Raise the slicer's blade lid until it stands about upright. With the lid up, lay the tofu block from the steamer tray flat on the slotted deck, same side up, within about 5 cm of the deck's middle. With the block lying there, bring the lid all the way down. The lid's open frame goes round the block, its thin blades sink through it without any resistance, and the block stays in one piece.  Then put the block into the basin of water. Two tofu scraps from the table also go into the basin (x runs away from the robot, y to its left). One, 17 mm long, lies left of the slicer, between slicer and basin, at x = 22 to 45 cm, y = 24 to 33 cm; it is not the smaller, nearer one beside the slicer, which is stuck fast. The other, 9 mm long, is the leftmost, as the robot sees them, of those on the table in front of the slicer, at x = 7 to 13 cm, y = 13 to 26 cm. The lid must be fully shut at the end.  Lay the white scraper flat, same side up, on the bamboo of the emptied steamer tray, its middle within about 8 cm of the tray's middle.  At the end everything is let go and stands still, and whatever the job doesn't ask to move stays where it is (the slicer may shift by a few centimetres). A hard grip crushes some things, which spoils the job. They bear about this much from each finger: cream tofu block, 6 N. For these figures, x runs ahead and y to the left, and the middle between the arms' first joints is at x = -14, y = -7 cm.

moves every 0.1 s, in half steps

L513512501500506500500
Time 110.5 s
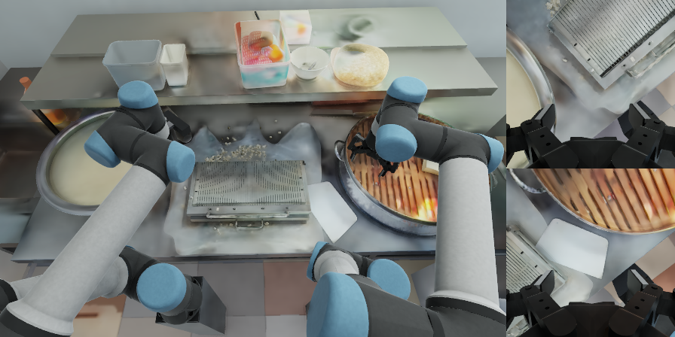C556 R587675368501600497576497435085 L436674369499600501575501434085

L544544502500520500500
L589590498500542500500
L635642484498564501500
L670686462498586501500
L641658462498572501500
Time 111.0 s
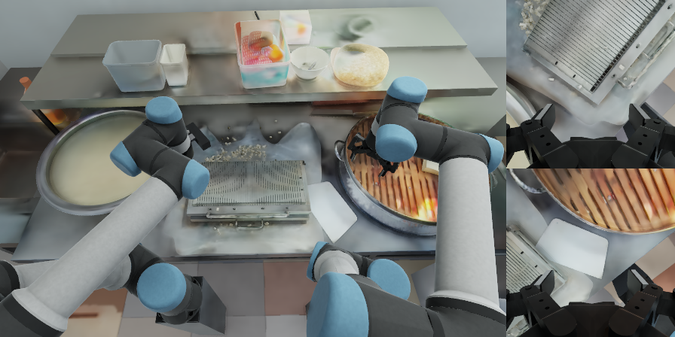C556 R587675368501600497576497435085 L447685369500600502561501421085

L646674436496582501500
L637680413496586501500
L628686395496590501500
L608674390498586501500
L578638403498570501500
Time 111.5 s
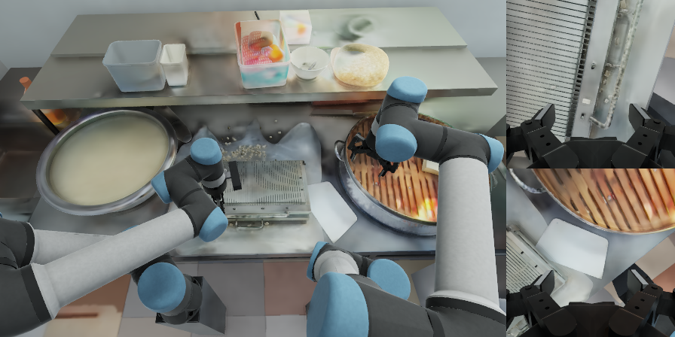C556 R587675368501600497576497435085 L471714356500600501517501401085

L547594431498548501500
L525558456499528502500
L509532474499514502500
L502518487499506502500
L500510492
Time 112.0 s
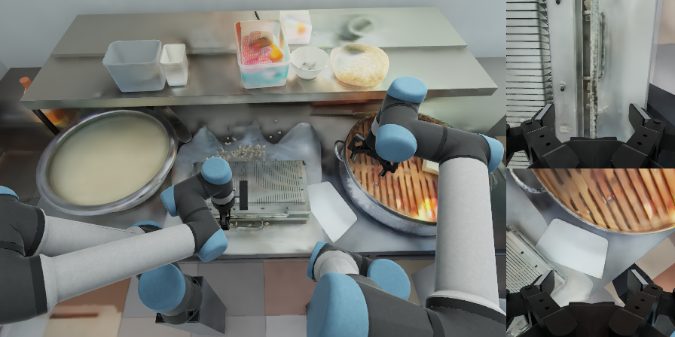C556 R587675368501600497576497435085 L475722350500600500501500400085

L498508494
L497506497
L498504499
hold
hold
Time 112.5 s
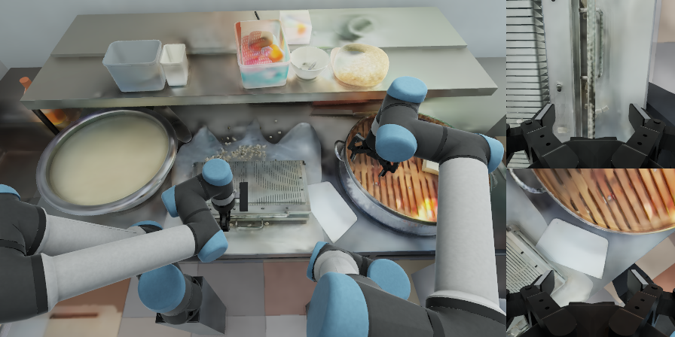C556 R587675368501600497576497435085 L475723349499600500501500400085

hold
L501498502500500500460
L501498502500500500460
L501498502500500500460
hold
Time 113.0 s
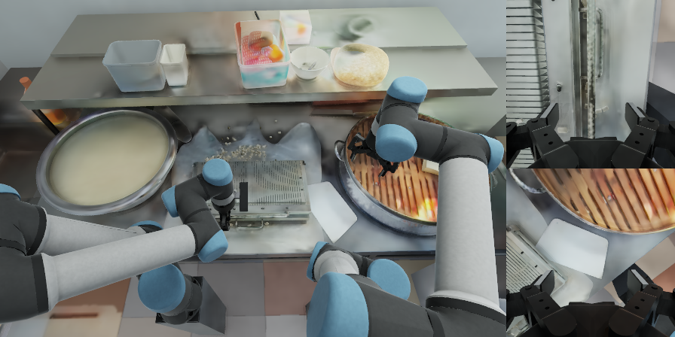C556 R587675368501600497576497435085 L475723349499600500501500400069

L500498500501500498460
L500498500500500500460
L500498500500500500460
L500500500500500500460
L500500500500500500460
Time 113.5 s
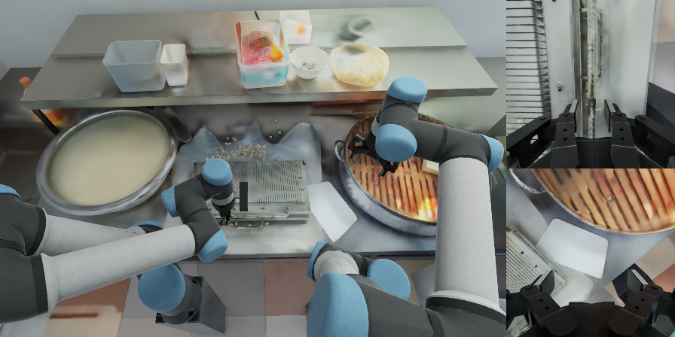C556 R587675368501600497576497435085 L475723349500600500501500400022

L500500500500500500470
L500500500500500500485
L500500500500500500491
L500500500500500500491
L500500500500500500491
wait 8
L501488502
L501476504
L500466506
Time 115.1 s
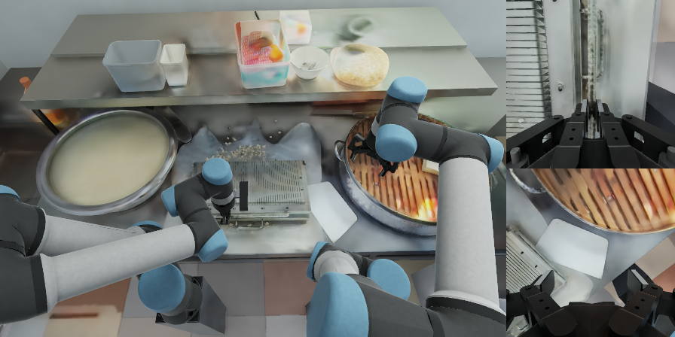C556 R587675368501600497576497435085 L475722349499600500501500400008

L500458508
L500462508
L500460508
L501458510
L499456513
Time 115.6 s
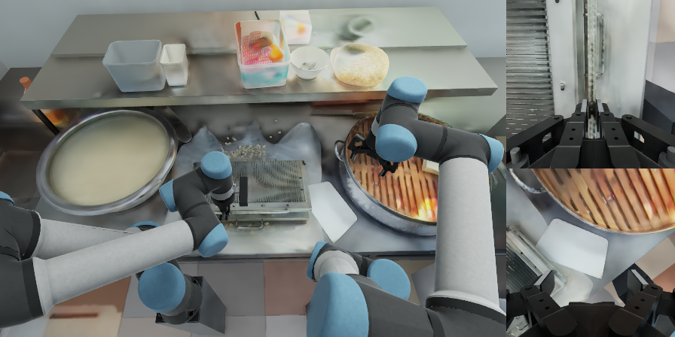C556 R587675368501600497576497435085 L475717351499600500501500400008

L500454515
L499462513
L500460515
L500460515
L501456516
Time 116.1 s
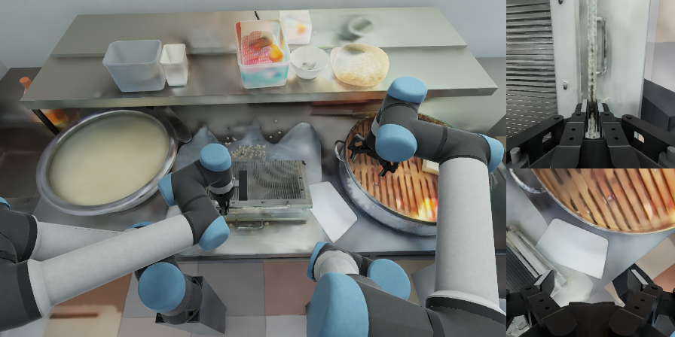C556 R587675368501600497576497435085 L475711352499600499501499400008

L499454519
L501462516
L501462518
L500460521
L500458523
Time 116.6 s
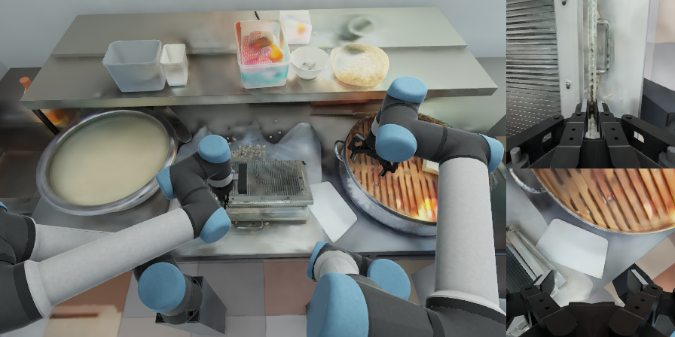C556 R587675368501600497576497435085 L475706355499600499501499400008

L501456525
L500464521
L500464523
L500464523
L501462527
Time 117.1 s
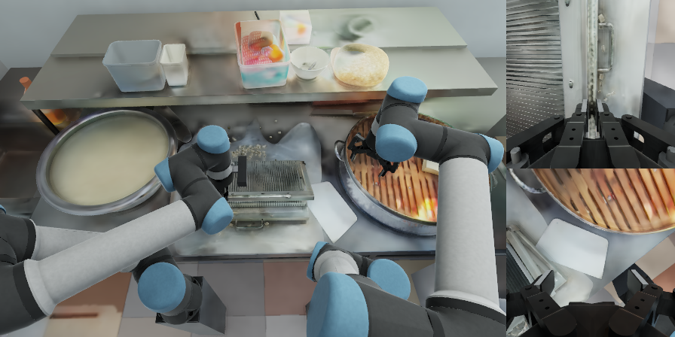C556 R587675368501600497576497435085 L475700357499600499501499400008

L500458529
L501466525
L501466527
L499466527
L501464531
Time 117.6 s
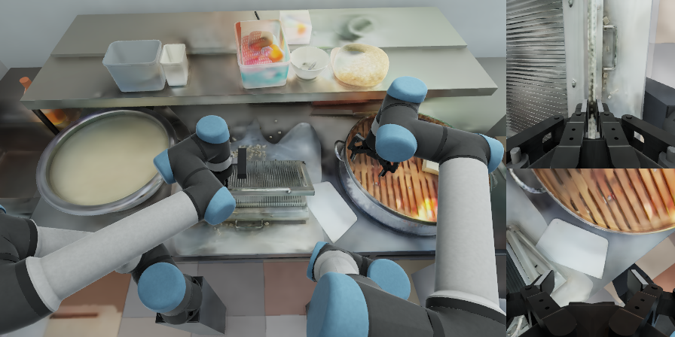C556 R587675368501600497576497435085 L475695361499600499501499400008

L501462533
L500468529
L500468529
L501468531
L501466533
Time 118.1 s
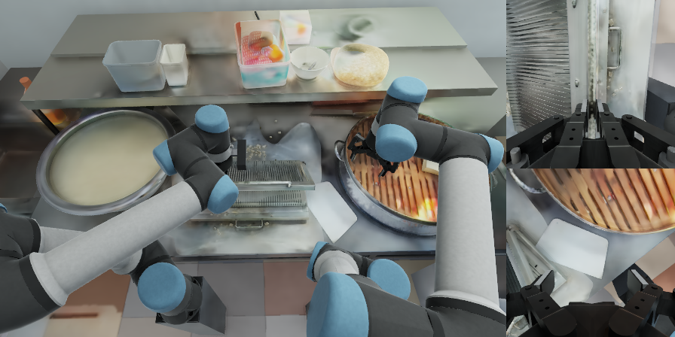C556 R587675368501600497576497435085 L475690365499600499501499400008

L500464537
L501470531
L501472533
L501472533
L500470537
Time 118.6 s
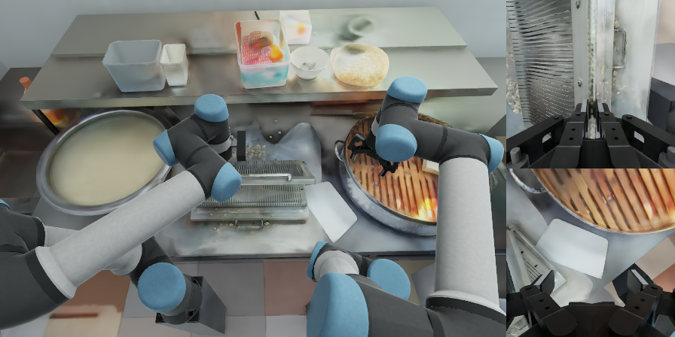C556 R587675368501600497576497435085 L475686369499600499501499400009

L501468539
L499474534
L500476535
L500476537
L501476539
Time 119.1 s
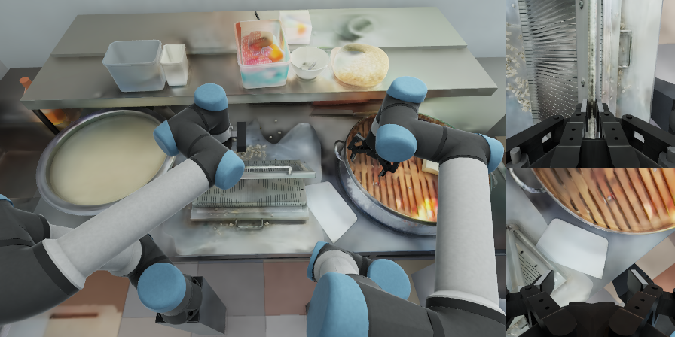C556 R587675368501600497576497435085 L475681375500600499501499400009

L499474542
L500480535
L500480537
L498480538
L499480542
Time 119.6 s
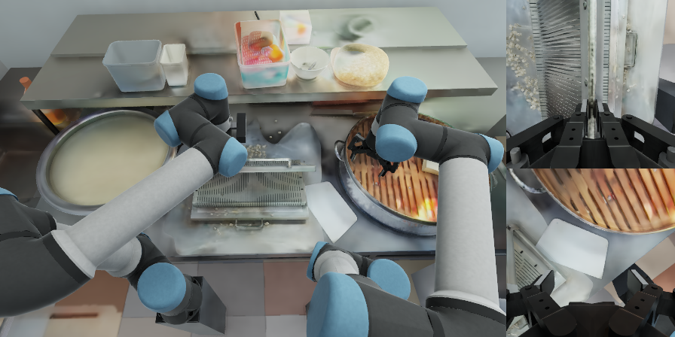C556 R587675368501600497576497435085 L475678380500600500501500400009

L500478544
L500484537
L498484538
L499486540
L500484544
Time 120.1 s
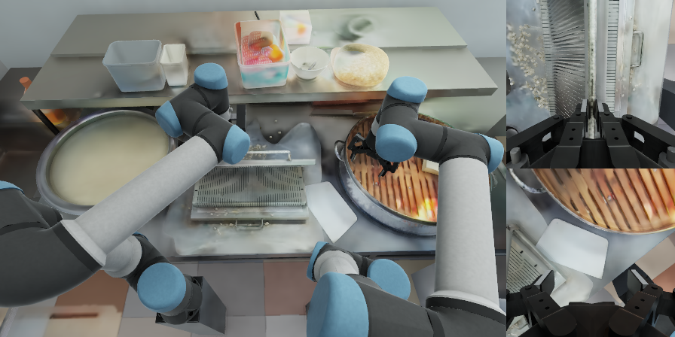C556 R587675368501600497576497435085 L475675385500600500501500400009

L499484546
L498488538
L499490540
L499490542
L500490544
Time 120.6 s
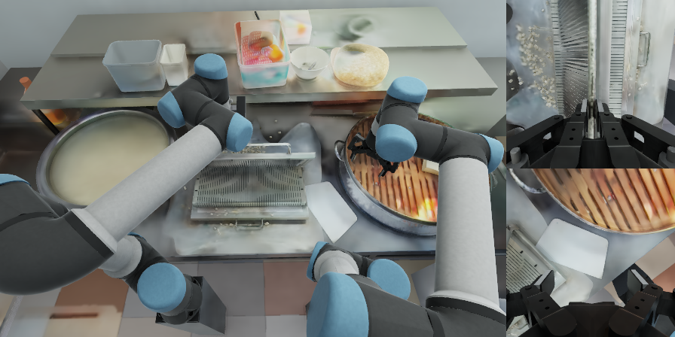C556 R587675368501600497576497435085 L475673391500600500501500400008

L499490548
L498492538
L499494540
L499496540
L498496544
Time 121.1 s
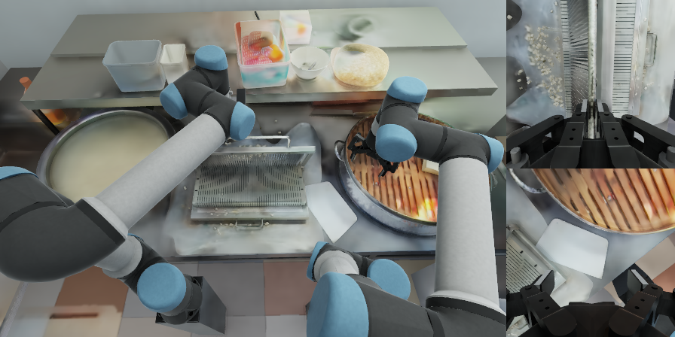C556 R587675368501600497576497435085 L475671397500600500501500400008

L499496548
L499498540
L499498540
L499500542
L498500544
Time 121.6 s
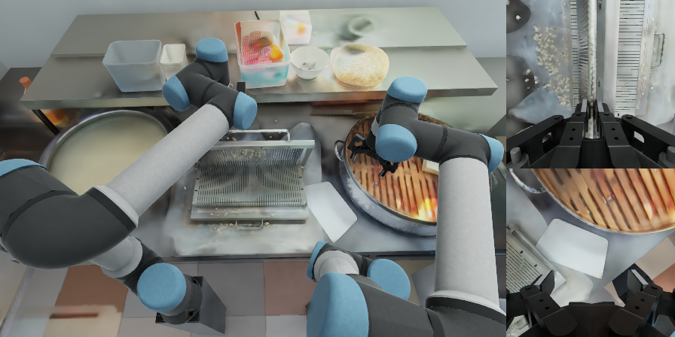C556 R587675368501600497576497435085 L475670403500600500501500400008

L499500548
L499502540
L499502540
L499504542
L498504544
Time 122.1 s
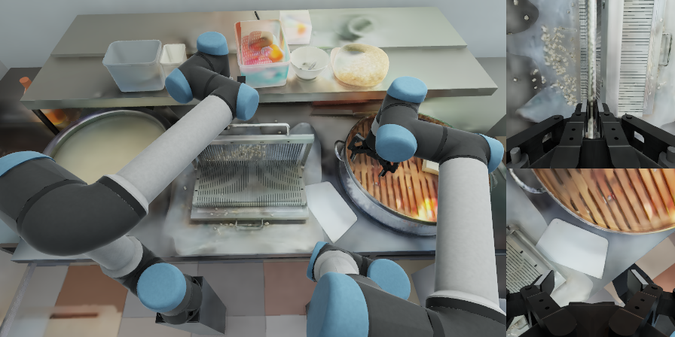C556 R587675368501600497576497435085 L475669410500600500501500400008

L499506548
L499506540
L499506540
L499508540
L498510544
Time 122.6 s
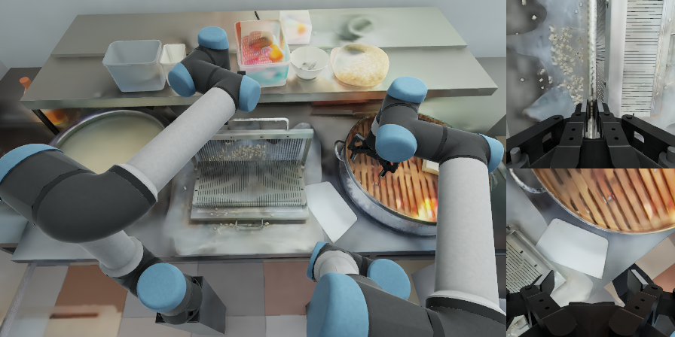C556 R587675368501600497576497435085 L475670416500600500501500400009

L499510546
L499510540
L498510538
L500512535
L500512535
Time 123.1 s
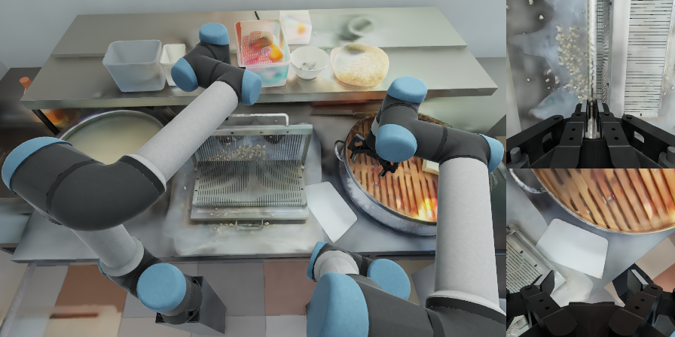C556 R587675368501600497576497435085 L475670422500600500501500400009

L499512534
L499512534
L498512530
L499512525
L498512523
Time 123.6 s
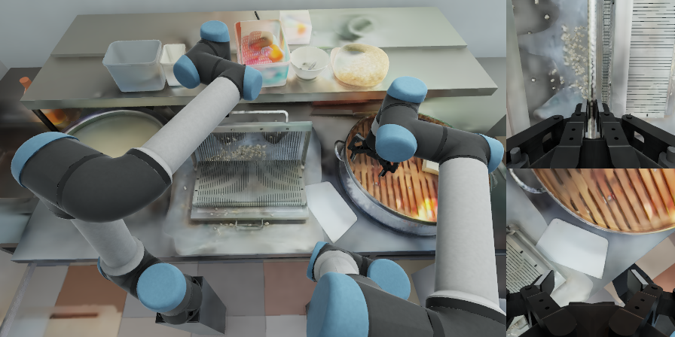C556 R587675368501600497576497435085 L475671426500600500501500400009

L500510521
L499510519
L499510519
L499510517
L498510515
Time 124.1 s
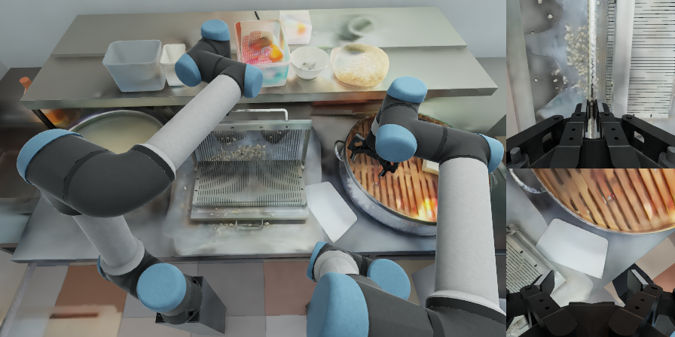C556 R587675368501600497576497435085 L475672429500600500501500400009

L500510515
L499510513
L499510511
L499510511
L499508511
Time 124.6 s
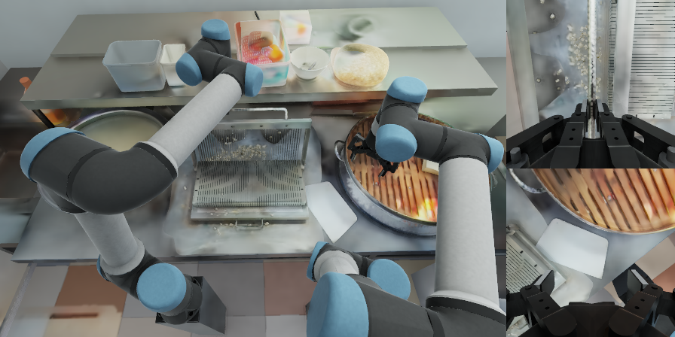C556 R587675368501600497576497435085 L475673431500600500501500400009

L498508509
L498508509
L498508509
L498508509
L498508509
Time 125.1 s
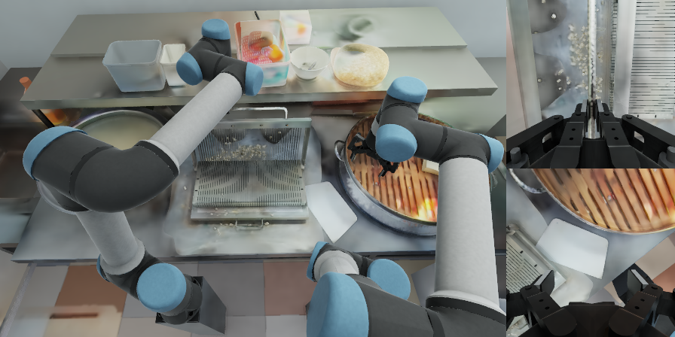C556 R587675368501600497576497435085 L475673432500600500501500400008

L498508509
L498508509
L498508509
L500508506
L499506504
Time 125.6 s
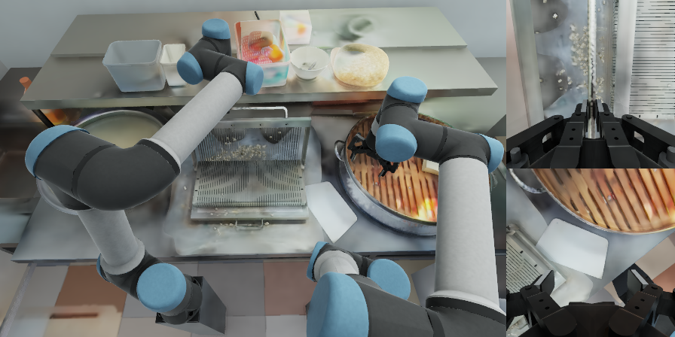C556 R587675368501600497576497435085 L475673433500600500501500400008

L499506502
L499506502
L499506502
L498506501
L500506500
L500504500
L499504498
L499504498
L499504498
L499504498
L499504498
L499504498500500500525
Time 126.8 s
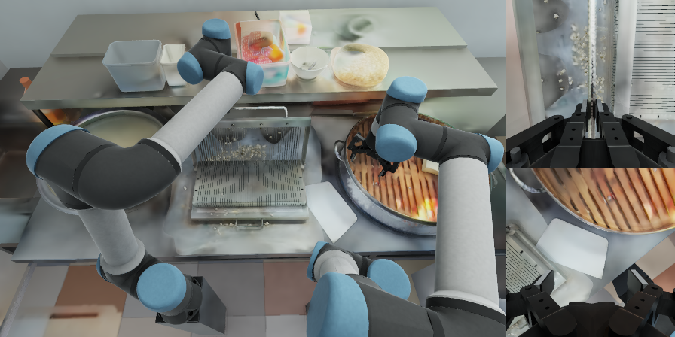C556 R587675368501600497576497435085 L475674434500600500501500400008

L499504498500500500525
L499504498500500500525
L499504498498500501525
L499504498498500501521
L499502498498500501506
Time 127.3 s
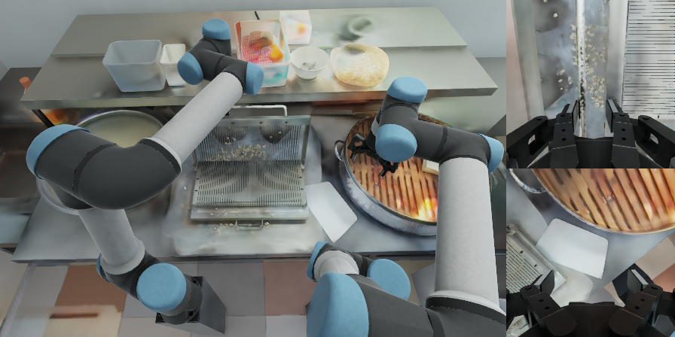C556 R587675368501600497576497435085 L475674434500600500501500400033

hold
hold
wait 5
L500488500
L500476500
L500464500
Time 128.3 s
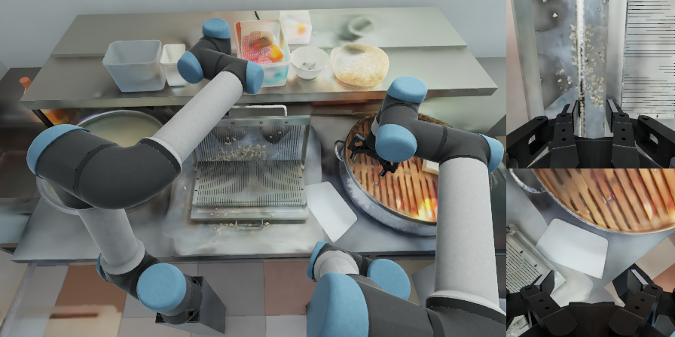C556 R587675368501600497576497435085 L475673433499600500501500400033

L500456500
L500462500
L499460498
L499458496
L499454496
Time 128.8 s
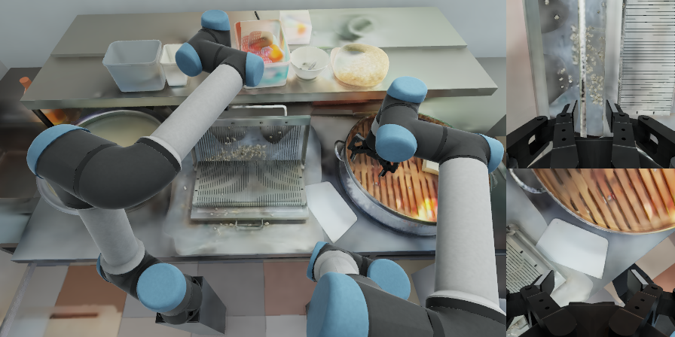C556 R587675368501600497576497435085 L475668433499600499501499400033

L498450494
L499458496
L501468496
L501478496
L501486498
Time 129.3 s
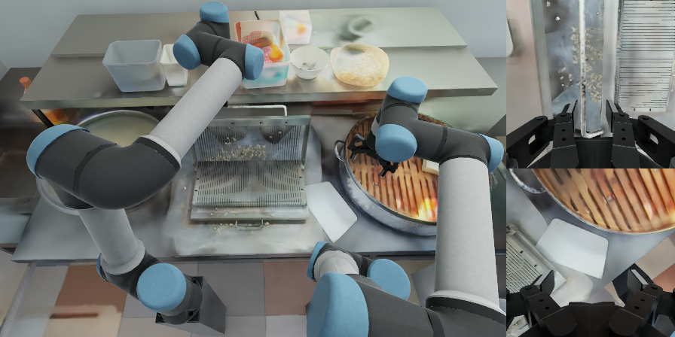C556 R587675368501600497576497435085 L475663433499600499501499400033

L501490498
L501492498
L501494498
L501496498
hold
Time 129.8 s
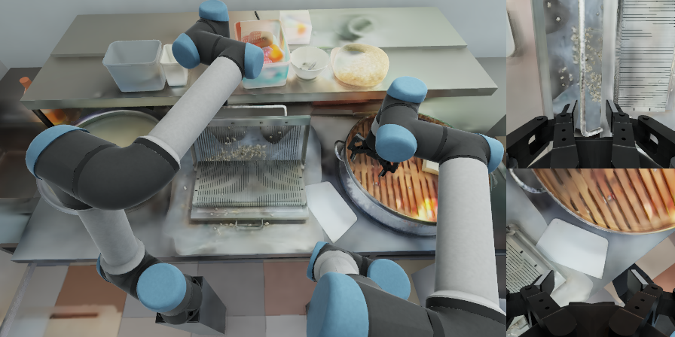C556 R587675368501600497576497435085 L474662433499600500501500400033

hold
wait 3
L499504498
L501504496500498500500
L505504488500494500500
L509506481500488500500
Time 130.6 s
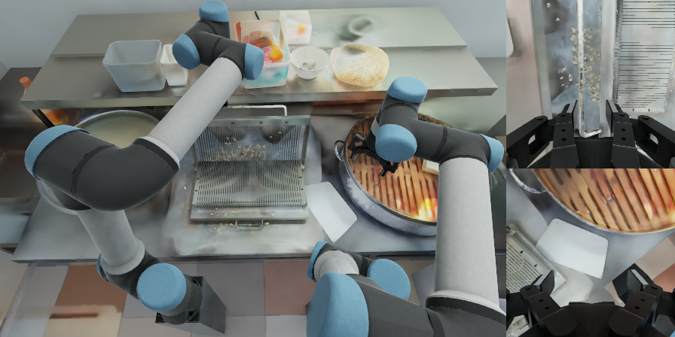C556 R587675368501600497576497435085 L475662432500600500502500400033

L513506471502484501500
L516508462502478501500
L520512453502474501500
L521514444503468503500
L523518435503464503500
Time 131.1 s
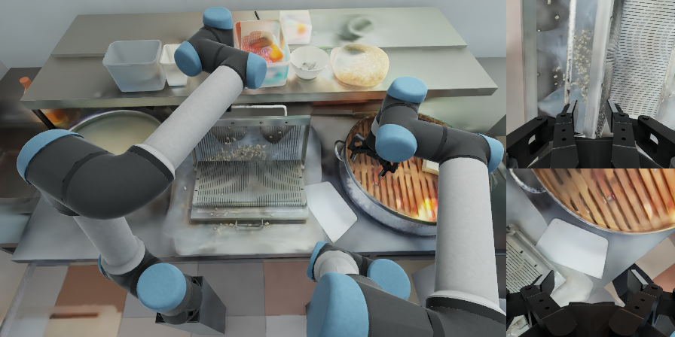C556 R587675368501600497576497435085 L477663426499600500513501401033

L525520426503460503500
L525524420503456503500
L525528412503452503500
L523532406503450503500
L520536401505446503500
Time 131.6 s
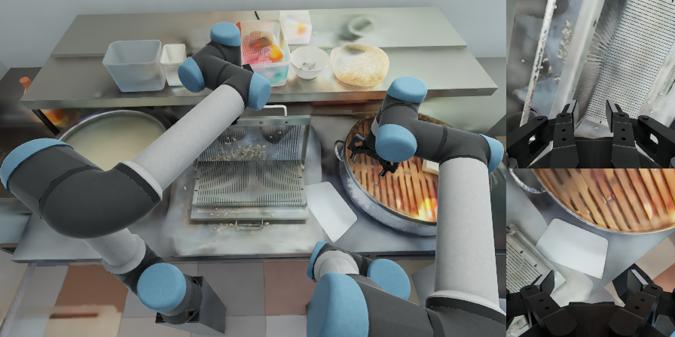C556 R587675368501600497576497435085 L481667414497600501536502407033

L517540398505444503500
L514544394507440502500
L509548391507438502500
L506554388509436502500
L501558387509436502500
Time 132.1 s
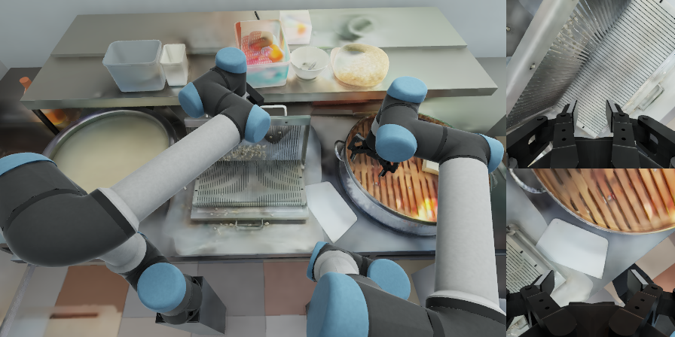C556 R587675368501600497576497435085 L483674398495600503563506422033

L495562387509434502500
L490566386509434502500
L485570388511432501500
L481574391511432501500
L476578394512432499500
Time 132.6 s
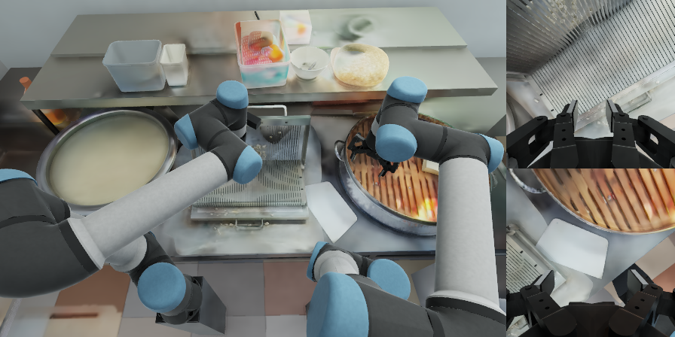C556 R587675368501600497576497435085 L482683382493600506584509446033

L473580398512432499500
L468584403512434499500
L465586406512434497500
L462588411513436496500
L460588418513436496500
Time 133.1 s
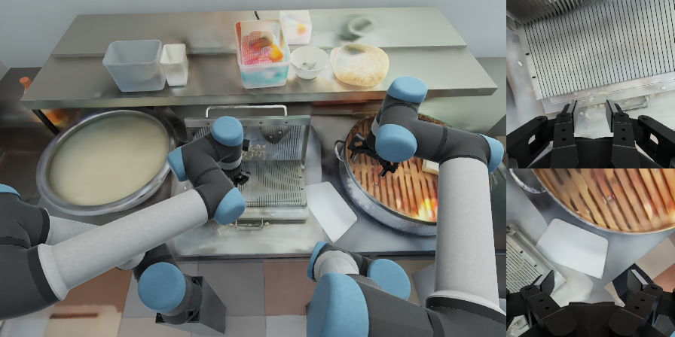C556 R587675368501600497576497435085 L478695367491599509597511478033

L459588422513438494500
L457588429513440494500
L459586435513442494500
L458584441511446495500
L460582447510448493500
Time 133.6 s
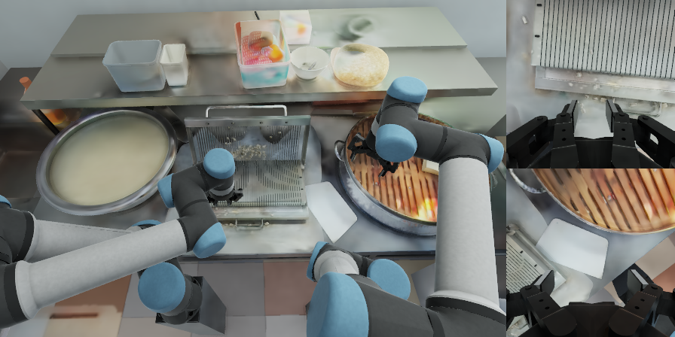C556 R587675368501600497576497435085 L472708356491599513599508510033

L459578451510452493500
L463574457510456493500
L464570462509458493500
L468564468509462493500
L471556473507466496500
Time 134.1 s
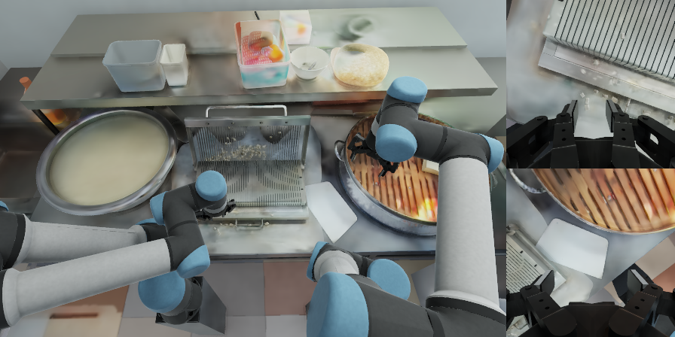C556 R587675368501600497576497435085 L466719349491598515594503534033

L475550478507472496500
L479542483505476496500
L484532488503482497500
L489524491503486497500
L492514494502492499500
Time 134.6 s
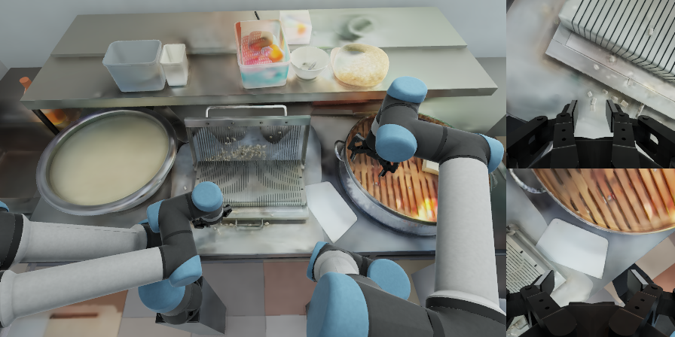C556 R587675368501600497576497435085 L463726346491598517588500547033

L495508497
L498504499
hold
hold
hold
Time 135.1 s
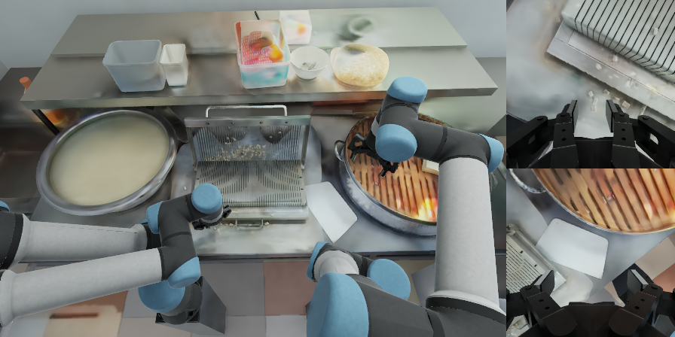C556 R587675368501600497576497435085 L462727345491598517588500548033

L499508502500500500484
L497514503500502500484
L497522505500502500484
L496526507
L496528507502504501491
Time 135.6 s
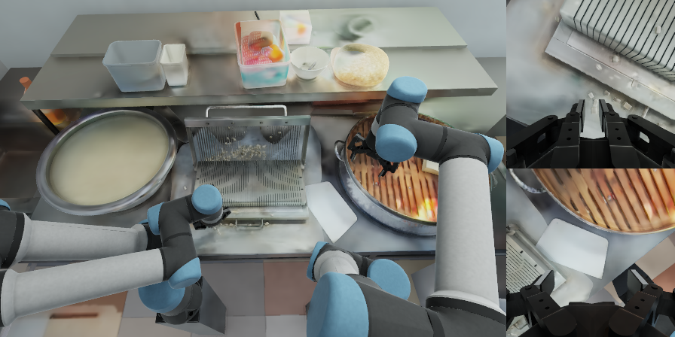C556 R587675368501600497576497435085 L462729346491598517588500547018

L496530507
L496530507
L496530507
L496530507502504499500
L496528507
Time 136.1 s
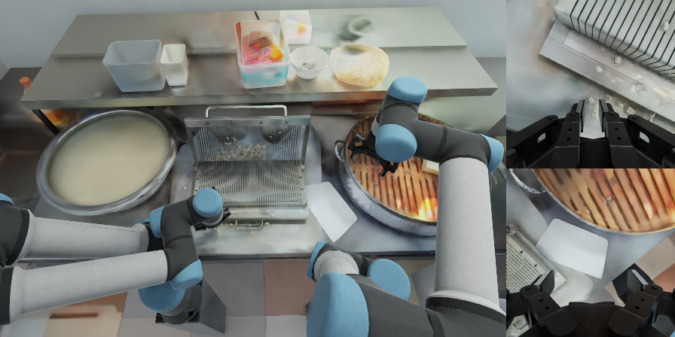C556 R587675368501600497576497435085 L462733347490598519589500546018

L497524505
L497522505
L497520505
L497518505
L497514505
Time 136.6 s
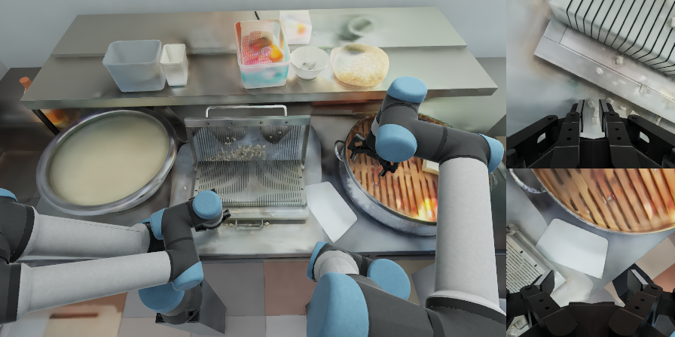C556 R587675368501600497576497435085 L461737347491598519589500545018

L497514505
L497514505
L497514503
L497512503
L499512502
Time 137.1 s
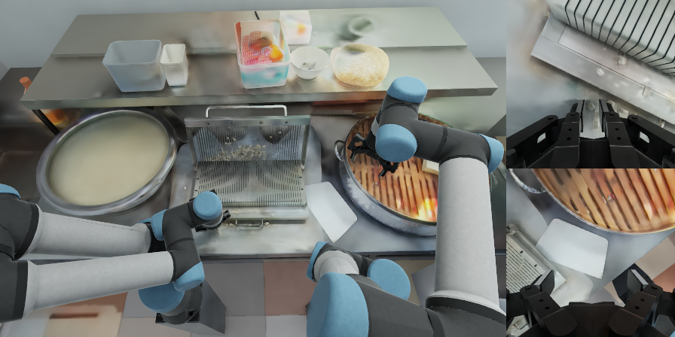C556 R587675368501600497576497435085 L461739348491598519589500545018

L499510502
L499510502
L499510502
L499508502
L499508504
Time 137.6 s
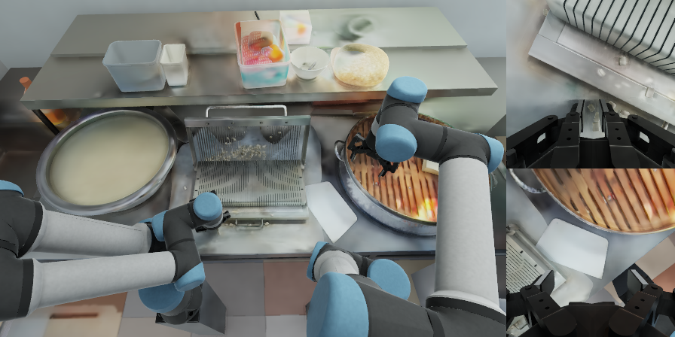C556 R587675368501600497576497435085 L461740348491598519589500545018

L499508504
L499508504
L499508502
L499508502
L499508502
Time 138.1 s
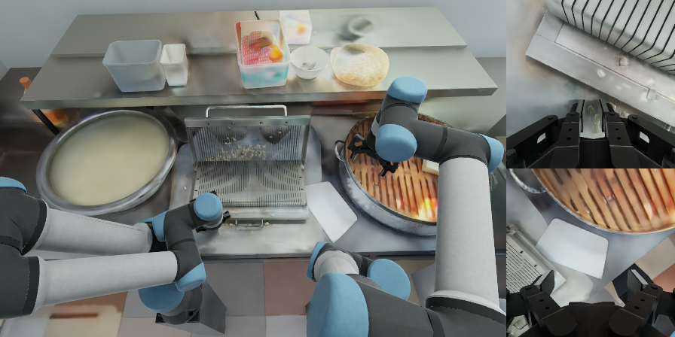C556 R587675368501600497576497435085 L461741348491598519589500545018

L499508502
L499508502
L499506502
L499504502
hold
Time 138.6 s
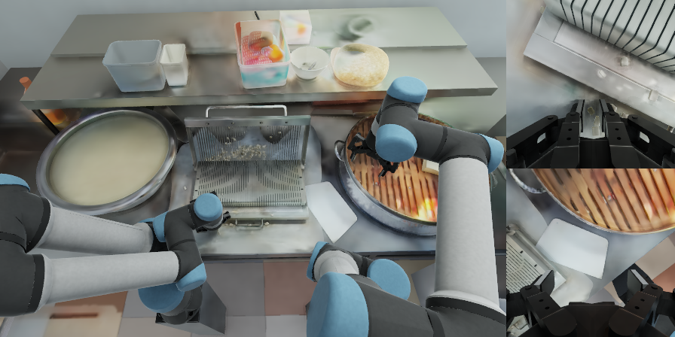C556 R587675368501600497576497435085 L461742348491598519589500545018

hold
hold
hold
hold
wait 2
L500502500
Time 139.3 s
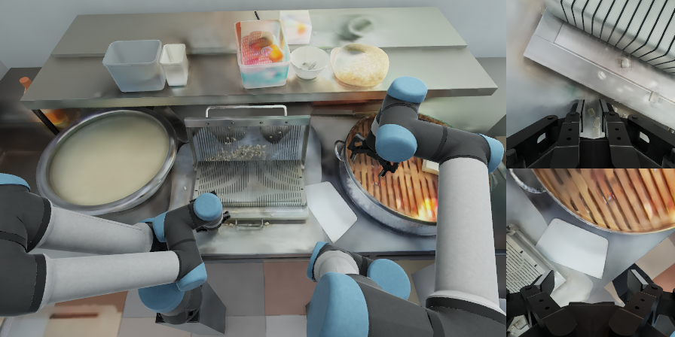C556 R587675368501600497576497435085 L461743349491598519589499545018

L500502500500500500482
L500502500500500500482
L500500500500500500482
hold
L500500500500500500490
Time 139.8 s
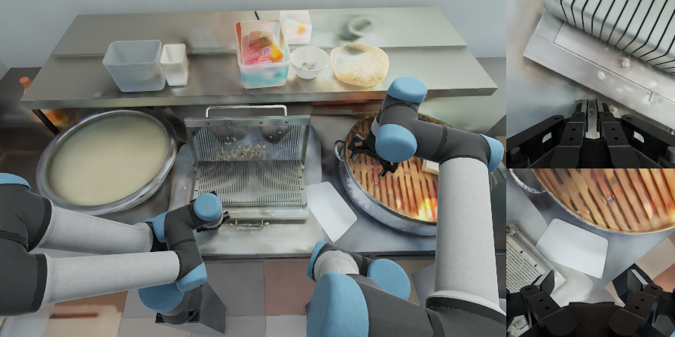C556 R587675368501600497576497435085 L461743349491598519589499545008

L499498498501500502492
L499498498500500500492
L499498498500500500492
hold
hold
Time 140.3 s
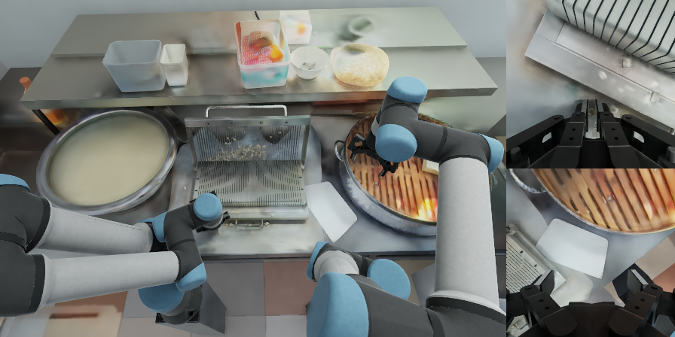C556 R587675368501600497576497435085 L460743349491598519589500545008

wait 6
L502488499
L503476497
L505466495
L505464495
L505464495
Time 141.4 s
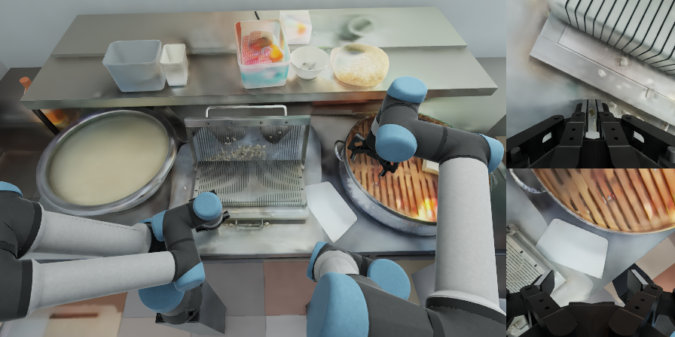C556 R587675368501600497576497435085 L461739348491598519589500545008

L505466495
L505466495
L505468495
L505474496
L504482499
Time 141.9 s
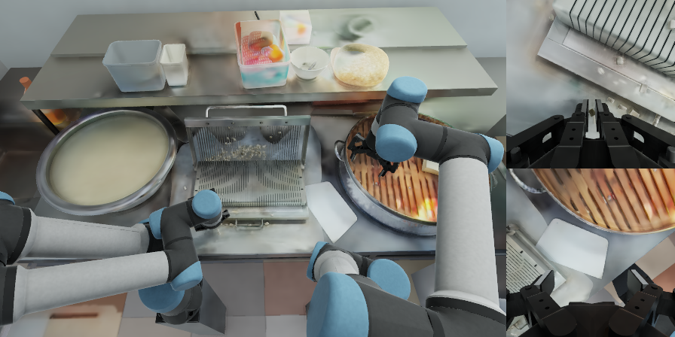C556 R587675368501600497576497435085 L461735347491598519589500545008

L504488499
L502492499
L502496501
L502496501
hold
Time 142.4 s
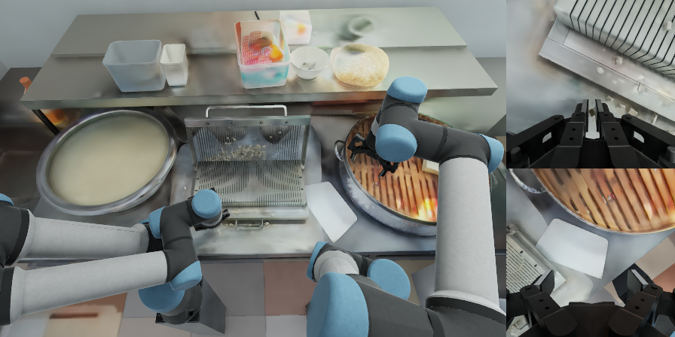C556 R587675368501600497576497435085 L461734347491598519589500545008

hold
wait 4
L496498501498498501492
L492490509
L482478518495498504492
L471462531491498505492
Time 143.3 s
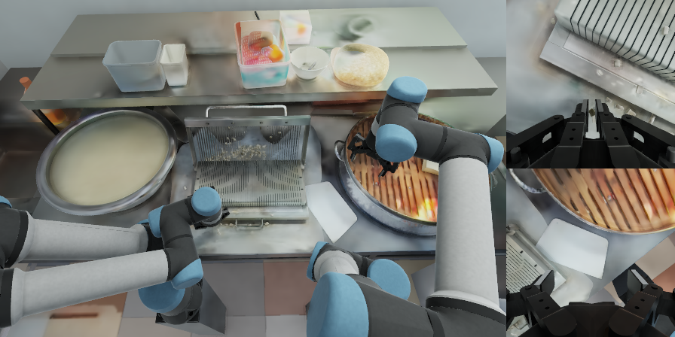C556 R587675368501600497576497435085 L461732348491598518589500545008

L456444544488498503492
L441428556487500504492
L424414568484500501492
L405404575481500499492
L386394580480500497492
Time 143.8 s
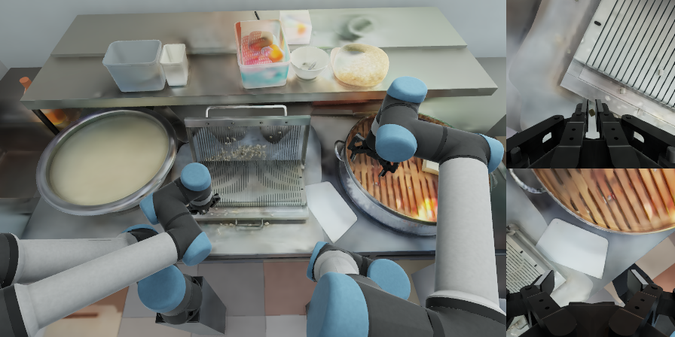C556 R587675368501600497576497435085 L453723355489599512589504545008

L367388581482500495492
L347384577483500492492
L333384570485500490492
L323384559487500489492
L318390546490500488492
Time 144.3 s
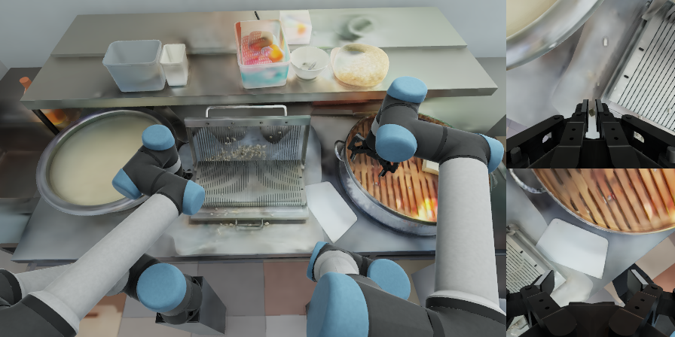C556 R587675368501600497576497435085 L429704368493600502589505545008

L319396531492500488492
L330406517495500489492
L348420508497500490492
L373434501500500492492
L406452498500500494492
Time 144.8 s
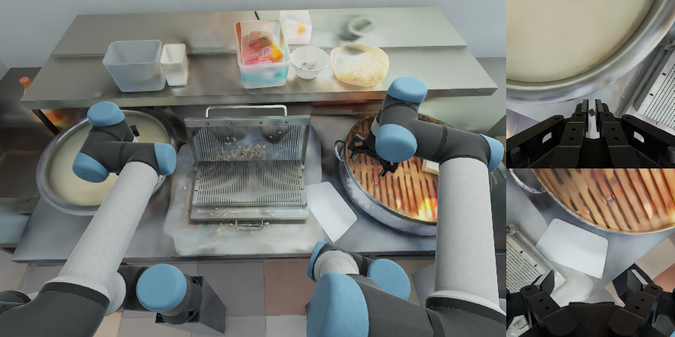C556 R587675368501600497576497435085 L405691371498600500589501545008

L439470497
L463484496
L480492497
L491496498
L496498499
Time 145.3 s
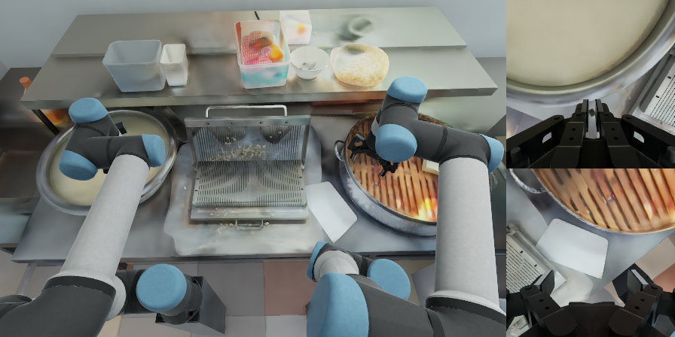C556 R587675368501600497576497435085 L399688371500600500589500545008

hold
L499504502
L494512510500506500492
L488524522500516500492
L479538537500528500492
L471556550500538500492
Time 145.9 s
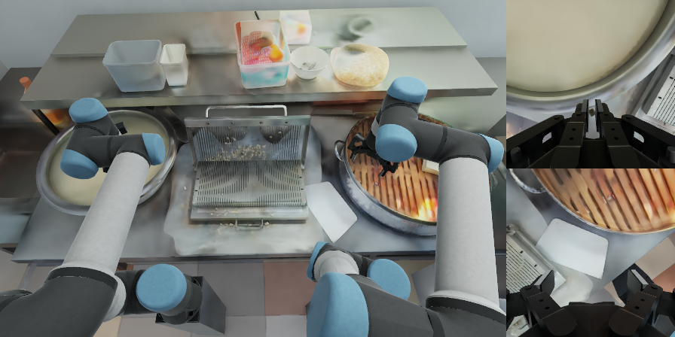C556 R587675368501600497576497435085 L398690373500600500592500540008

L461572561500548500492
L451588568500558500492
L444604572500564500492
L435616572500570500492
L430626568500574500492
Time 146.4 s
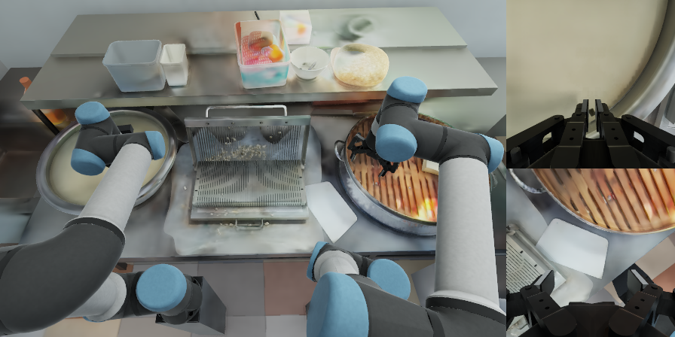C556 R587675368501600497576497435085 L390703383500600500599500511008

L428634562500574500492
L426638554500574500492
L428638546500572500492
L431634534500568500492
L439624526500562500492
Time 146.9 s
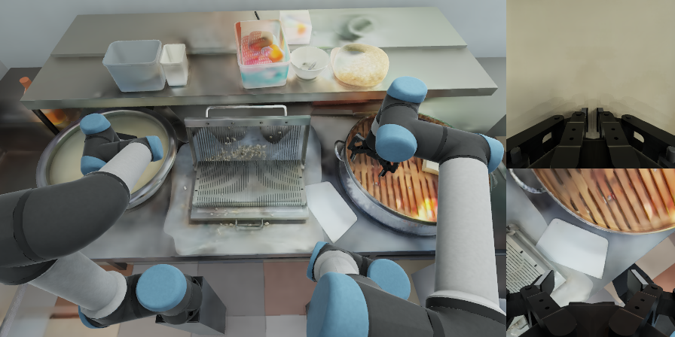C556 R587675368501600497576497435085 L379722392500600500596500473008

L447610517500554500492
L457592510500544500492
L468568505500532500492
L480546502498522501492
L489528499498512501492
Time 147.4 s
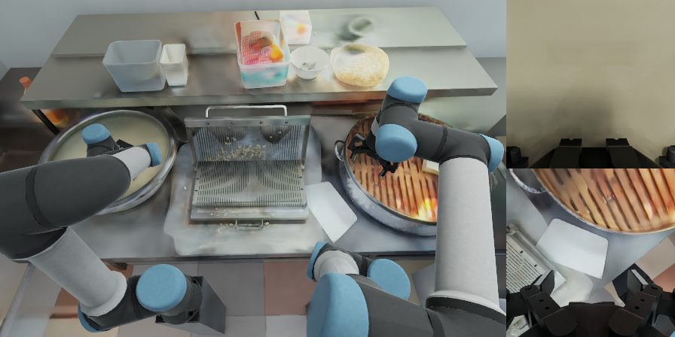C556 R587675368501600497576497435085 L373735394500600500588500453008

L496516499498506501492
L498508499
hold
hold
hold
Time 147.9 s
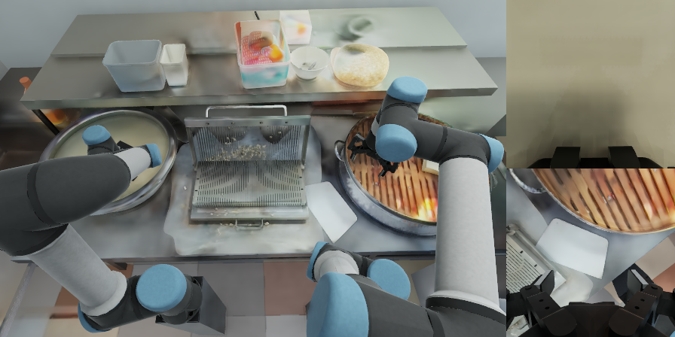C556 R587675368501600497576497435085 L373736394500600499587500451008

L501500502500500500530
L502500499500500500530
L502500499500500500530
L502500499500500500530
L502500499500500500526
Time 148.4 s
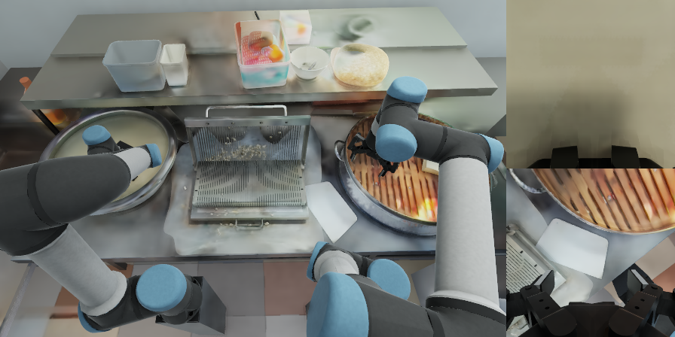C556 R587675368501600497576497435085 L372736394500600499587500451033

L502500499500500500511
hold
hold
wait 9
L502494508500504500500
L511474530500510500500
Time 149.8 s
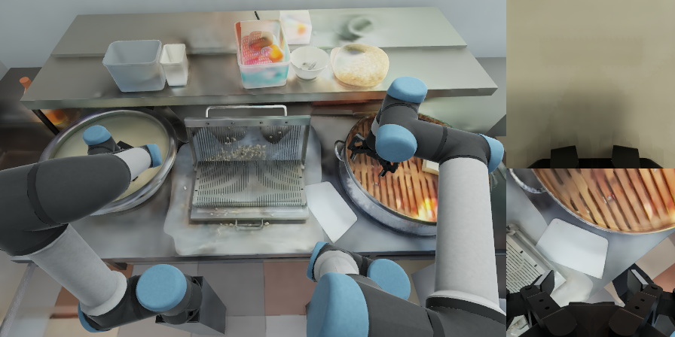C556 R587675368501600497576497435085 L373736394500600499587500451038

L526444561500524500500
L546406597500538500500
L572364627500552500500
L595324645500564500500
L583352616500552500500
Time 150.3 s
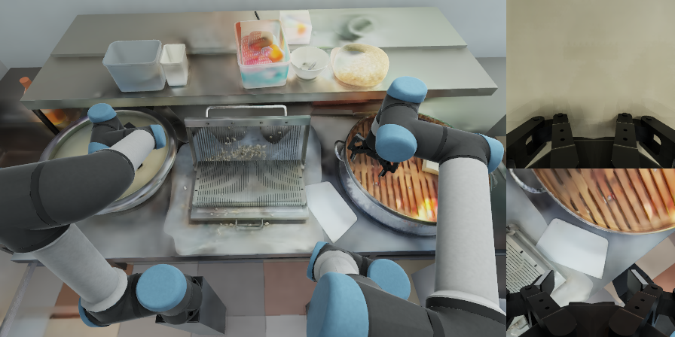C556 R587675368501600497576497435085 L380721408500600499575500434038

L602326617500560500500
L619300610500566500500
L599336584500554500500
L618310579500560500500
L631292565500566500500
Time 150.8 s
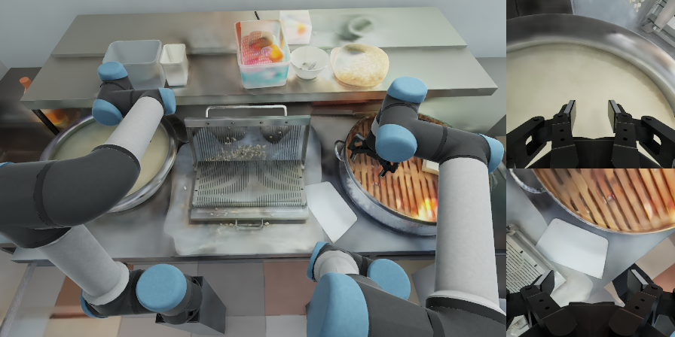C556 R587675368501600497576497435085 L396695424500600500552500415038

L605332547500552500500
L616316536500556500500
L616314521500556500500
L617314508500556500500
L606330499500552500500
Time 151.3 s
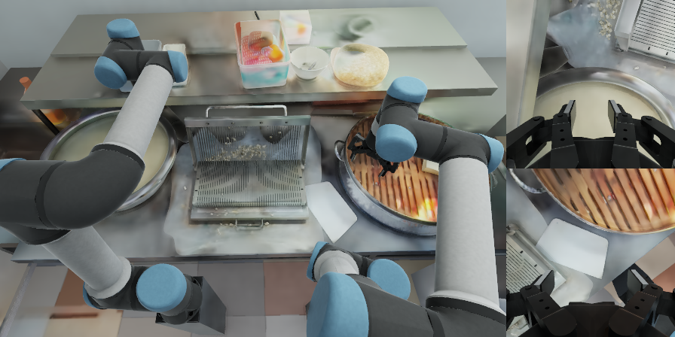C556 R587675368501600497576497435085 L414668429500600500525500403038

L581366493500540500500
L554410491500528500500
L531446493500516500500
L515472496500508500500
L508486498
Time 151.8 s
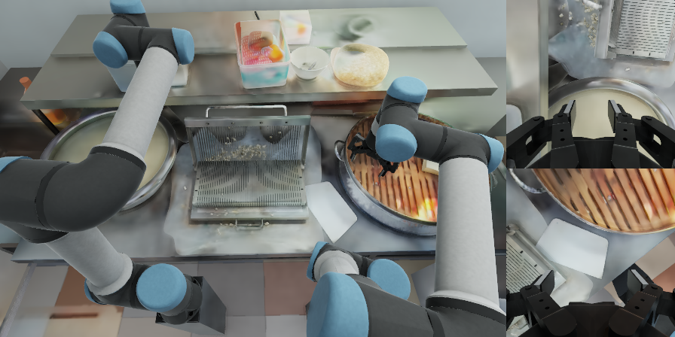C556 R587675368501600497576497435085 L422655428500600500511500401038

L504492499
L502494499
hold
hold
hold
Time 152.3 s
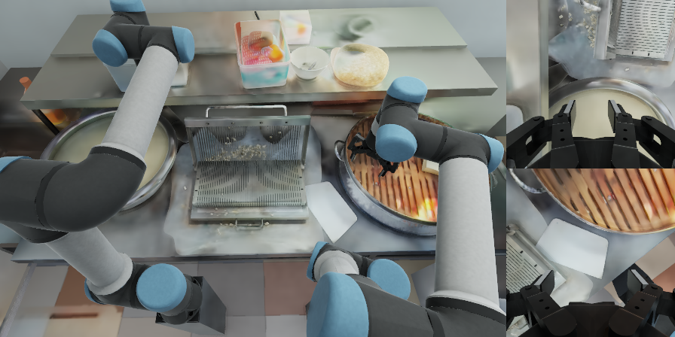C556 R587675368501600497576497435085 L422654428500600500510500401038

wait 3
R508502506
R534508526500496500500
R572518550501490502500
R622530578502484501500
R674546598502478501500
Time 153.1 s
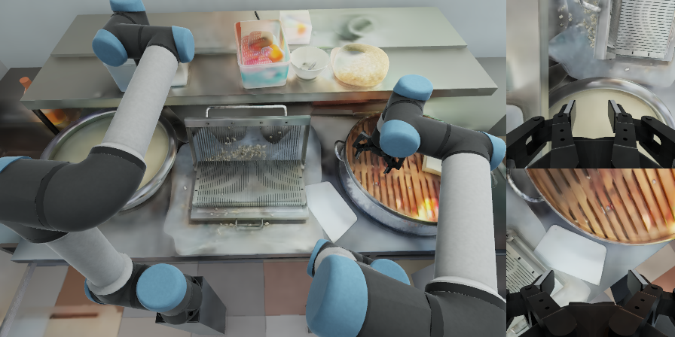C556 R594677373501600497578498438085 L422653428500600500510500401038

R724562607502474501500
R686552584502478501500
R716566574502476501500
R739578559502474501500
R695564542502480501500
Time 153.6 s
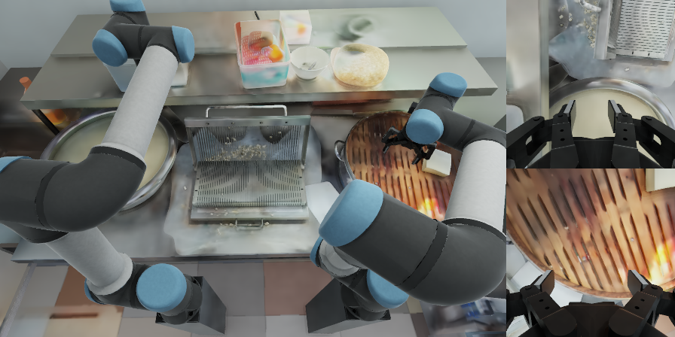C556 R625686386500600498585499448085 L422653428500600500510500401038

R718576529502478499500
R724584513504476499500
R730590499504476499500
R713586489504478499500
R670570483502482499500
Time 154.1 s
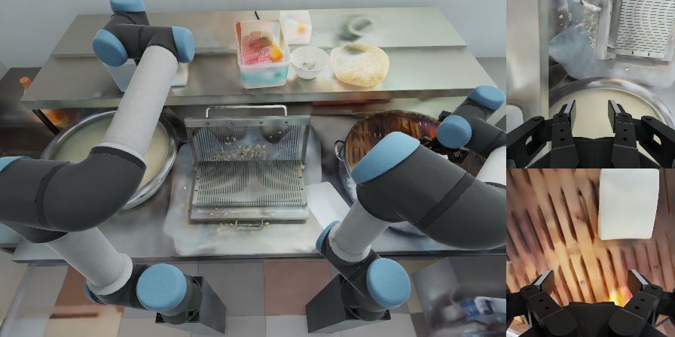C556 R657698388500600499591500459085 L422654428500600500510500401038

R615548486502488499500
R568528491500494500500
R536514496
R518506499
R511502501
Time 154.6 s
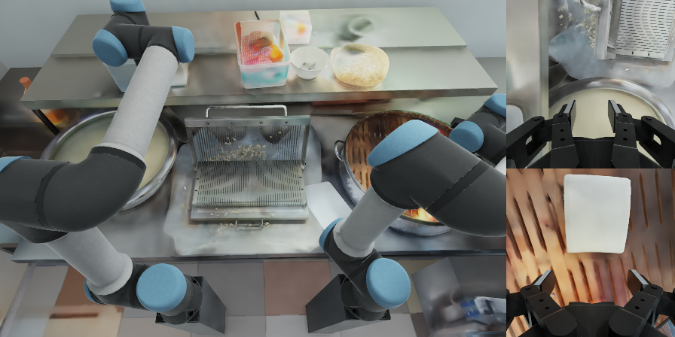C556 R668703387500600500592500462085 L422654428500600500510500401038

R508500500
R506500500
hold
hold
hold
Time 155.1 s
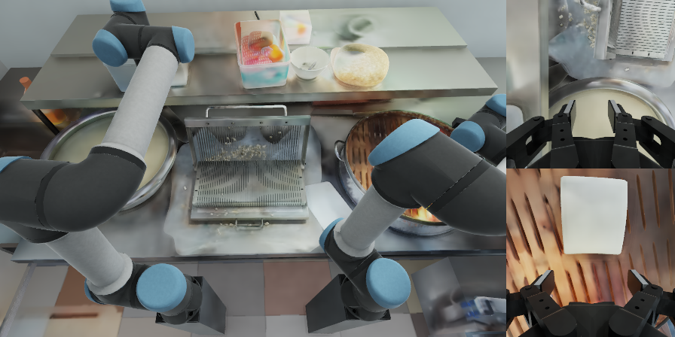C556 R669703387500600500592500462085 L422654428500600500510500401038

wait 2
R503502512
R508504523
R513504532
R515506539
R518506543
R519508545
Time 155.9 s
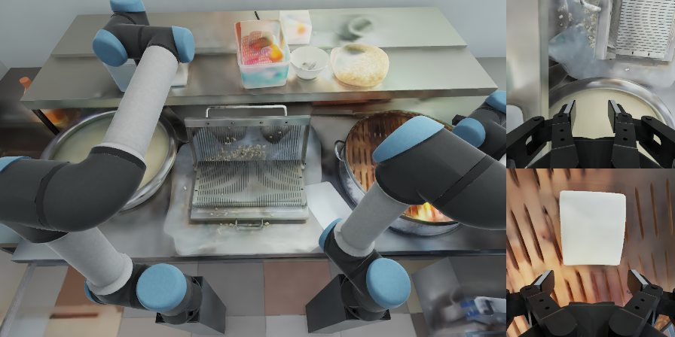C556 R671704391500600500592500462085 L422654428500600500510500401038

R515506537
R515506537
R515506537
R516506541
R516508543
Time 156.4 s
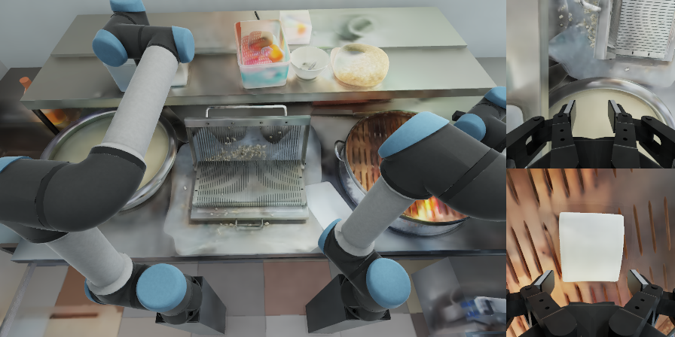C556 R674705397500600500592499462085 L422654428500600500510500401038

R519508545
R519508545500502500500
R515506537
R515506537
R513506538
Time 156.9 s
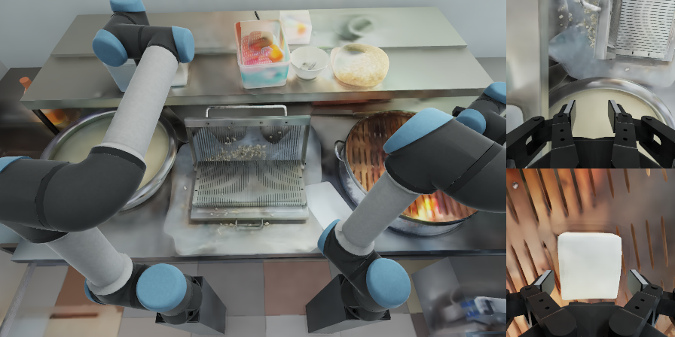C556 R677706403501600500592499461085 L422654428500600500510500401038

R513508540
R516508543
R516508543
R517508545
R512508536
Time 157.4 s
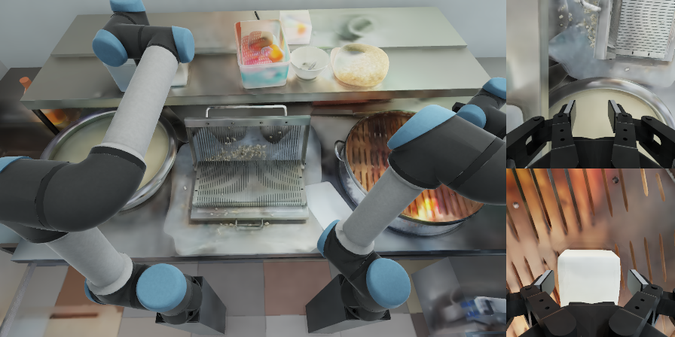C556 R680706409501600500592499461085 L422654428500600500510500401038

R512512536
R512516536
R512520536
R513522538
R510522537
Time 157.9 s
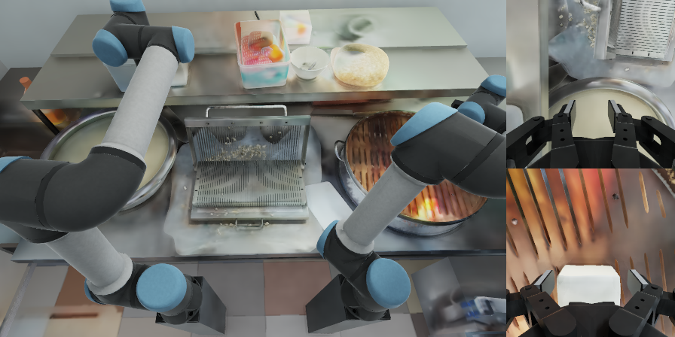C556 R682709414501600500592499461085 L422654428500600500510500401038

R507528525
R502534516
R500540506
R496540501
R493542496
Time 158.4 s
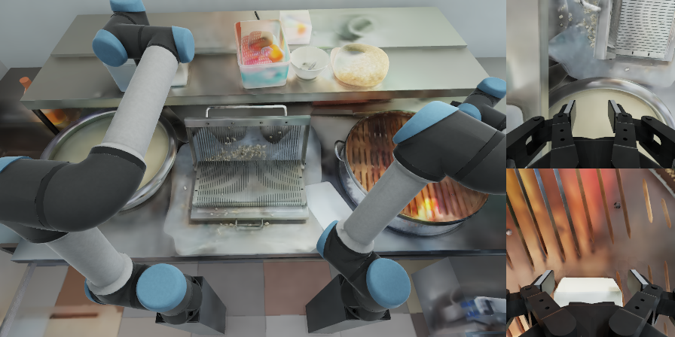C556 R683713417501600500592499461085 L422654428500600500510500401038

R490536488
R486528481
R485522475
R484514471
R483508469
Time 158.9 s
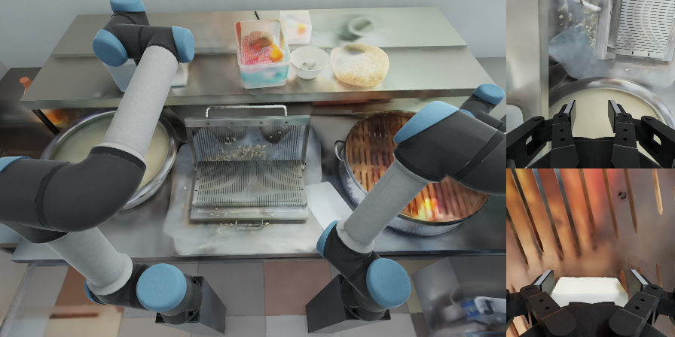C556 R682717414501600500592499461085 L422654428500600500510500401038

R485504471
R487502477
R490500478
R490498478
R490498478
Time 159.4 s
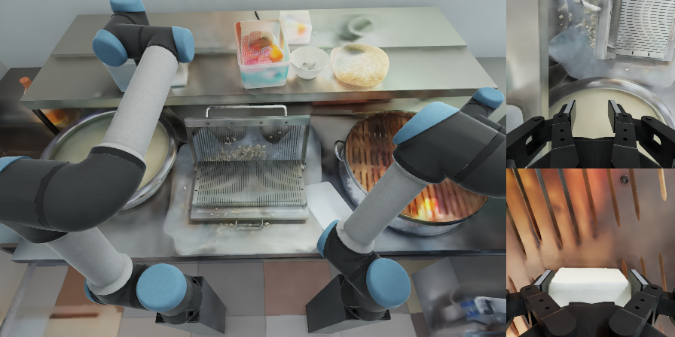C556 R681718411500600500592499461085 L422654428500600500510500401038

R490498480
R490498480
R491498482
R491498484
R491498484
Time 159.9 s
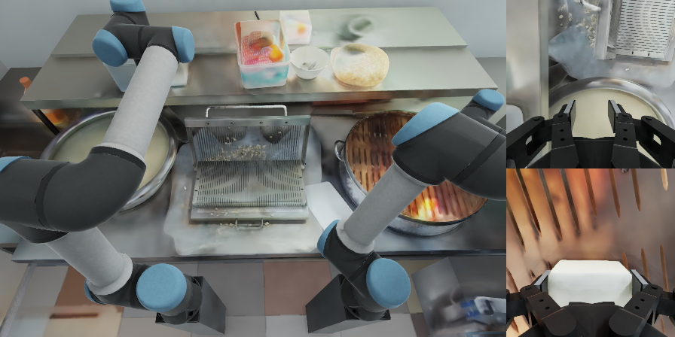C556 R680718409500600500592499461085 L422654428500600500510500401038

R492498486
R492498488
R492498488
R492498488
R493498490
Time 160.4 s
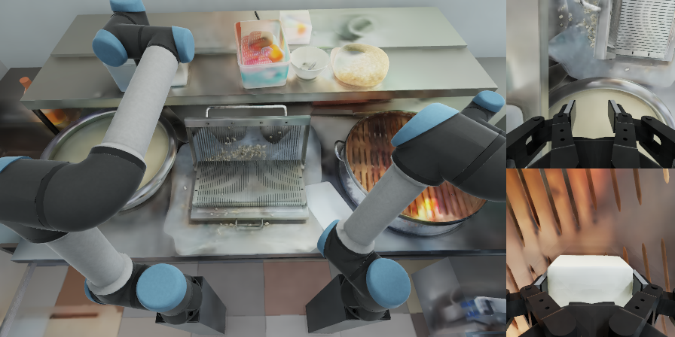C556 R679718407500600500592499461085 L422654428500600500510500401038

R493498490
R493498490
R493498490
R493498490
R493498490
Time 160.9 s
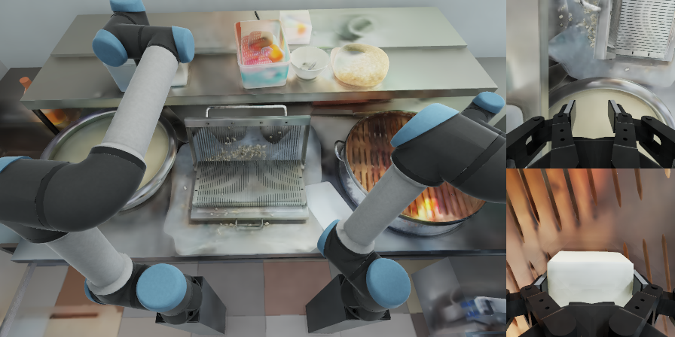C556 R678718406500600500592499461085 L422654428500600500510500401038

R493498490
R493498490
R493498491
R496498493
R496498495
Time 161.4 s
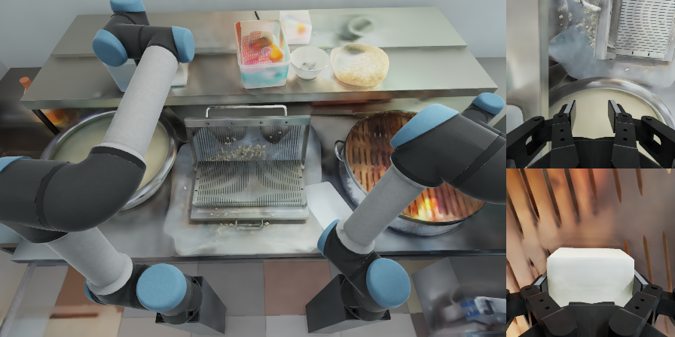C556 R678718405500600500592499461085 L422654428500600500510500401038

R496498495
R497498497
R497498497
hold
hold
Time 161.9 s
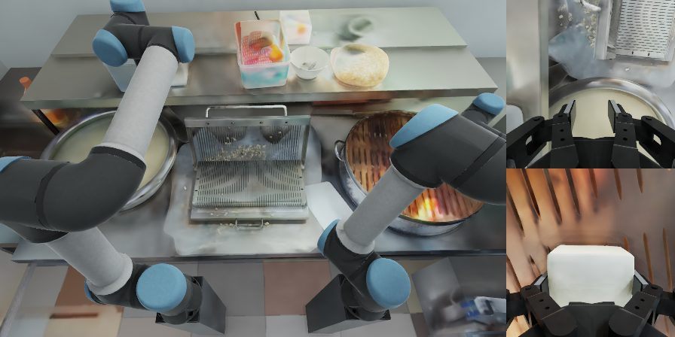C556 R678718404501600500592499461085 L422654428500600500510500401038

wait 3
R501496502
R501494502
R501490502500502500495
R501486502500502500495
R501482502500502500495
R501478502
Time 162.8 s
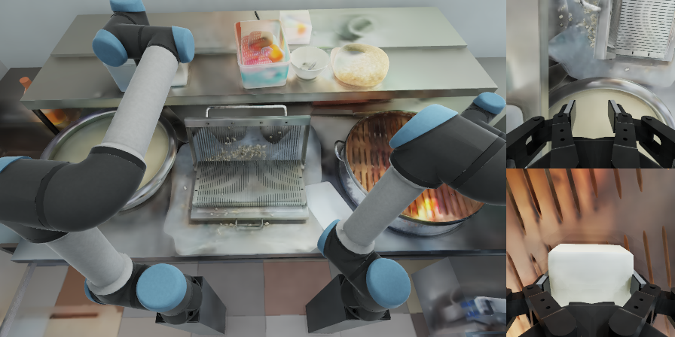C556 R677717404500600499592500461081 L422654428500600500510500401038

R501472504
R503468503
R503460503
R503454503
R503458503
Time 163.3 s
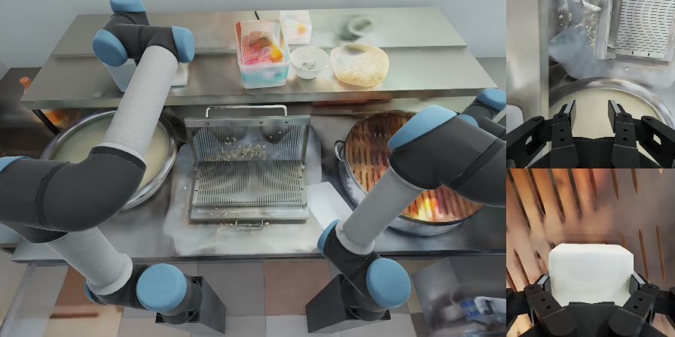C556 R677713404500600499592500460080 L422654428500600500510500401038

R503466503
R503476503
R503484503
R503488503
R503492503
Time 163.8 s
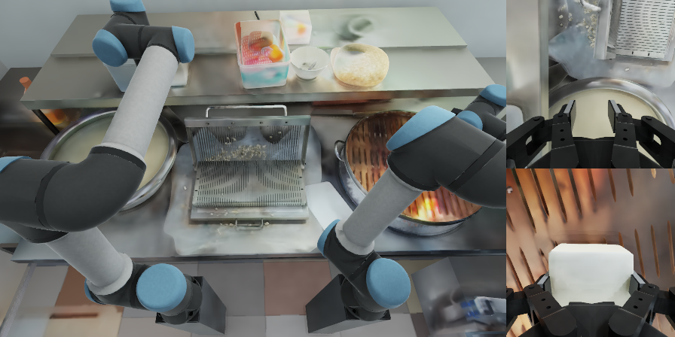C556 R677709404500600499592500460080 L422654428500600500510500401038

R503496503
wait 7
R498504499
R498504499
R478500504500494500500
R424492519501480502500
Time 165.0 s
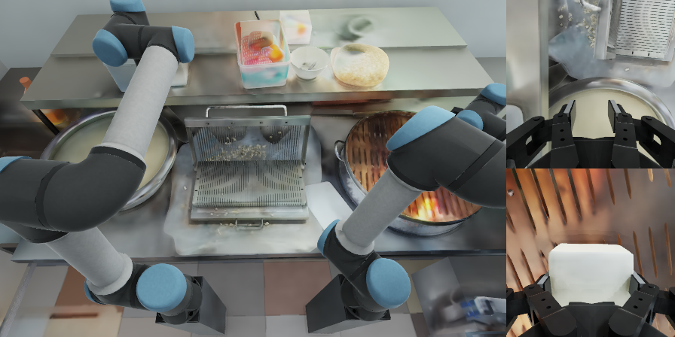C556 R677709405501600500592499461080 L422654428500600500510500401038

R344482536501462502500
R251468544501438502500
R277470536501446502500
R213466521500428500500
R280474509500444500500
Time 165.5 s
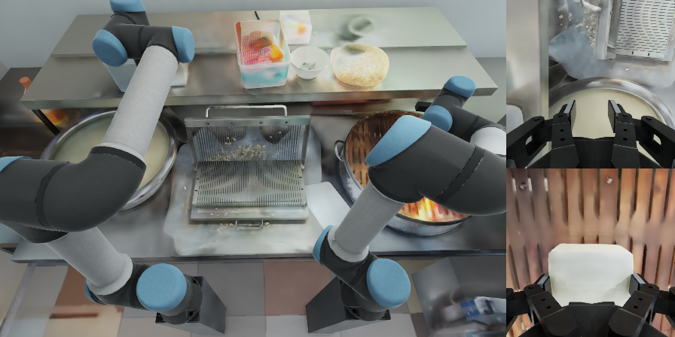C556 R647705411500600500599500486080 L422654428500600500510500401038

R215472485498428501500
R281478481498444501500
R218478451499426502500
R283484454499442502500
R233486418499424502500
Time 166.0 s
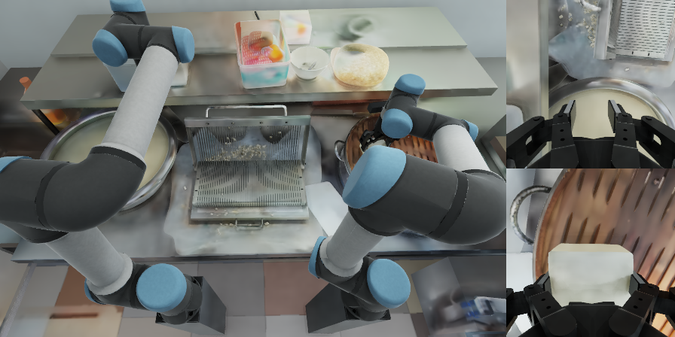C556 R609702408499600499598501519080 L422654428500600500510500401038

R297490429501440502500
R260492394501426502500
R321496412500444500500
R298498381500434500500
R300504361498430501500
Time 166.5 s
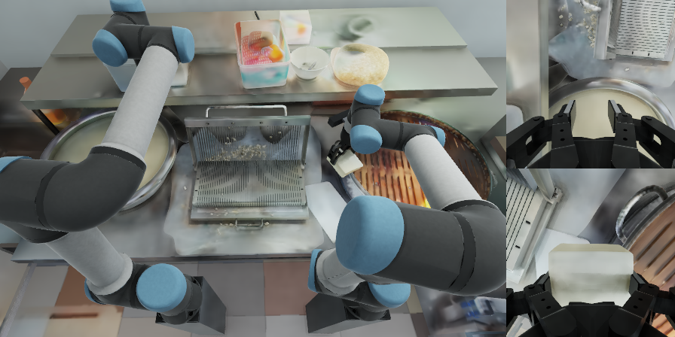C556 R577701395499600499586501551080 L422654428500600500510500401038

R313506354498430501500
R349506372498440501500
R401506408498458501500
R442504442500474500500
R470502467500486500500
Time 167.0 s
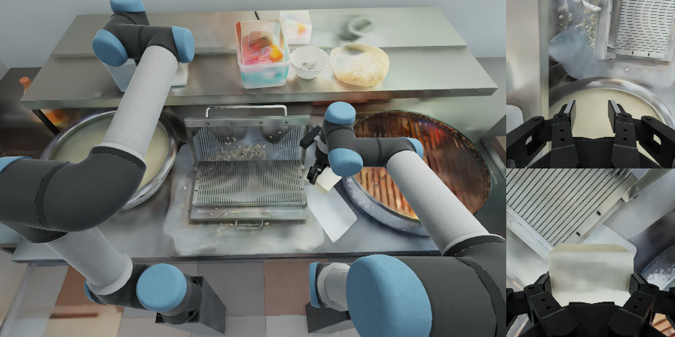C556 R557702379499600498569502572080 L422654428500600500510500401038

R486500481500494500500
R495500489
R498500494
R499500496
hold
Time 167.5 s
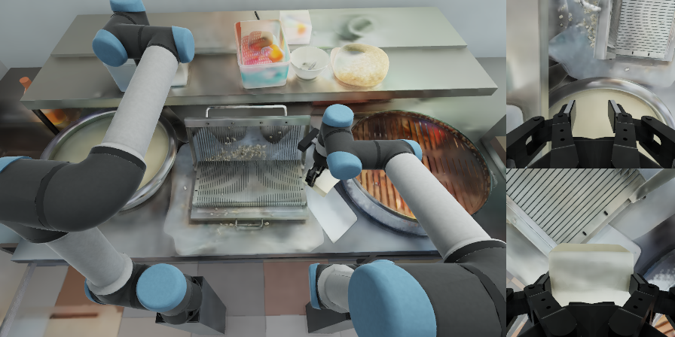C556 R555702377499600498567502574080 L422654428500600500510500401038

R488500508500494500500
R450504529498478501500
R393512555499456502500
R321524580499432502500
R252544587499412502500
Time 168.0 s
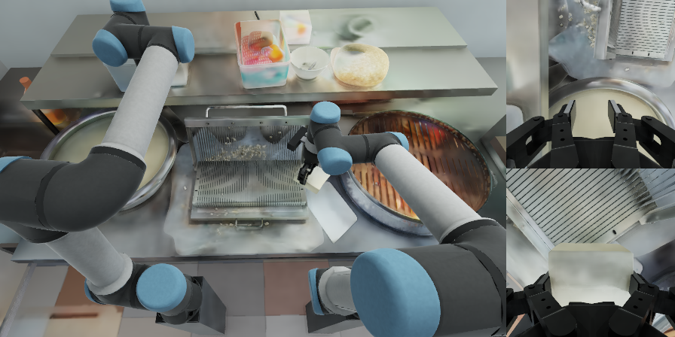C556 R544704381499600497555503583080 L422654428500600500510500401038

R287540569501428502500
R249560555501420502500
R232574531501420502500
R285562520501436502500
R288568502500440500500
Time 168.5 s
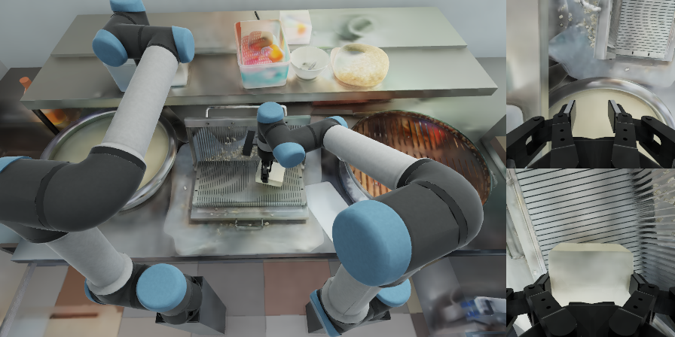C556 R512711388500600497520503598080 L422654428500600500510500401038

R330558494500452500500
R378544495500468500500
R422530497500480500500
R457516502500490500500
R478508504
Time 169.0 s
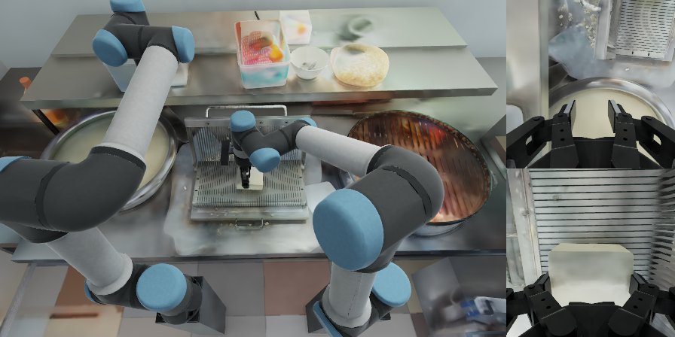C556 R492718387500600496501504600080 L422654428500600500510500401038

R487504506
R491502507
R496502507
R497500505
hold
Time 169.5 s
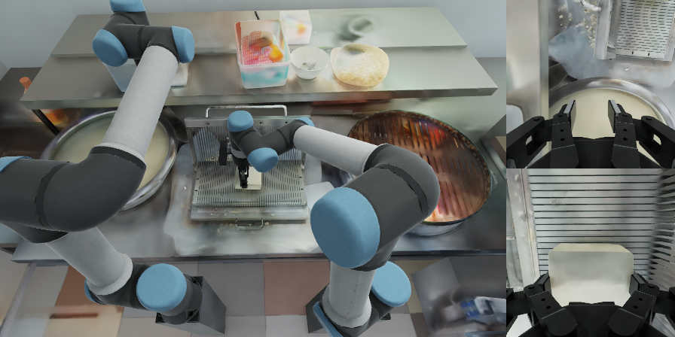C556 R490718387500600496500504600080 L422654428500600500510500401038

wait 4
R502506499
R502510499
R504516499
R504520499
R505520496
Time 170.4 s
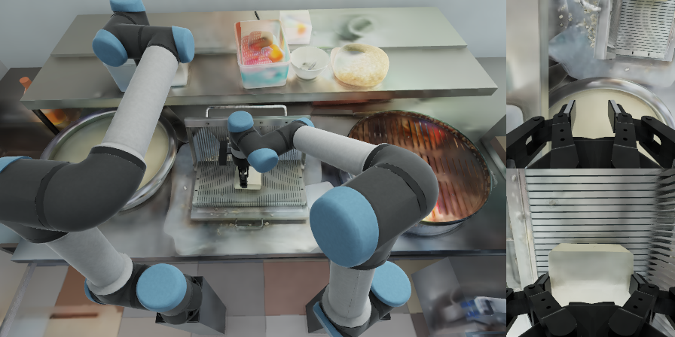C556 R490719388500600497500503600080 L422654428500600500510500401038

R505520496
R505520496
R505520496
R503518497
R503518497
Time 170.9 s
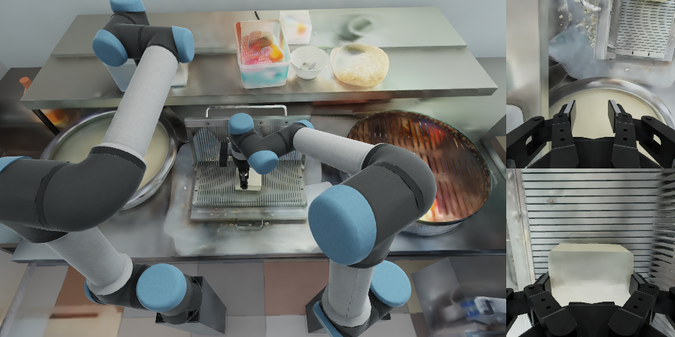C556 R490721388500600497500503600080 L422654428500600500510500401038

R503516497
R503514497
R503514497
R505514496
R505514496
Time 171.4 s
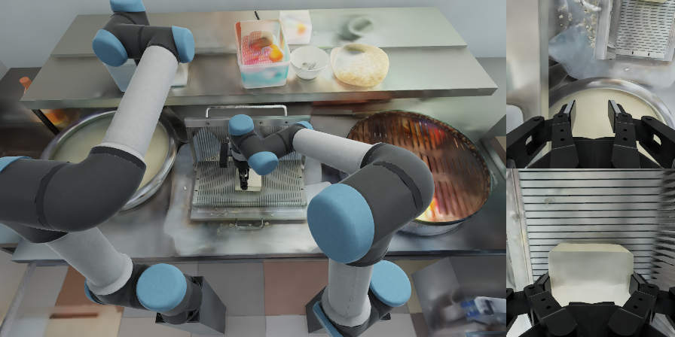C556 R490723388500600497500503600080 L422654428500600500510500401038

R505514496
R503514495
R503512495
R503512495
R503512495
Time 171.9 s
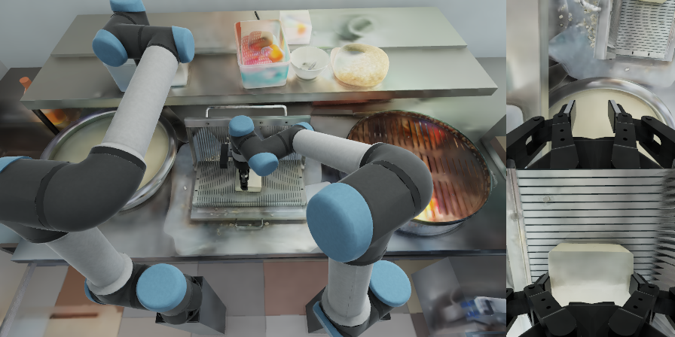C556 R490724388500600497500503600080 L422654428500600500510500401038

R503514497
R503512497
R503510497498500501505
R503508495498500501505
R503508495498498501505
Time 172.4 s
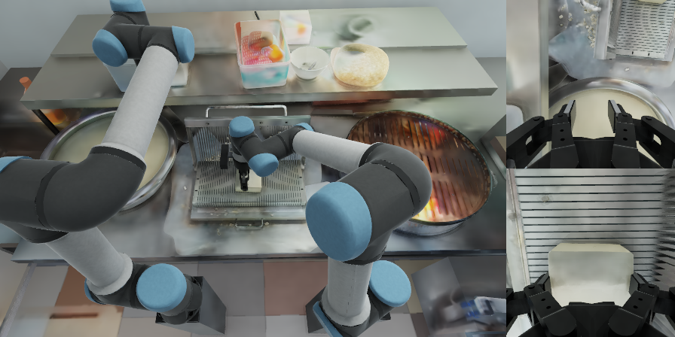C556 R490724388500600497500503600080 L422654428500600500510500401038

R503506495500498500505
R501504498
hold
hold
hold
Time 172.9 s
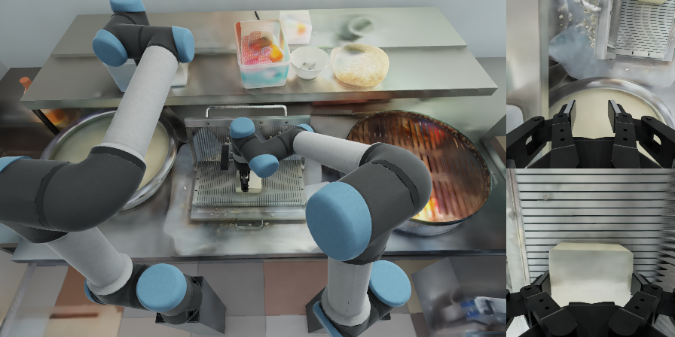C556 R491725387500600497499503600085 L422654428500600500510500401038

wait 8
R496500499
R490500501
R484500501
R477500500
R471498502
R465496502
R459494503
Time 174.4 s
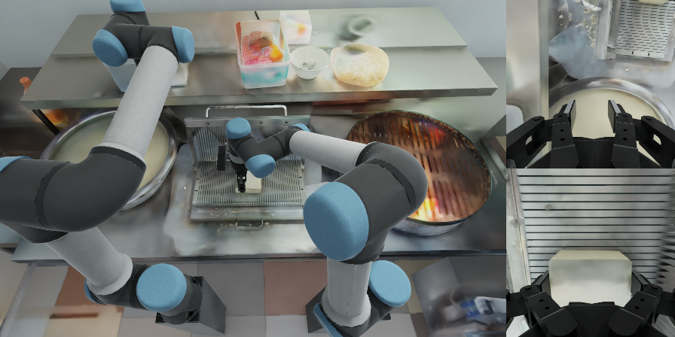C556 R487725387500600497499503600085 L422654428500600500510500401038

R455492502
R459492503
R459488503
R461486503
R461482503
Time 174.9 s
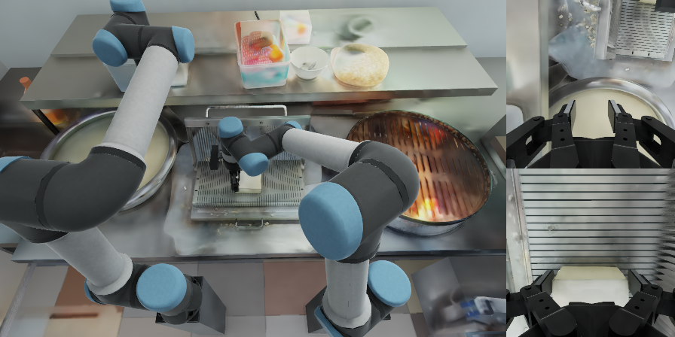C556 R481724387500600497499503600085 L422654428500600500510500401038

R470486502
R474478503
R476472503
R476466505
R478464504
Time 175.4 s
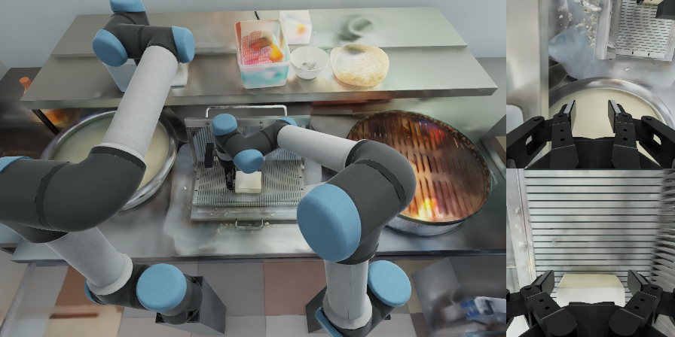C556 R478721387500600497499503600085 L422654428500600500510500401038

R483458505500502500460
R487454504500502500460
R493450504500500500460
R495454504
R497464505501500502465
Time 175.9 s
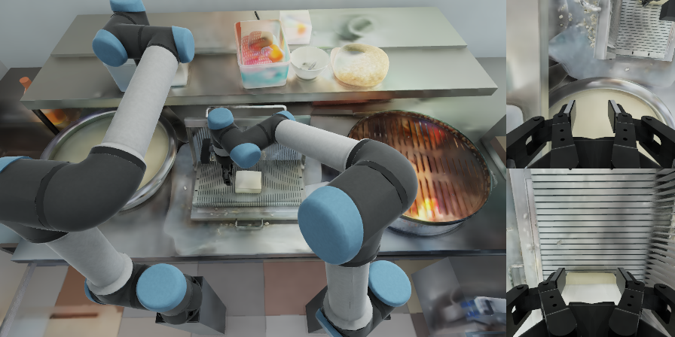C556 R476715387501600496500504600053 L422654428500600500510500401038

R497474505501500502480
R497482505501500502494
R499486504501500502495
R499488504
R499490504
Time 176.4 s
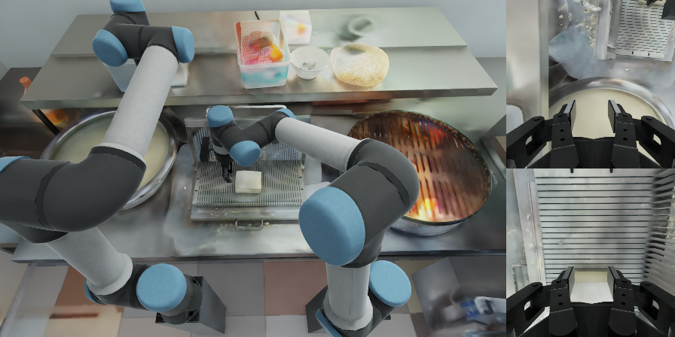C556 R476713387501600495500505600040 L422654428500600500510500401038

R499490504
R499492504
R501496502
hold
hold
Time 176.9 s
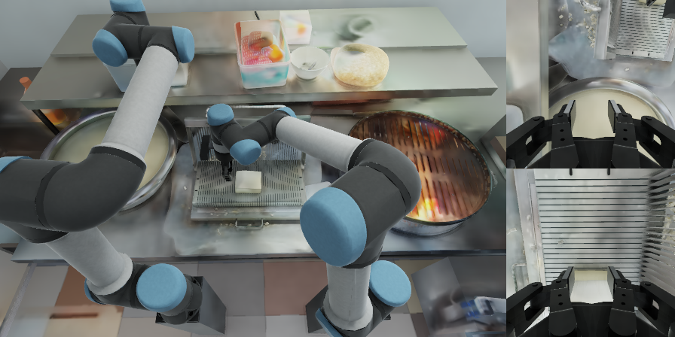C556 R476712388500600496500504600040 L422654428500600500510500401038

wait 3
R529490500502500501500
R583468499505500505500
R612458497506502507500
R599464497506502507500
R572476496
R541488497
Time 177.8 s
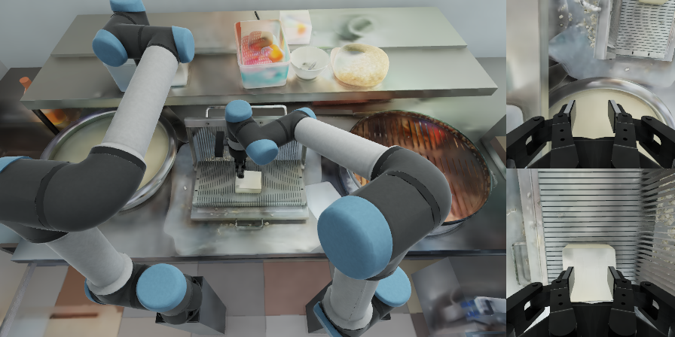C556 R488707388497600499500501600040 L422654428500600500510500401038

R520496498
R510500497
R504502499
hold
hold
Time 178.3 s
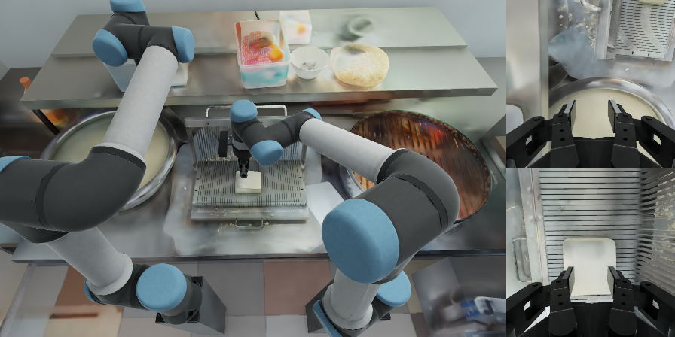C556 R490707388496600499501501600040 L422654428500600500510500401038

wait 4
R510496507
R546484524502500501500
R601468548507500504500
R667448569512500507500
R731432580519502507500
R697444563516502506500
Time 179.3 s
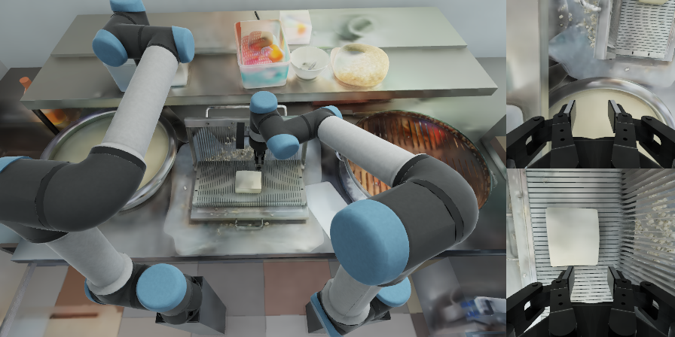C556 R507702396494600503501497600040 L422654428500600500510500401038

R732438556520502505500
R759438541523502502500
R712450527519502501500
R738450511522502498500
R745454492526502495500
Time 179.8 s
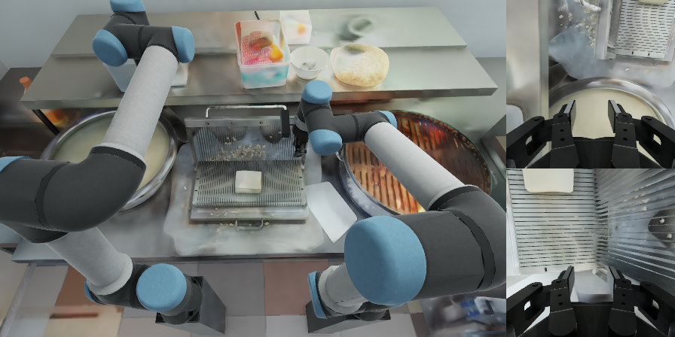C556 R538694402493599513502487599040 L422654428500600500510500401038

R755456475527504492500
R699468475521502492500
R681474465520502490500
R652480463516502491500
R619486466512502492500
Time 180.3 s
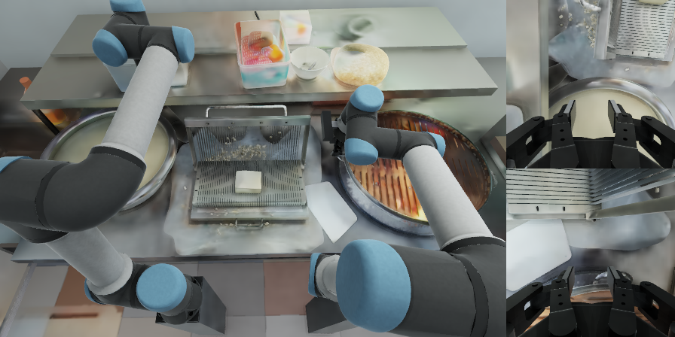C556 R572688399497597525502475597040 L422654428500600500510500401038

R582492475509502493500
R549496482505502496500
R526498488
R512500492
R507500496
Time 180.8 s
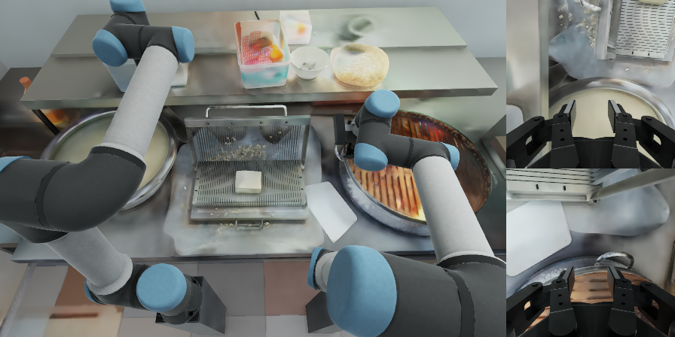C556 R580687396499596528503472596040 L422654428500600500510500401038

R503500497
hold
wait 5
L528512511500502500500
L604544535500506500500
L703584555500512500500
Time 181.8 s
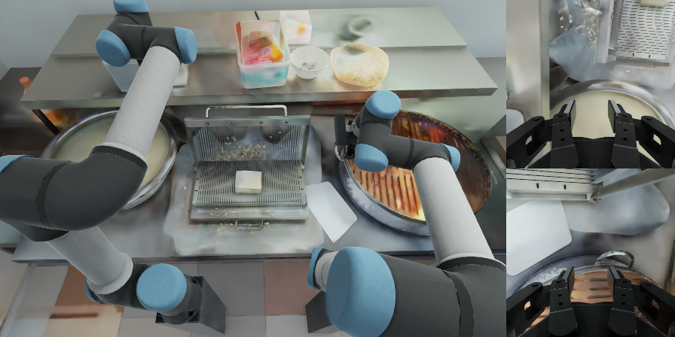C556 R580687396499596528503472596040 L424654429500600500510500400038

L691580550500510500500
L757604547500514500500
L698582531500510500500
L726592519500512500500
L702584509500512500500
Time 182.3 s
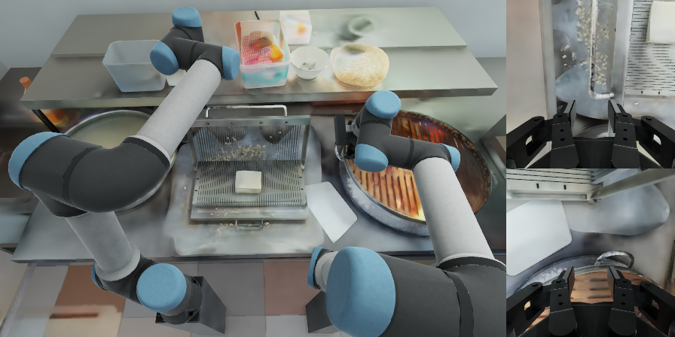C556 R580687396499596528503472596040 L458668436500600500504500400038

L654564502500508500500
L604544500500506500500
L560526498
L530514498
L516508499
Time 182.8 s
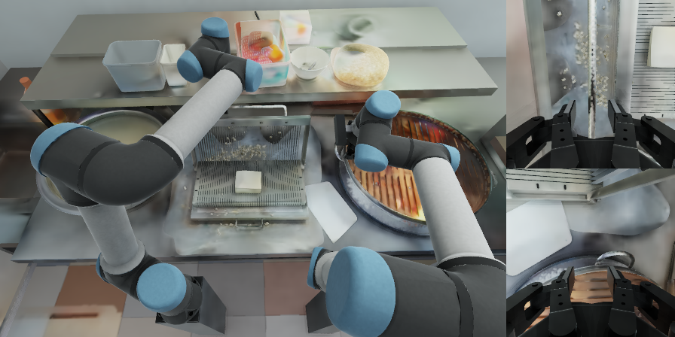C556 R580687396499596528503472596040 L474674436500600500501500400038

L508506500
L504504501
hold
hold
hold
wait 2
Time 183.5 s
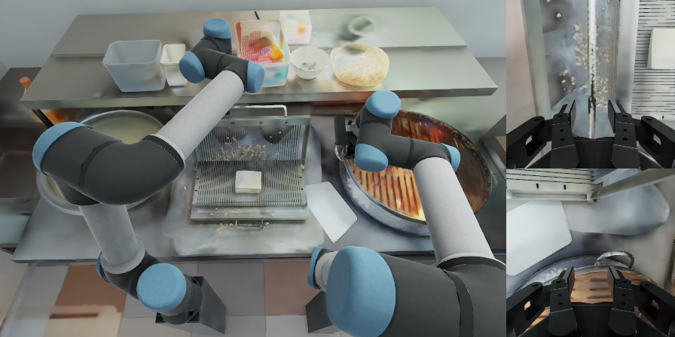C556 R580687396499596528503472596040 L475675436500600500500500400038

L498498501500500500462
L498498501500500500462
L500498500500500500462
L500498500
L500498500500500500470
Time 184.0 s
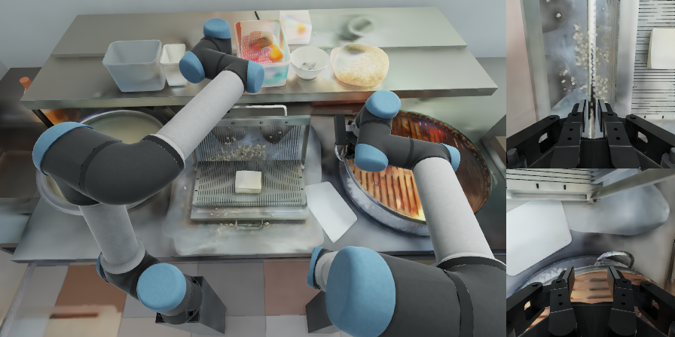C556 R580687396499596528503472596040 L475675436500600500500500400015

L500498500500500500485
L500498500500500500492
L500498500500500500492
L500498500500500500492
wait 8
L499496490
L500492477
L499488467
L499484459
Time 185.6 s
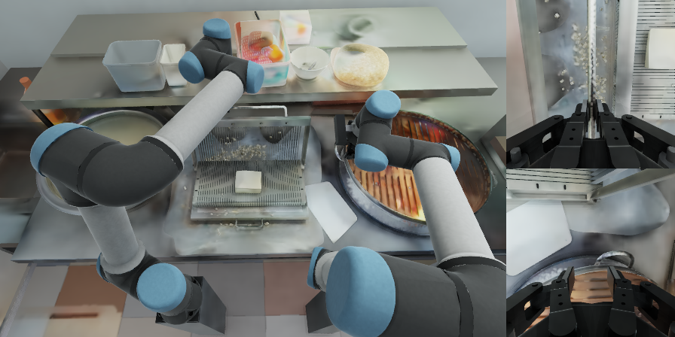C556 R580687396499596528503472596040 L475675435500600500500500400008

L500486463
L499486459
L498486457
L499486452
L498486451
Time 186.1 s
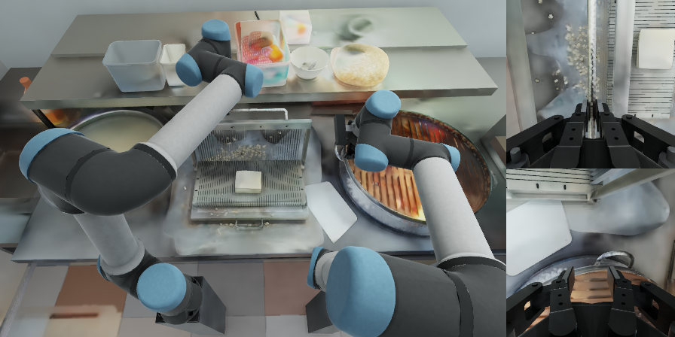C556 R580687396499596528503472596040 L475672429500600500500500400008

L498490457
L498490457
L499492454
L499492452
L500492448
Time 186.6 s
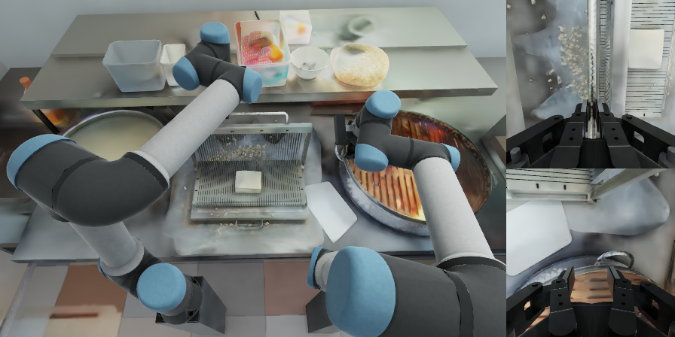C556 R580687396499596528503472596040 L475671423500600500500500400008

L498494457
L499496454
L499498454
L498498451
L500498448
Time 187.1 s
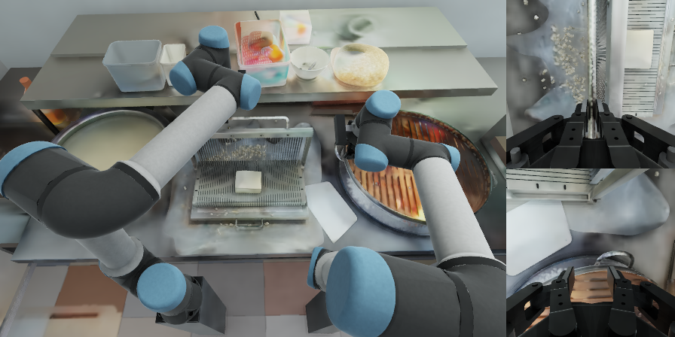C556 R580687396499596528503472596040 L475670417500600500500500400008

L498500457
L498502455
L499502454
L498504451
L498504449
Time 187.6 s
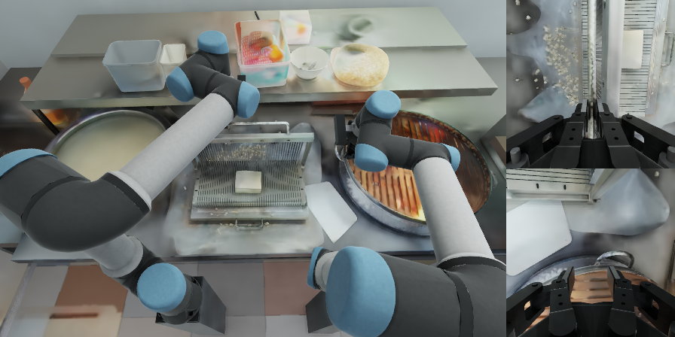C556 R580687396499596528503472596040 L475670410500600500500500400008

L498504457
L498506457
L499508454
L499508452
L498510451
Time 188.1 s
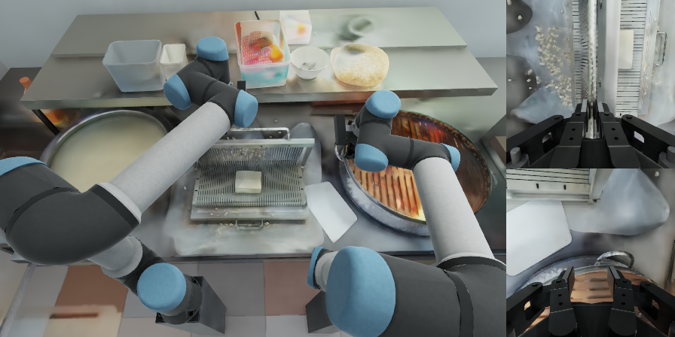C556 R580687396499596528503472596040 L475670404500600500500500400008

L498510457
L498510457
L498512457
L499514452
L498516451
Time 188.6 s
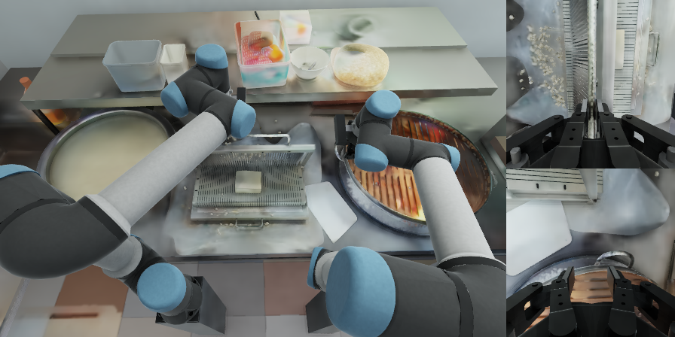C556 R580687396499596528503472596040 L475671398500600500500500400008

L499514459
L499516459
L498516457
L499518454
L498520451
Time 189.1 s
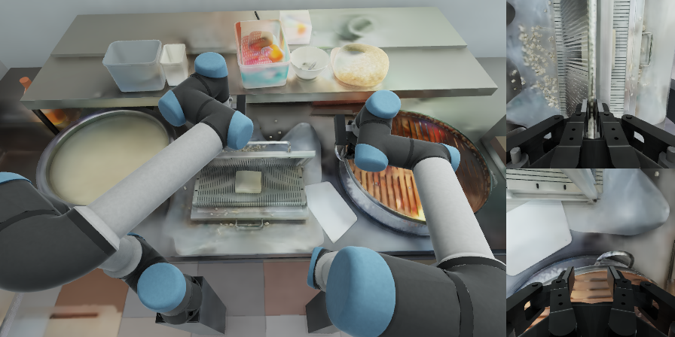C556 R580687396499596528503472596040 L475673392500600500500500400008

L499518459
L499520459
L499522459
L498524457
L499526454
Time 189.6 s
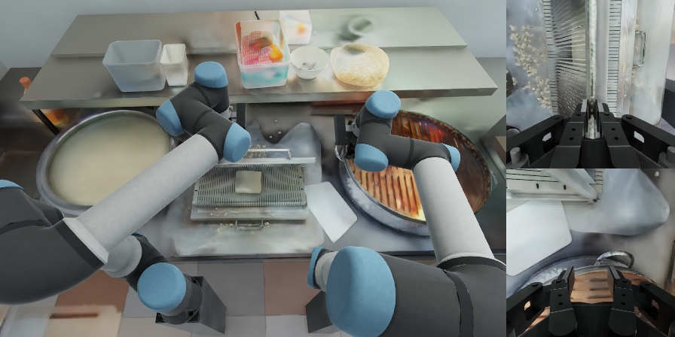C556 R580687396499596528503472596040 L475675386500600500500500400008

L499522461
L499524461
L499526461
L499528459
L498530457
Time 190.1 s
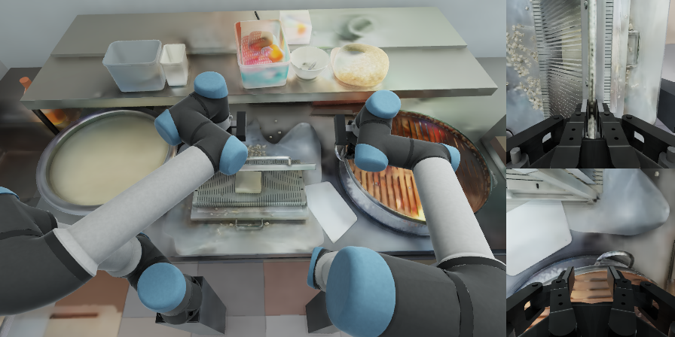C556 R580687396499596528503472596040 L475678380500600500500500400009

L498526463
L498528463
L498530463
L499532461
L499534459
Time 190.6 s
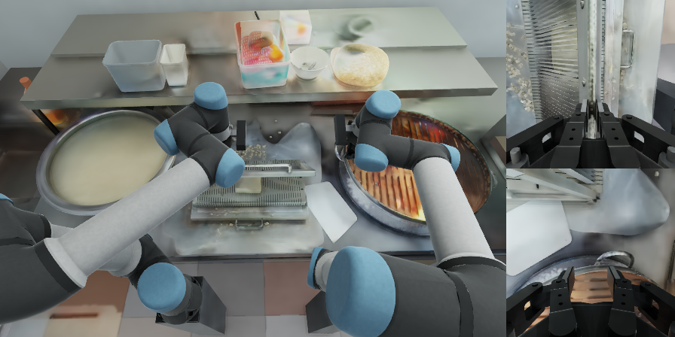C556 R580687396499596528503472596040 L475682375500600500500500400009

L498530465
L499532467
L499532467
L498536465
L500538463
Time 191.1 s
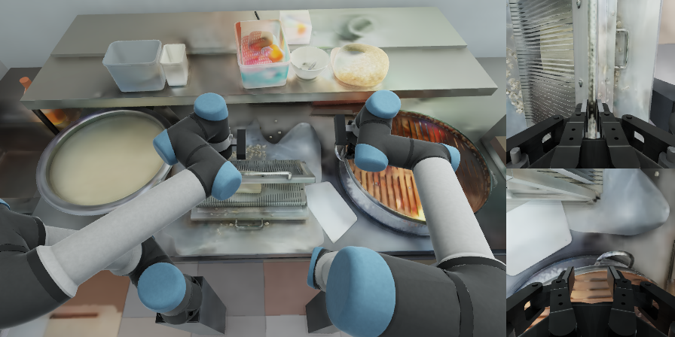C556 R580687396499596528503472596040 L475686370500600500500500400009

L499532469
L499534469
L499536469
L499538467
L499540467
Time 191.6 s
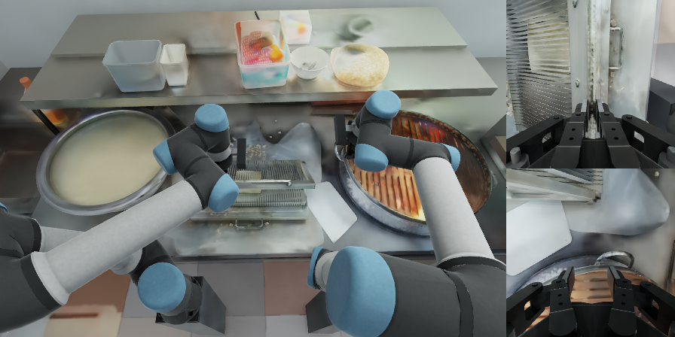C556 R580687396499596528503472596040 L475691365500600500500500400009

L498534471
L499536473
L499538473
L498542471
L500544471
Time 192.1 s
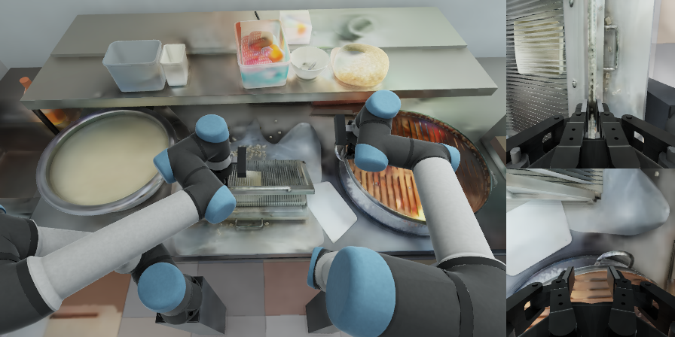C556 R580687396499596528503472596040 L475695362500600500500500400008

L499538475
L499538475
L500540477
L499542475
L499544475
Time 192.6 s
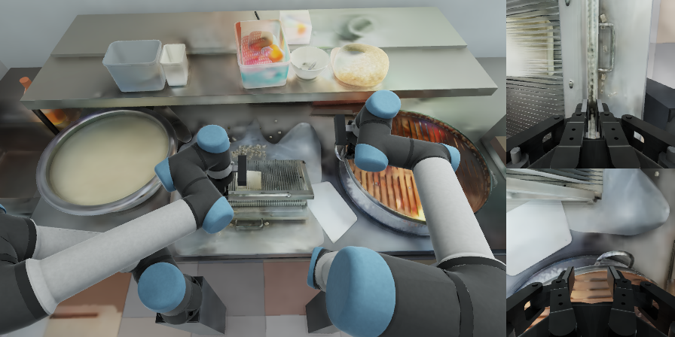C556 R580687396499596528503472596040 L475700358500600500500500400008

L500538479
L498540480
L498542480
L498544480
L500546479
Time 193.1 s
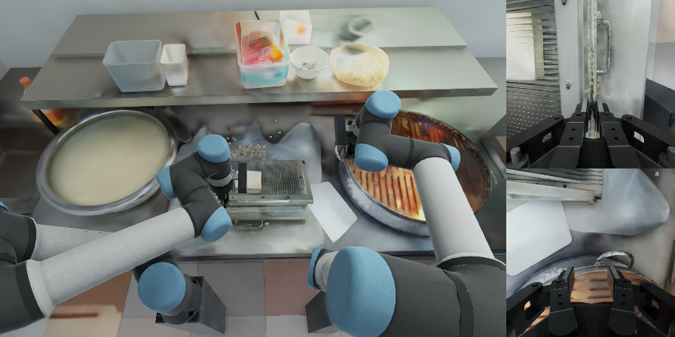C556 R580687396499596528503472596040 L475707355500600500500500400008

L499540482
L499540484
L500538485
L500538485
L501538487
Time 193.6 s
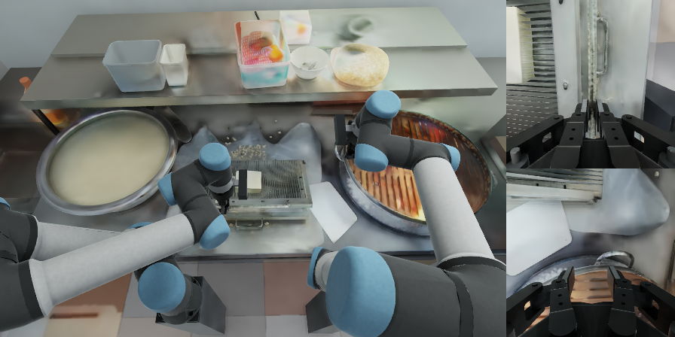C556 R580687396499596528503472596040 L475712353500600500500500400008

L499536488
L499534490
L499528490
L500526492
L500524492
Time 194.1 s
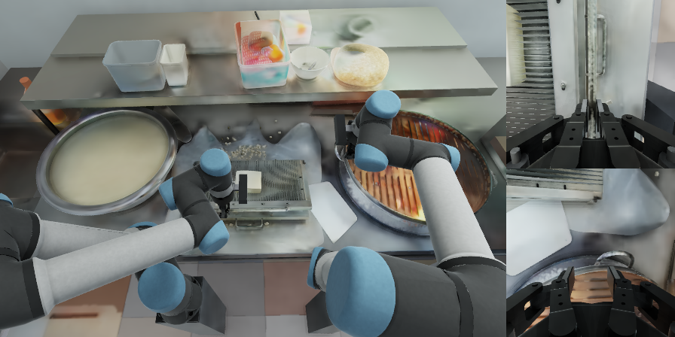C556 R580687396499596528503472596040 L475716352500600500500500400008

L500524494
L500522494
L500520494
L498520494
L498518494
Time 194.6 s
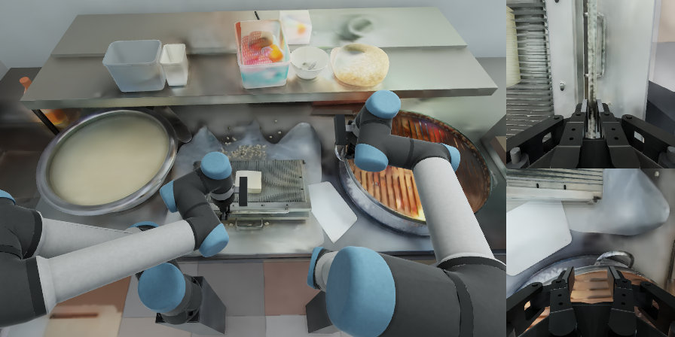C556 R580687396499596528503472596040 L475719351500600500500500400008

L499516496
L499516496
L499514496
L499514496
L499514496
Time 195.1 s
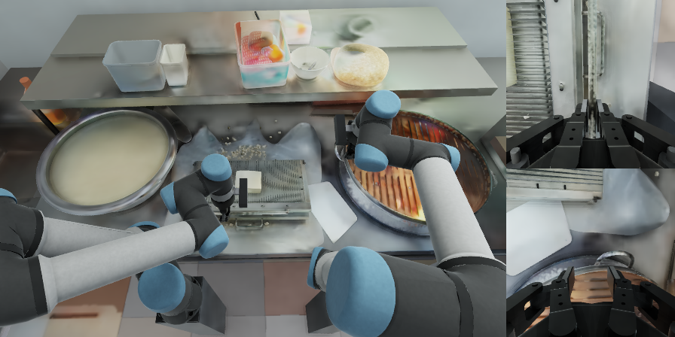C556 R580687396499596528503472596040 L475720351500600500500500400008

L499512496
L499512496
L499512496
L499512496
L499514496
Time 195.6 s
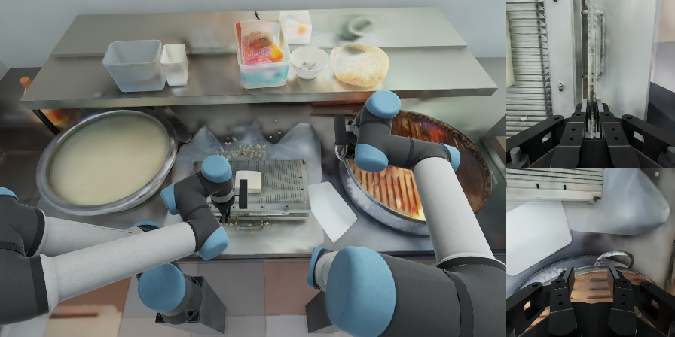C556 R580687396499596528503472596040 L475721351500600500500500400008

L499514496
L499512496
L499510496
L499508496
L499506496
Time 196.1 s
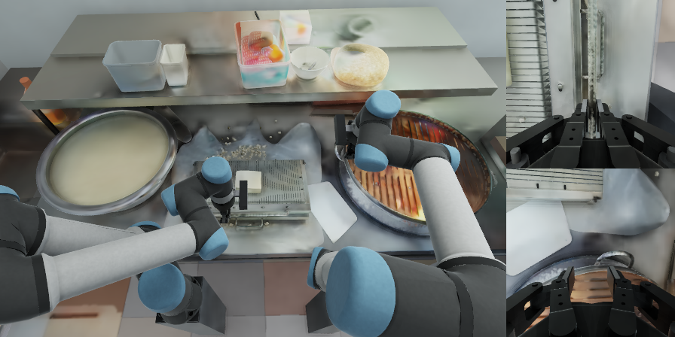C556 R580687396499596528503472596040 L475723351500600500500500400008

L499506498
L499504498
hold
hold
L499500498500500500540
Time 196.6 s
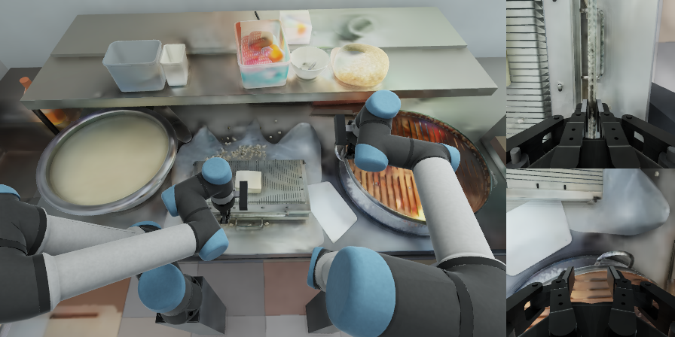C556 R580687396499596528503472596040 L475723350500600500500500400008

L499500498500500500540
L499500498500500500540
L499500498500500500540
L499500498500500500540
L500498500500500500540
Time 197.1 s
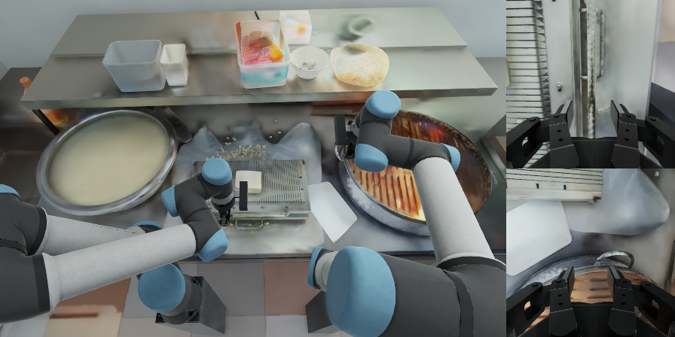C556 R580687396499596528503472596040 L475723350500600500500500400046

L500498500500500500540
L500500500500500500536
L500500500500500500534
L500500500500500500524
L500500500500500500509
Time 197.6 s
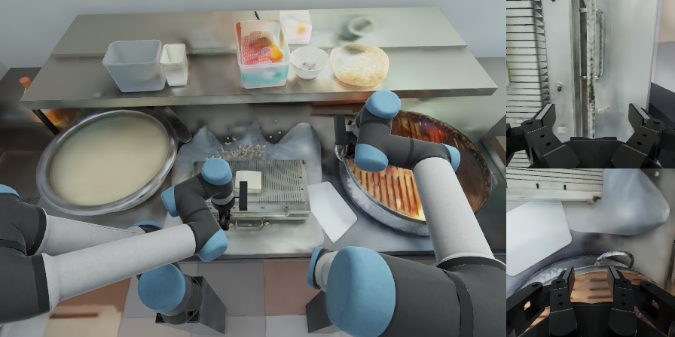C556 R580687396499596528503472596040 L475723350500600500500500400084

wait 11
L504492515
L515474552498502501500
L524454607496506501500
L527442667494508500500
L520440715492510500500
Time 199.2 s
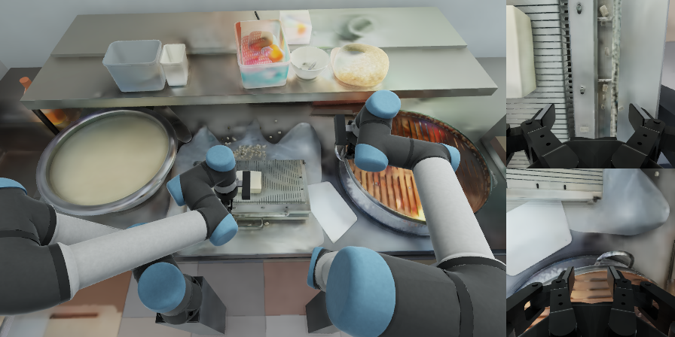C556 R580687396499596528503472596040 L477720357499600499499499400085

L503450730493510498500
L493466702494508500500
L487482645496504499500
L488492591
L491496548
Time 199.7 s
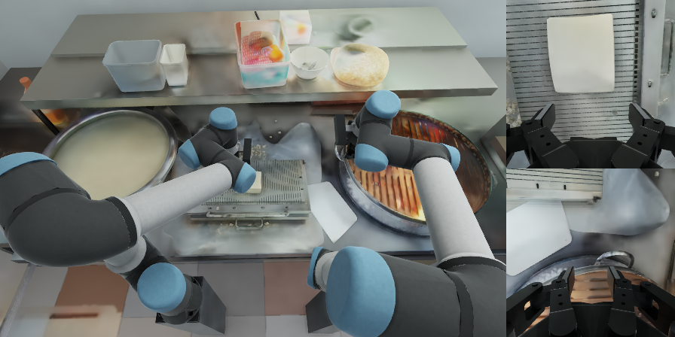C556 R580687396499596528503472596040 L478714386500600496495496400085

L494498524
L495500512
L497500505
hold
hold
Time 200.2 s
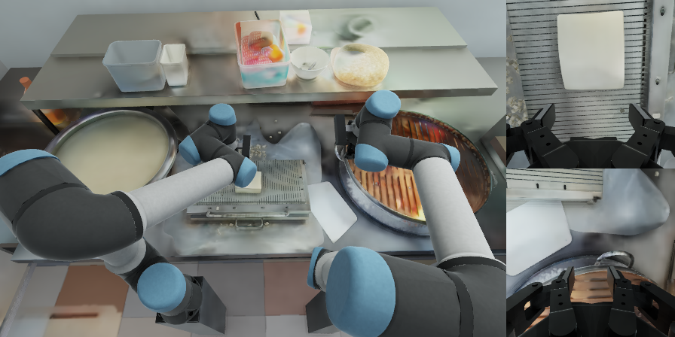C556 R580687396499596528503472596040 L477713389500600496495496400085

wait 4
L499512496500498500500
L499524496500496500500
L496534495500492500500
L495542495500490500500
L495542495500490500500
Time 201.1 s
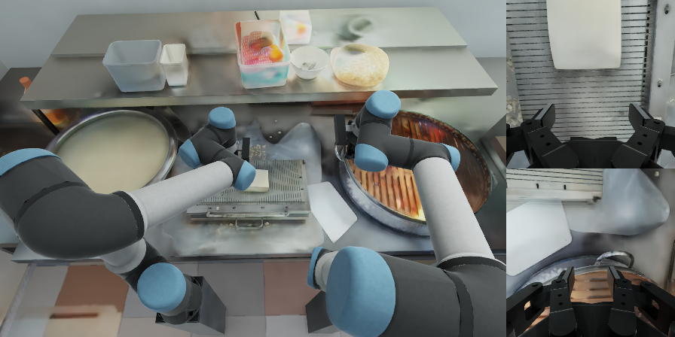C556 R580687396499596528503472596040 L477716388500600496497496400085

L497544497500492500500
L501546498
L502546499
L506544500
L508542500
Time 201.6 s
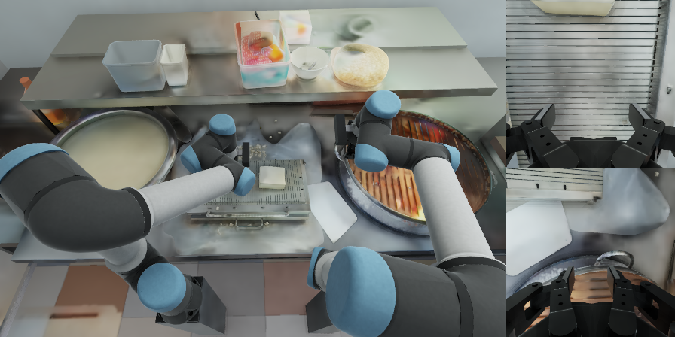C556 R580687396499596528503472596040 L476723388500600496501496400085

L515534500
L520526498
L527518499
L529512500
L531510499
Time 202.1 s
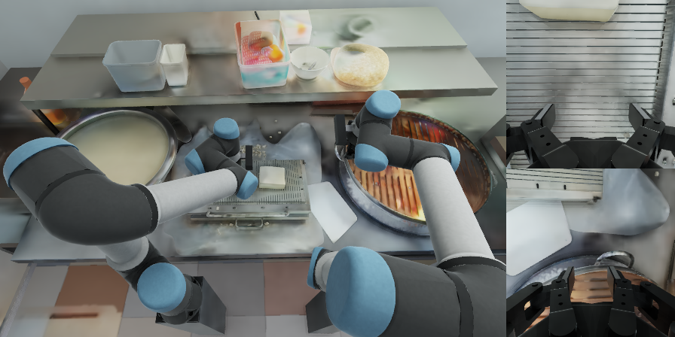C556 R580687396499596528503472596040 L479726387500600496501496400085

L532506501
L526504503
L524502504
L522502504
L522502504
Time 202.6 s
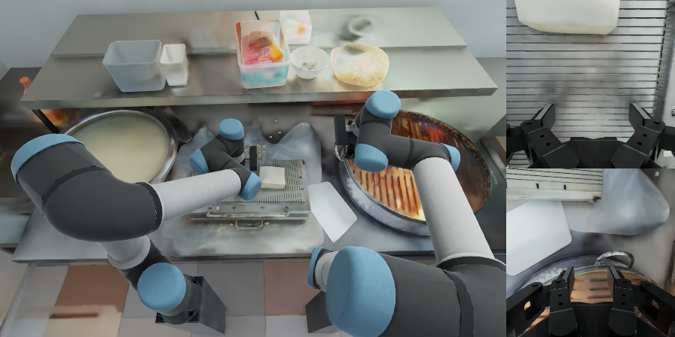C556 R580687396499596528503472596040 L483727387500600496501496400085

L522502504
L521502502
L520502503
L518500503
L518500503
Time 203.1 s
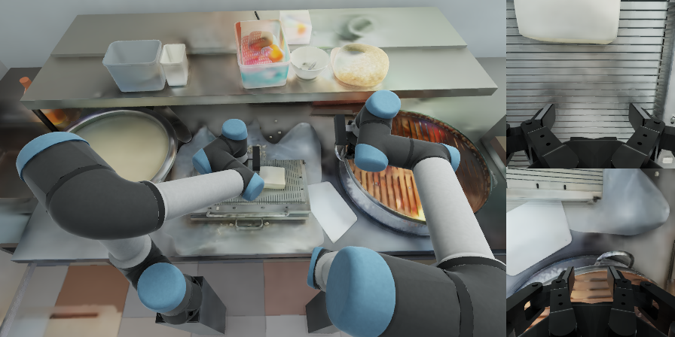C556 R580687396499596528503472596040 L485727387500600496501496400085

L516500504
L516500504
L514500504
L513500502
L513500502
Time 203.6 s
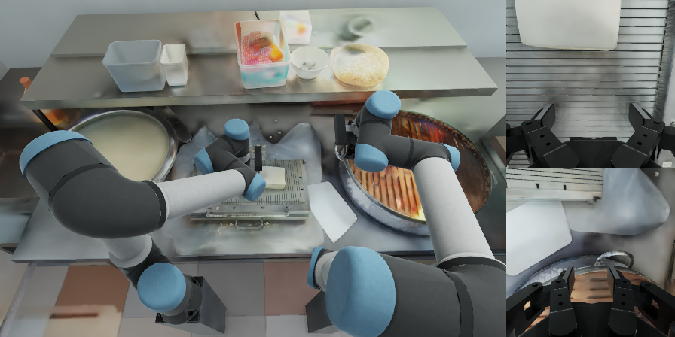C556 R580687396499596528503472596040 L487727387500600496501496400085

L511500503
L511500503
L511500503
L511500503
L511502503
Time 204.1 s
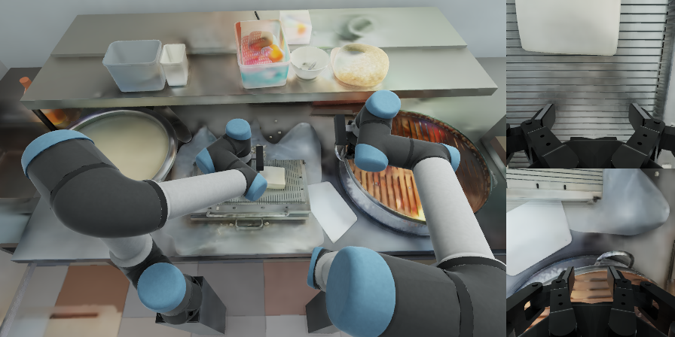C556 R580687396499596528503472596040 L488727387500600496501496400085

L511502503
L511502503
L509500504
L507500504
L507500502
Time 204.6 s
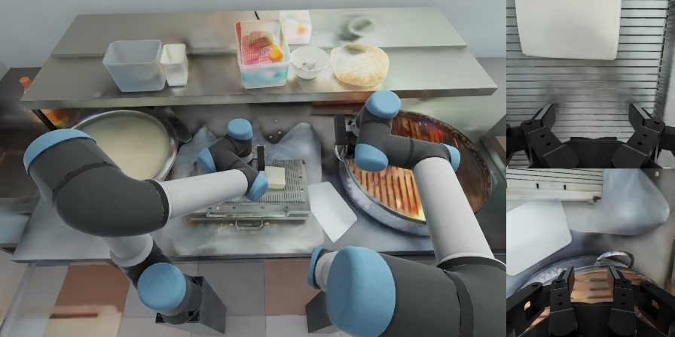C556 R580687396499596528503472596040 L489727387500600496501496400085

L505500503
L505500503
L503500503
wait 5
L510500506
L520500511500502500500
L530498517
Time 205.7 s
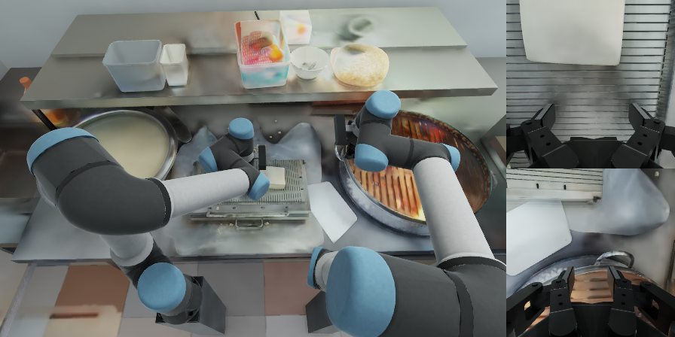C556 R580687396499596528503472596040 L491727388500600496500496400085

L530498517
L533498520500504500500
L535498521
L538498523
L532500518
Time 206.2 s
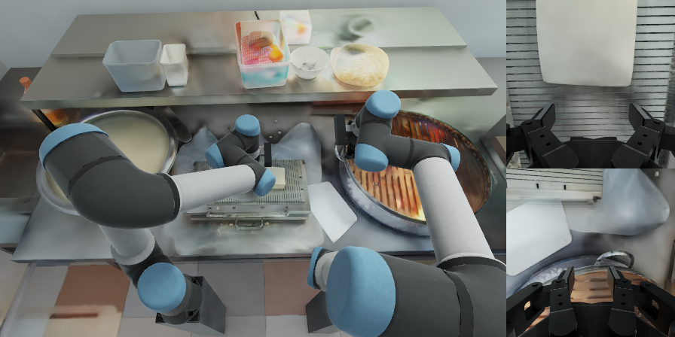C556 R580687396499596528503472596040 L496727392500600496499496400085

L535500513
L537500506
L538500502
L533500499
L530502498
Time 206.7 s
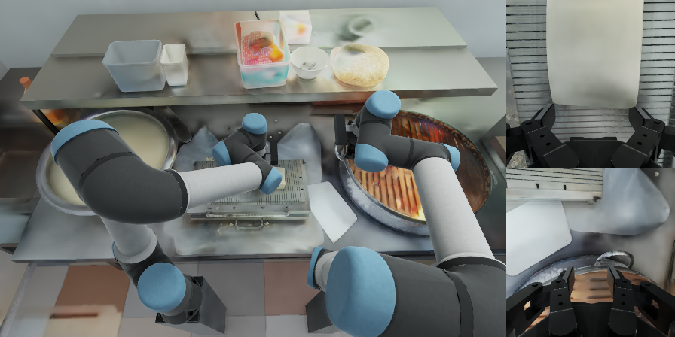C556 R580687396499596528503472596040 L501727393500600496498496400085

L530502498
L529502498
L529502498
L522502498
L520502498
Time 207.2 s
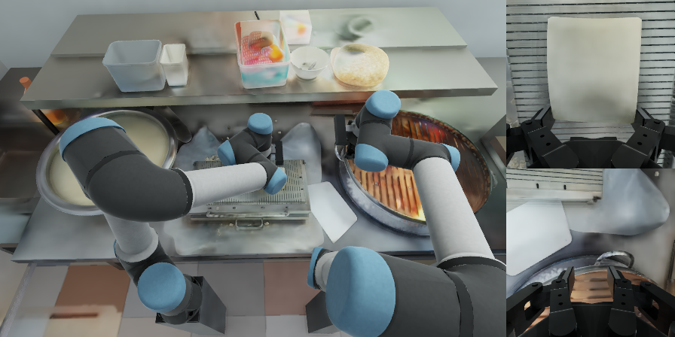C556 R580687396499596528503472596040 L505727393500600496498496400085

L518502497
L518502497
L518502497
L518502497
L516502498
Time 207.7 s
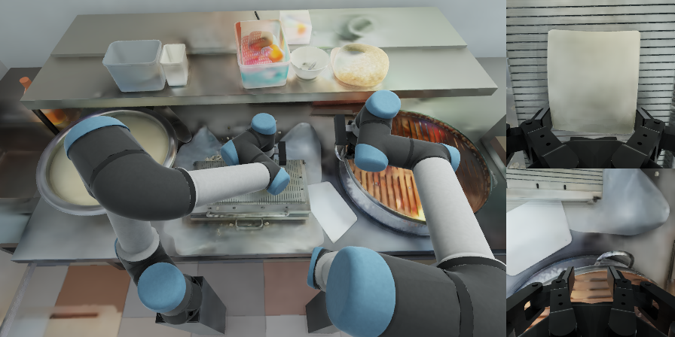C556 R580687396499596528503472596040 L508727393500600496498496400085

L514502498
L512502499
L512502497
L510500497
L510500497
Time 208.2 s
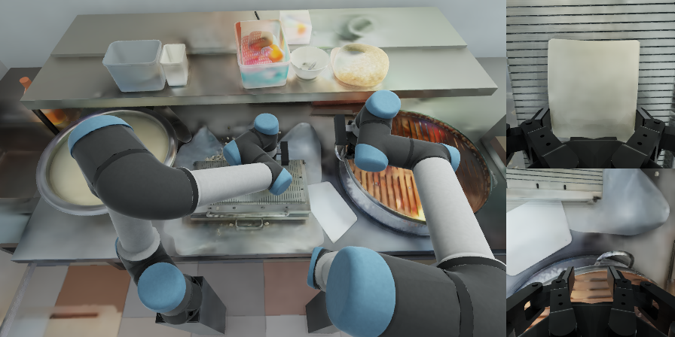C556 R580687396499596528503472596040 L510727393500600496498496400085

L510500497
L508500498
L508502498
L508502498
L508502498
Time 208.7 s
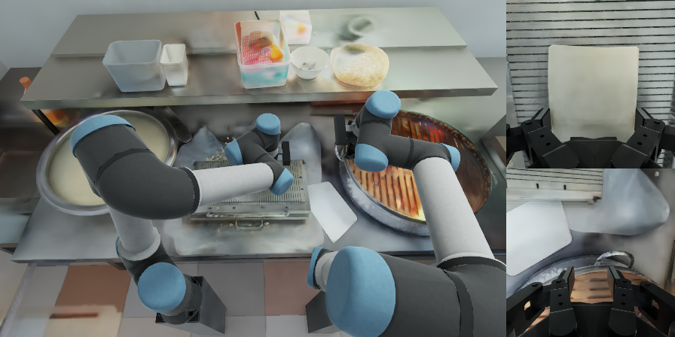C556 R580687396499596528503472596040 L511727393500600496498496400085

L508500498
L508500498
L508500498
L508500498
L506502498
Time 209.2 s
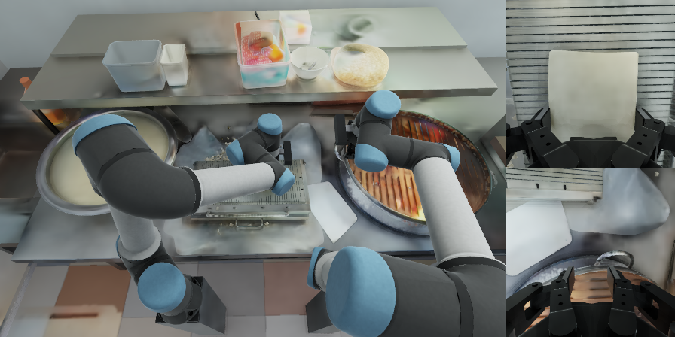C556 R580687396499596528503472596040 L513727393500600496498496400085

L504502499
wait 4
L499496498
L499492498
L500488500500502500495
L500484500500502500495
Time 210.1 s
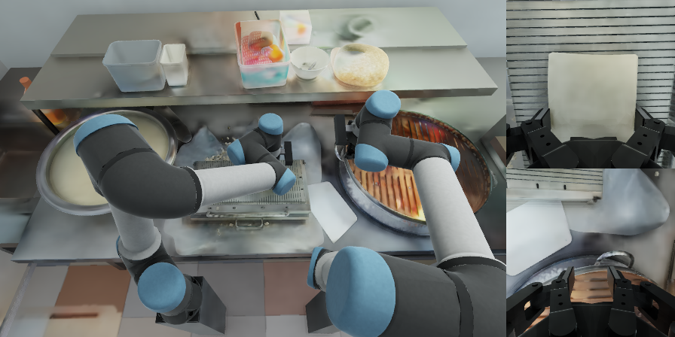C556 R580687396499596528503472596040 L513727392500600496498496400085

L500480500500502500495
L500478500
L500474500
L501468502
L501460502
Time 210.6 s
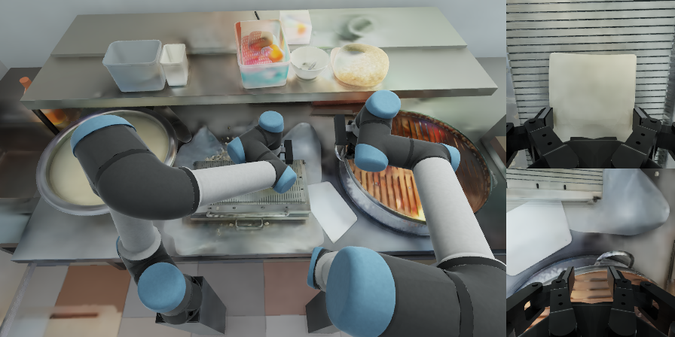C556 R580687396499596528503472596040 L513725392499600495498495400080

L501454502
L501456502
L501466502
L501476502
L501484502
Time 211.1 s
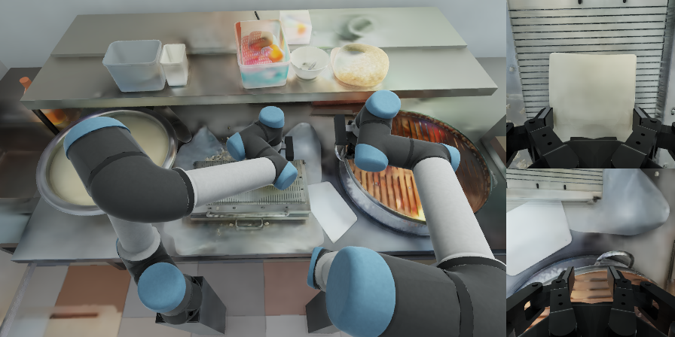C556 R580687396499596528503472596040 L513720392499600495498495400080

L500488500
L500490500
L500492500
L500494500
L500498500
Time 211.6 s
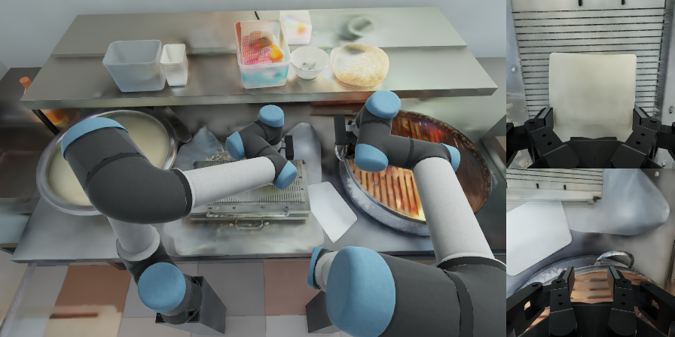C556 R580687396499596528503472596040 L513719392500600496498496400080

hold
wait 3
L488500508
L458490529
L408476555
L347458585502498499500
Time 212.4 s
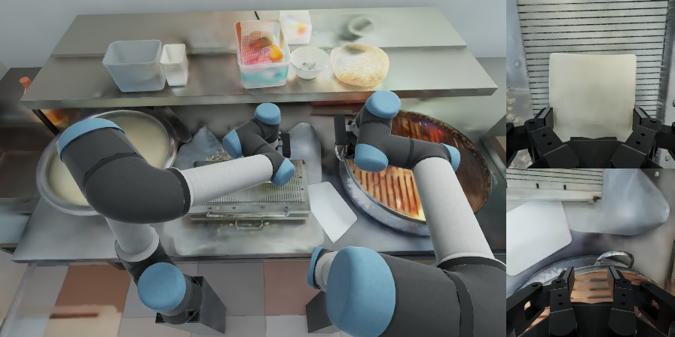C556 R580687396499596528503472596040 L509718395500600496497496400080

L283440608
L313448589
L268436589503498497500
L225426578
L271438559
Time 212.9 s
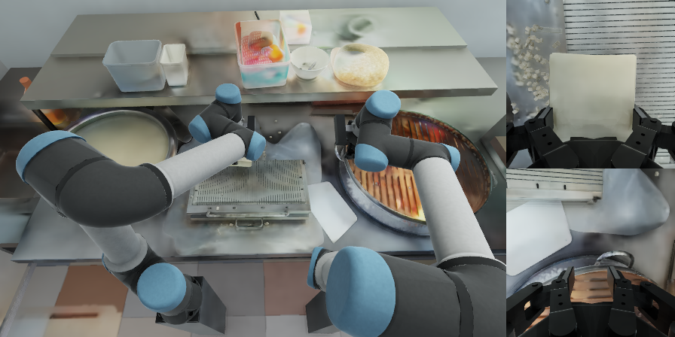C556 R580687396499596528503472596040 L477709409501600497498497400080

L226428547502496499500
L296446527
L252436512
L217428491502498501500
L268440487
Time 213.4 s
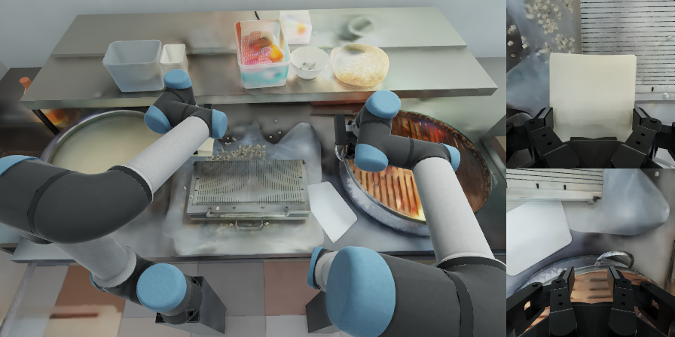C556 R580687396499596528503472596040 L440700413501600498499498400080

L245434467
L248432447502498499500
L301446453
L308448440
L335454439502498499500
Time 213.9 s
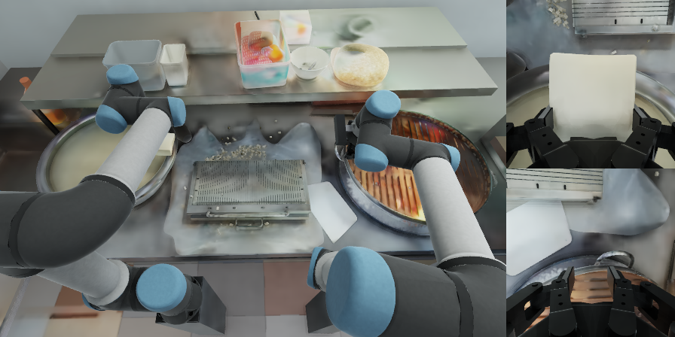C556 R580687396499596528503472596040 L407691407501600499499499400080

L366462447
L406472460
L443482475
L469490486
L483494492
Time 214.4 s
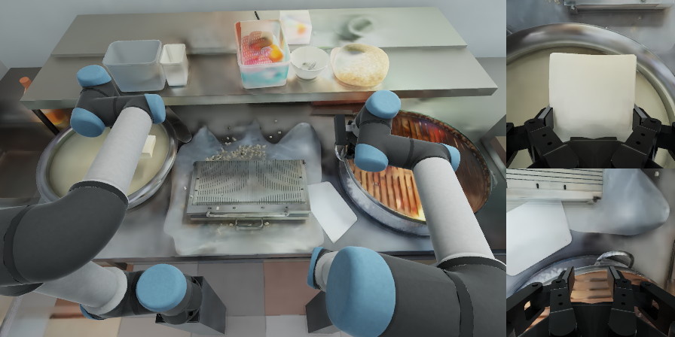C556 R580687396499596528503472596040 L393687402501600499500499400080

L491496496
L493496498
L495498497
hold
hold
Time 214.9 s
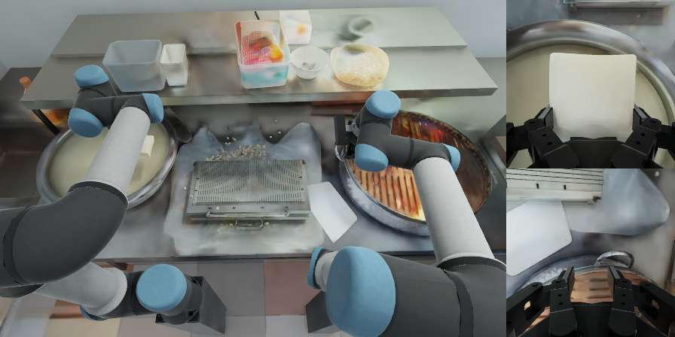C556 R580687396499596528503472596040 L392687401501600499500499400080

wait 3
L485518513
L438568536
L370638562501498502500
L300714573
L324690561
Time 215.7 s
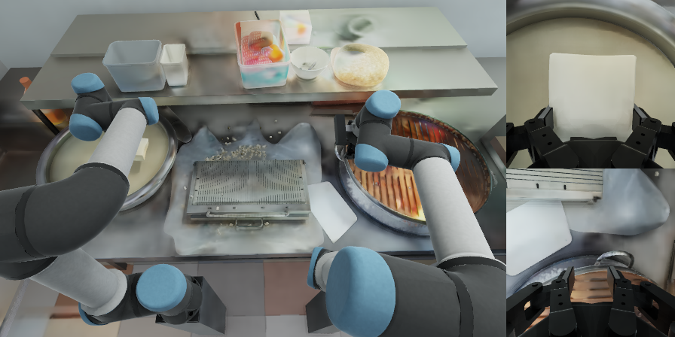C556 R580687396499596528503472596040 L380700408501600499501499400080

L365646538
L348672520
L335690505
L365658499
L385636491
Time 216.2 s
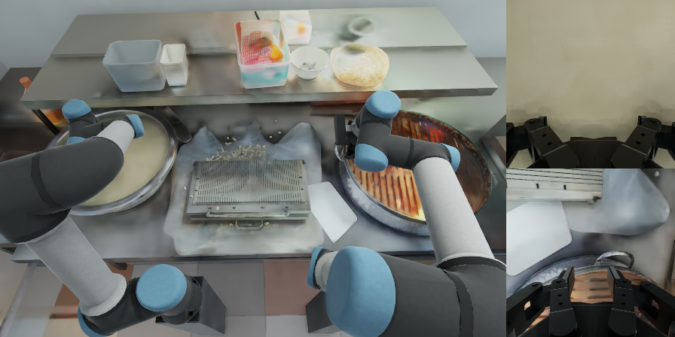C556 R580687396499596528503472596040 L355727411500600500501500400080

L433584490
L465546495
L489520499
L502504501
L509494504
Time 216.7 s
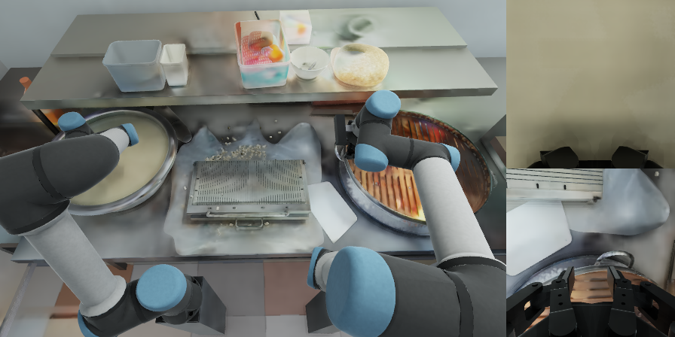C556 R580687396499596528503472596040 L347737410500600500501500400080

L513490502
L513490502
L513490502
L511490503
L507492502
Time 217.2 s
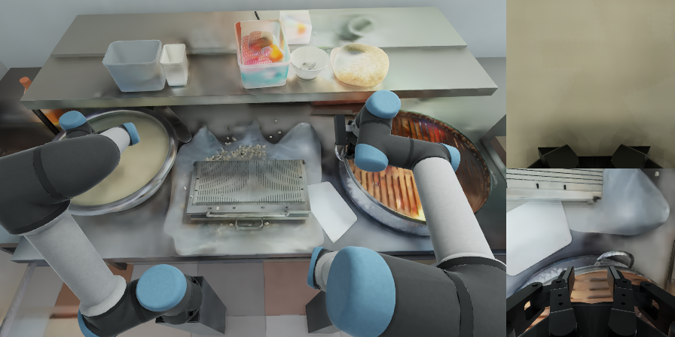C556 R580687396499596528503472596040 L348736410500600499501499400080

L504496501
hold
hold
L498502499
L498504499
L498502499
L498502499
L498502499
L498502499
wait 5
L500506500
L500510500
L500512500
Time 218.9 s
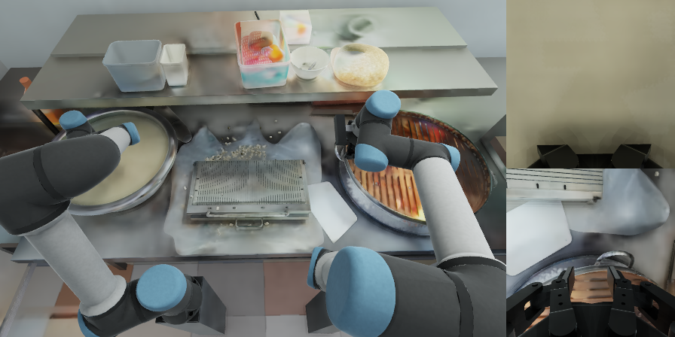C556 R580687396499596528503472596040 L348736410500600500501500400080

L500512500
L500512500
L500512500
L500510500
L500510500
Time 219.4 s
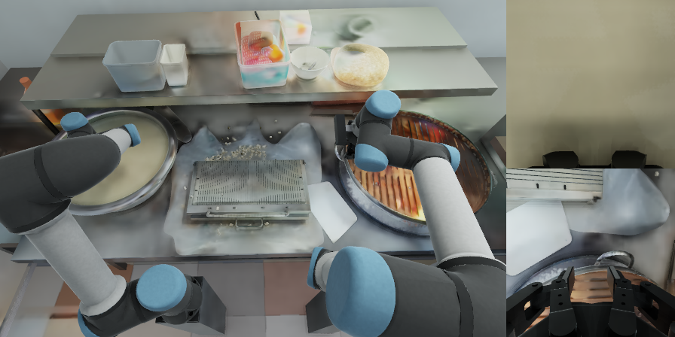C556 R580687396499596528503472596040 L348737410500600500501500400080

L500508500
L500508500
L500508500
L500508500
L500508500
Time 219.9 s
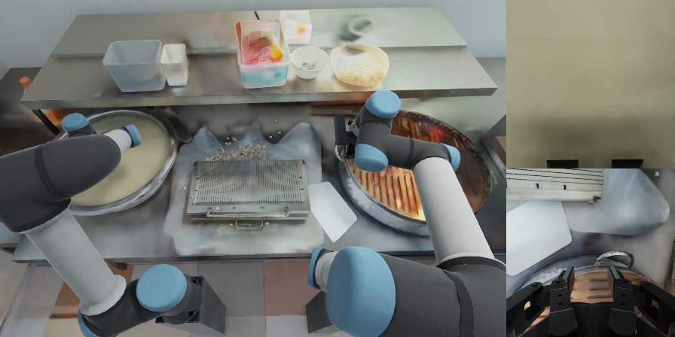C556 R580687396499596528503472596040 L348739410500600500501500400080

L500508500
L500508500
L500508500
L500508500
L502506499501500502505
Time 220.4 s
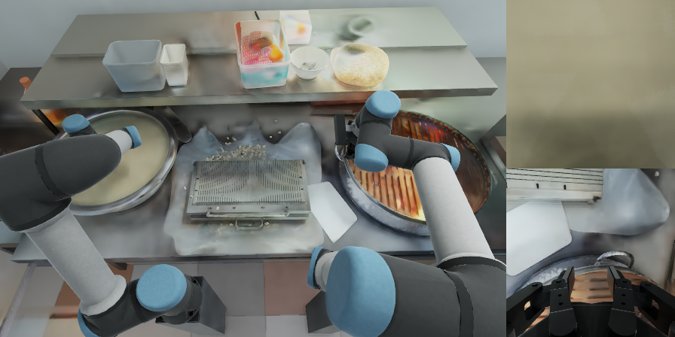C556 R580687396499596528503472596040 L348740410500600500501500400080

L502504499501500502505
L502502499501500502505
L502502501500500500505
hold
L503500503
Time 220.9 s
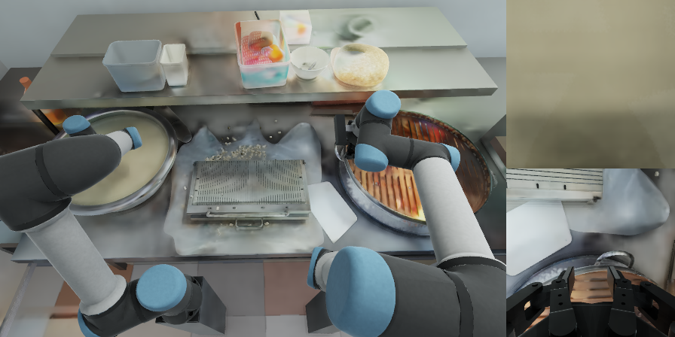C556 R580687396499596528503472596040 L348740410500600500501500400085

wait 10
L494498500
L489498499
L483500499
L477500498
L468500497
L462498496
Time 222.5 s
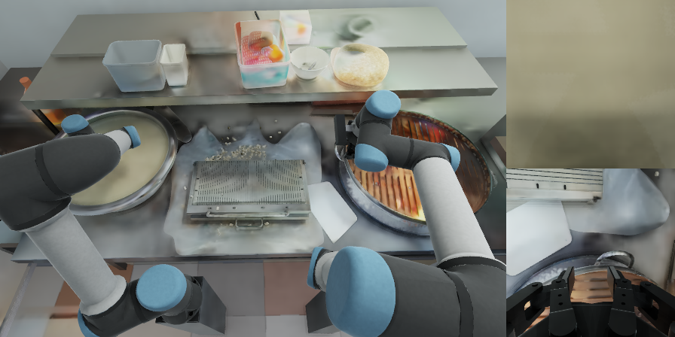C556 R580687396499596528503472596040 L346740411500600500501500400085

L457496496
L453494497
L458494497
L458488497
L459486495
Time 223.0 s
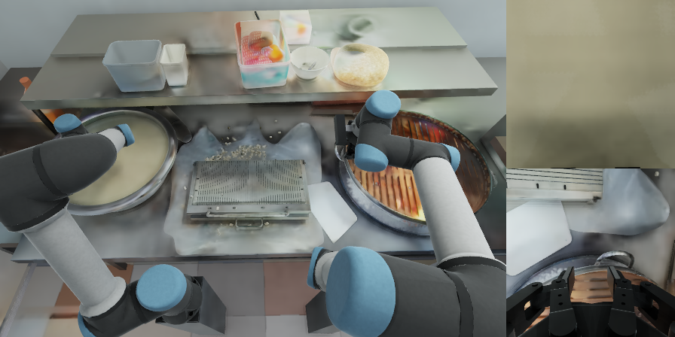C556 R580687396499596528503472596040 L340739411500600500501500400085

L459482495
L467486495
L472480496
L474474497
L476466496
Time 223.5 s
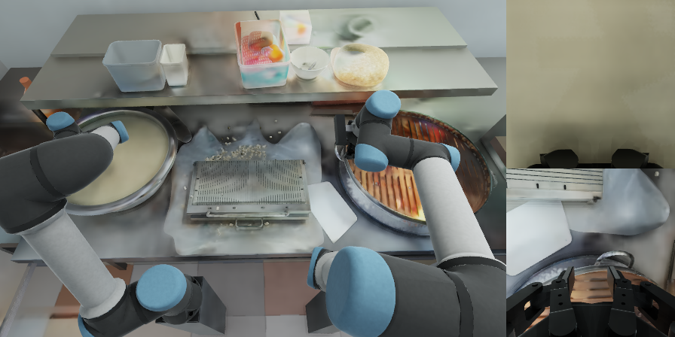C556 R580687396499596528503472596040 L336737411500600500501500400085

L476464496
L480456495500498500460
L484452496501498502460
L489448497502498501460
L493452498
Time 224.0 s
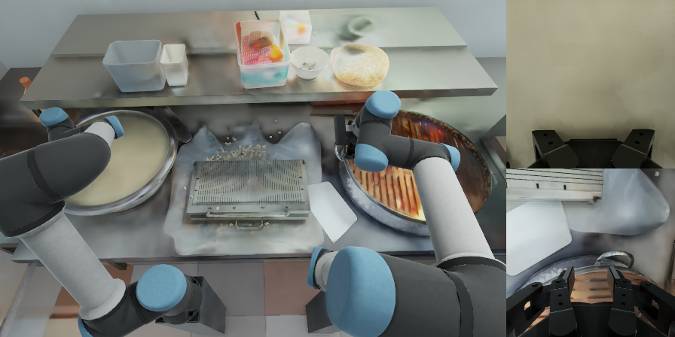C556 R580687396499596528503472596040 L334731410500600499501499400069

L495464497502500501460
L495474497500500500466
L495482497500500500481
L495488497500500500483
L495490497500500500487
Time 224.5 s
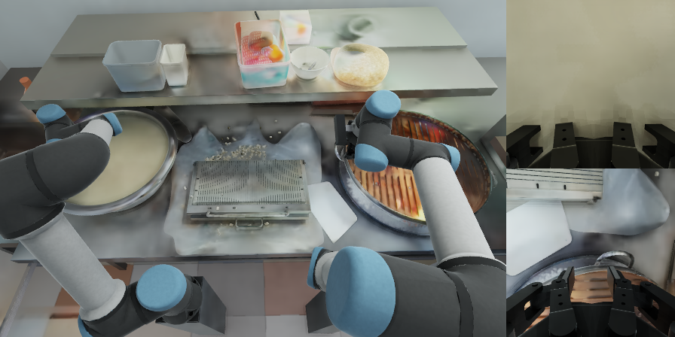C556 R580687396499596528503472596040 L334728410500600499501499400030

L495492497502500501495
L497492497
L497494497
L499496498
hold
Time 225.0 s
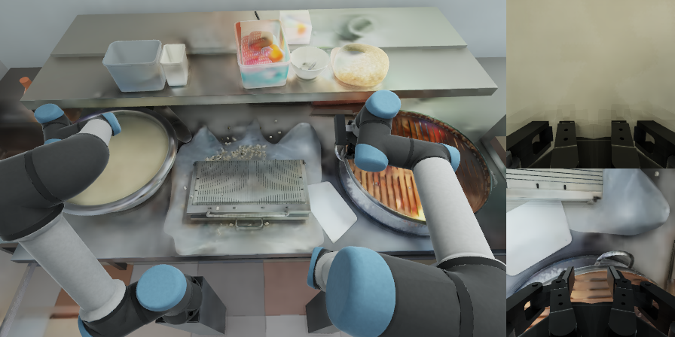C556 R580687396499596528503472596040 L333727410500600500501500400027

hold
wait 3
L525486501498498499500
L584442497498492499500
L666390484498484499500
L740348461500476500500
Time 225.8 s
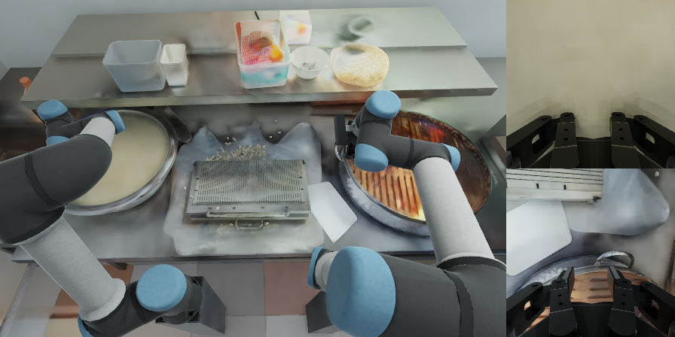C556 R580687396499596528503472596040 L339723410500600500503500400027

L709370461500480500500
L731366434500478500500
L716384418500478500500
L667414430500482500500
L633436435500486500500
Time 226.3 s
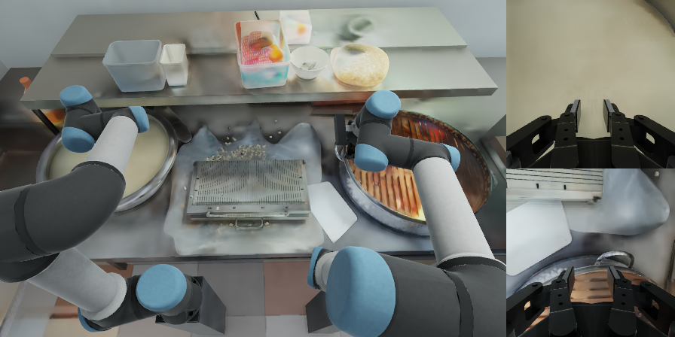C556 R580687396499596528503472596040 L374702401500600500516500401027

L583462456500492500500
L551478473
L529490485
L515496494
L510498497
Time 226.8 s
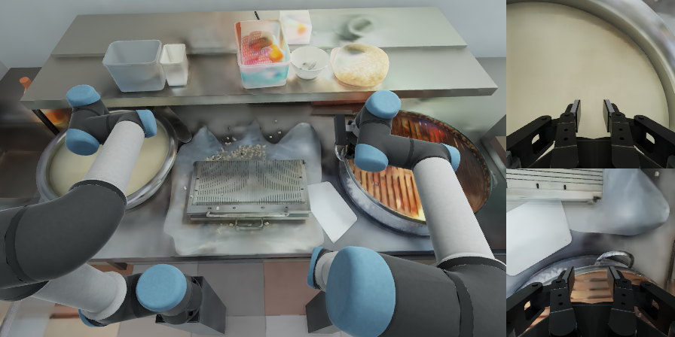C556 R580687396499596528503472596040 L382698396500600501518501402027

L506500498
hold
hold
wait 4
L513500502498498501500
L549504505497498503500
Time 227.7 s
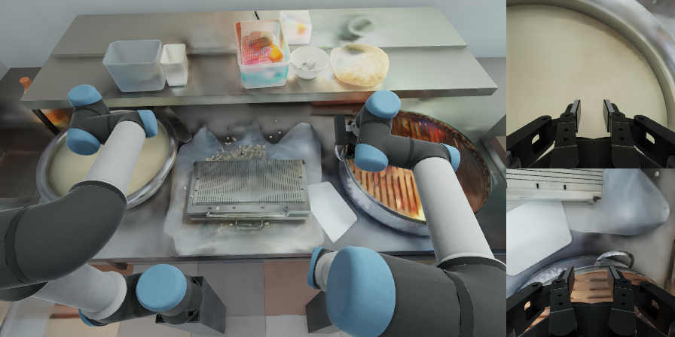C556 R580687396499596528503472596040 L383698396500600500518500402027

L600506507496498507500
L653510504495500512500
L694514495494500516500
L718516484495500518500
L715518472497500520500
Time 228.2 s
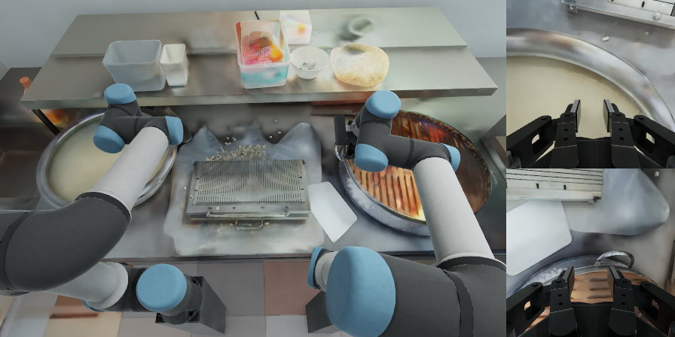C556 R580687396499596528503472596040 L403699397495600497519498402027

L692516466499500519500
L647514469500500515500
L597508476501500510500
L556506484502500506500
L528502490
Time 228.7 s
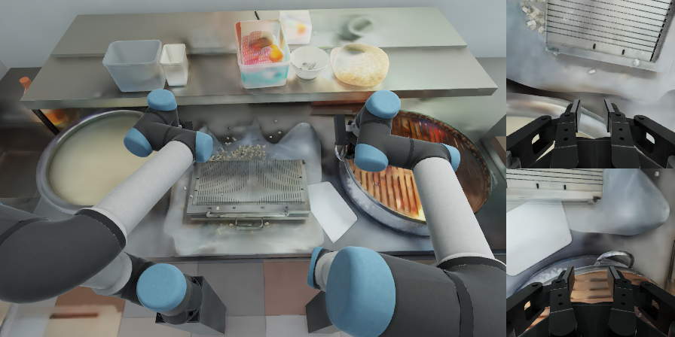C556 R580687396499596528503472596040 L427702393487599497519499402027

L513502494
L506500498
hold
hold
L501514502
L502554506
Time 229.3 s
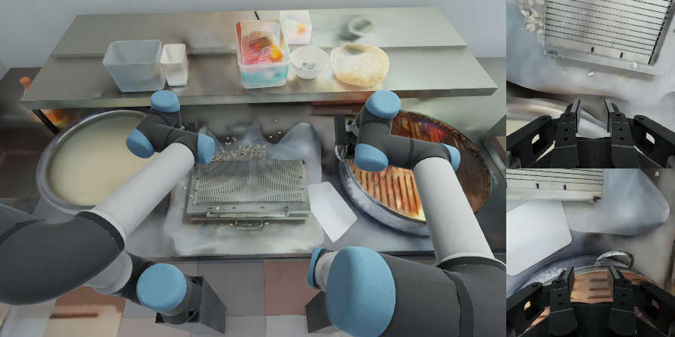C556 R580687396499596528503472596040 L428702392486599497519500402027

L502602508
L500644506
L498660501
L496642495
L496602493
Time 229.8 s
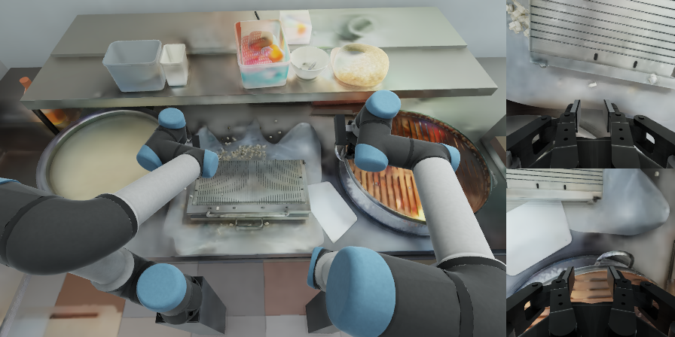C556 R580687396499596528503472596040 L428719393486599498519500402027

L496564495
L497534497
L498518499
L498510499
L498506501
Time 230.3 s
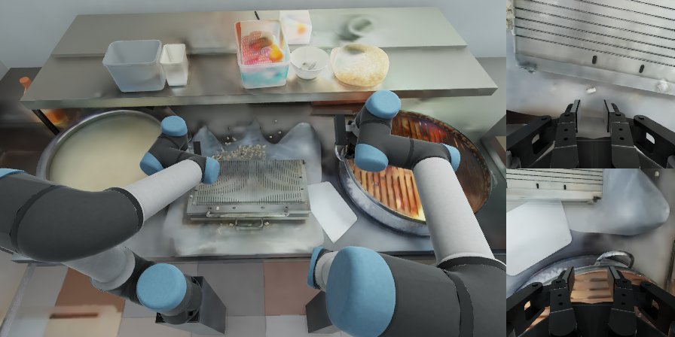C556 R580687396499596528503472596040 L428726392486599498519500402027

hold
hold
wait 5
L500504500
L498512499501500502500
L496520499
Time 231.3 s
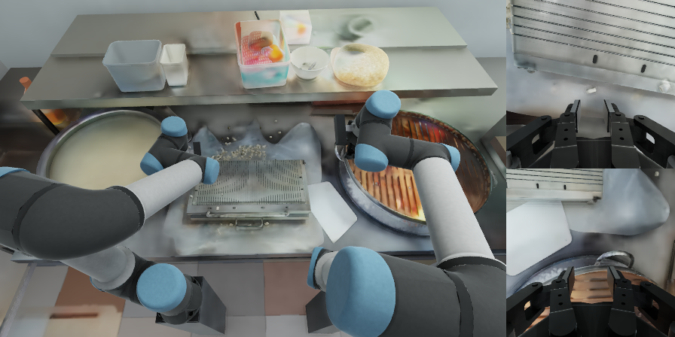C556 R580687396499596528503472596040 L428727392486599497519500402027

L495526497499500504500
L495530497
L493532498
L495532497499500504500
L495532497
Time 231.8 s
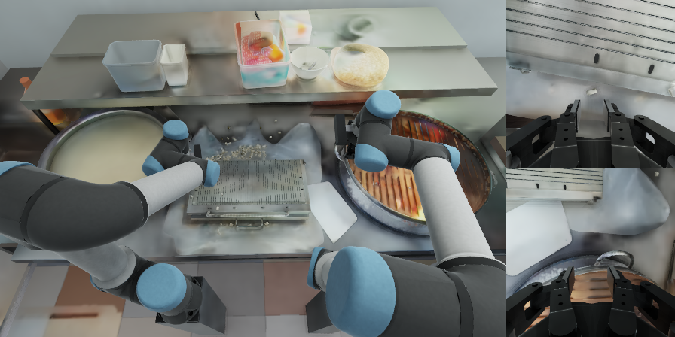C556 R580687396499596528503472596040 L427731392485599497519500402027

L495532497
L495532497499502504500
L495526497
L497524497
L497522497
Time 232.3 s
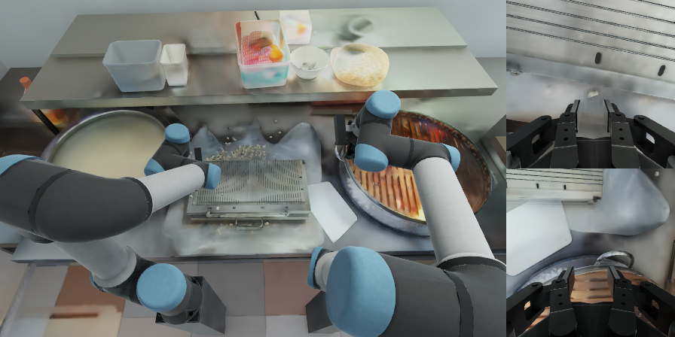C556 R580687396499596528503472596040 L426735392483598497519500402027

L497522497
L499518498
L499518498
L499516496
L497516497
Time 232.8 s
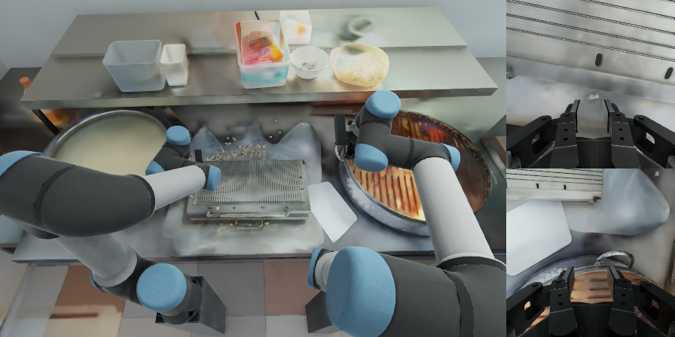C556 R580687396499596528503472596040 L426738392483598497519500402027

L497516497
L497516497
L497514497
L497512497
L497512497
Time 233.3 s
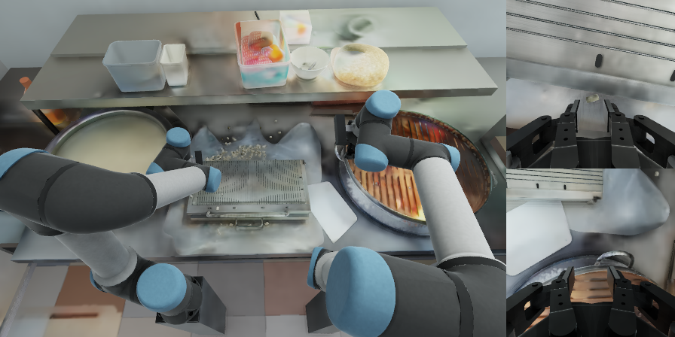C556 R580687396499596528503472596040 L425739392483598497518500402027

L497512497
L497512497
L497510497
L497510497
L497510497
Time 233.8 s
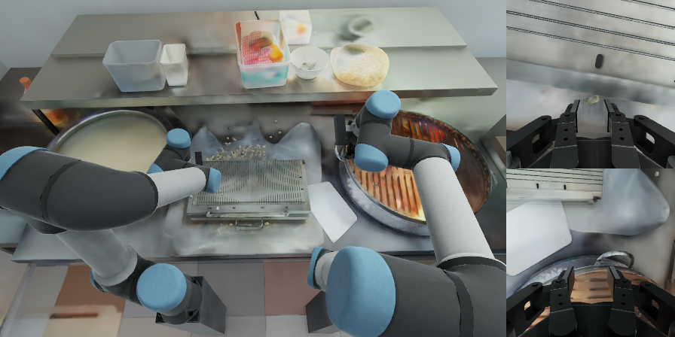C556 R580687396499596528503472596040 L425741392483598497518500402027

L497510497
L497510497
L497510497
L499510498
L499508498
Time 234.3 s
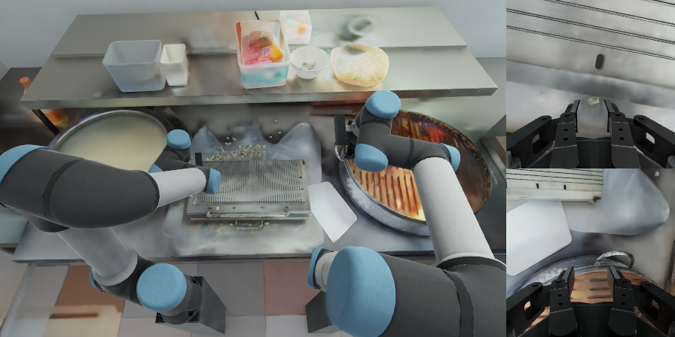C556 R580687396499596528503472596040 L425742392483598497518500402027

L499508498
L499506496
L499504496
L499504496
L499504496
L499502498
L499502498500500500473
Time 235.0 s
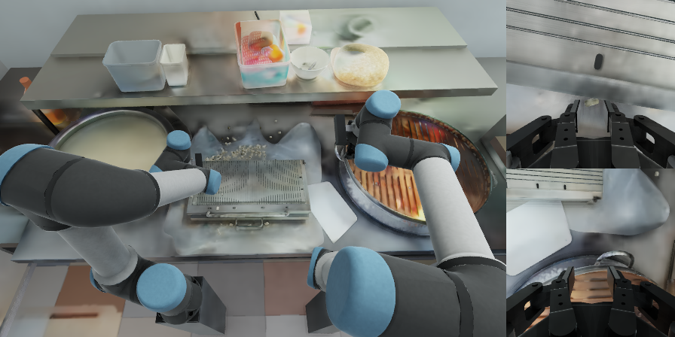C556 R580687396499596528503472596040 L425743392483598497518500402027

L500500500500500500473
L500500500500500500473
hold
L500500500500500500481
L500498500500500500485
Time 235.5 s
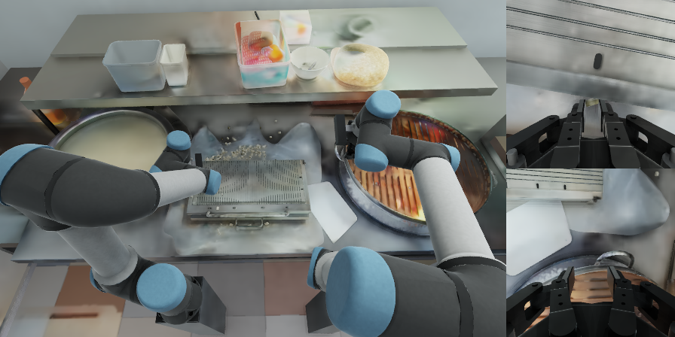C556 R580687396499596528503472596040 L425742392482598497518500402015

L500498500500500500485
L500498500500500500485
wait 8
L502488501
L505476503
L507464502
L507466502
L507466502
L509468502
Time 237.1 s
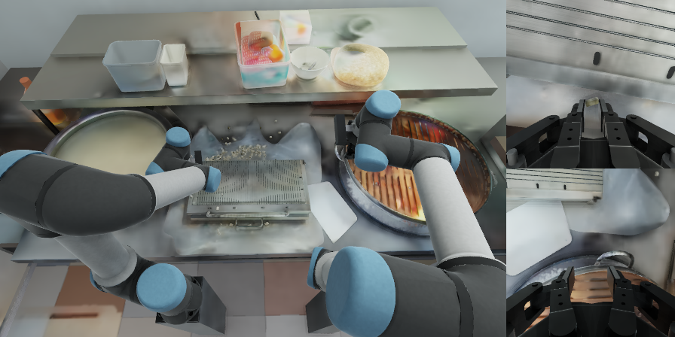C556 R580687396499596528503472596040 L425738392482598497519500402015

L509470502
L508470500
L508470500499500498490
L508470500
L509470502501500496490
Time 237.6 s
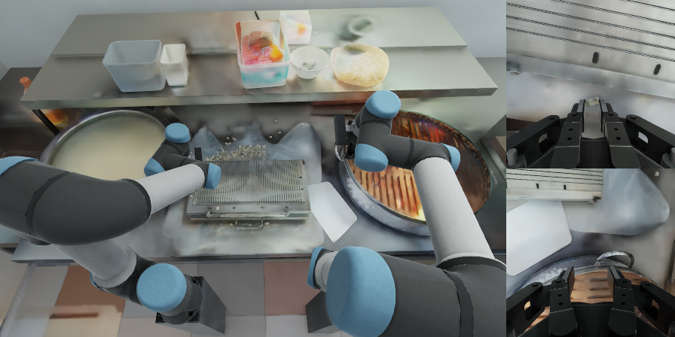C556 R580687396499596528503472596040 L426733392483598497519500402015

L509470502
L509470502
L509470502501500496490
L509468502
L509468502
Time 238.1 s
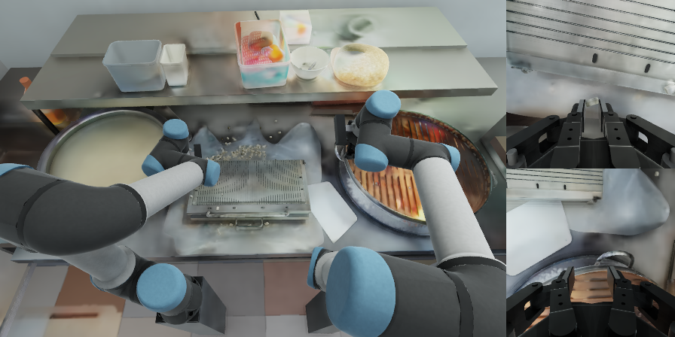C556 R580687396499596528503472596040 L427729392484599497519500402015

L506476500
L504484501
L504492499
L504496499
hold
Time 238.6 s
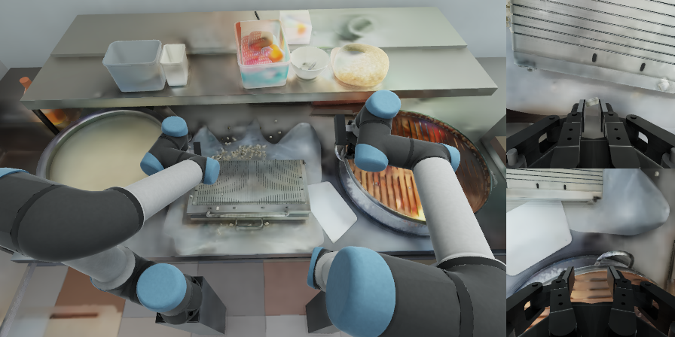C556 R580687396499596528503472596040 L428726392485599497519500402015

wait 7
L499490504499500498490
L498460515
L498416528499498496490
L494364539499496496490
L489314541501494496490
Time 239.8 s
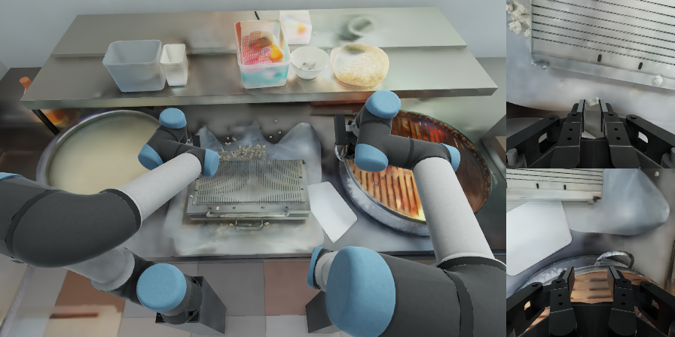C556 R580687396499596528503472596040 L428718395487599497519500402015

L482276532501494496490
L476256517501494496490
L470256498501494498490
L468278484499494498490
L473326479
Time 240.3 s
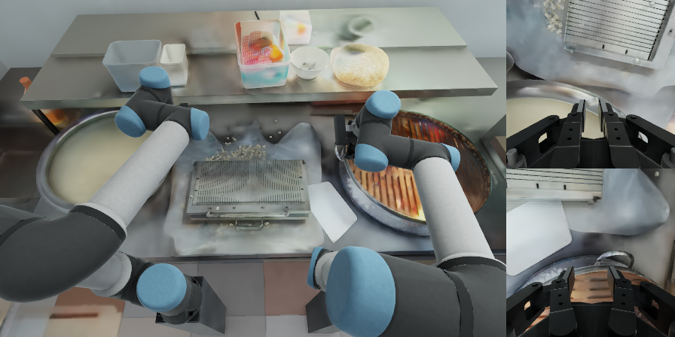C556 R580687396499596528503472596040 L426687398488599497522500402015

L480384481
L486432487
L491464492
L493484496
L495492497
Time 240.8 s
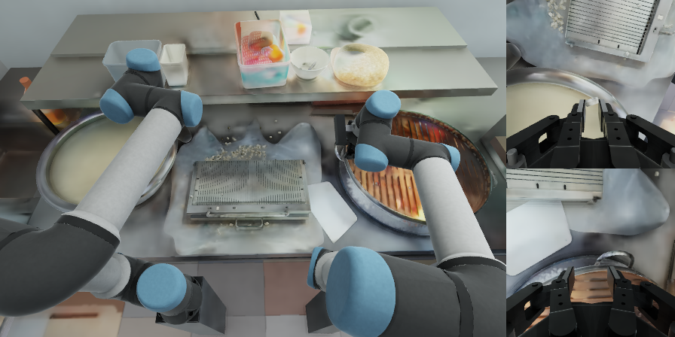C556 R580687396499596528503472596040 L424673396489599497523499403015

L496496499
hold
hold
hold
L495512505
L480540518501498498490
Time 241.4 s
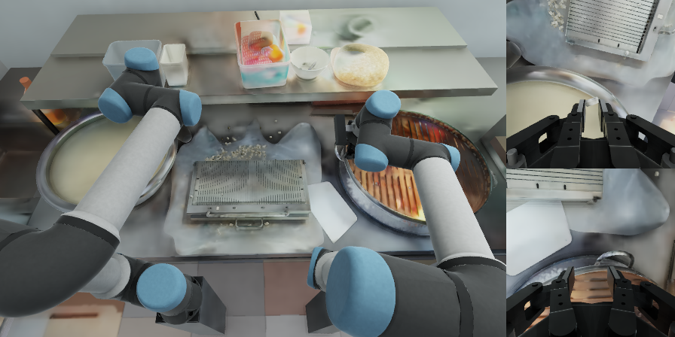C556 R580687396499596528503472596040 L423672396489599497523499403015

L457582537501496496490
L426632552500492492490
L392680558502490491490
L361718552501488489490
L386680537502490491490
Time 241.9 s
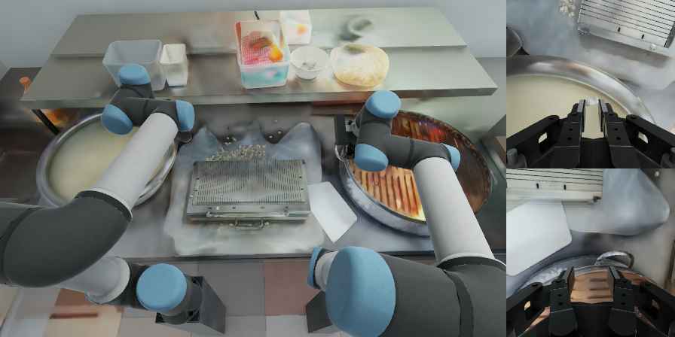C556 R580687396499596528503472596040 L413688403492600497526499404015

L368696519502488491490
L360704498502488491490
L348716479504488491490
L381672476502490493490
L388662463502492493490
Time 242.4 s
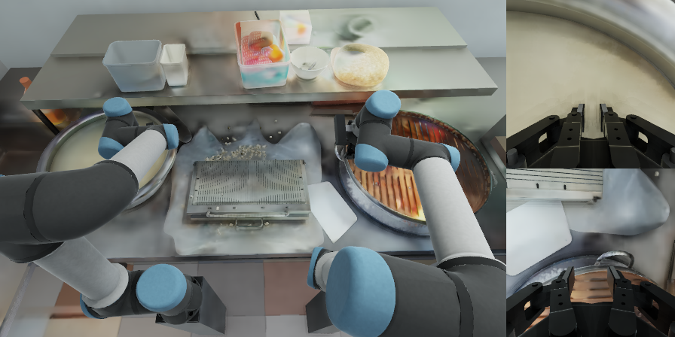C556 R580687396499596528503472596040 L391720404497600499533500406015

L405638458503492495490
L424612461503494495490
L448580469
L469552478
L485530485
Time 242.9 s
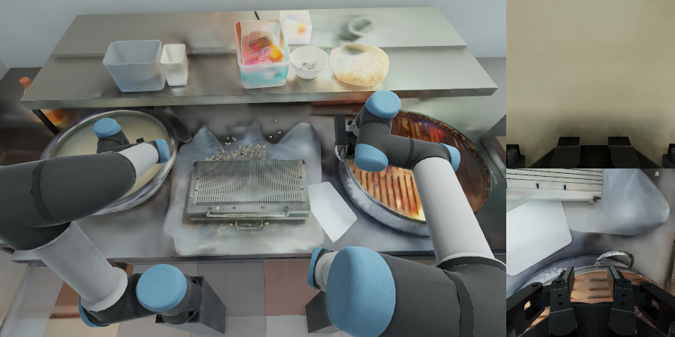C556 R580687396499596528503472596040 L380734400500600500535500407015

L493518491
L498512494
L501510496
L501508498
L501504498
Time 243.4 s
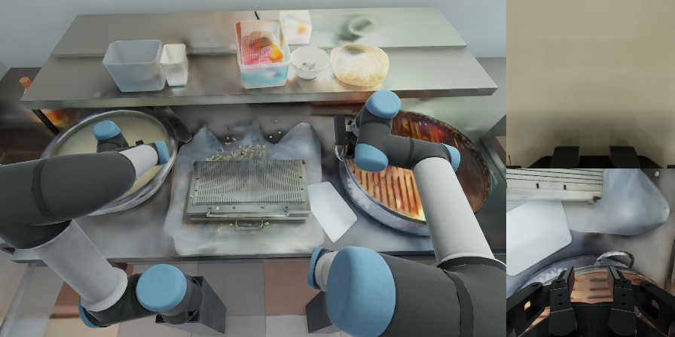C556 R580687396499596528503472596040 L379736399500600500536500407015

hold
hold
L502498499500500500540
L501498502500500500540
L501498502500500500540
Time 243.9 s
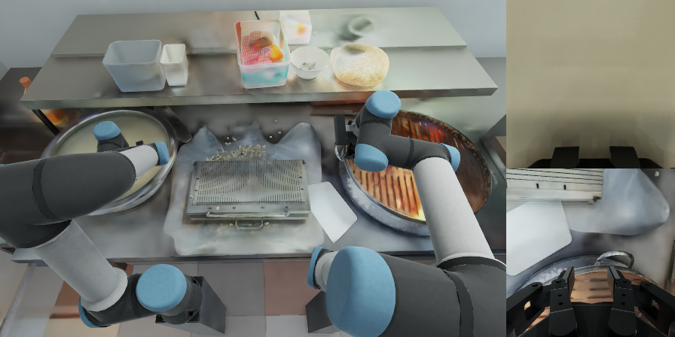C556 R580687396499596528503472596040 L380736399500600500536500407017

L501498502500500500540
L501498502500500500540
L501498502500500500540
L501498502500500500535
L501498502500500500530
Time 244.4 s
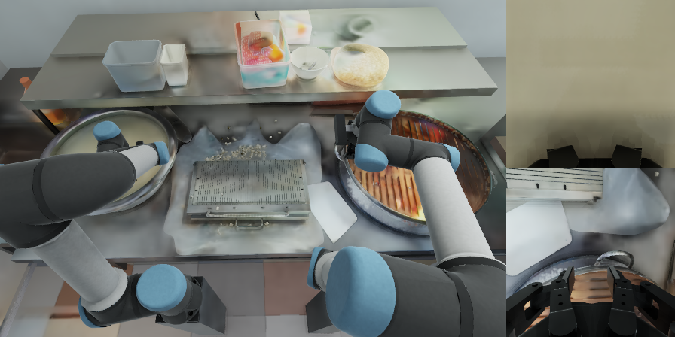C556 R580687396499596528503472596040 L380736399500600500536500407062

L501498502500500500528
L501500502500500500519
L500500500500500500505
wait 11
L501484502500502500500
L504442505500508500500
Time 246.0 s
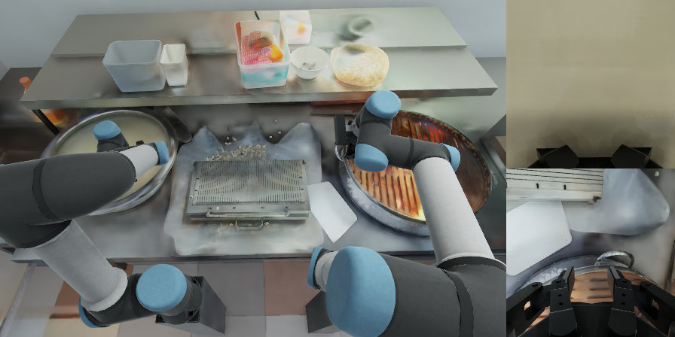C556 R580687396499596528503472596040 L380736399500600500536500407085

L507382509500516500500
L511324503500524500500
L517282493500528500500
L520274482502530499500
L518306476502524499500
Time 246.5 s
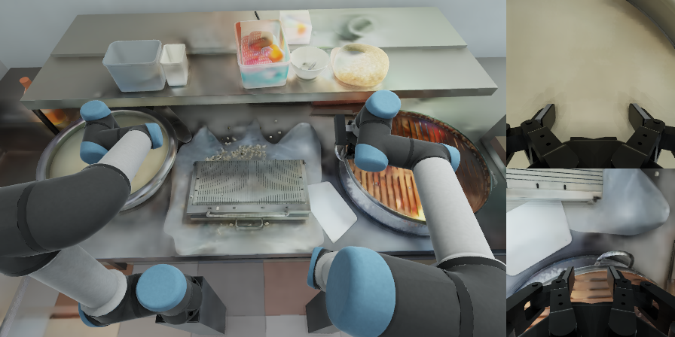C556 R580687396499596528503472596040 L381715399500600499526499403085

L515362479502518499500
L508414485500510500500
L506454492501506502500
L503476497
L502486499
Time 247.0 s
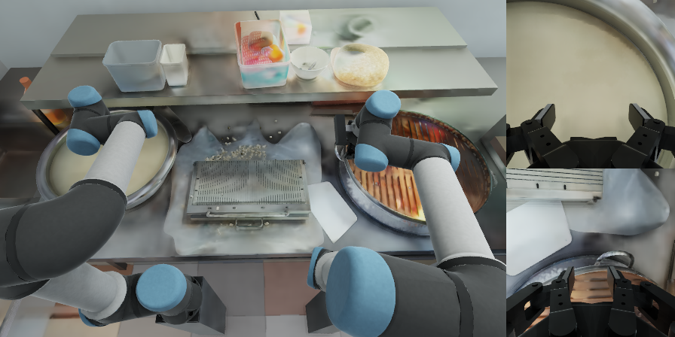C556 R580687396499596528503472596040 L383699396500600499519499402085

L501490502
L501494502
L501496502
hold
hold
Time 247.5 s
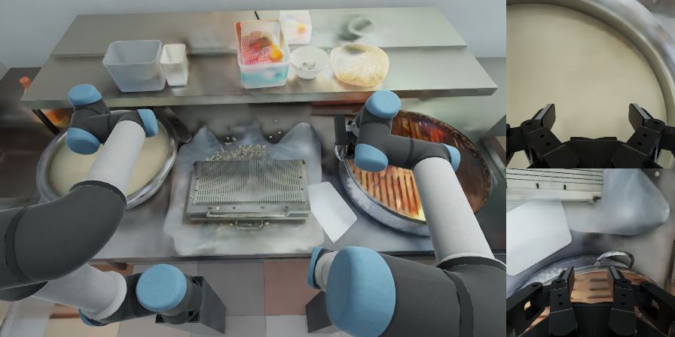C556 R580687396499596528503472596040 L383698396499600500519500402085

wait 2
R499508504
R498528515502496499500
R494558531502490499500
R488594545504486499500
R480628555506480500500
R473656558506476500500
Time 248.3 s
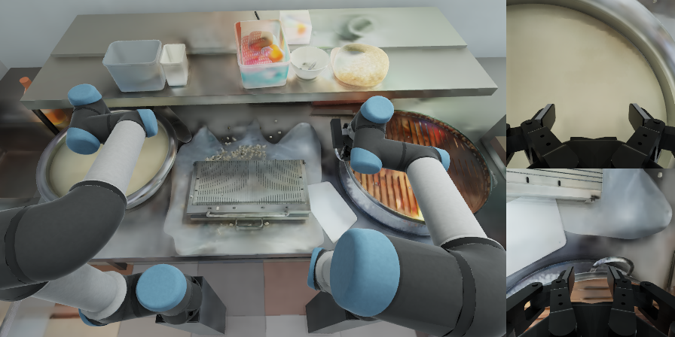C556 R579697401498596529498471596040 L383698396499600500519500402085

R465672552506474500500
R458680541508472500500
R455674525508472500500
R456660513506474500500
R459634501506478500500
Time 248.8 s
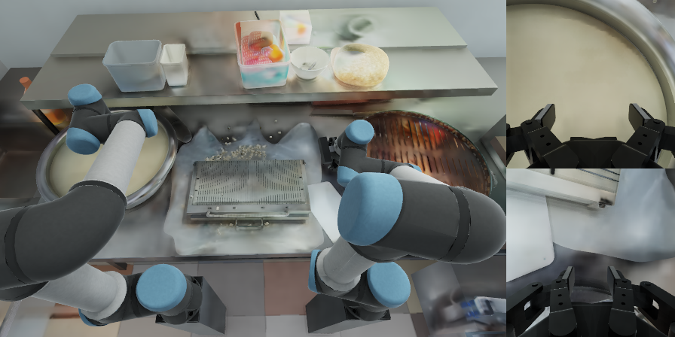C556 R574722408494594533485467593040 L383698396499600500519500402085

R468602497504484499500
R477566494502490499500
R486540494502494499500
R491522496
R495512497
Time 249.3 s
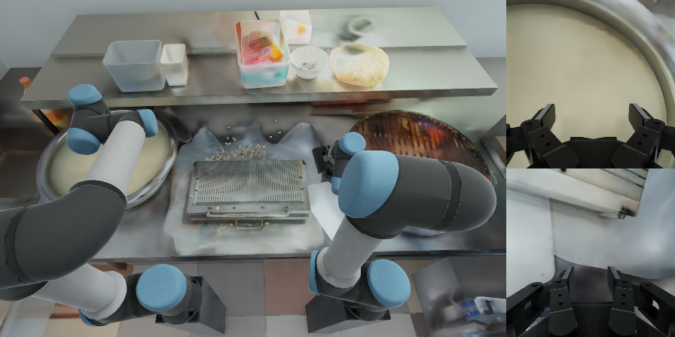C556 R571732407493594534480465592040 L383698396499600500519500402085

R495508497
R497504497
R497504497
hold
hold
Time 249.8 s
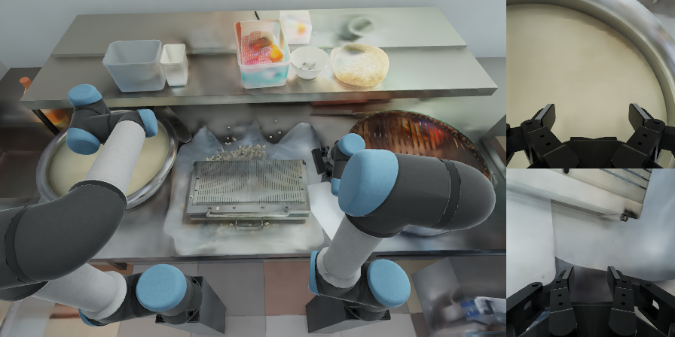C556 R570733407492594534479465591040 L383698396499600500519500402085

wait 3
R501510502
R501522502
R501534502
R500536500
R502536499
R501536498
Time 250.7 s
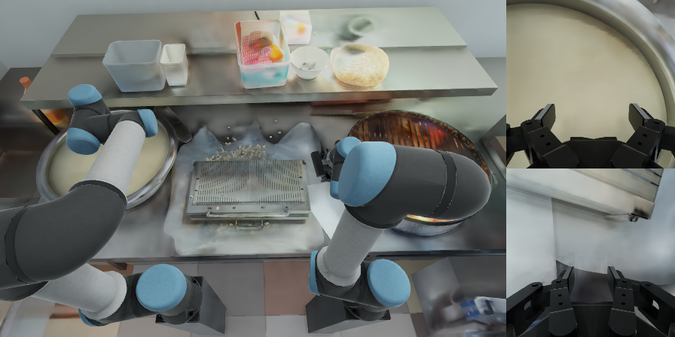C556 R570736407492594534479465591040 L383698396499600500519500402085

R501530496
R503526495
R502520493
R504516491
R505512488
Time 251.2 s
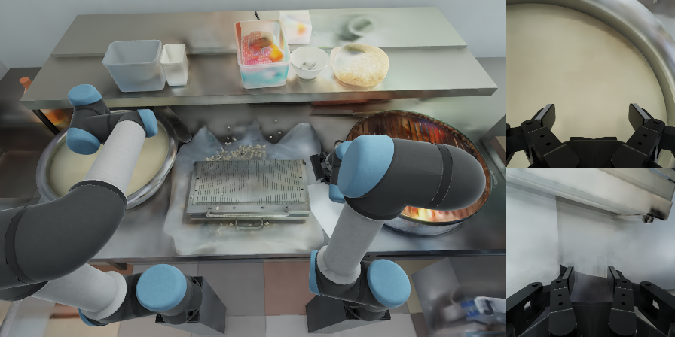C556 R570741406492594534479465591040 L383698396499600500519500402085

R506510486
R510506476500502500500
R514504469498506501500
R515502465498506501500
R518500460500510500500
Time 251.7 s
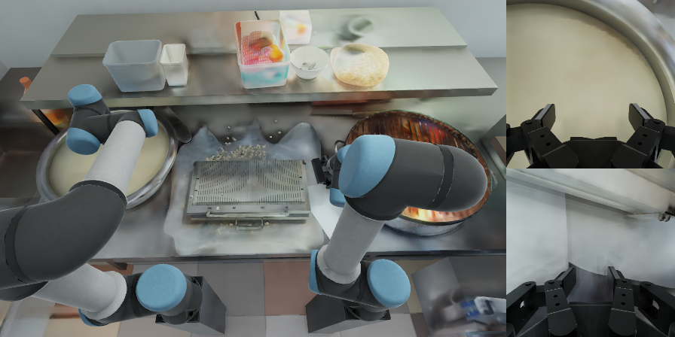C556 R571742402493594534480466592040 L383698396499600500519500402085

R519498457500510500500
R516498462500510500500
R518498462500510500500
R518498460500512500500
R517498464500510500500
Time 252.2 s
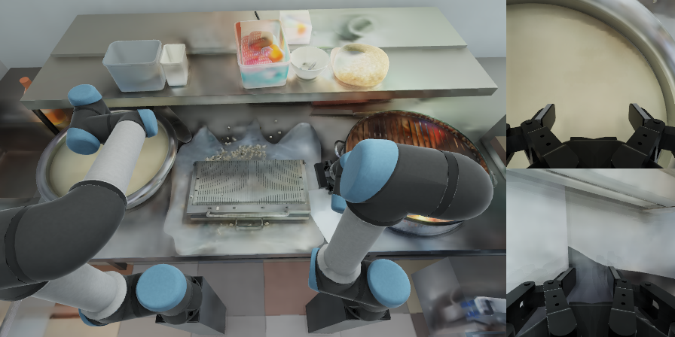C556 R573742396494594534485466593040 L383698396499600500519500402085

R516498462502512499500
R516496460502512499500
R514496463502510499500
R514496461500510500500
R516498460500510500500
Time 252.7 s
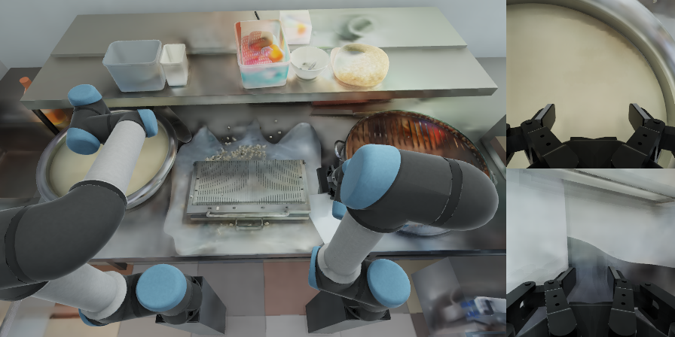C556 R575742390495594534489465593040 L383698396499600500519500402085

R514498463500510500500
R512498463499510498500
R511498466499510498500
R512498468499508498500
R511498472500508500500
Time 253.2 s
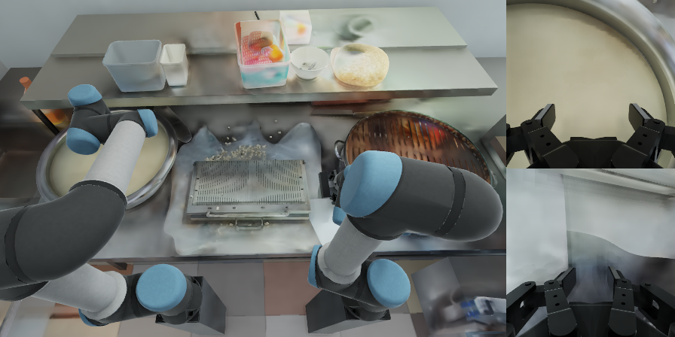C556 R576742386497594534493466594040 L383698396499600500519500402085

R508488483
R506478492
R504466499
R503458503
R502452506
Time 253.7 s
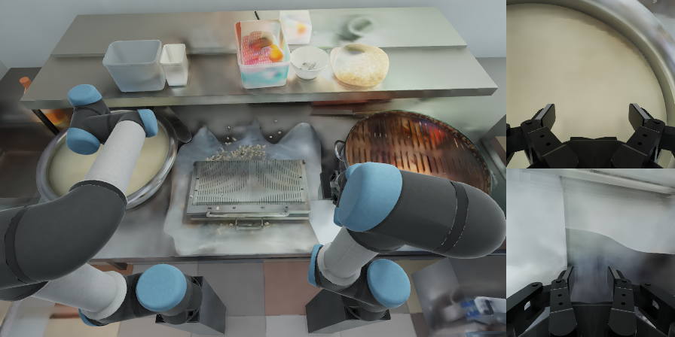C556 R577739383497594534495466594040 L383698396499600500519500402085

R502456508
R502466508
R504476505
R504484505
R504488505
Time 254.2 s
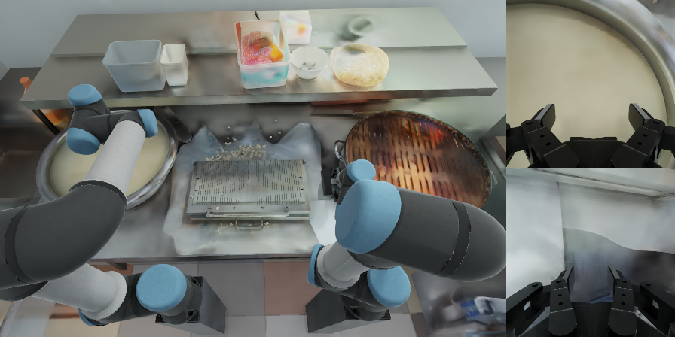C556 R577735383497594534495466594040 L383698396499600500519500402085

R504492505
R504492505
R504494505
R503496503
R503498503
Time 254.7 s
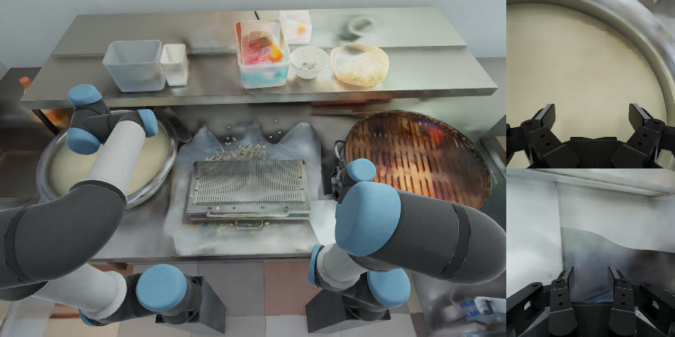C556 R577734384498594534495466594040 L383698396499600500519500402085

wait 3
R499502496
R497502490496500499500
R494502479489502497500
R490500465480504497500
R486496452474506495500
R484490438467508493500
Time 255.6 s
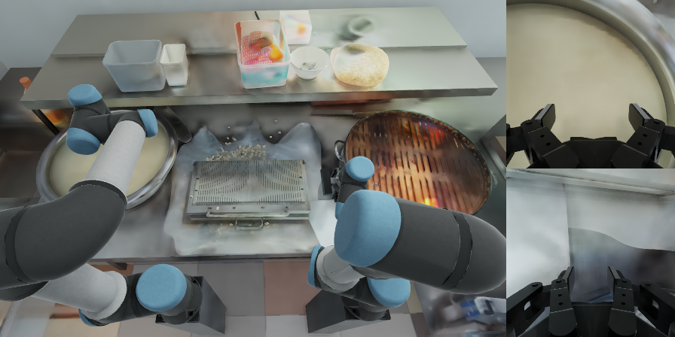C556 R577734381500596528497472596040 L383698396499600500519500402085

R484484421459508489500
R484474409456508485500
R487464396453508482500
R490454384452508478500
R494444377452506476500
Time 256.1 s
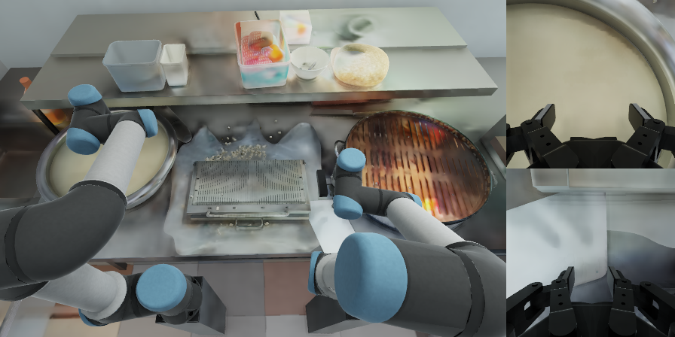C556 R575730367508600505500495600040 L383698396499600500519500402085

R497436372453506474500
R501430373457504473500
R504426376461502472500
R509426385465500473500
R510432397470498475500
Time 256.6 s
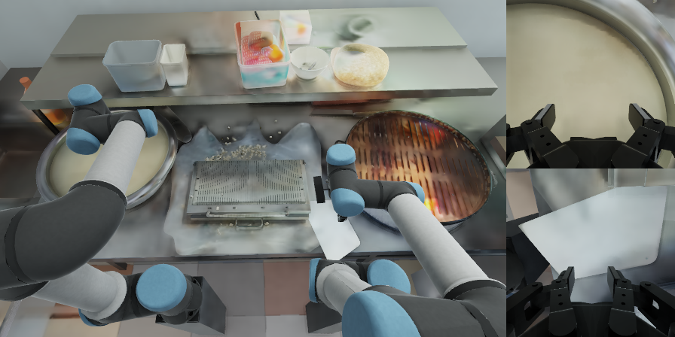C556 R575720349521596483504517599040 L383698396499600500519500402085

R509442416476498480500
R507456438483498484500
R505472459489498491500
R502482477494498493500
R501492487
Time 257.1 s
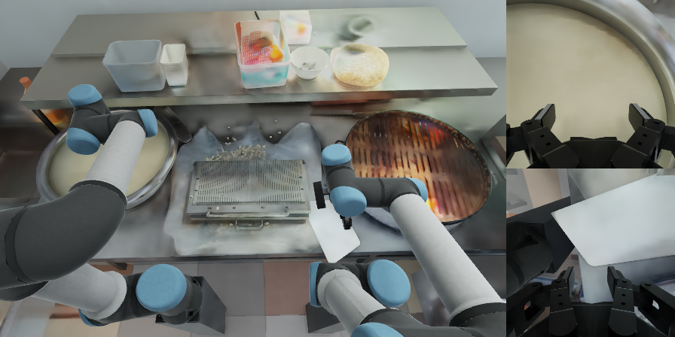C556 R576714340529592475505525597040 L383698396499600500519500402085

R500496494
hold
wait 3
R498502499
R492506494495494497500
R485514485488484495500
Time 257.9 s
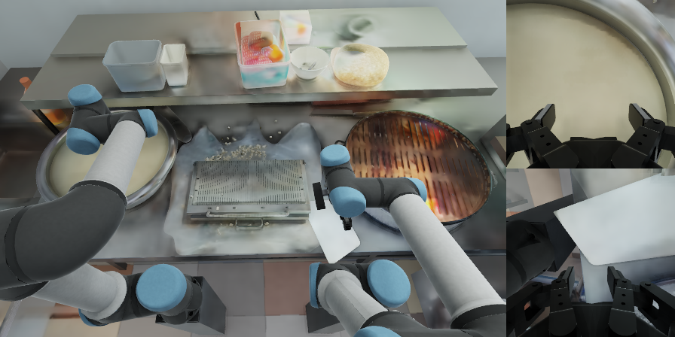C556 R576714339530592475504525597040 L383698396499600500519500402085

R478524475479474491500
R469532465471460485500
R463540452463448481500
R461546443457436475500
R460550434453426468500
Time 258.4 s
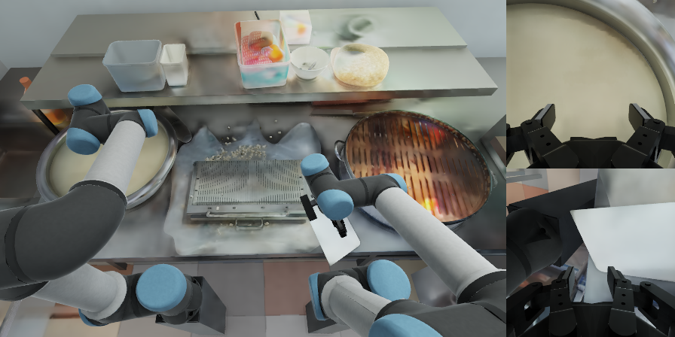C556 R571719334543585469486540590040 L383698396499600500519500402085

R461552428449416460500
R465552423448408455500
R469552421448400448500
R474548422450394441500
R477546426453388437500
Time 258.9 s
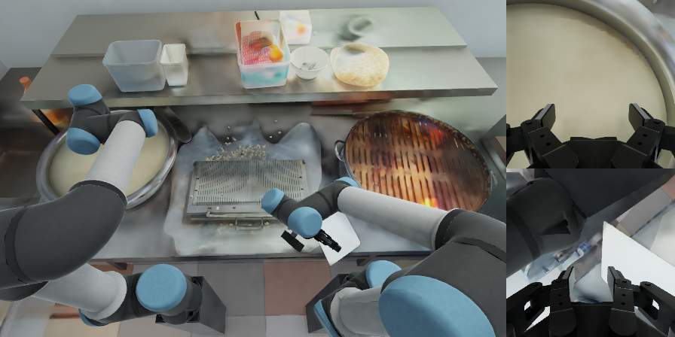C556 R566725323571566476463565566040 L383698396499600500519500402085

R480544431458384433500
R482540437463382429500
R484538444468382430500
R483536449473384429500
R483534455478386431500
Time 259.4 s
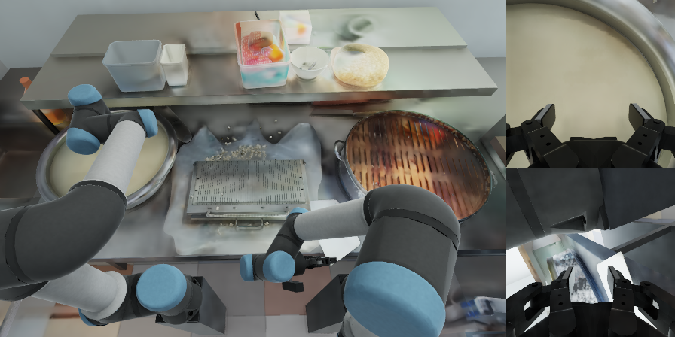C556 R563732313592532522464590523040 L383698396499600500519500402085

R484532459483392434500
R483530463486398437500
R484528465490408443500
R485526469493418448500
R488524474496430455500
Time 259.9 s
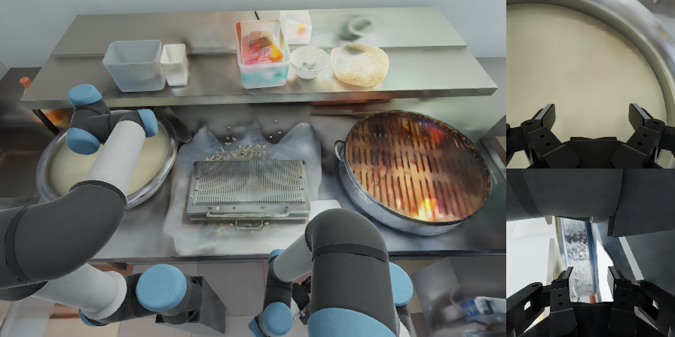C556 R560736307575508565487599503040 L383698396499600500519500402085

R492520479498444463500
R494514485499460473500
R499510490499474482500
R500506494501486489500
R503502497500494494500
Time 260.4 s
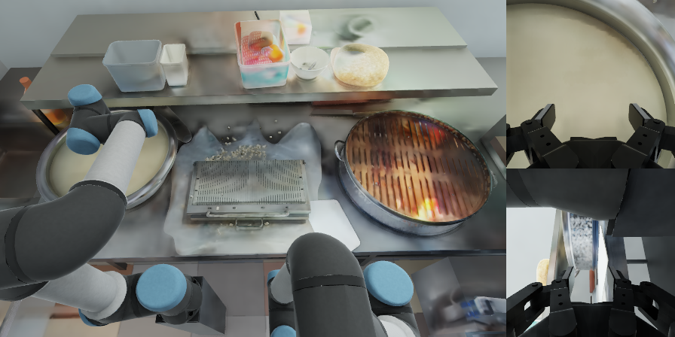C556 R559738305561500579499600501040 L383698396499600500519500402085

R504502499
R504500501
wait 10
R504510505
R507520510
R511528516
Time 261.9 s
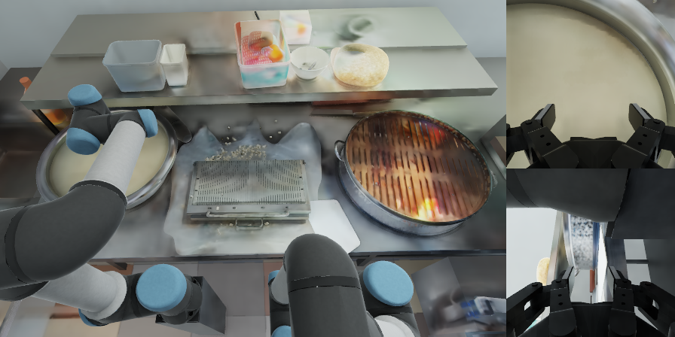C556 R559739306560499580501600501040 L383698396499600500519500402085

R517530522
R520528526
R520524527
R520520527
R517514522
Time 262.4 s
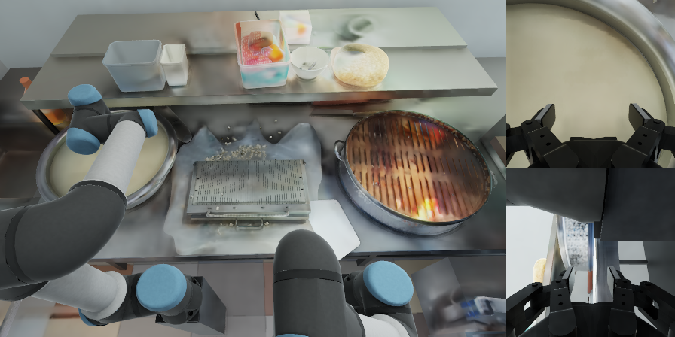C556 R562743309560499580501600501040 L383698396499600500519500402085

R516510520
R514506519
R514504519
R514504519
R513502517
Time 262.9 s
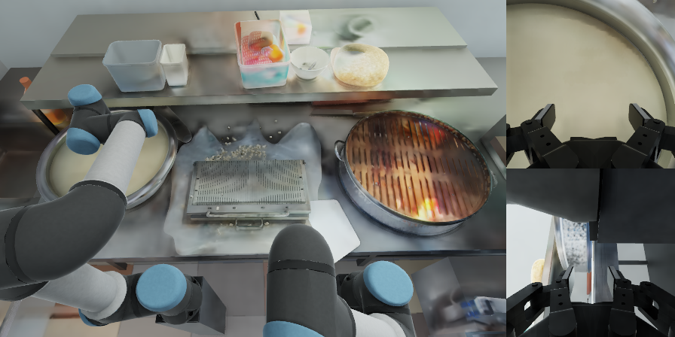C556 R564744312560499580501600501040 L383698396499600500519500402085

R511502516
R510502514
R510502514
R510502512
R507502510
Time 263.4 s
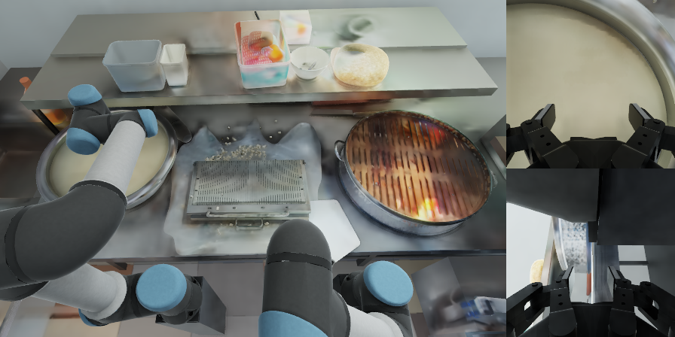C556 R566744314560499580501600501040 L383698396499600500519500402085

R507502510
R507500509
R506500507
R504500507
R504500507
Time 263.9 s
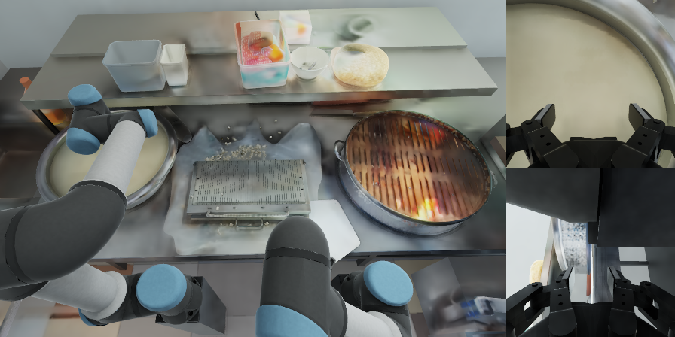C556 R567744316560499580501600501040 L383698396499600500519500402085

R504500507
R504502507
R504502507
R504502507
R506500507
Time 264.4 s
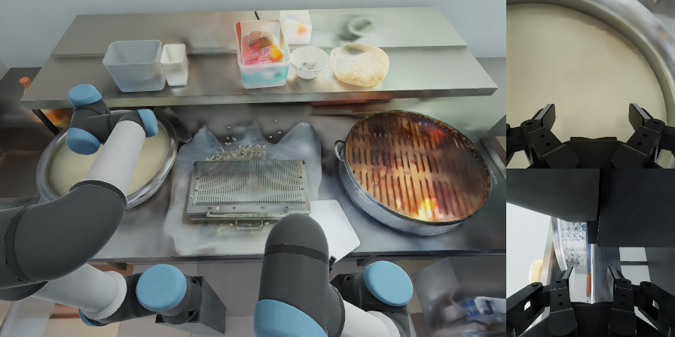C556 R568744317560499580501600501040 L383698396499600500519500402085

R506500507
R506500507
R504500505500498500460
R501500504500498500460
R501502502500500500460
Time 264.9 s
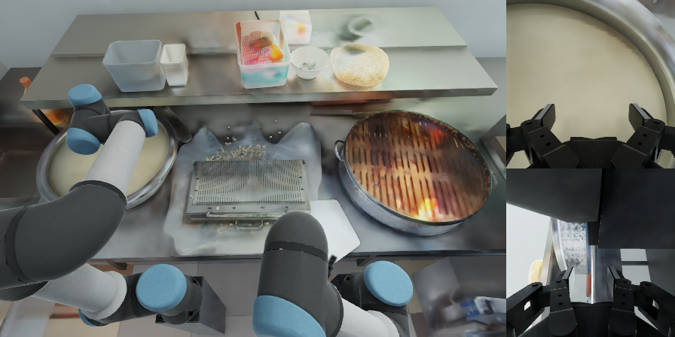C556 R568744318560499580501600501035 L383698396499600500519500402085

hold
R500502500500500500470
R500502500501500502485
hold
hold
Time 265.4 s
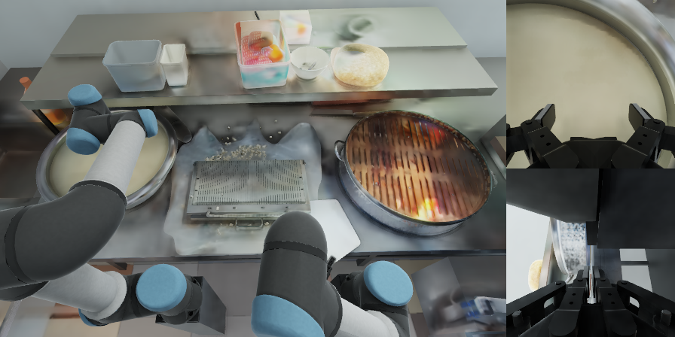C556 R568744318560499580501600501004 L383698396499600500519500402085

hold
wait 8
R500498500500512500496
R501496498500524500496
R501494498500536500496
R501494498500544500496
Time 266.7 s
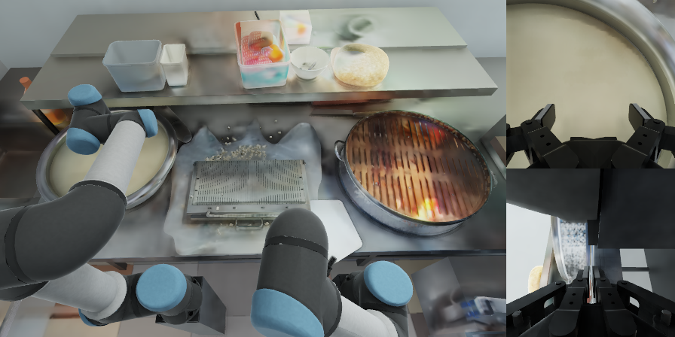C556 R569744317566499575501600501004 L383698396499600500519500402085

R499496498500536500496
R498496501500526500496
R496498501500514500496
R496500501500508500496
hold
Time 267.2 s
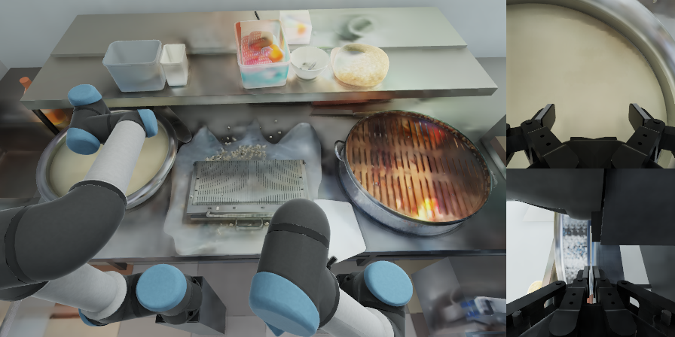C556 R569743317575498566502600501004 L383698396499600500519500402085

hold
hold
R496494501
R491474505
R484442509
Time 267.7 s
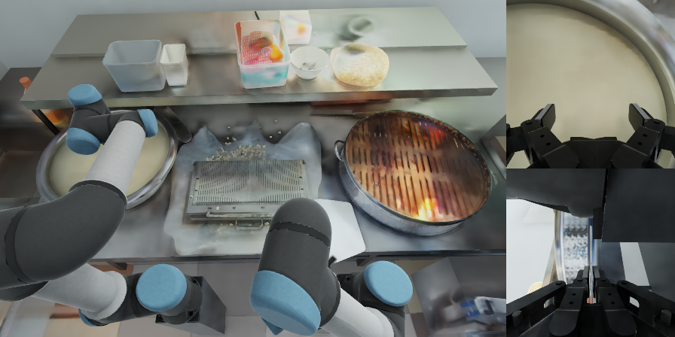C556 R568742317576498565501600501004 L383698396499600500519500402085

R479406512
R477370515
R484340515
R496318514
R511304509
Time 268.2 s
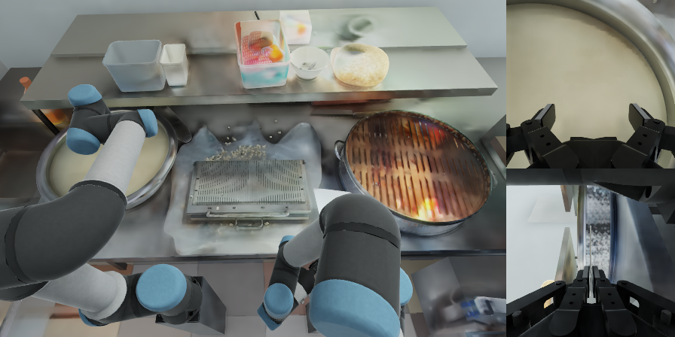C556 R566723319576498565501600501004 L383698396499600500519500402085

R526302503
R539310497
R548328493
R549358490
R543394492
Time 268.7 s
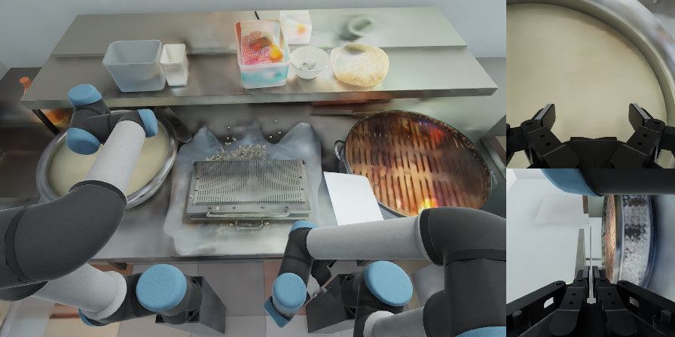C556 R570697319576498565502600501004 L383698396499600500519500402085

R529432494
R518462497
R510482499
R504492501
hold
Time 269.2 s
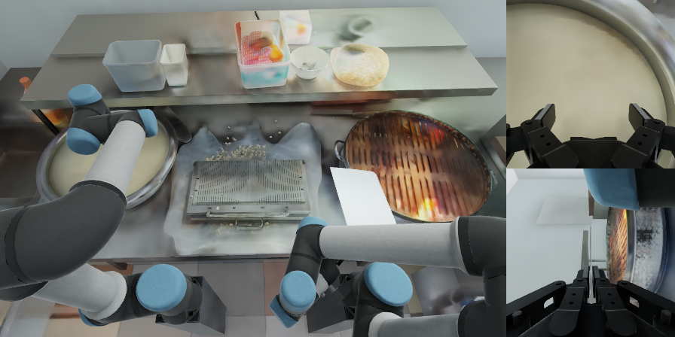C556 R574689319576498565501600501004 L383698396499600500519500402085

hold
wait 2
R499504502
R493508510496506501496
R486514525492514502496
R480520545487524506496
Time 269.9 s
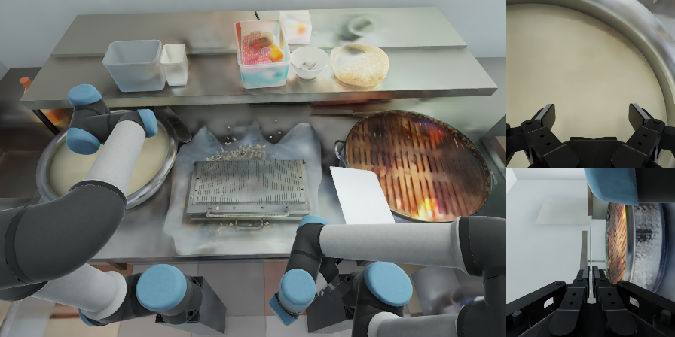C556 R573690320577500564501600500004 L383698396499600500519500402085

R472526570483532507496
R472532598480542510496
R476534627478548510496
R488534655477554513496
R508532683477558515496
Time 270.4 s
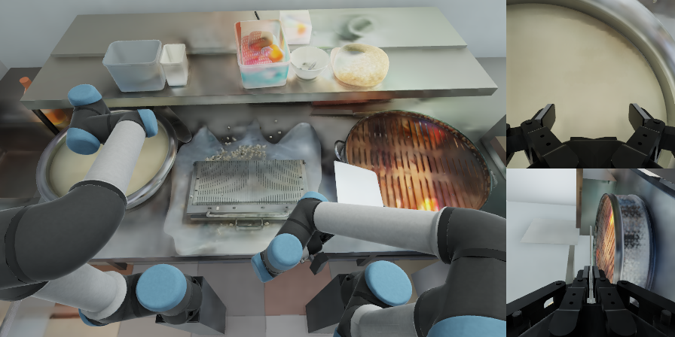C556 R570694332587508548495600491004 L383698396499600500519500402085

R538528706477560515496
R572522723480562516496
R611514728482562516496
R598508678487546512496
R628502672488546510496
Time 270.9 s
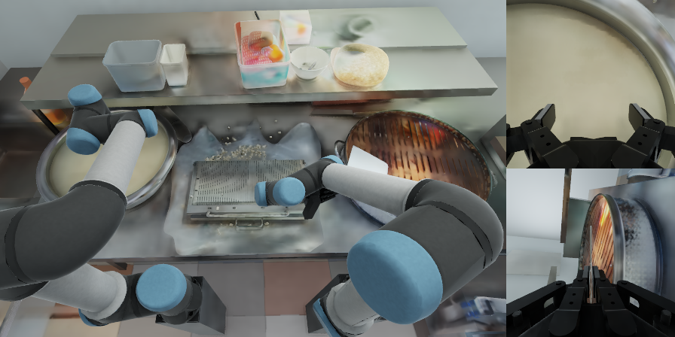C556 R579697366597520515482597484004 L383698396499600500519500402085

R657496663490546509496
R691492660490548507496
R660492623493538506496
R679488609493538504496
R686486591495536504496
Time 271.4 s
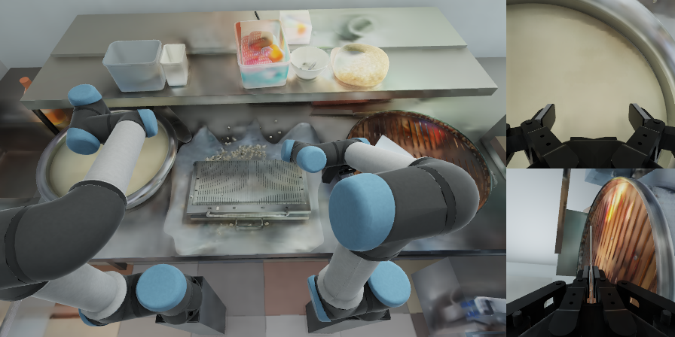C556 R603696387597524493475596484004 L383698396499600500519500402085

R697484577494536502496
R692482562494536502496
R671484545496530501496
R631488529496524501496
R587494519498514501496
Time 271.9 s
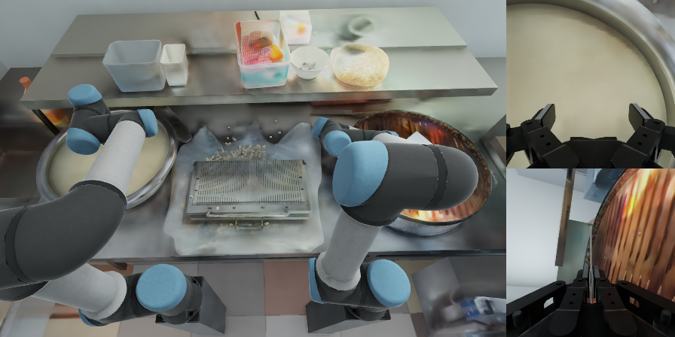C556 R629693395594524476472595486004 L383698396499600500519500402085

R551498510498508501496
R527500507
R512502505
R505504505
R503504503
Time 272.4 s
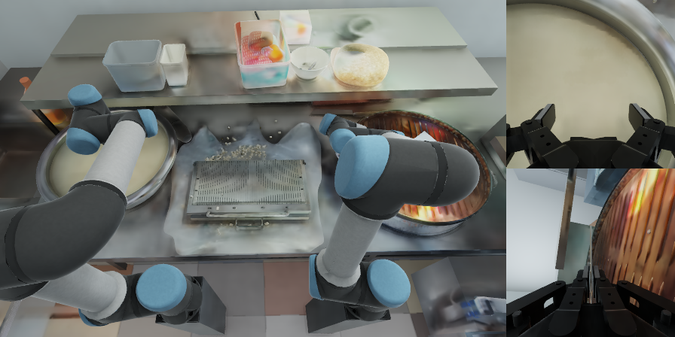C556 R634692396593524474472595487004 L383698396499600500519500402085

R501504504
hold
hold
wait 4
R499512498
R499524498
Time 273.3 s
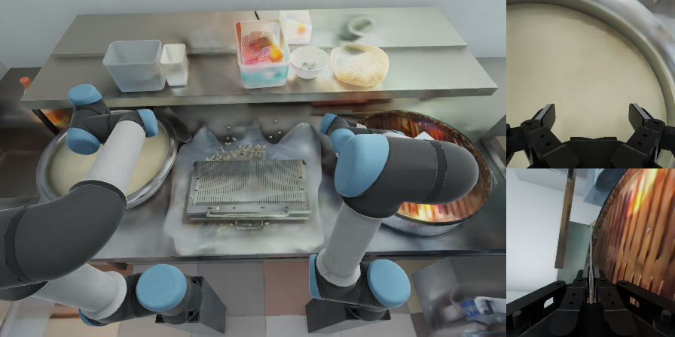C556 R634693397593524474472595486004 L383698396499600500519500402085

R499534498
R499542498
R499542496
R499540496
R499530496500500500532
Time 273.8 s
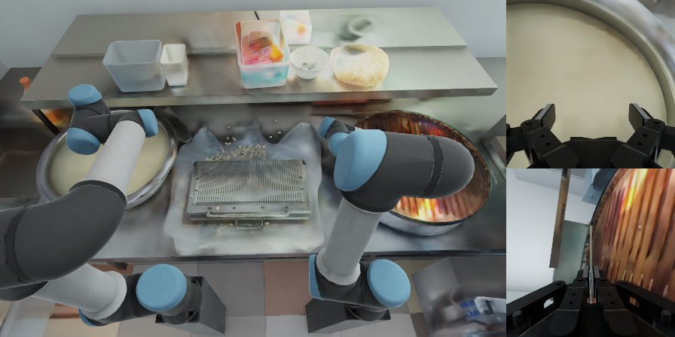C556 R634698397593524474472595487004 L383698396499600500519500402085

R499522496500500500532
R499514496500500500532
R499508496498500501532
R499506496498500501524
R499504496498500501509
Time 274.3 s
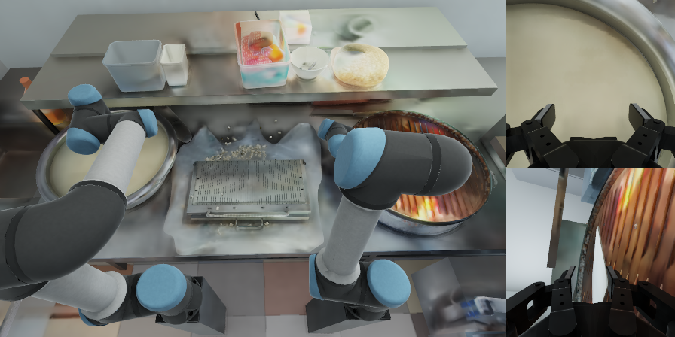C556 R634700397593524474472595487036 L383698396499600500519500402085

R499504496
R499504496
hold
hold
hold
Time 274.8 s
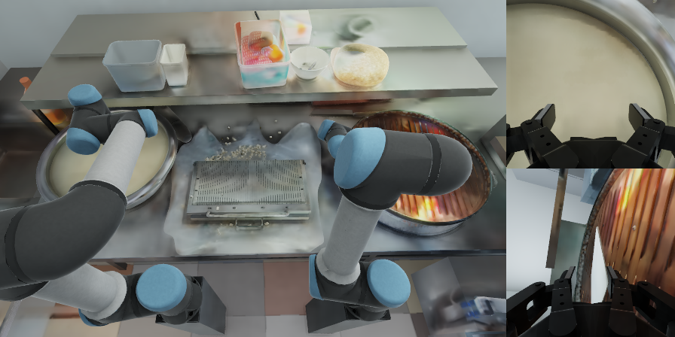C556 R634700396593524474471595486036 L383698396499600500519500402085

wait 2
R498508501508502506500
R496518501513504515500
R494522502516504518500
R494524502519504522500
R494524502521504523500
R496522499521504521500
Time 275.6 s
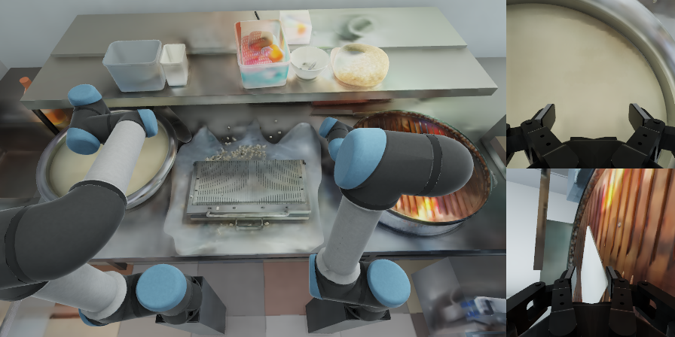C556 R633704396591533474464593493036 L383698396499600500519500402085

R496518499520504519500
R498516501518504518500
R498514501517504516500
R498514501515504516500
R498512501515504515500
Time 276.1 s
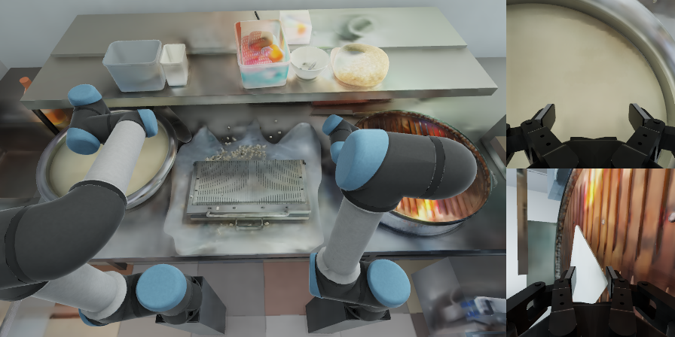C556 R632708396586544475454589501036 L383698396499600500519500402085

R498510501514502513500
R500508500512502511500
R500504500511502509500
R500504500509502508500
R500502500509502508500
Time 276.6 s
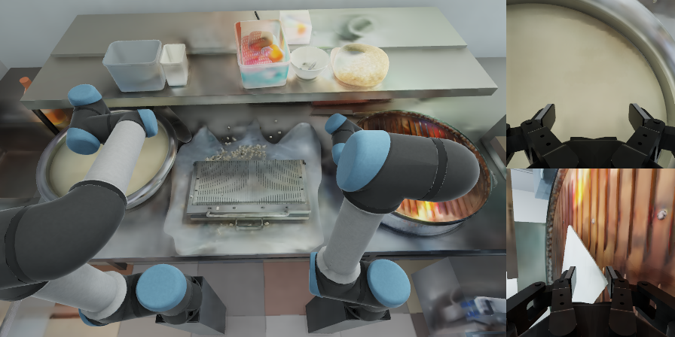C556 R631710396583552477448585507036 L383698396499600500519500402085

R500502500508502506500
R500502500508502506500
R500502500508502506500
R502502499508502506500
R502502499508502506500
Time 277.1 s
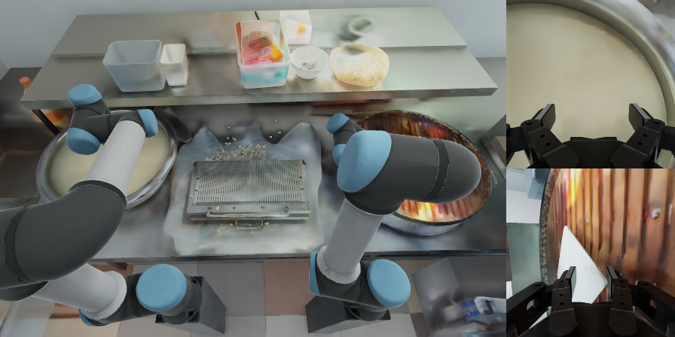C556 R631711396581555478446584509036 L383698396499600500519500402085

R502502499508502506500
R501502502508502506500
R501502502508502506500
R501502502509502508500
R500502500508502506500
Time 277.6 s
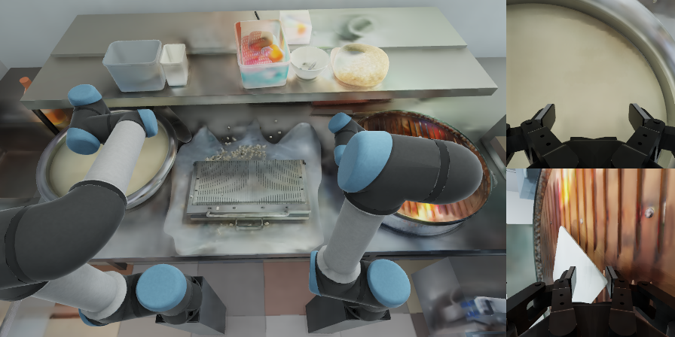C556 R631713396578559479443581512036 L383698396499600500519500402085

R502500499507502504500
R502498499505502503500
R502496501
R502494501
R502492501
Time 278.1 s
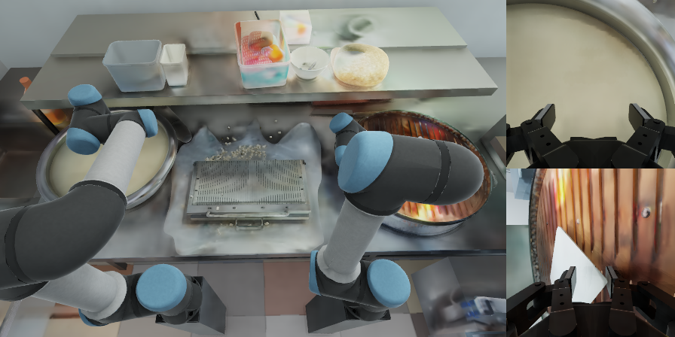C556 R631713396577560480441580514036 L383698396499600500519500402085

R502492501
R502494501
R502496501
hold
R489498505
R477498508
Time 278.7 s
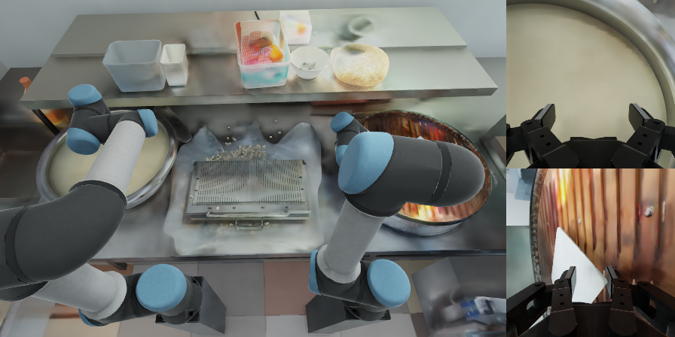C556 R631713396577561480441580515036 L383698396499600500519500402085

R473498508
R465494510
R462492511
R460490512
R463480510
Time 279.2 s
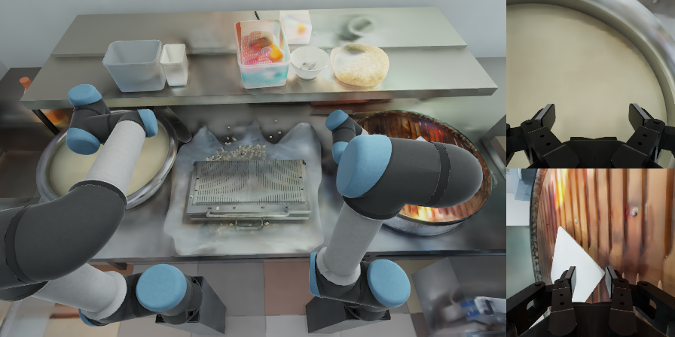C556 R626712397577560480441580515036 L383698396499600500519500402085

R467472507
R471464506
R474460505
R477458507
R481466505
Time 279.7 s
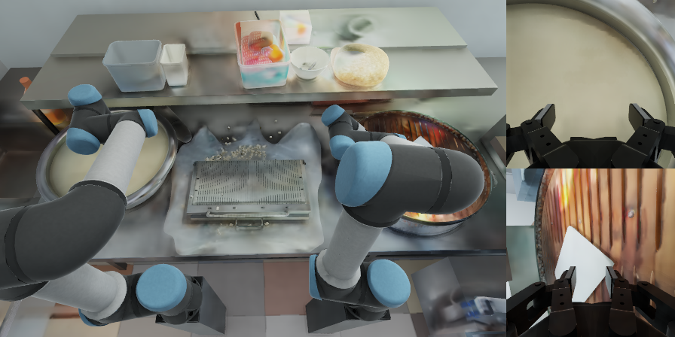C556 R622706398577560480441580515036 L383698396499600500519500402085

R485464504500498500540
R487462504500498500540
R487458504500498500540
R487456504500498500540
R487454504500500500539
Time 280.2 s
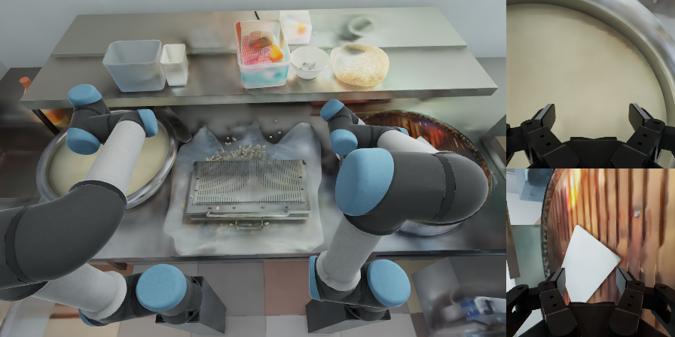C556 R621700399577560480441580515068 L383698396499600500519500402085

R487452504500500500525
R488454503500500500510
R490466503500500500509
R492478502
R494488502
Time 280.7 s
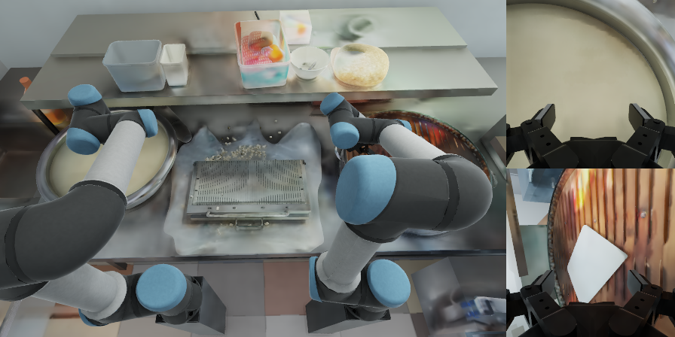C556 R619694399577560480442580516085 L383698396499600500519500402085

R496496501
hold
hold
hold
hold
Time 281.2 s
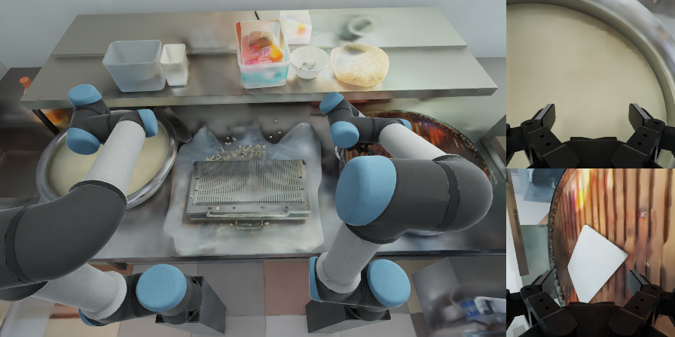C556 R619694399577560480442580515085 L383698396499600500519500402085

hold
hold
hold
hold
hold
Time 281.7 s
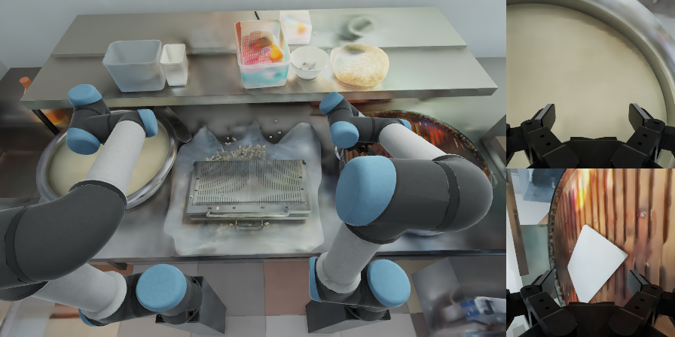C556 R619694399577560480441580515085 L383698396499600500519500402085

hold
hold
hold
hold
hold
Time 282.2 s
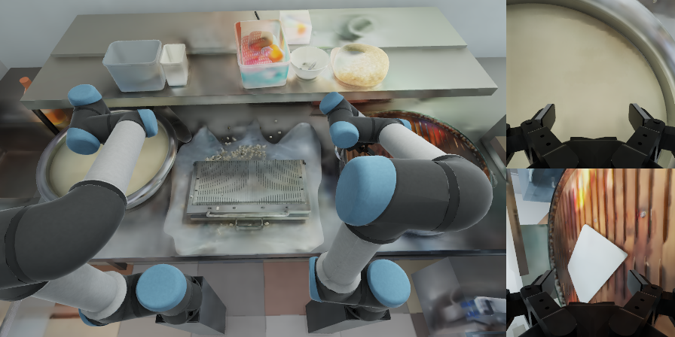C556 R619694399577561480442580516085 L383698396499600500519500402085

done
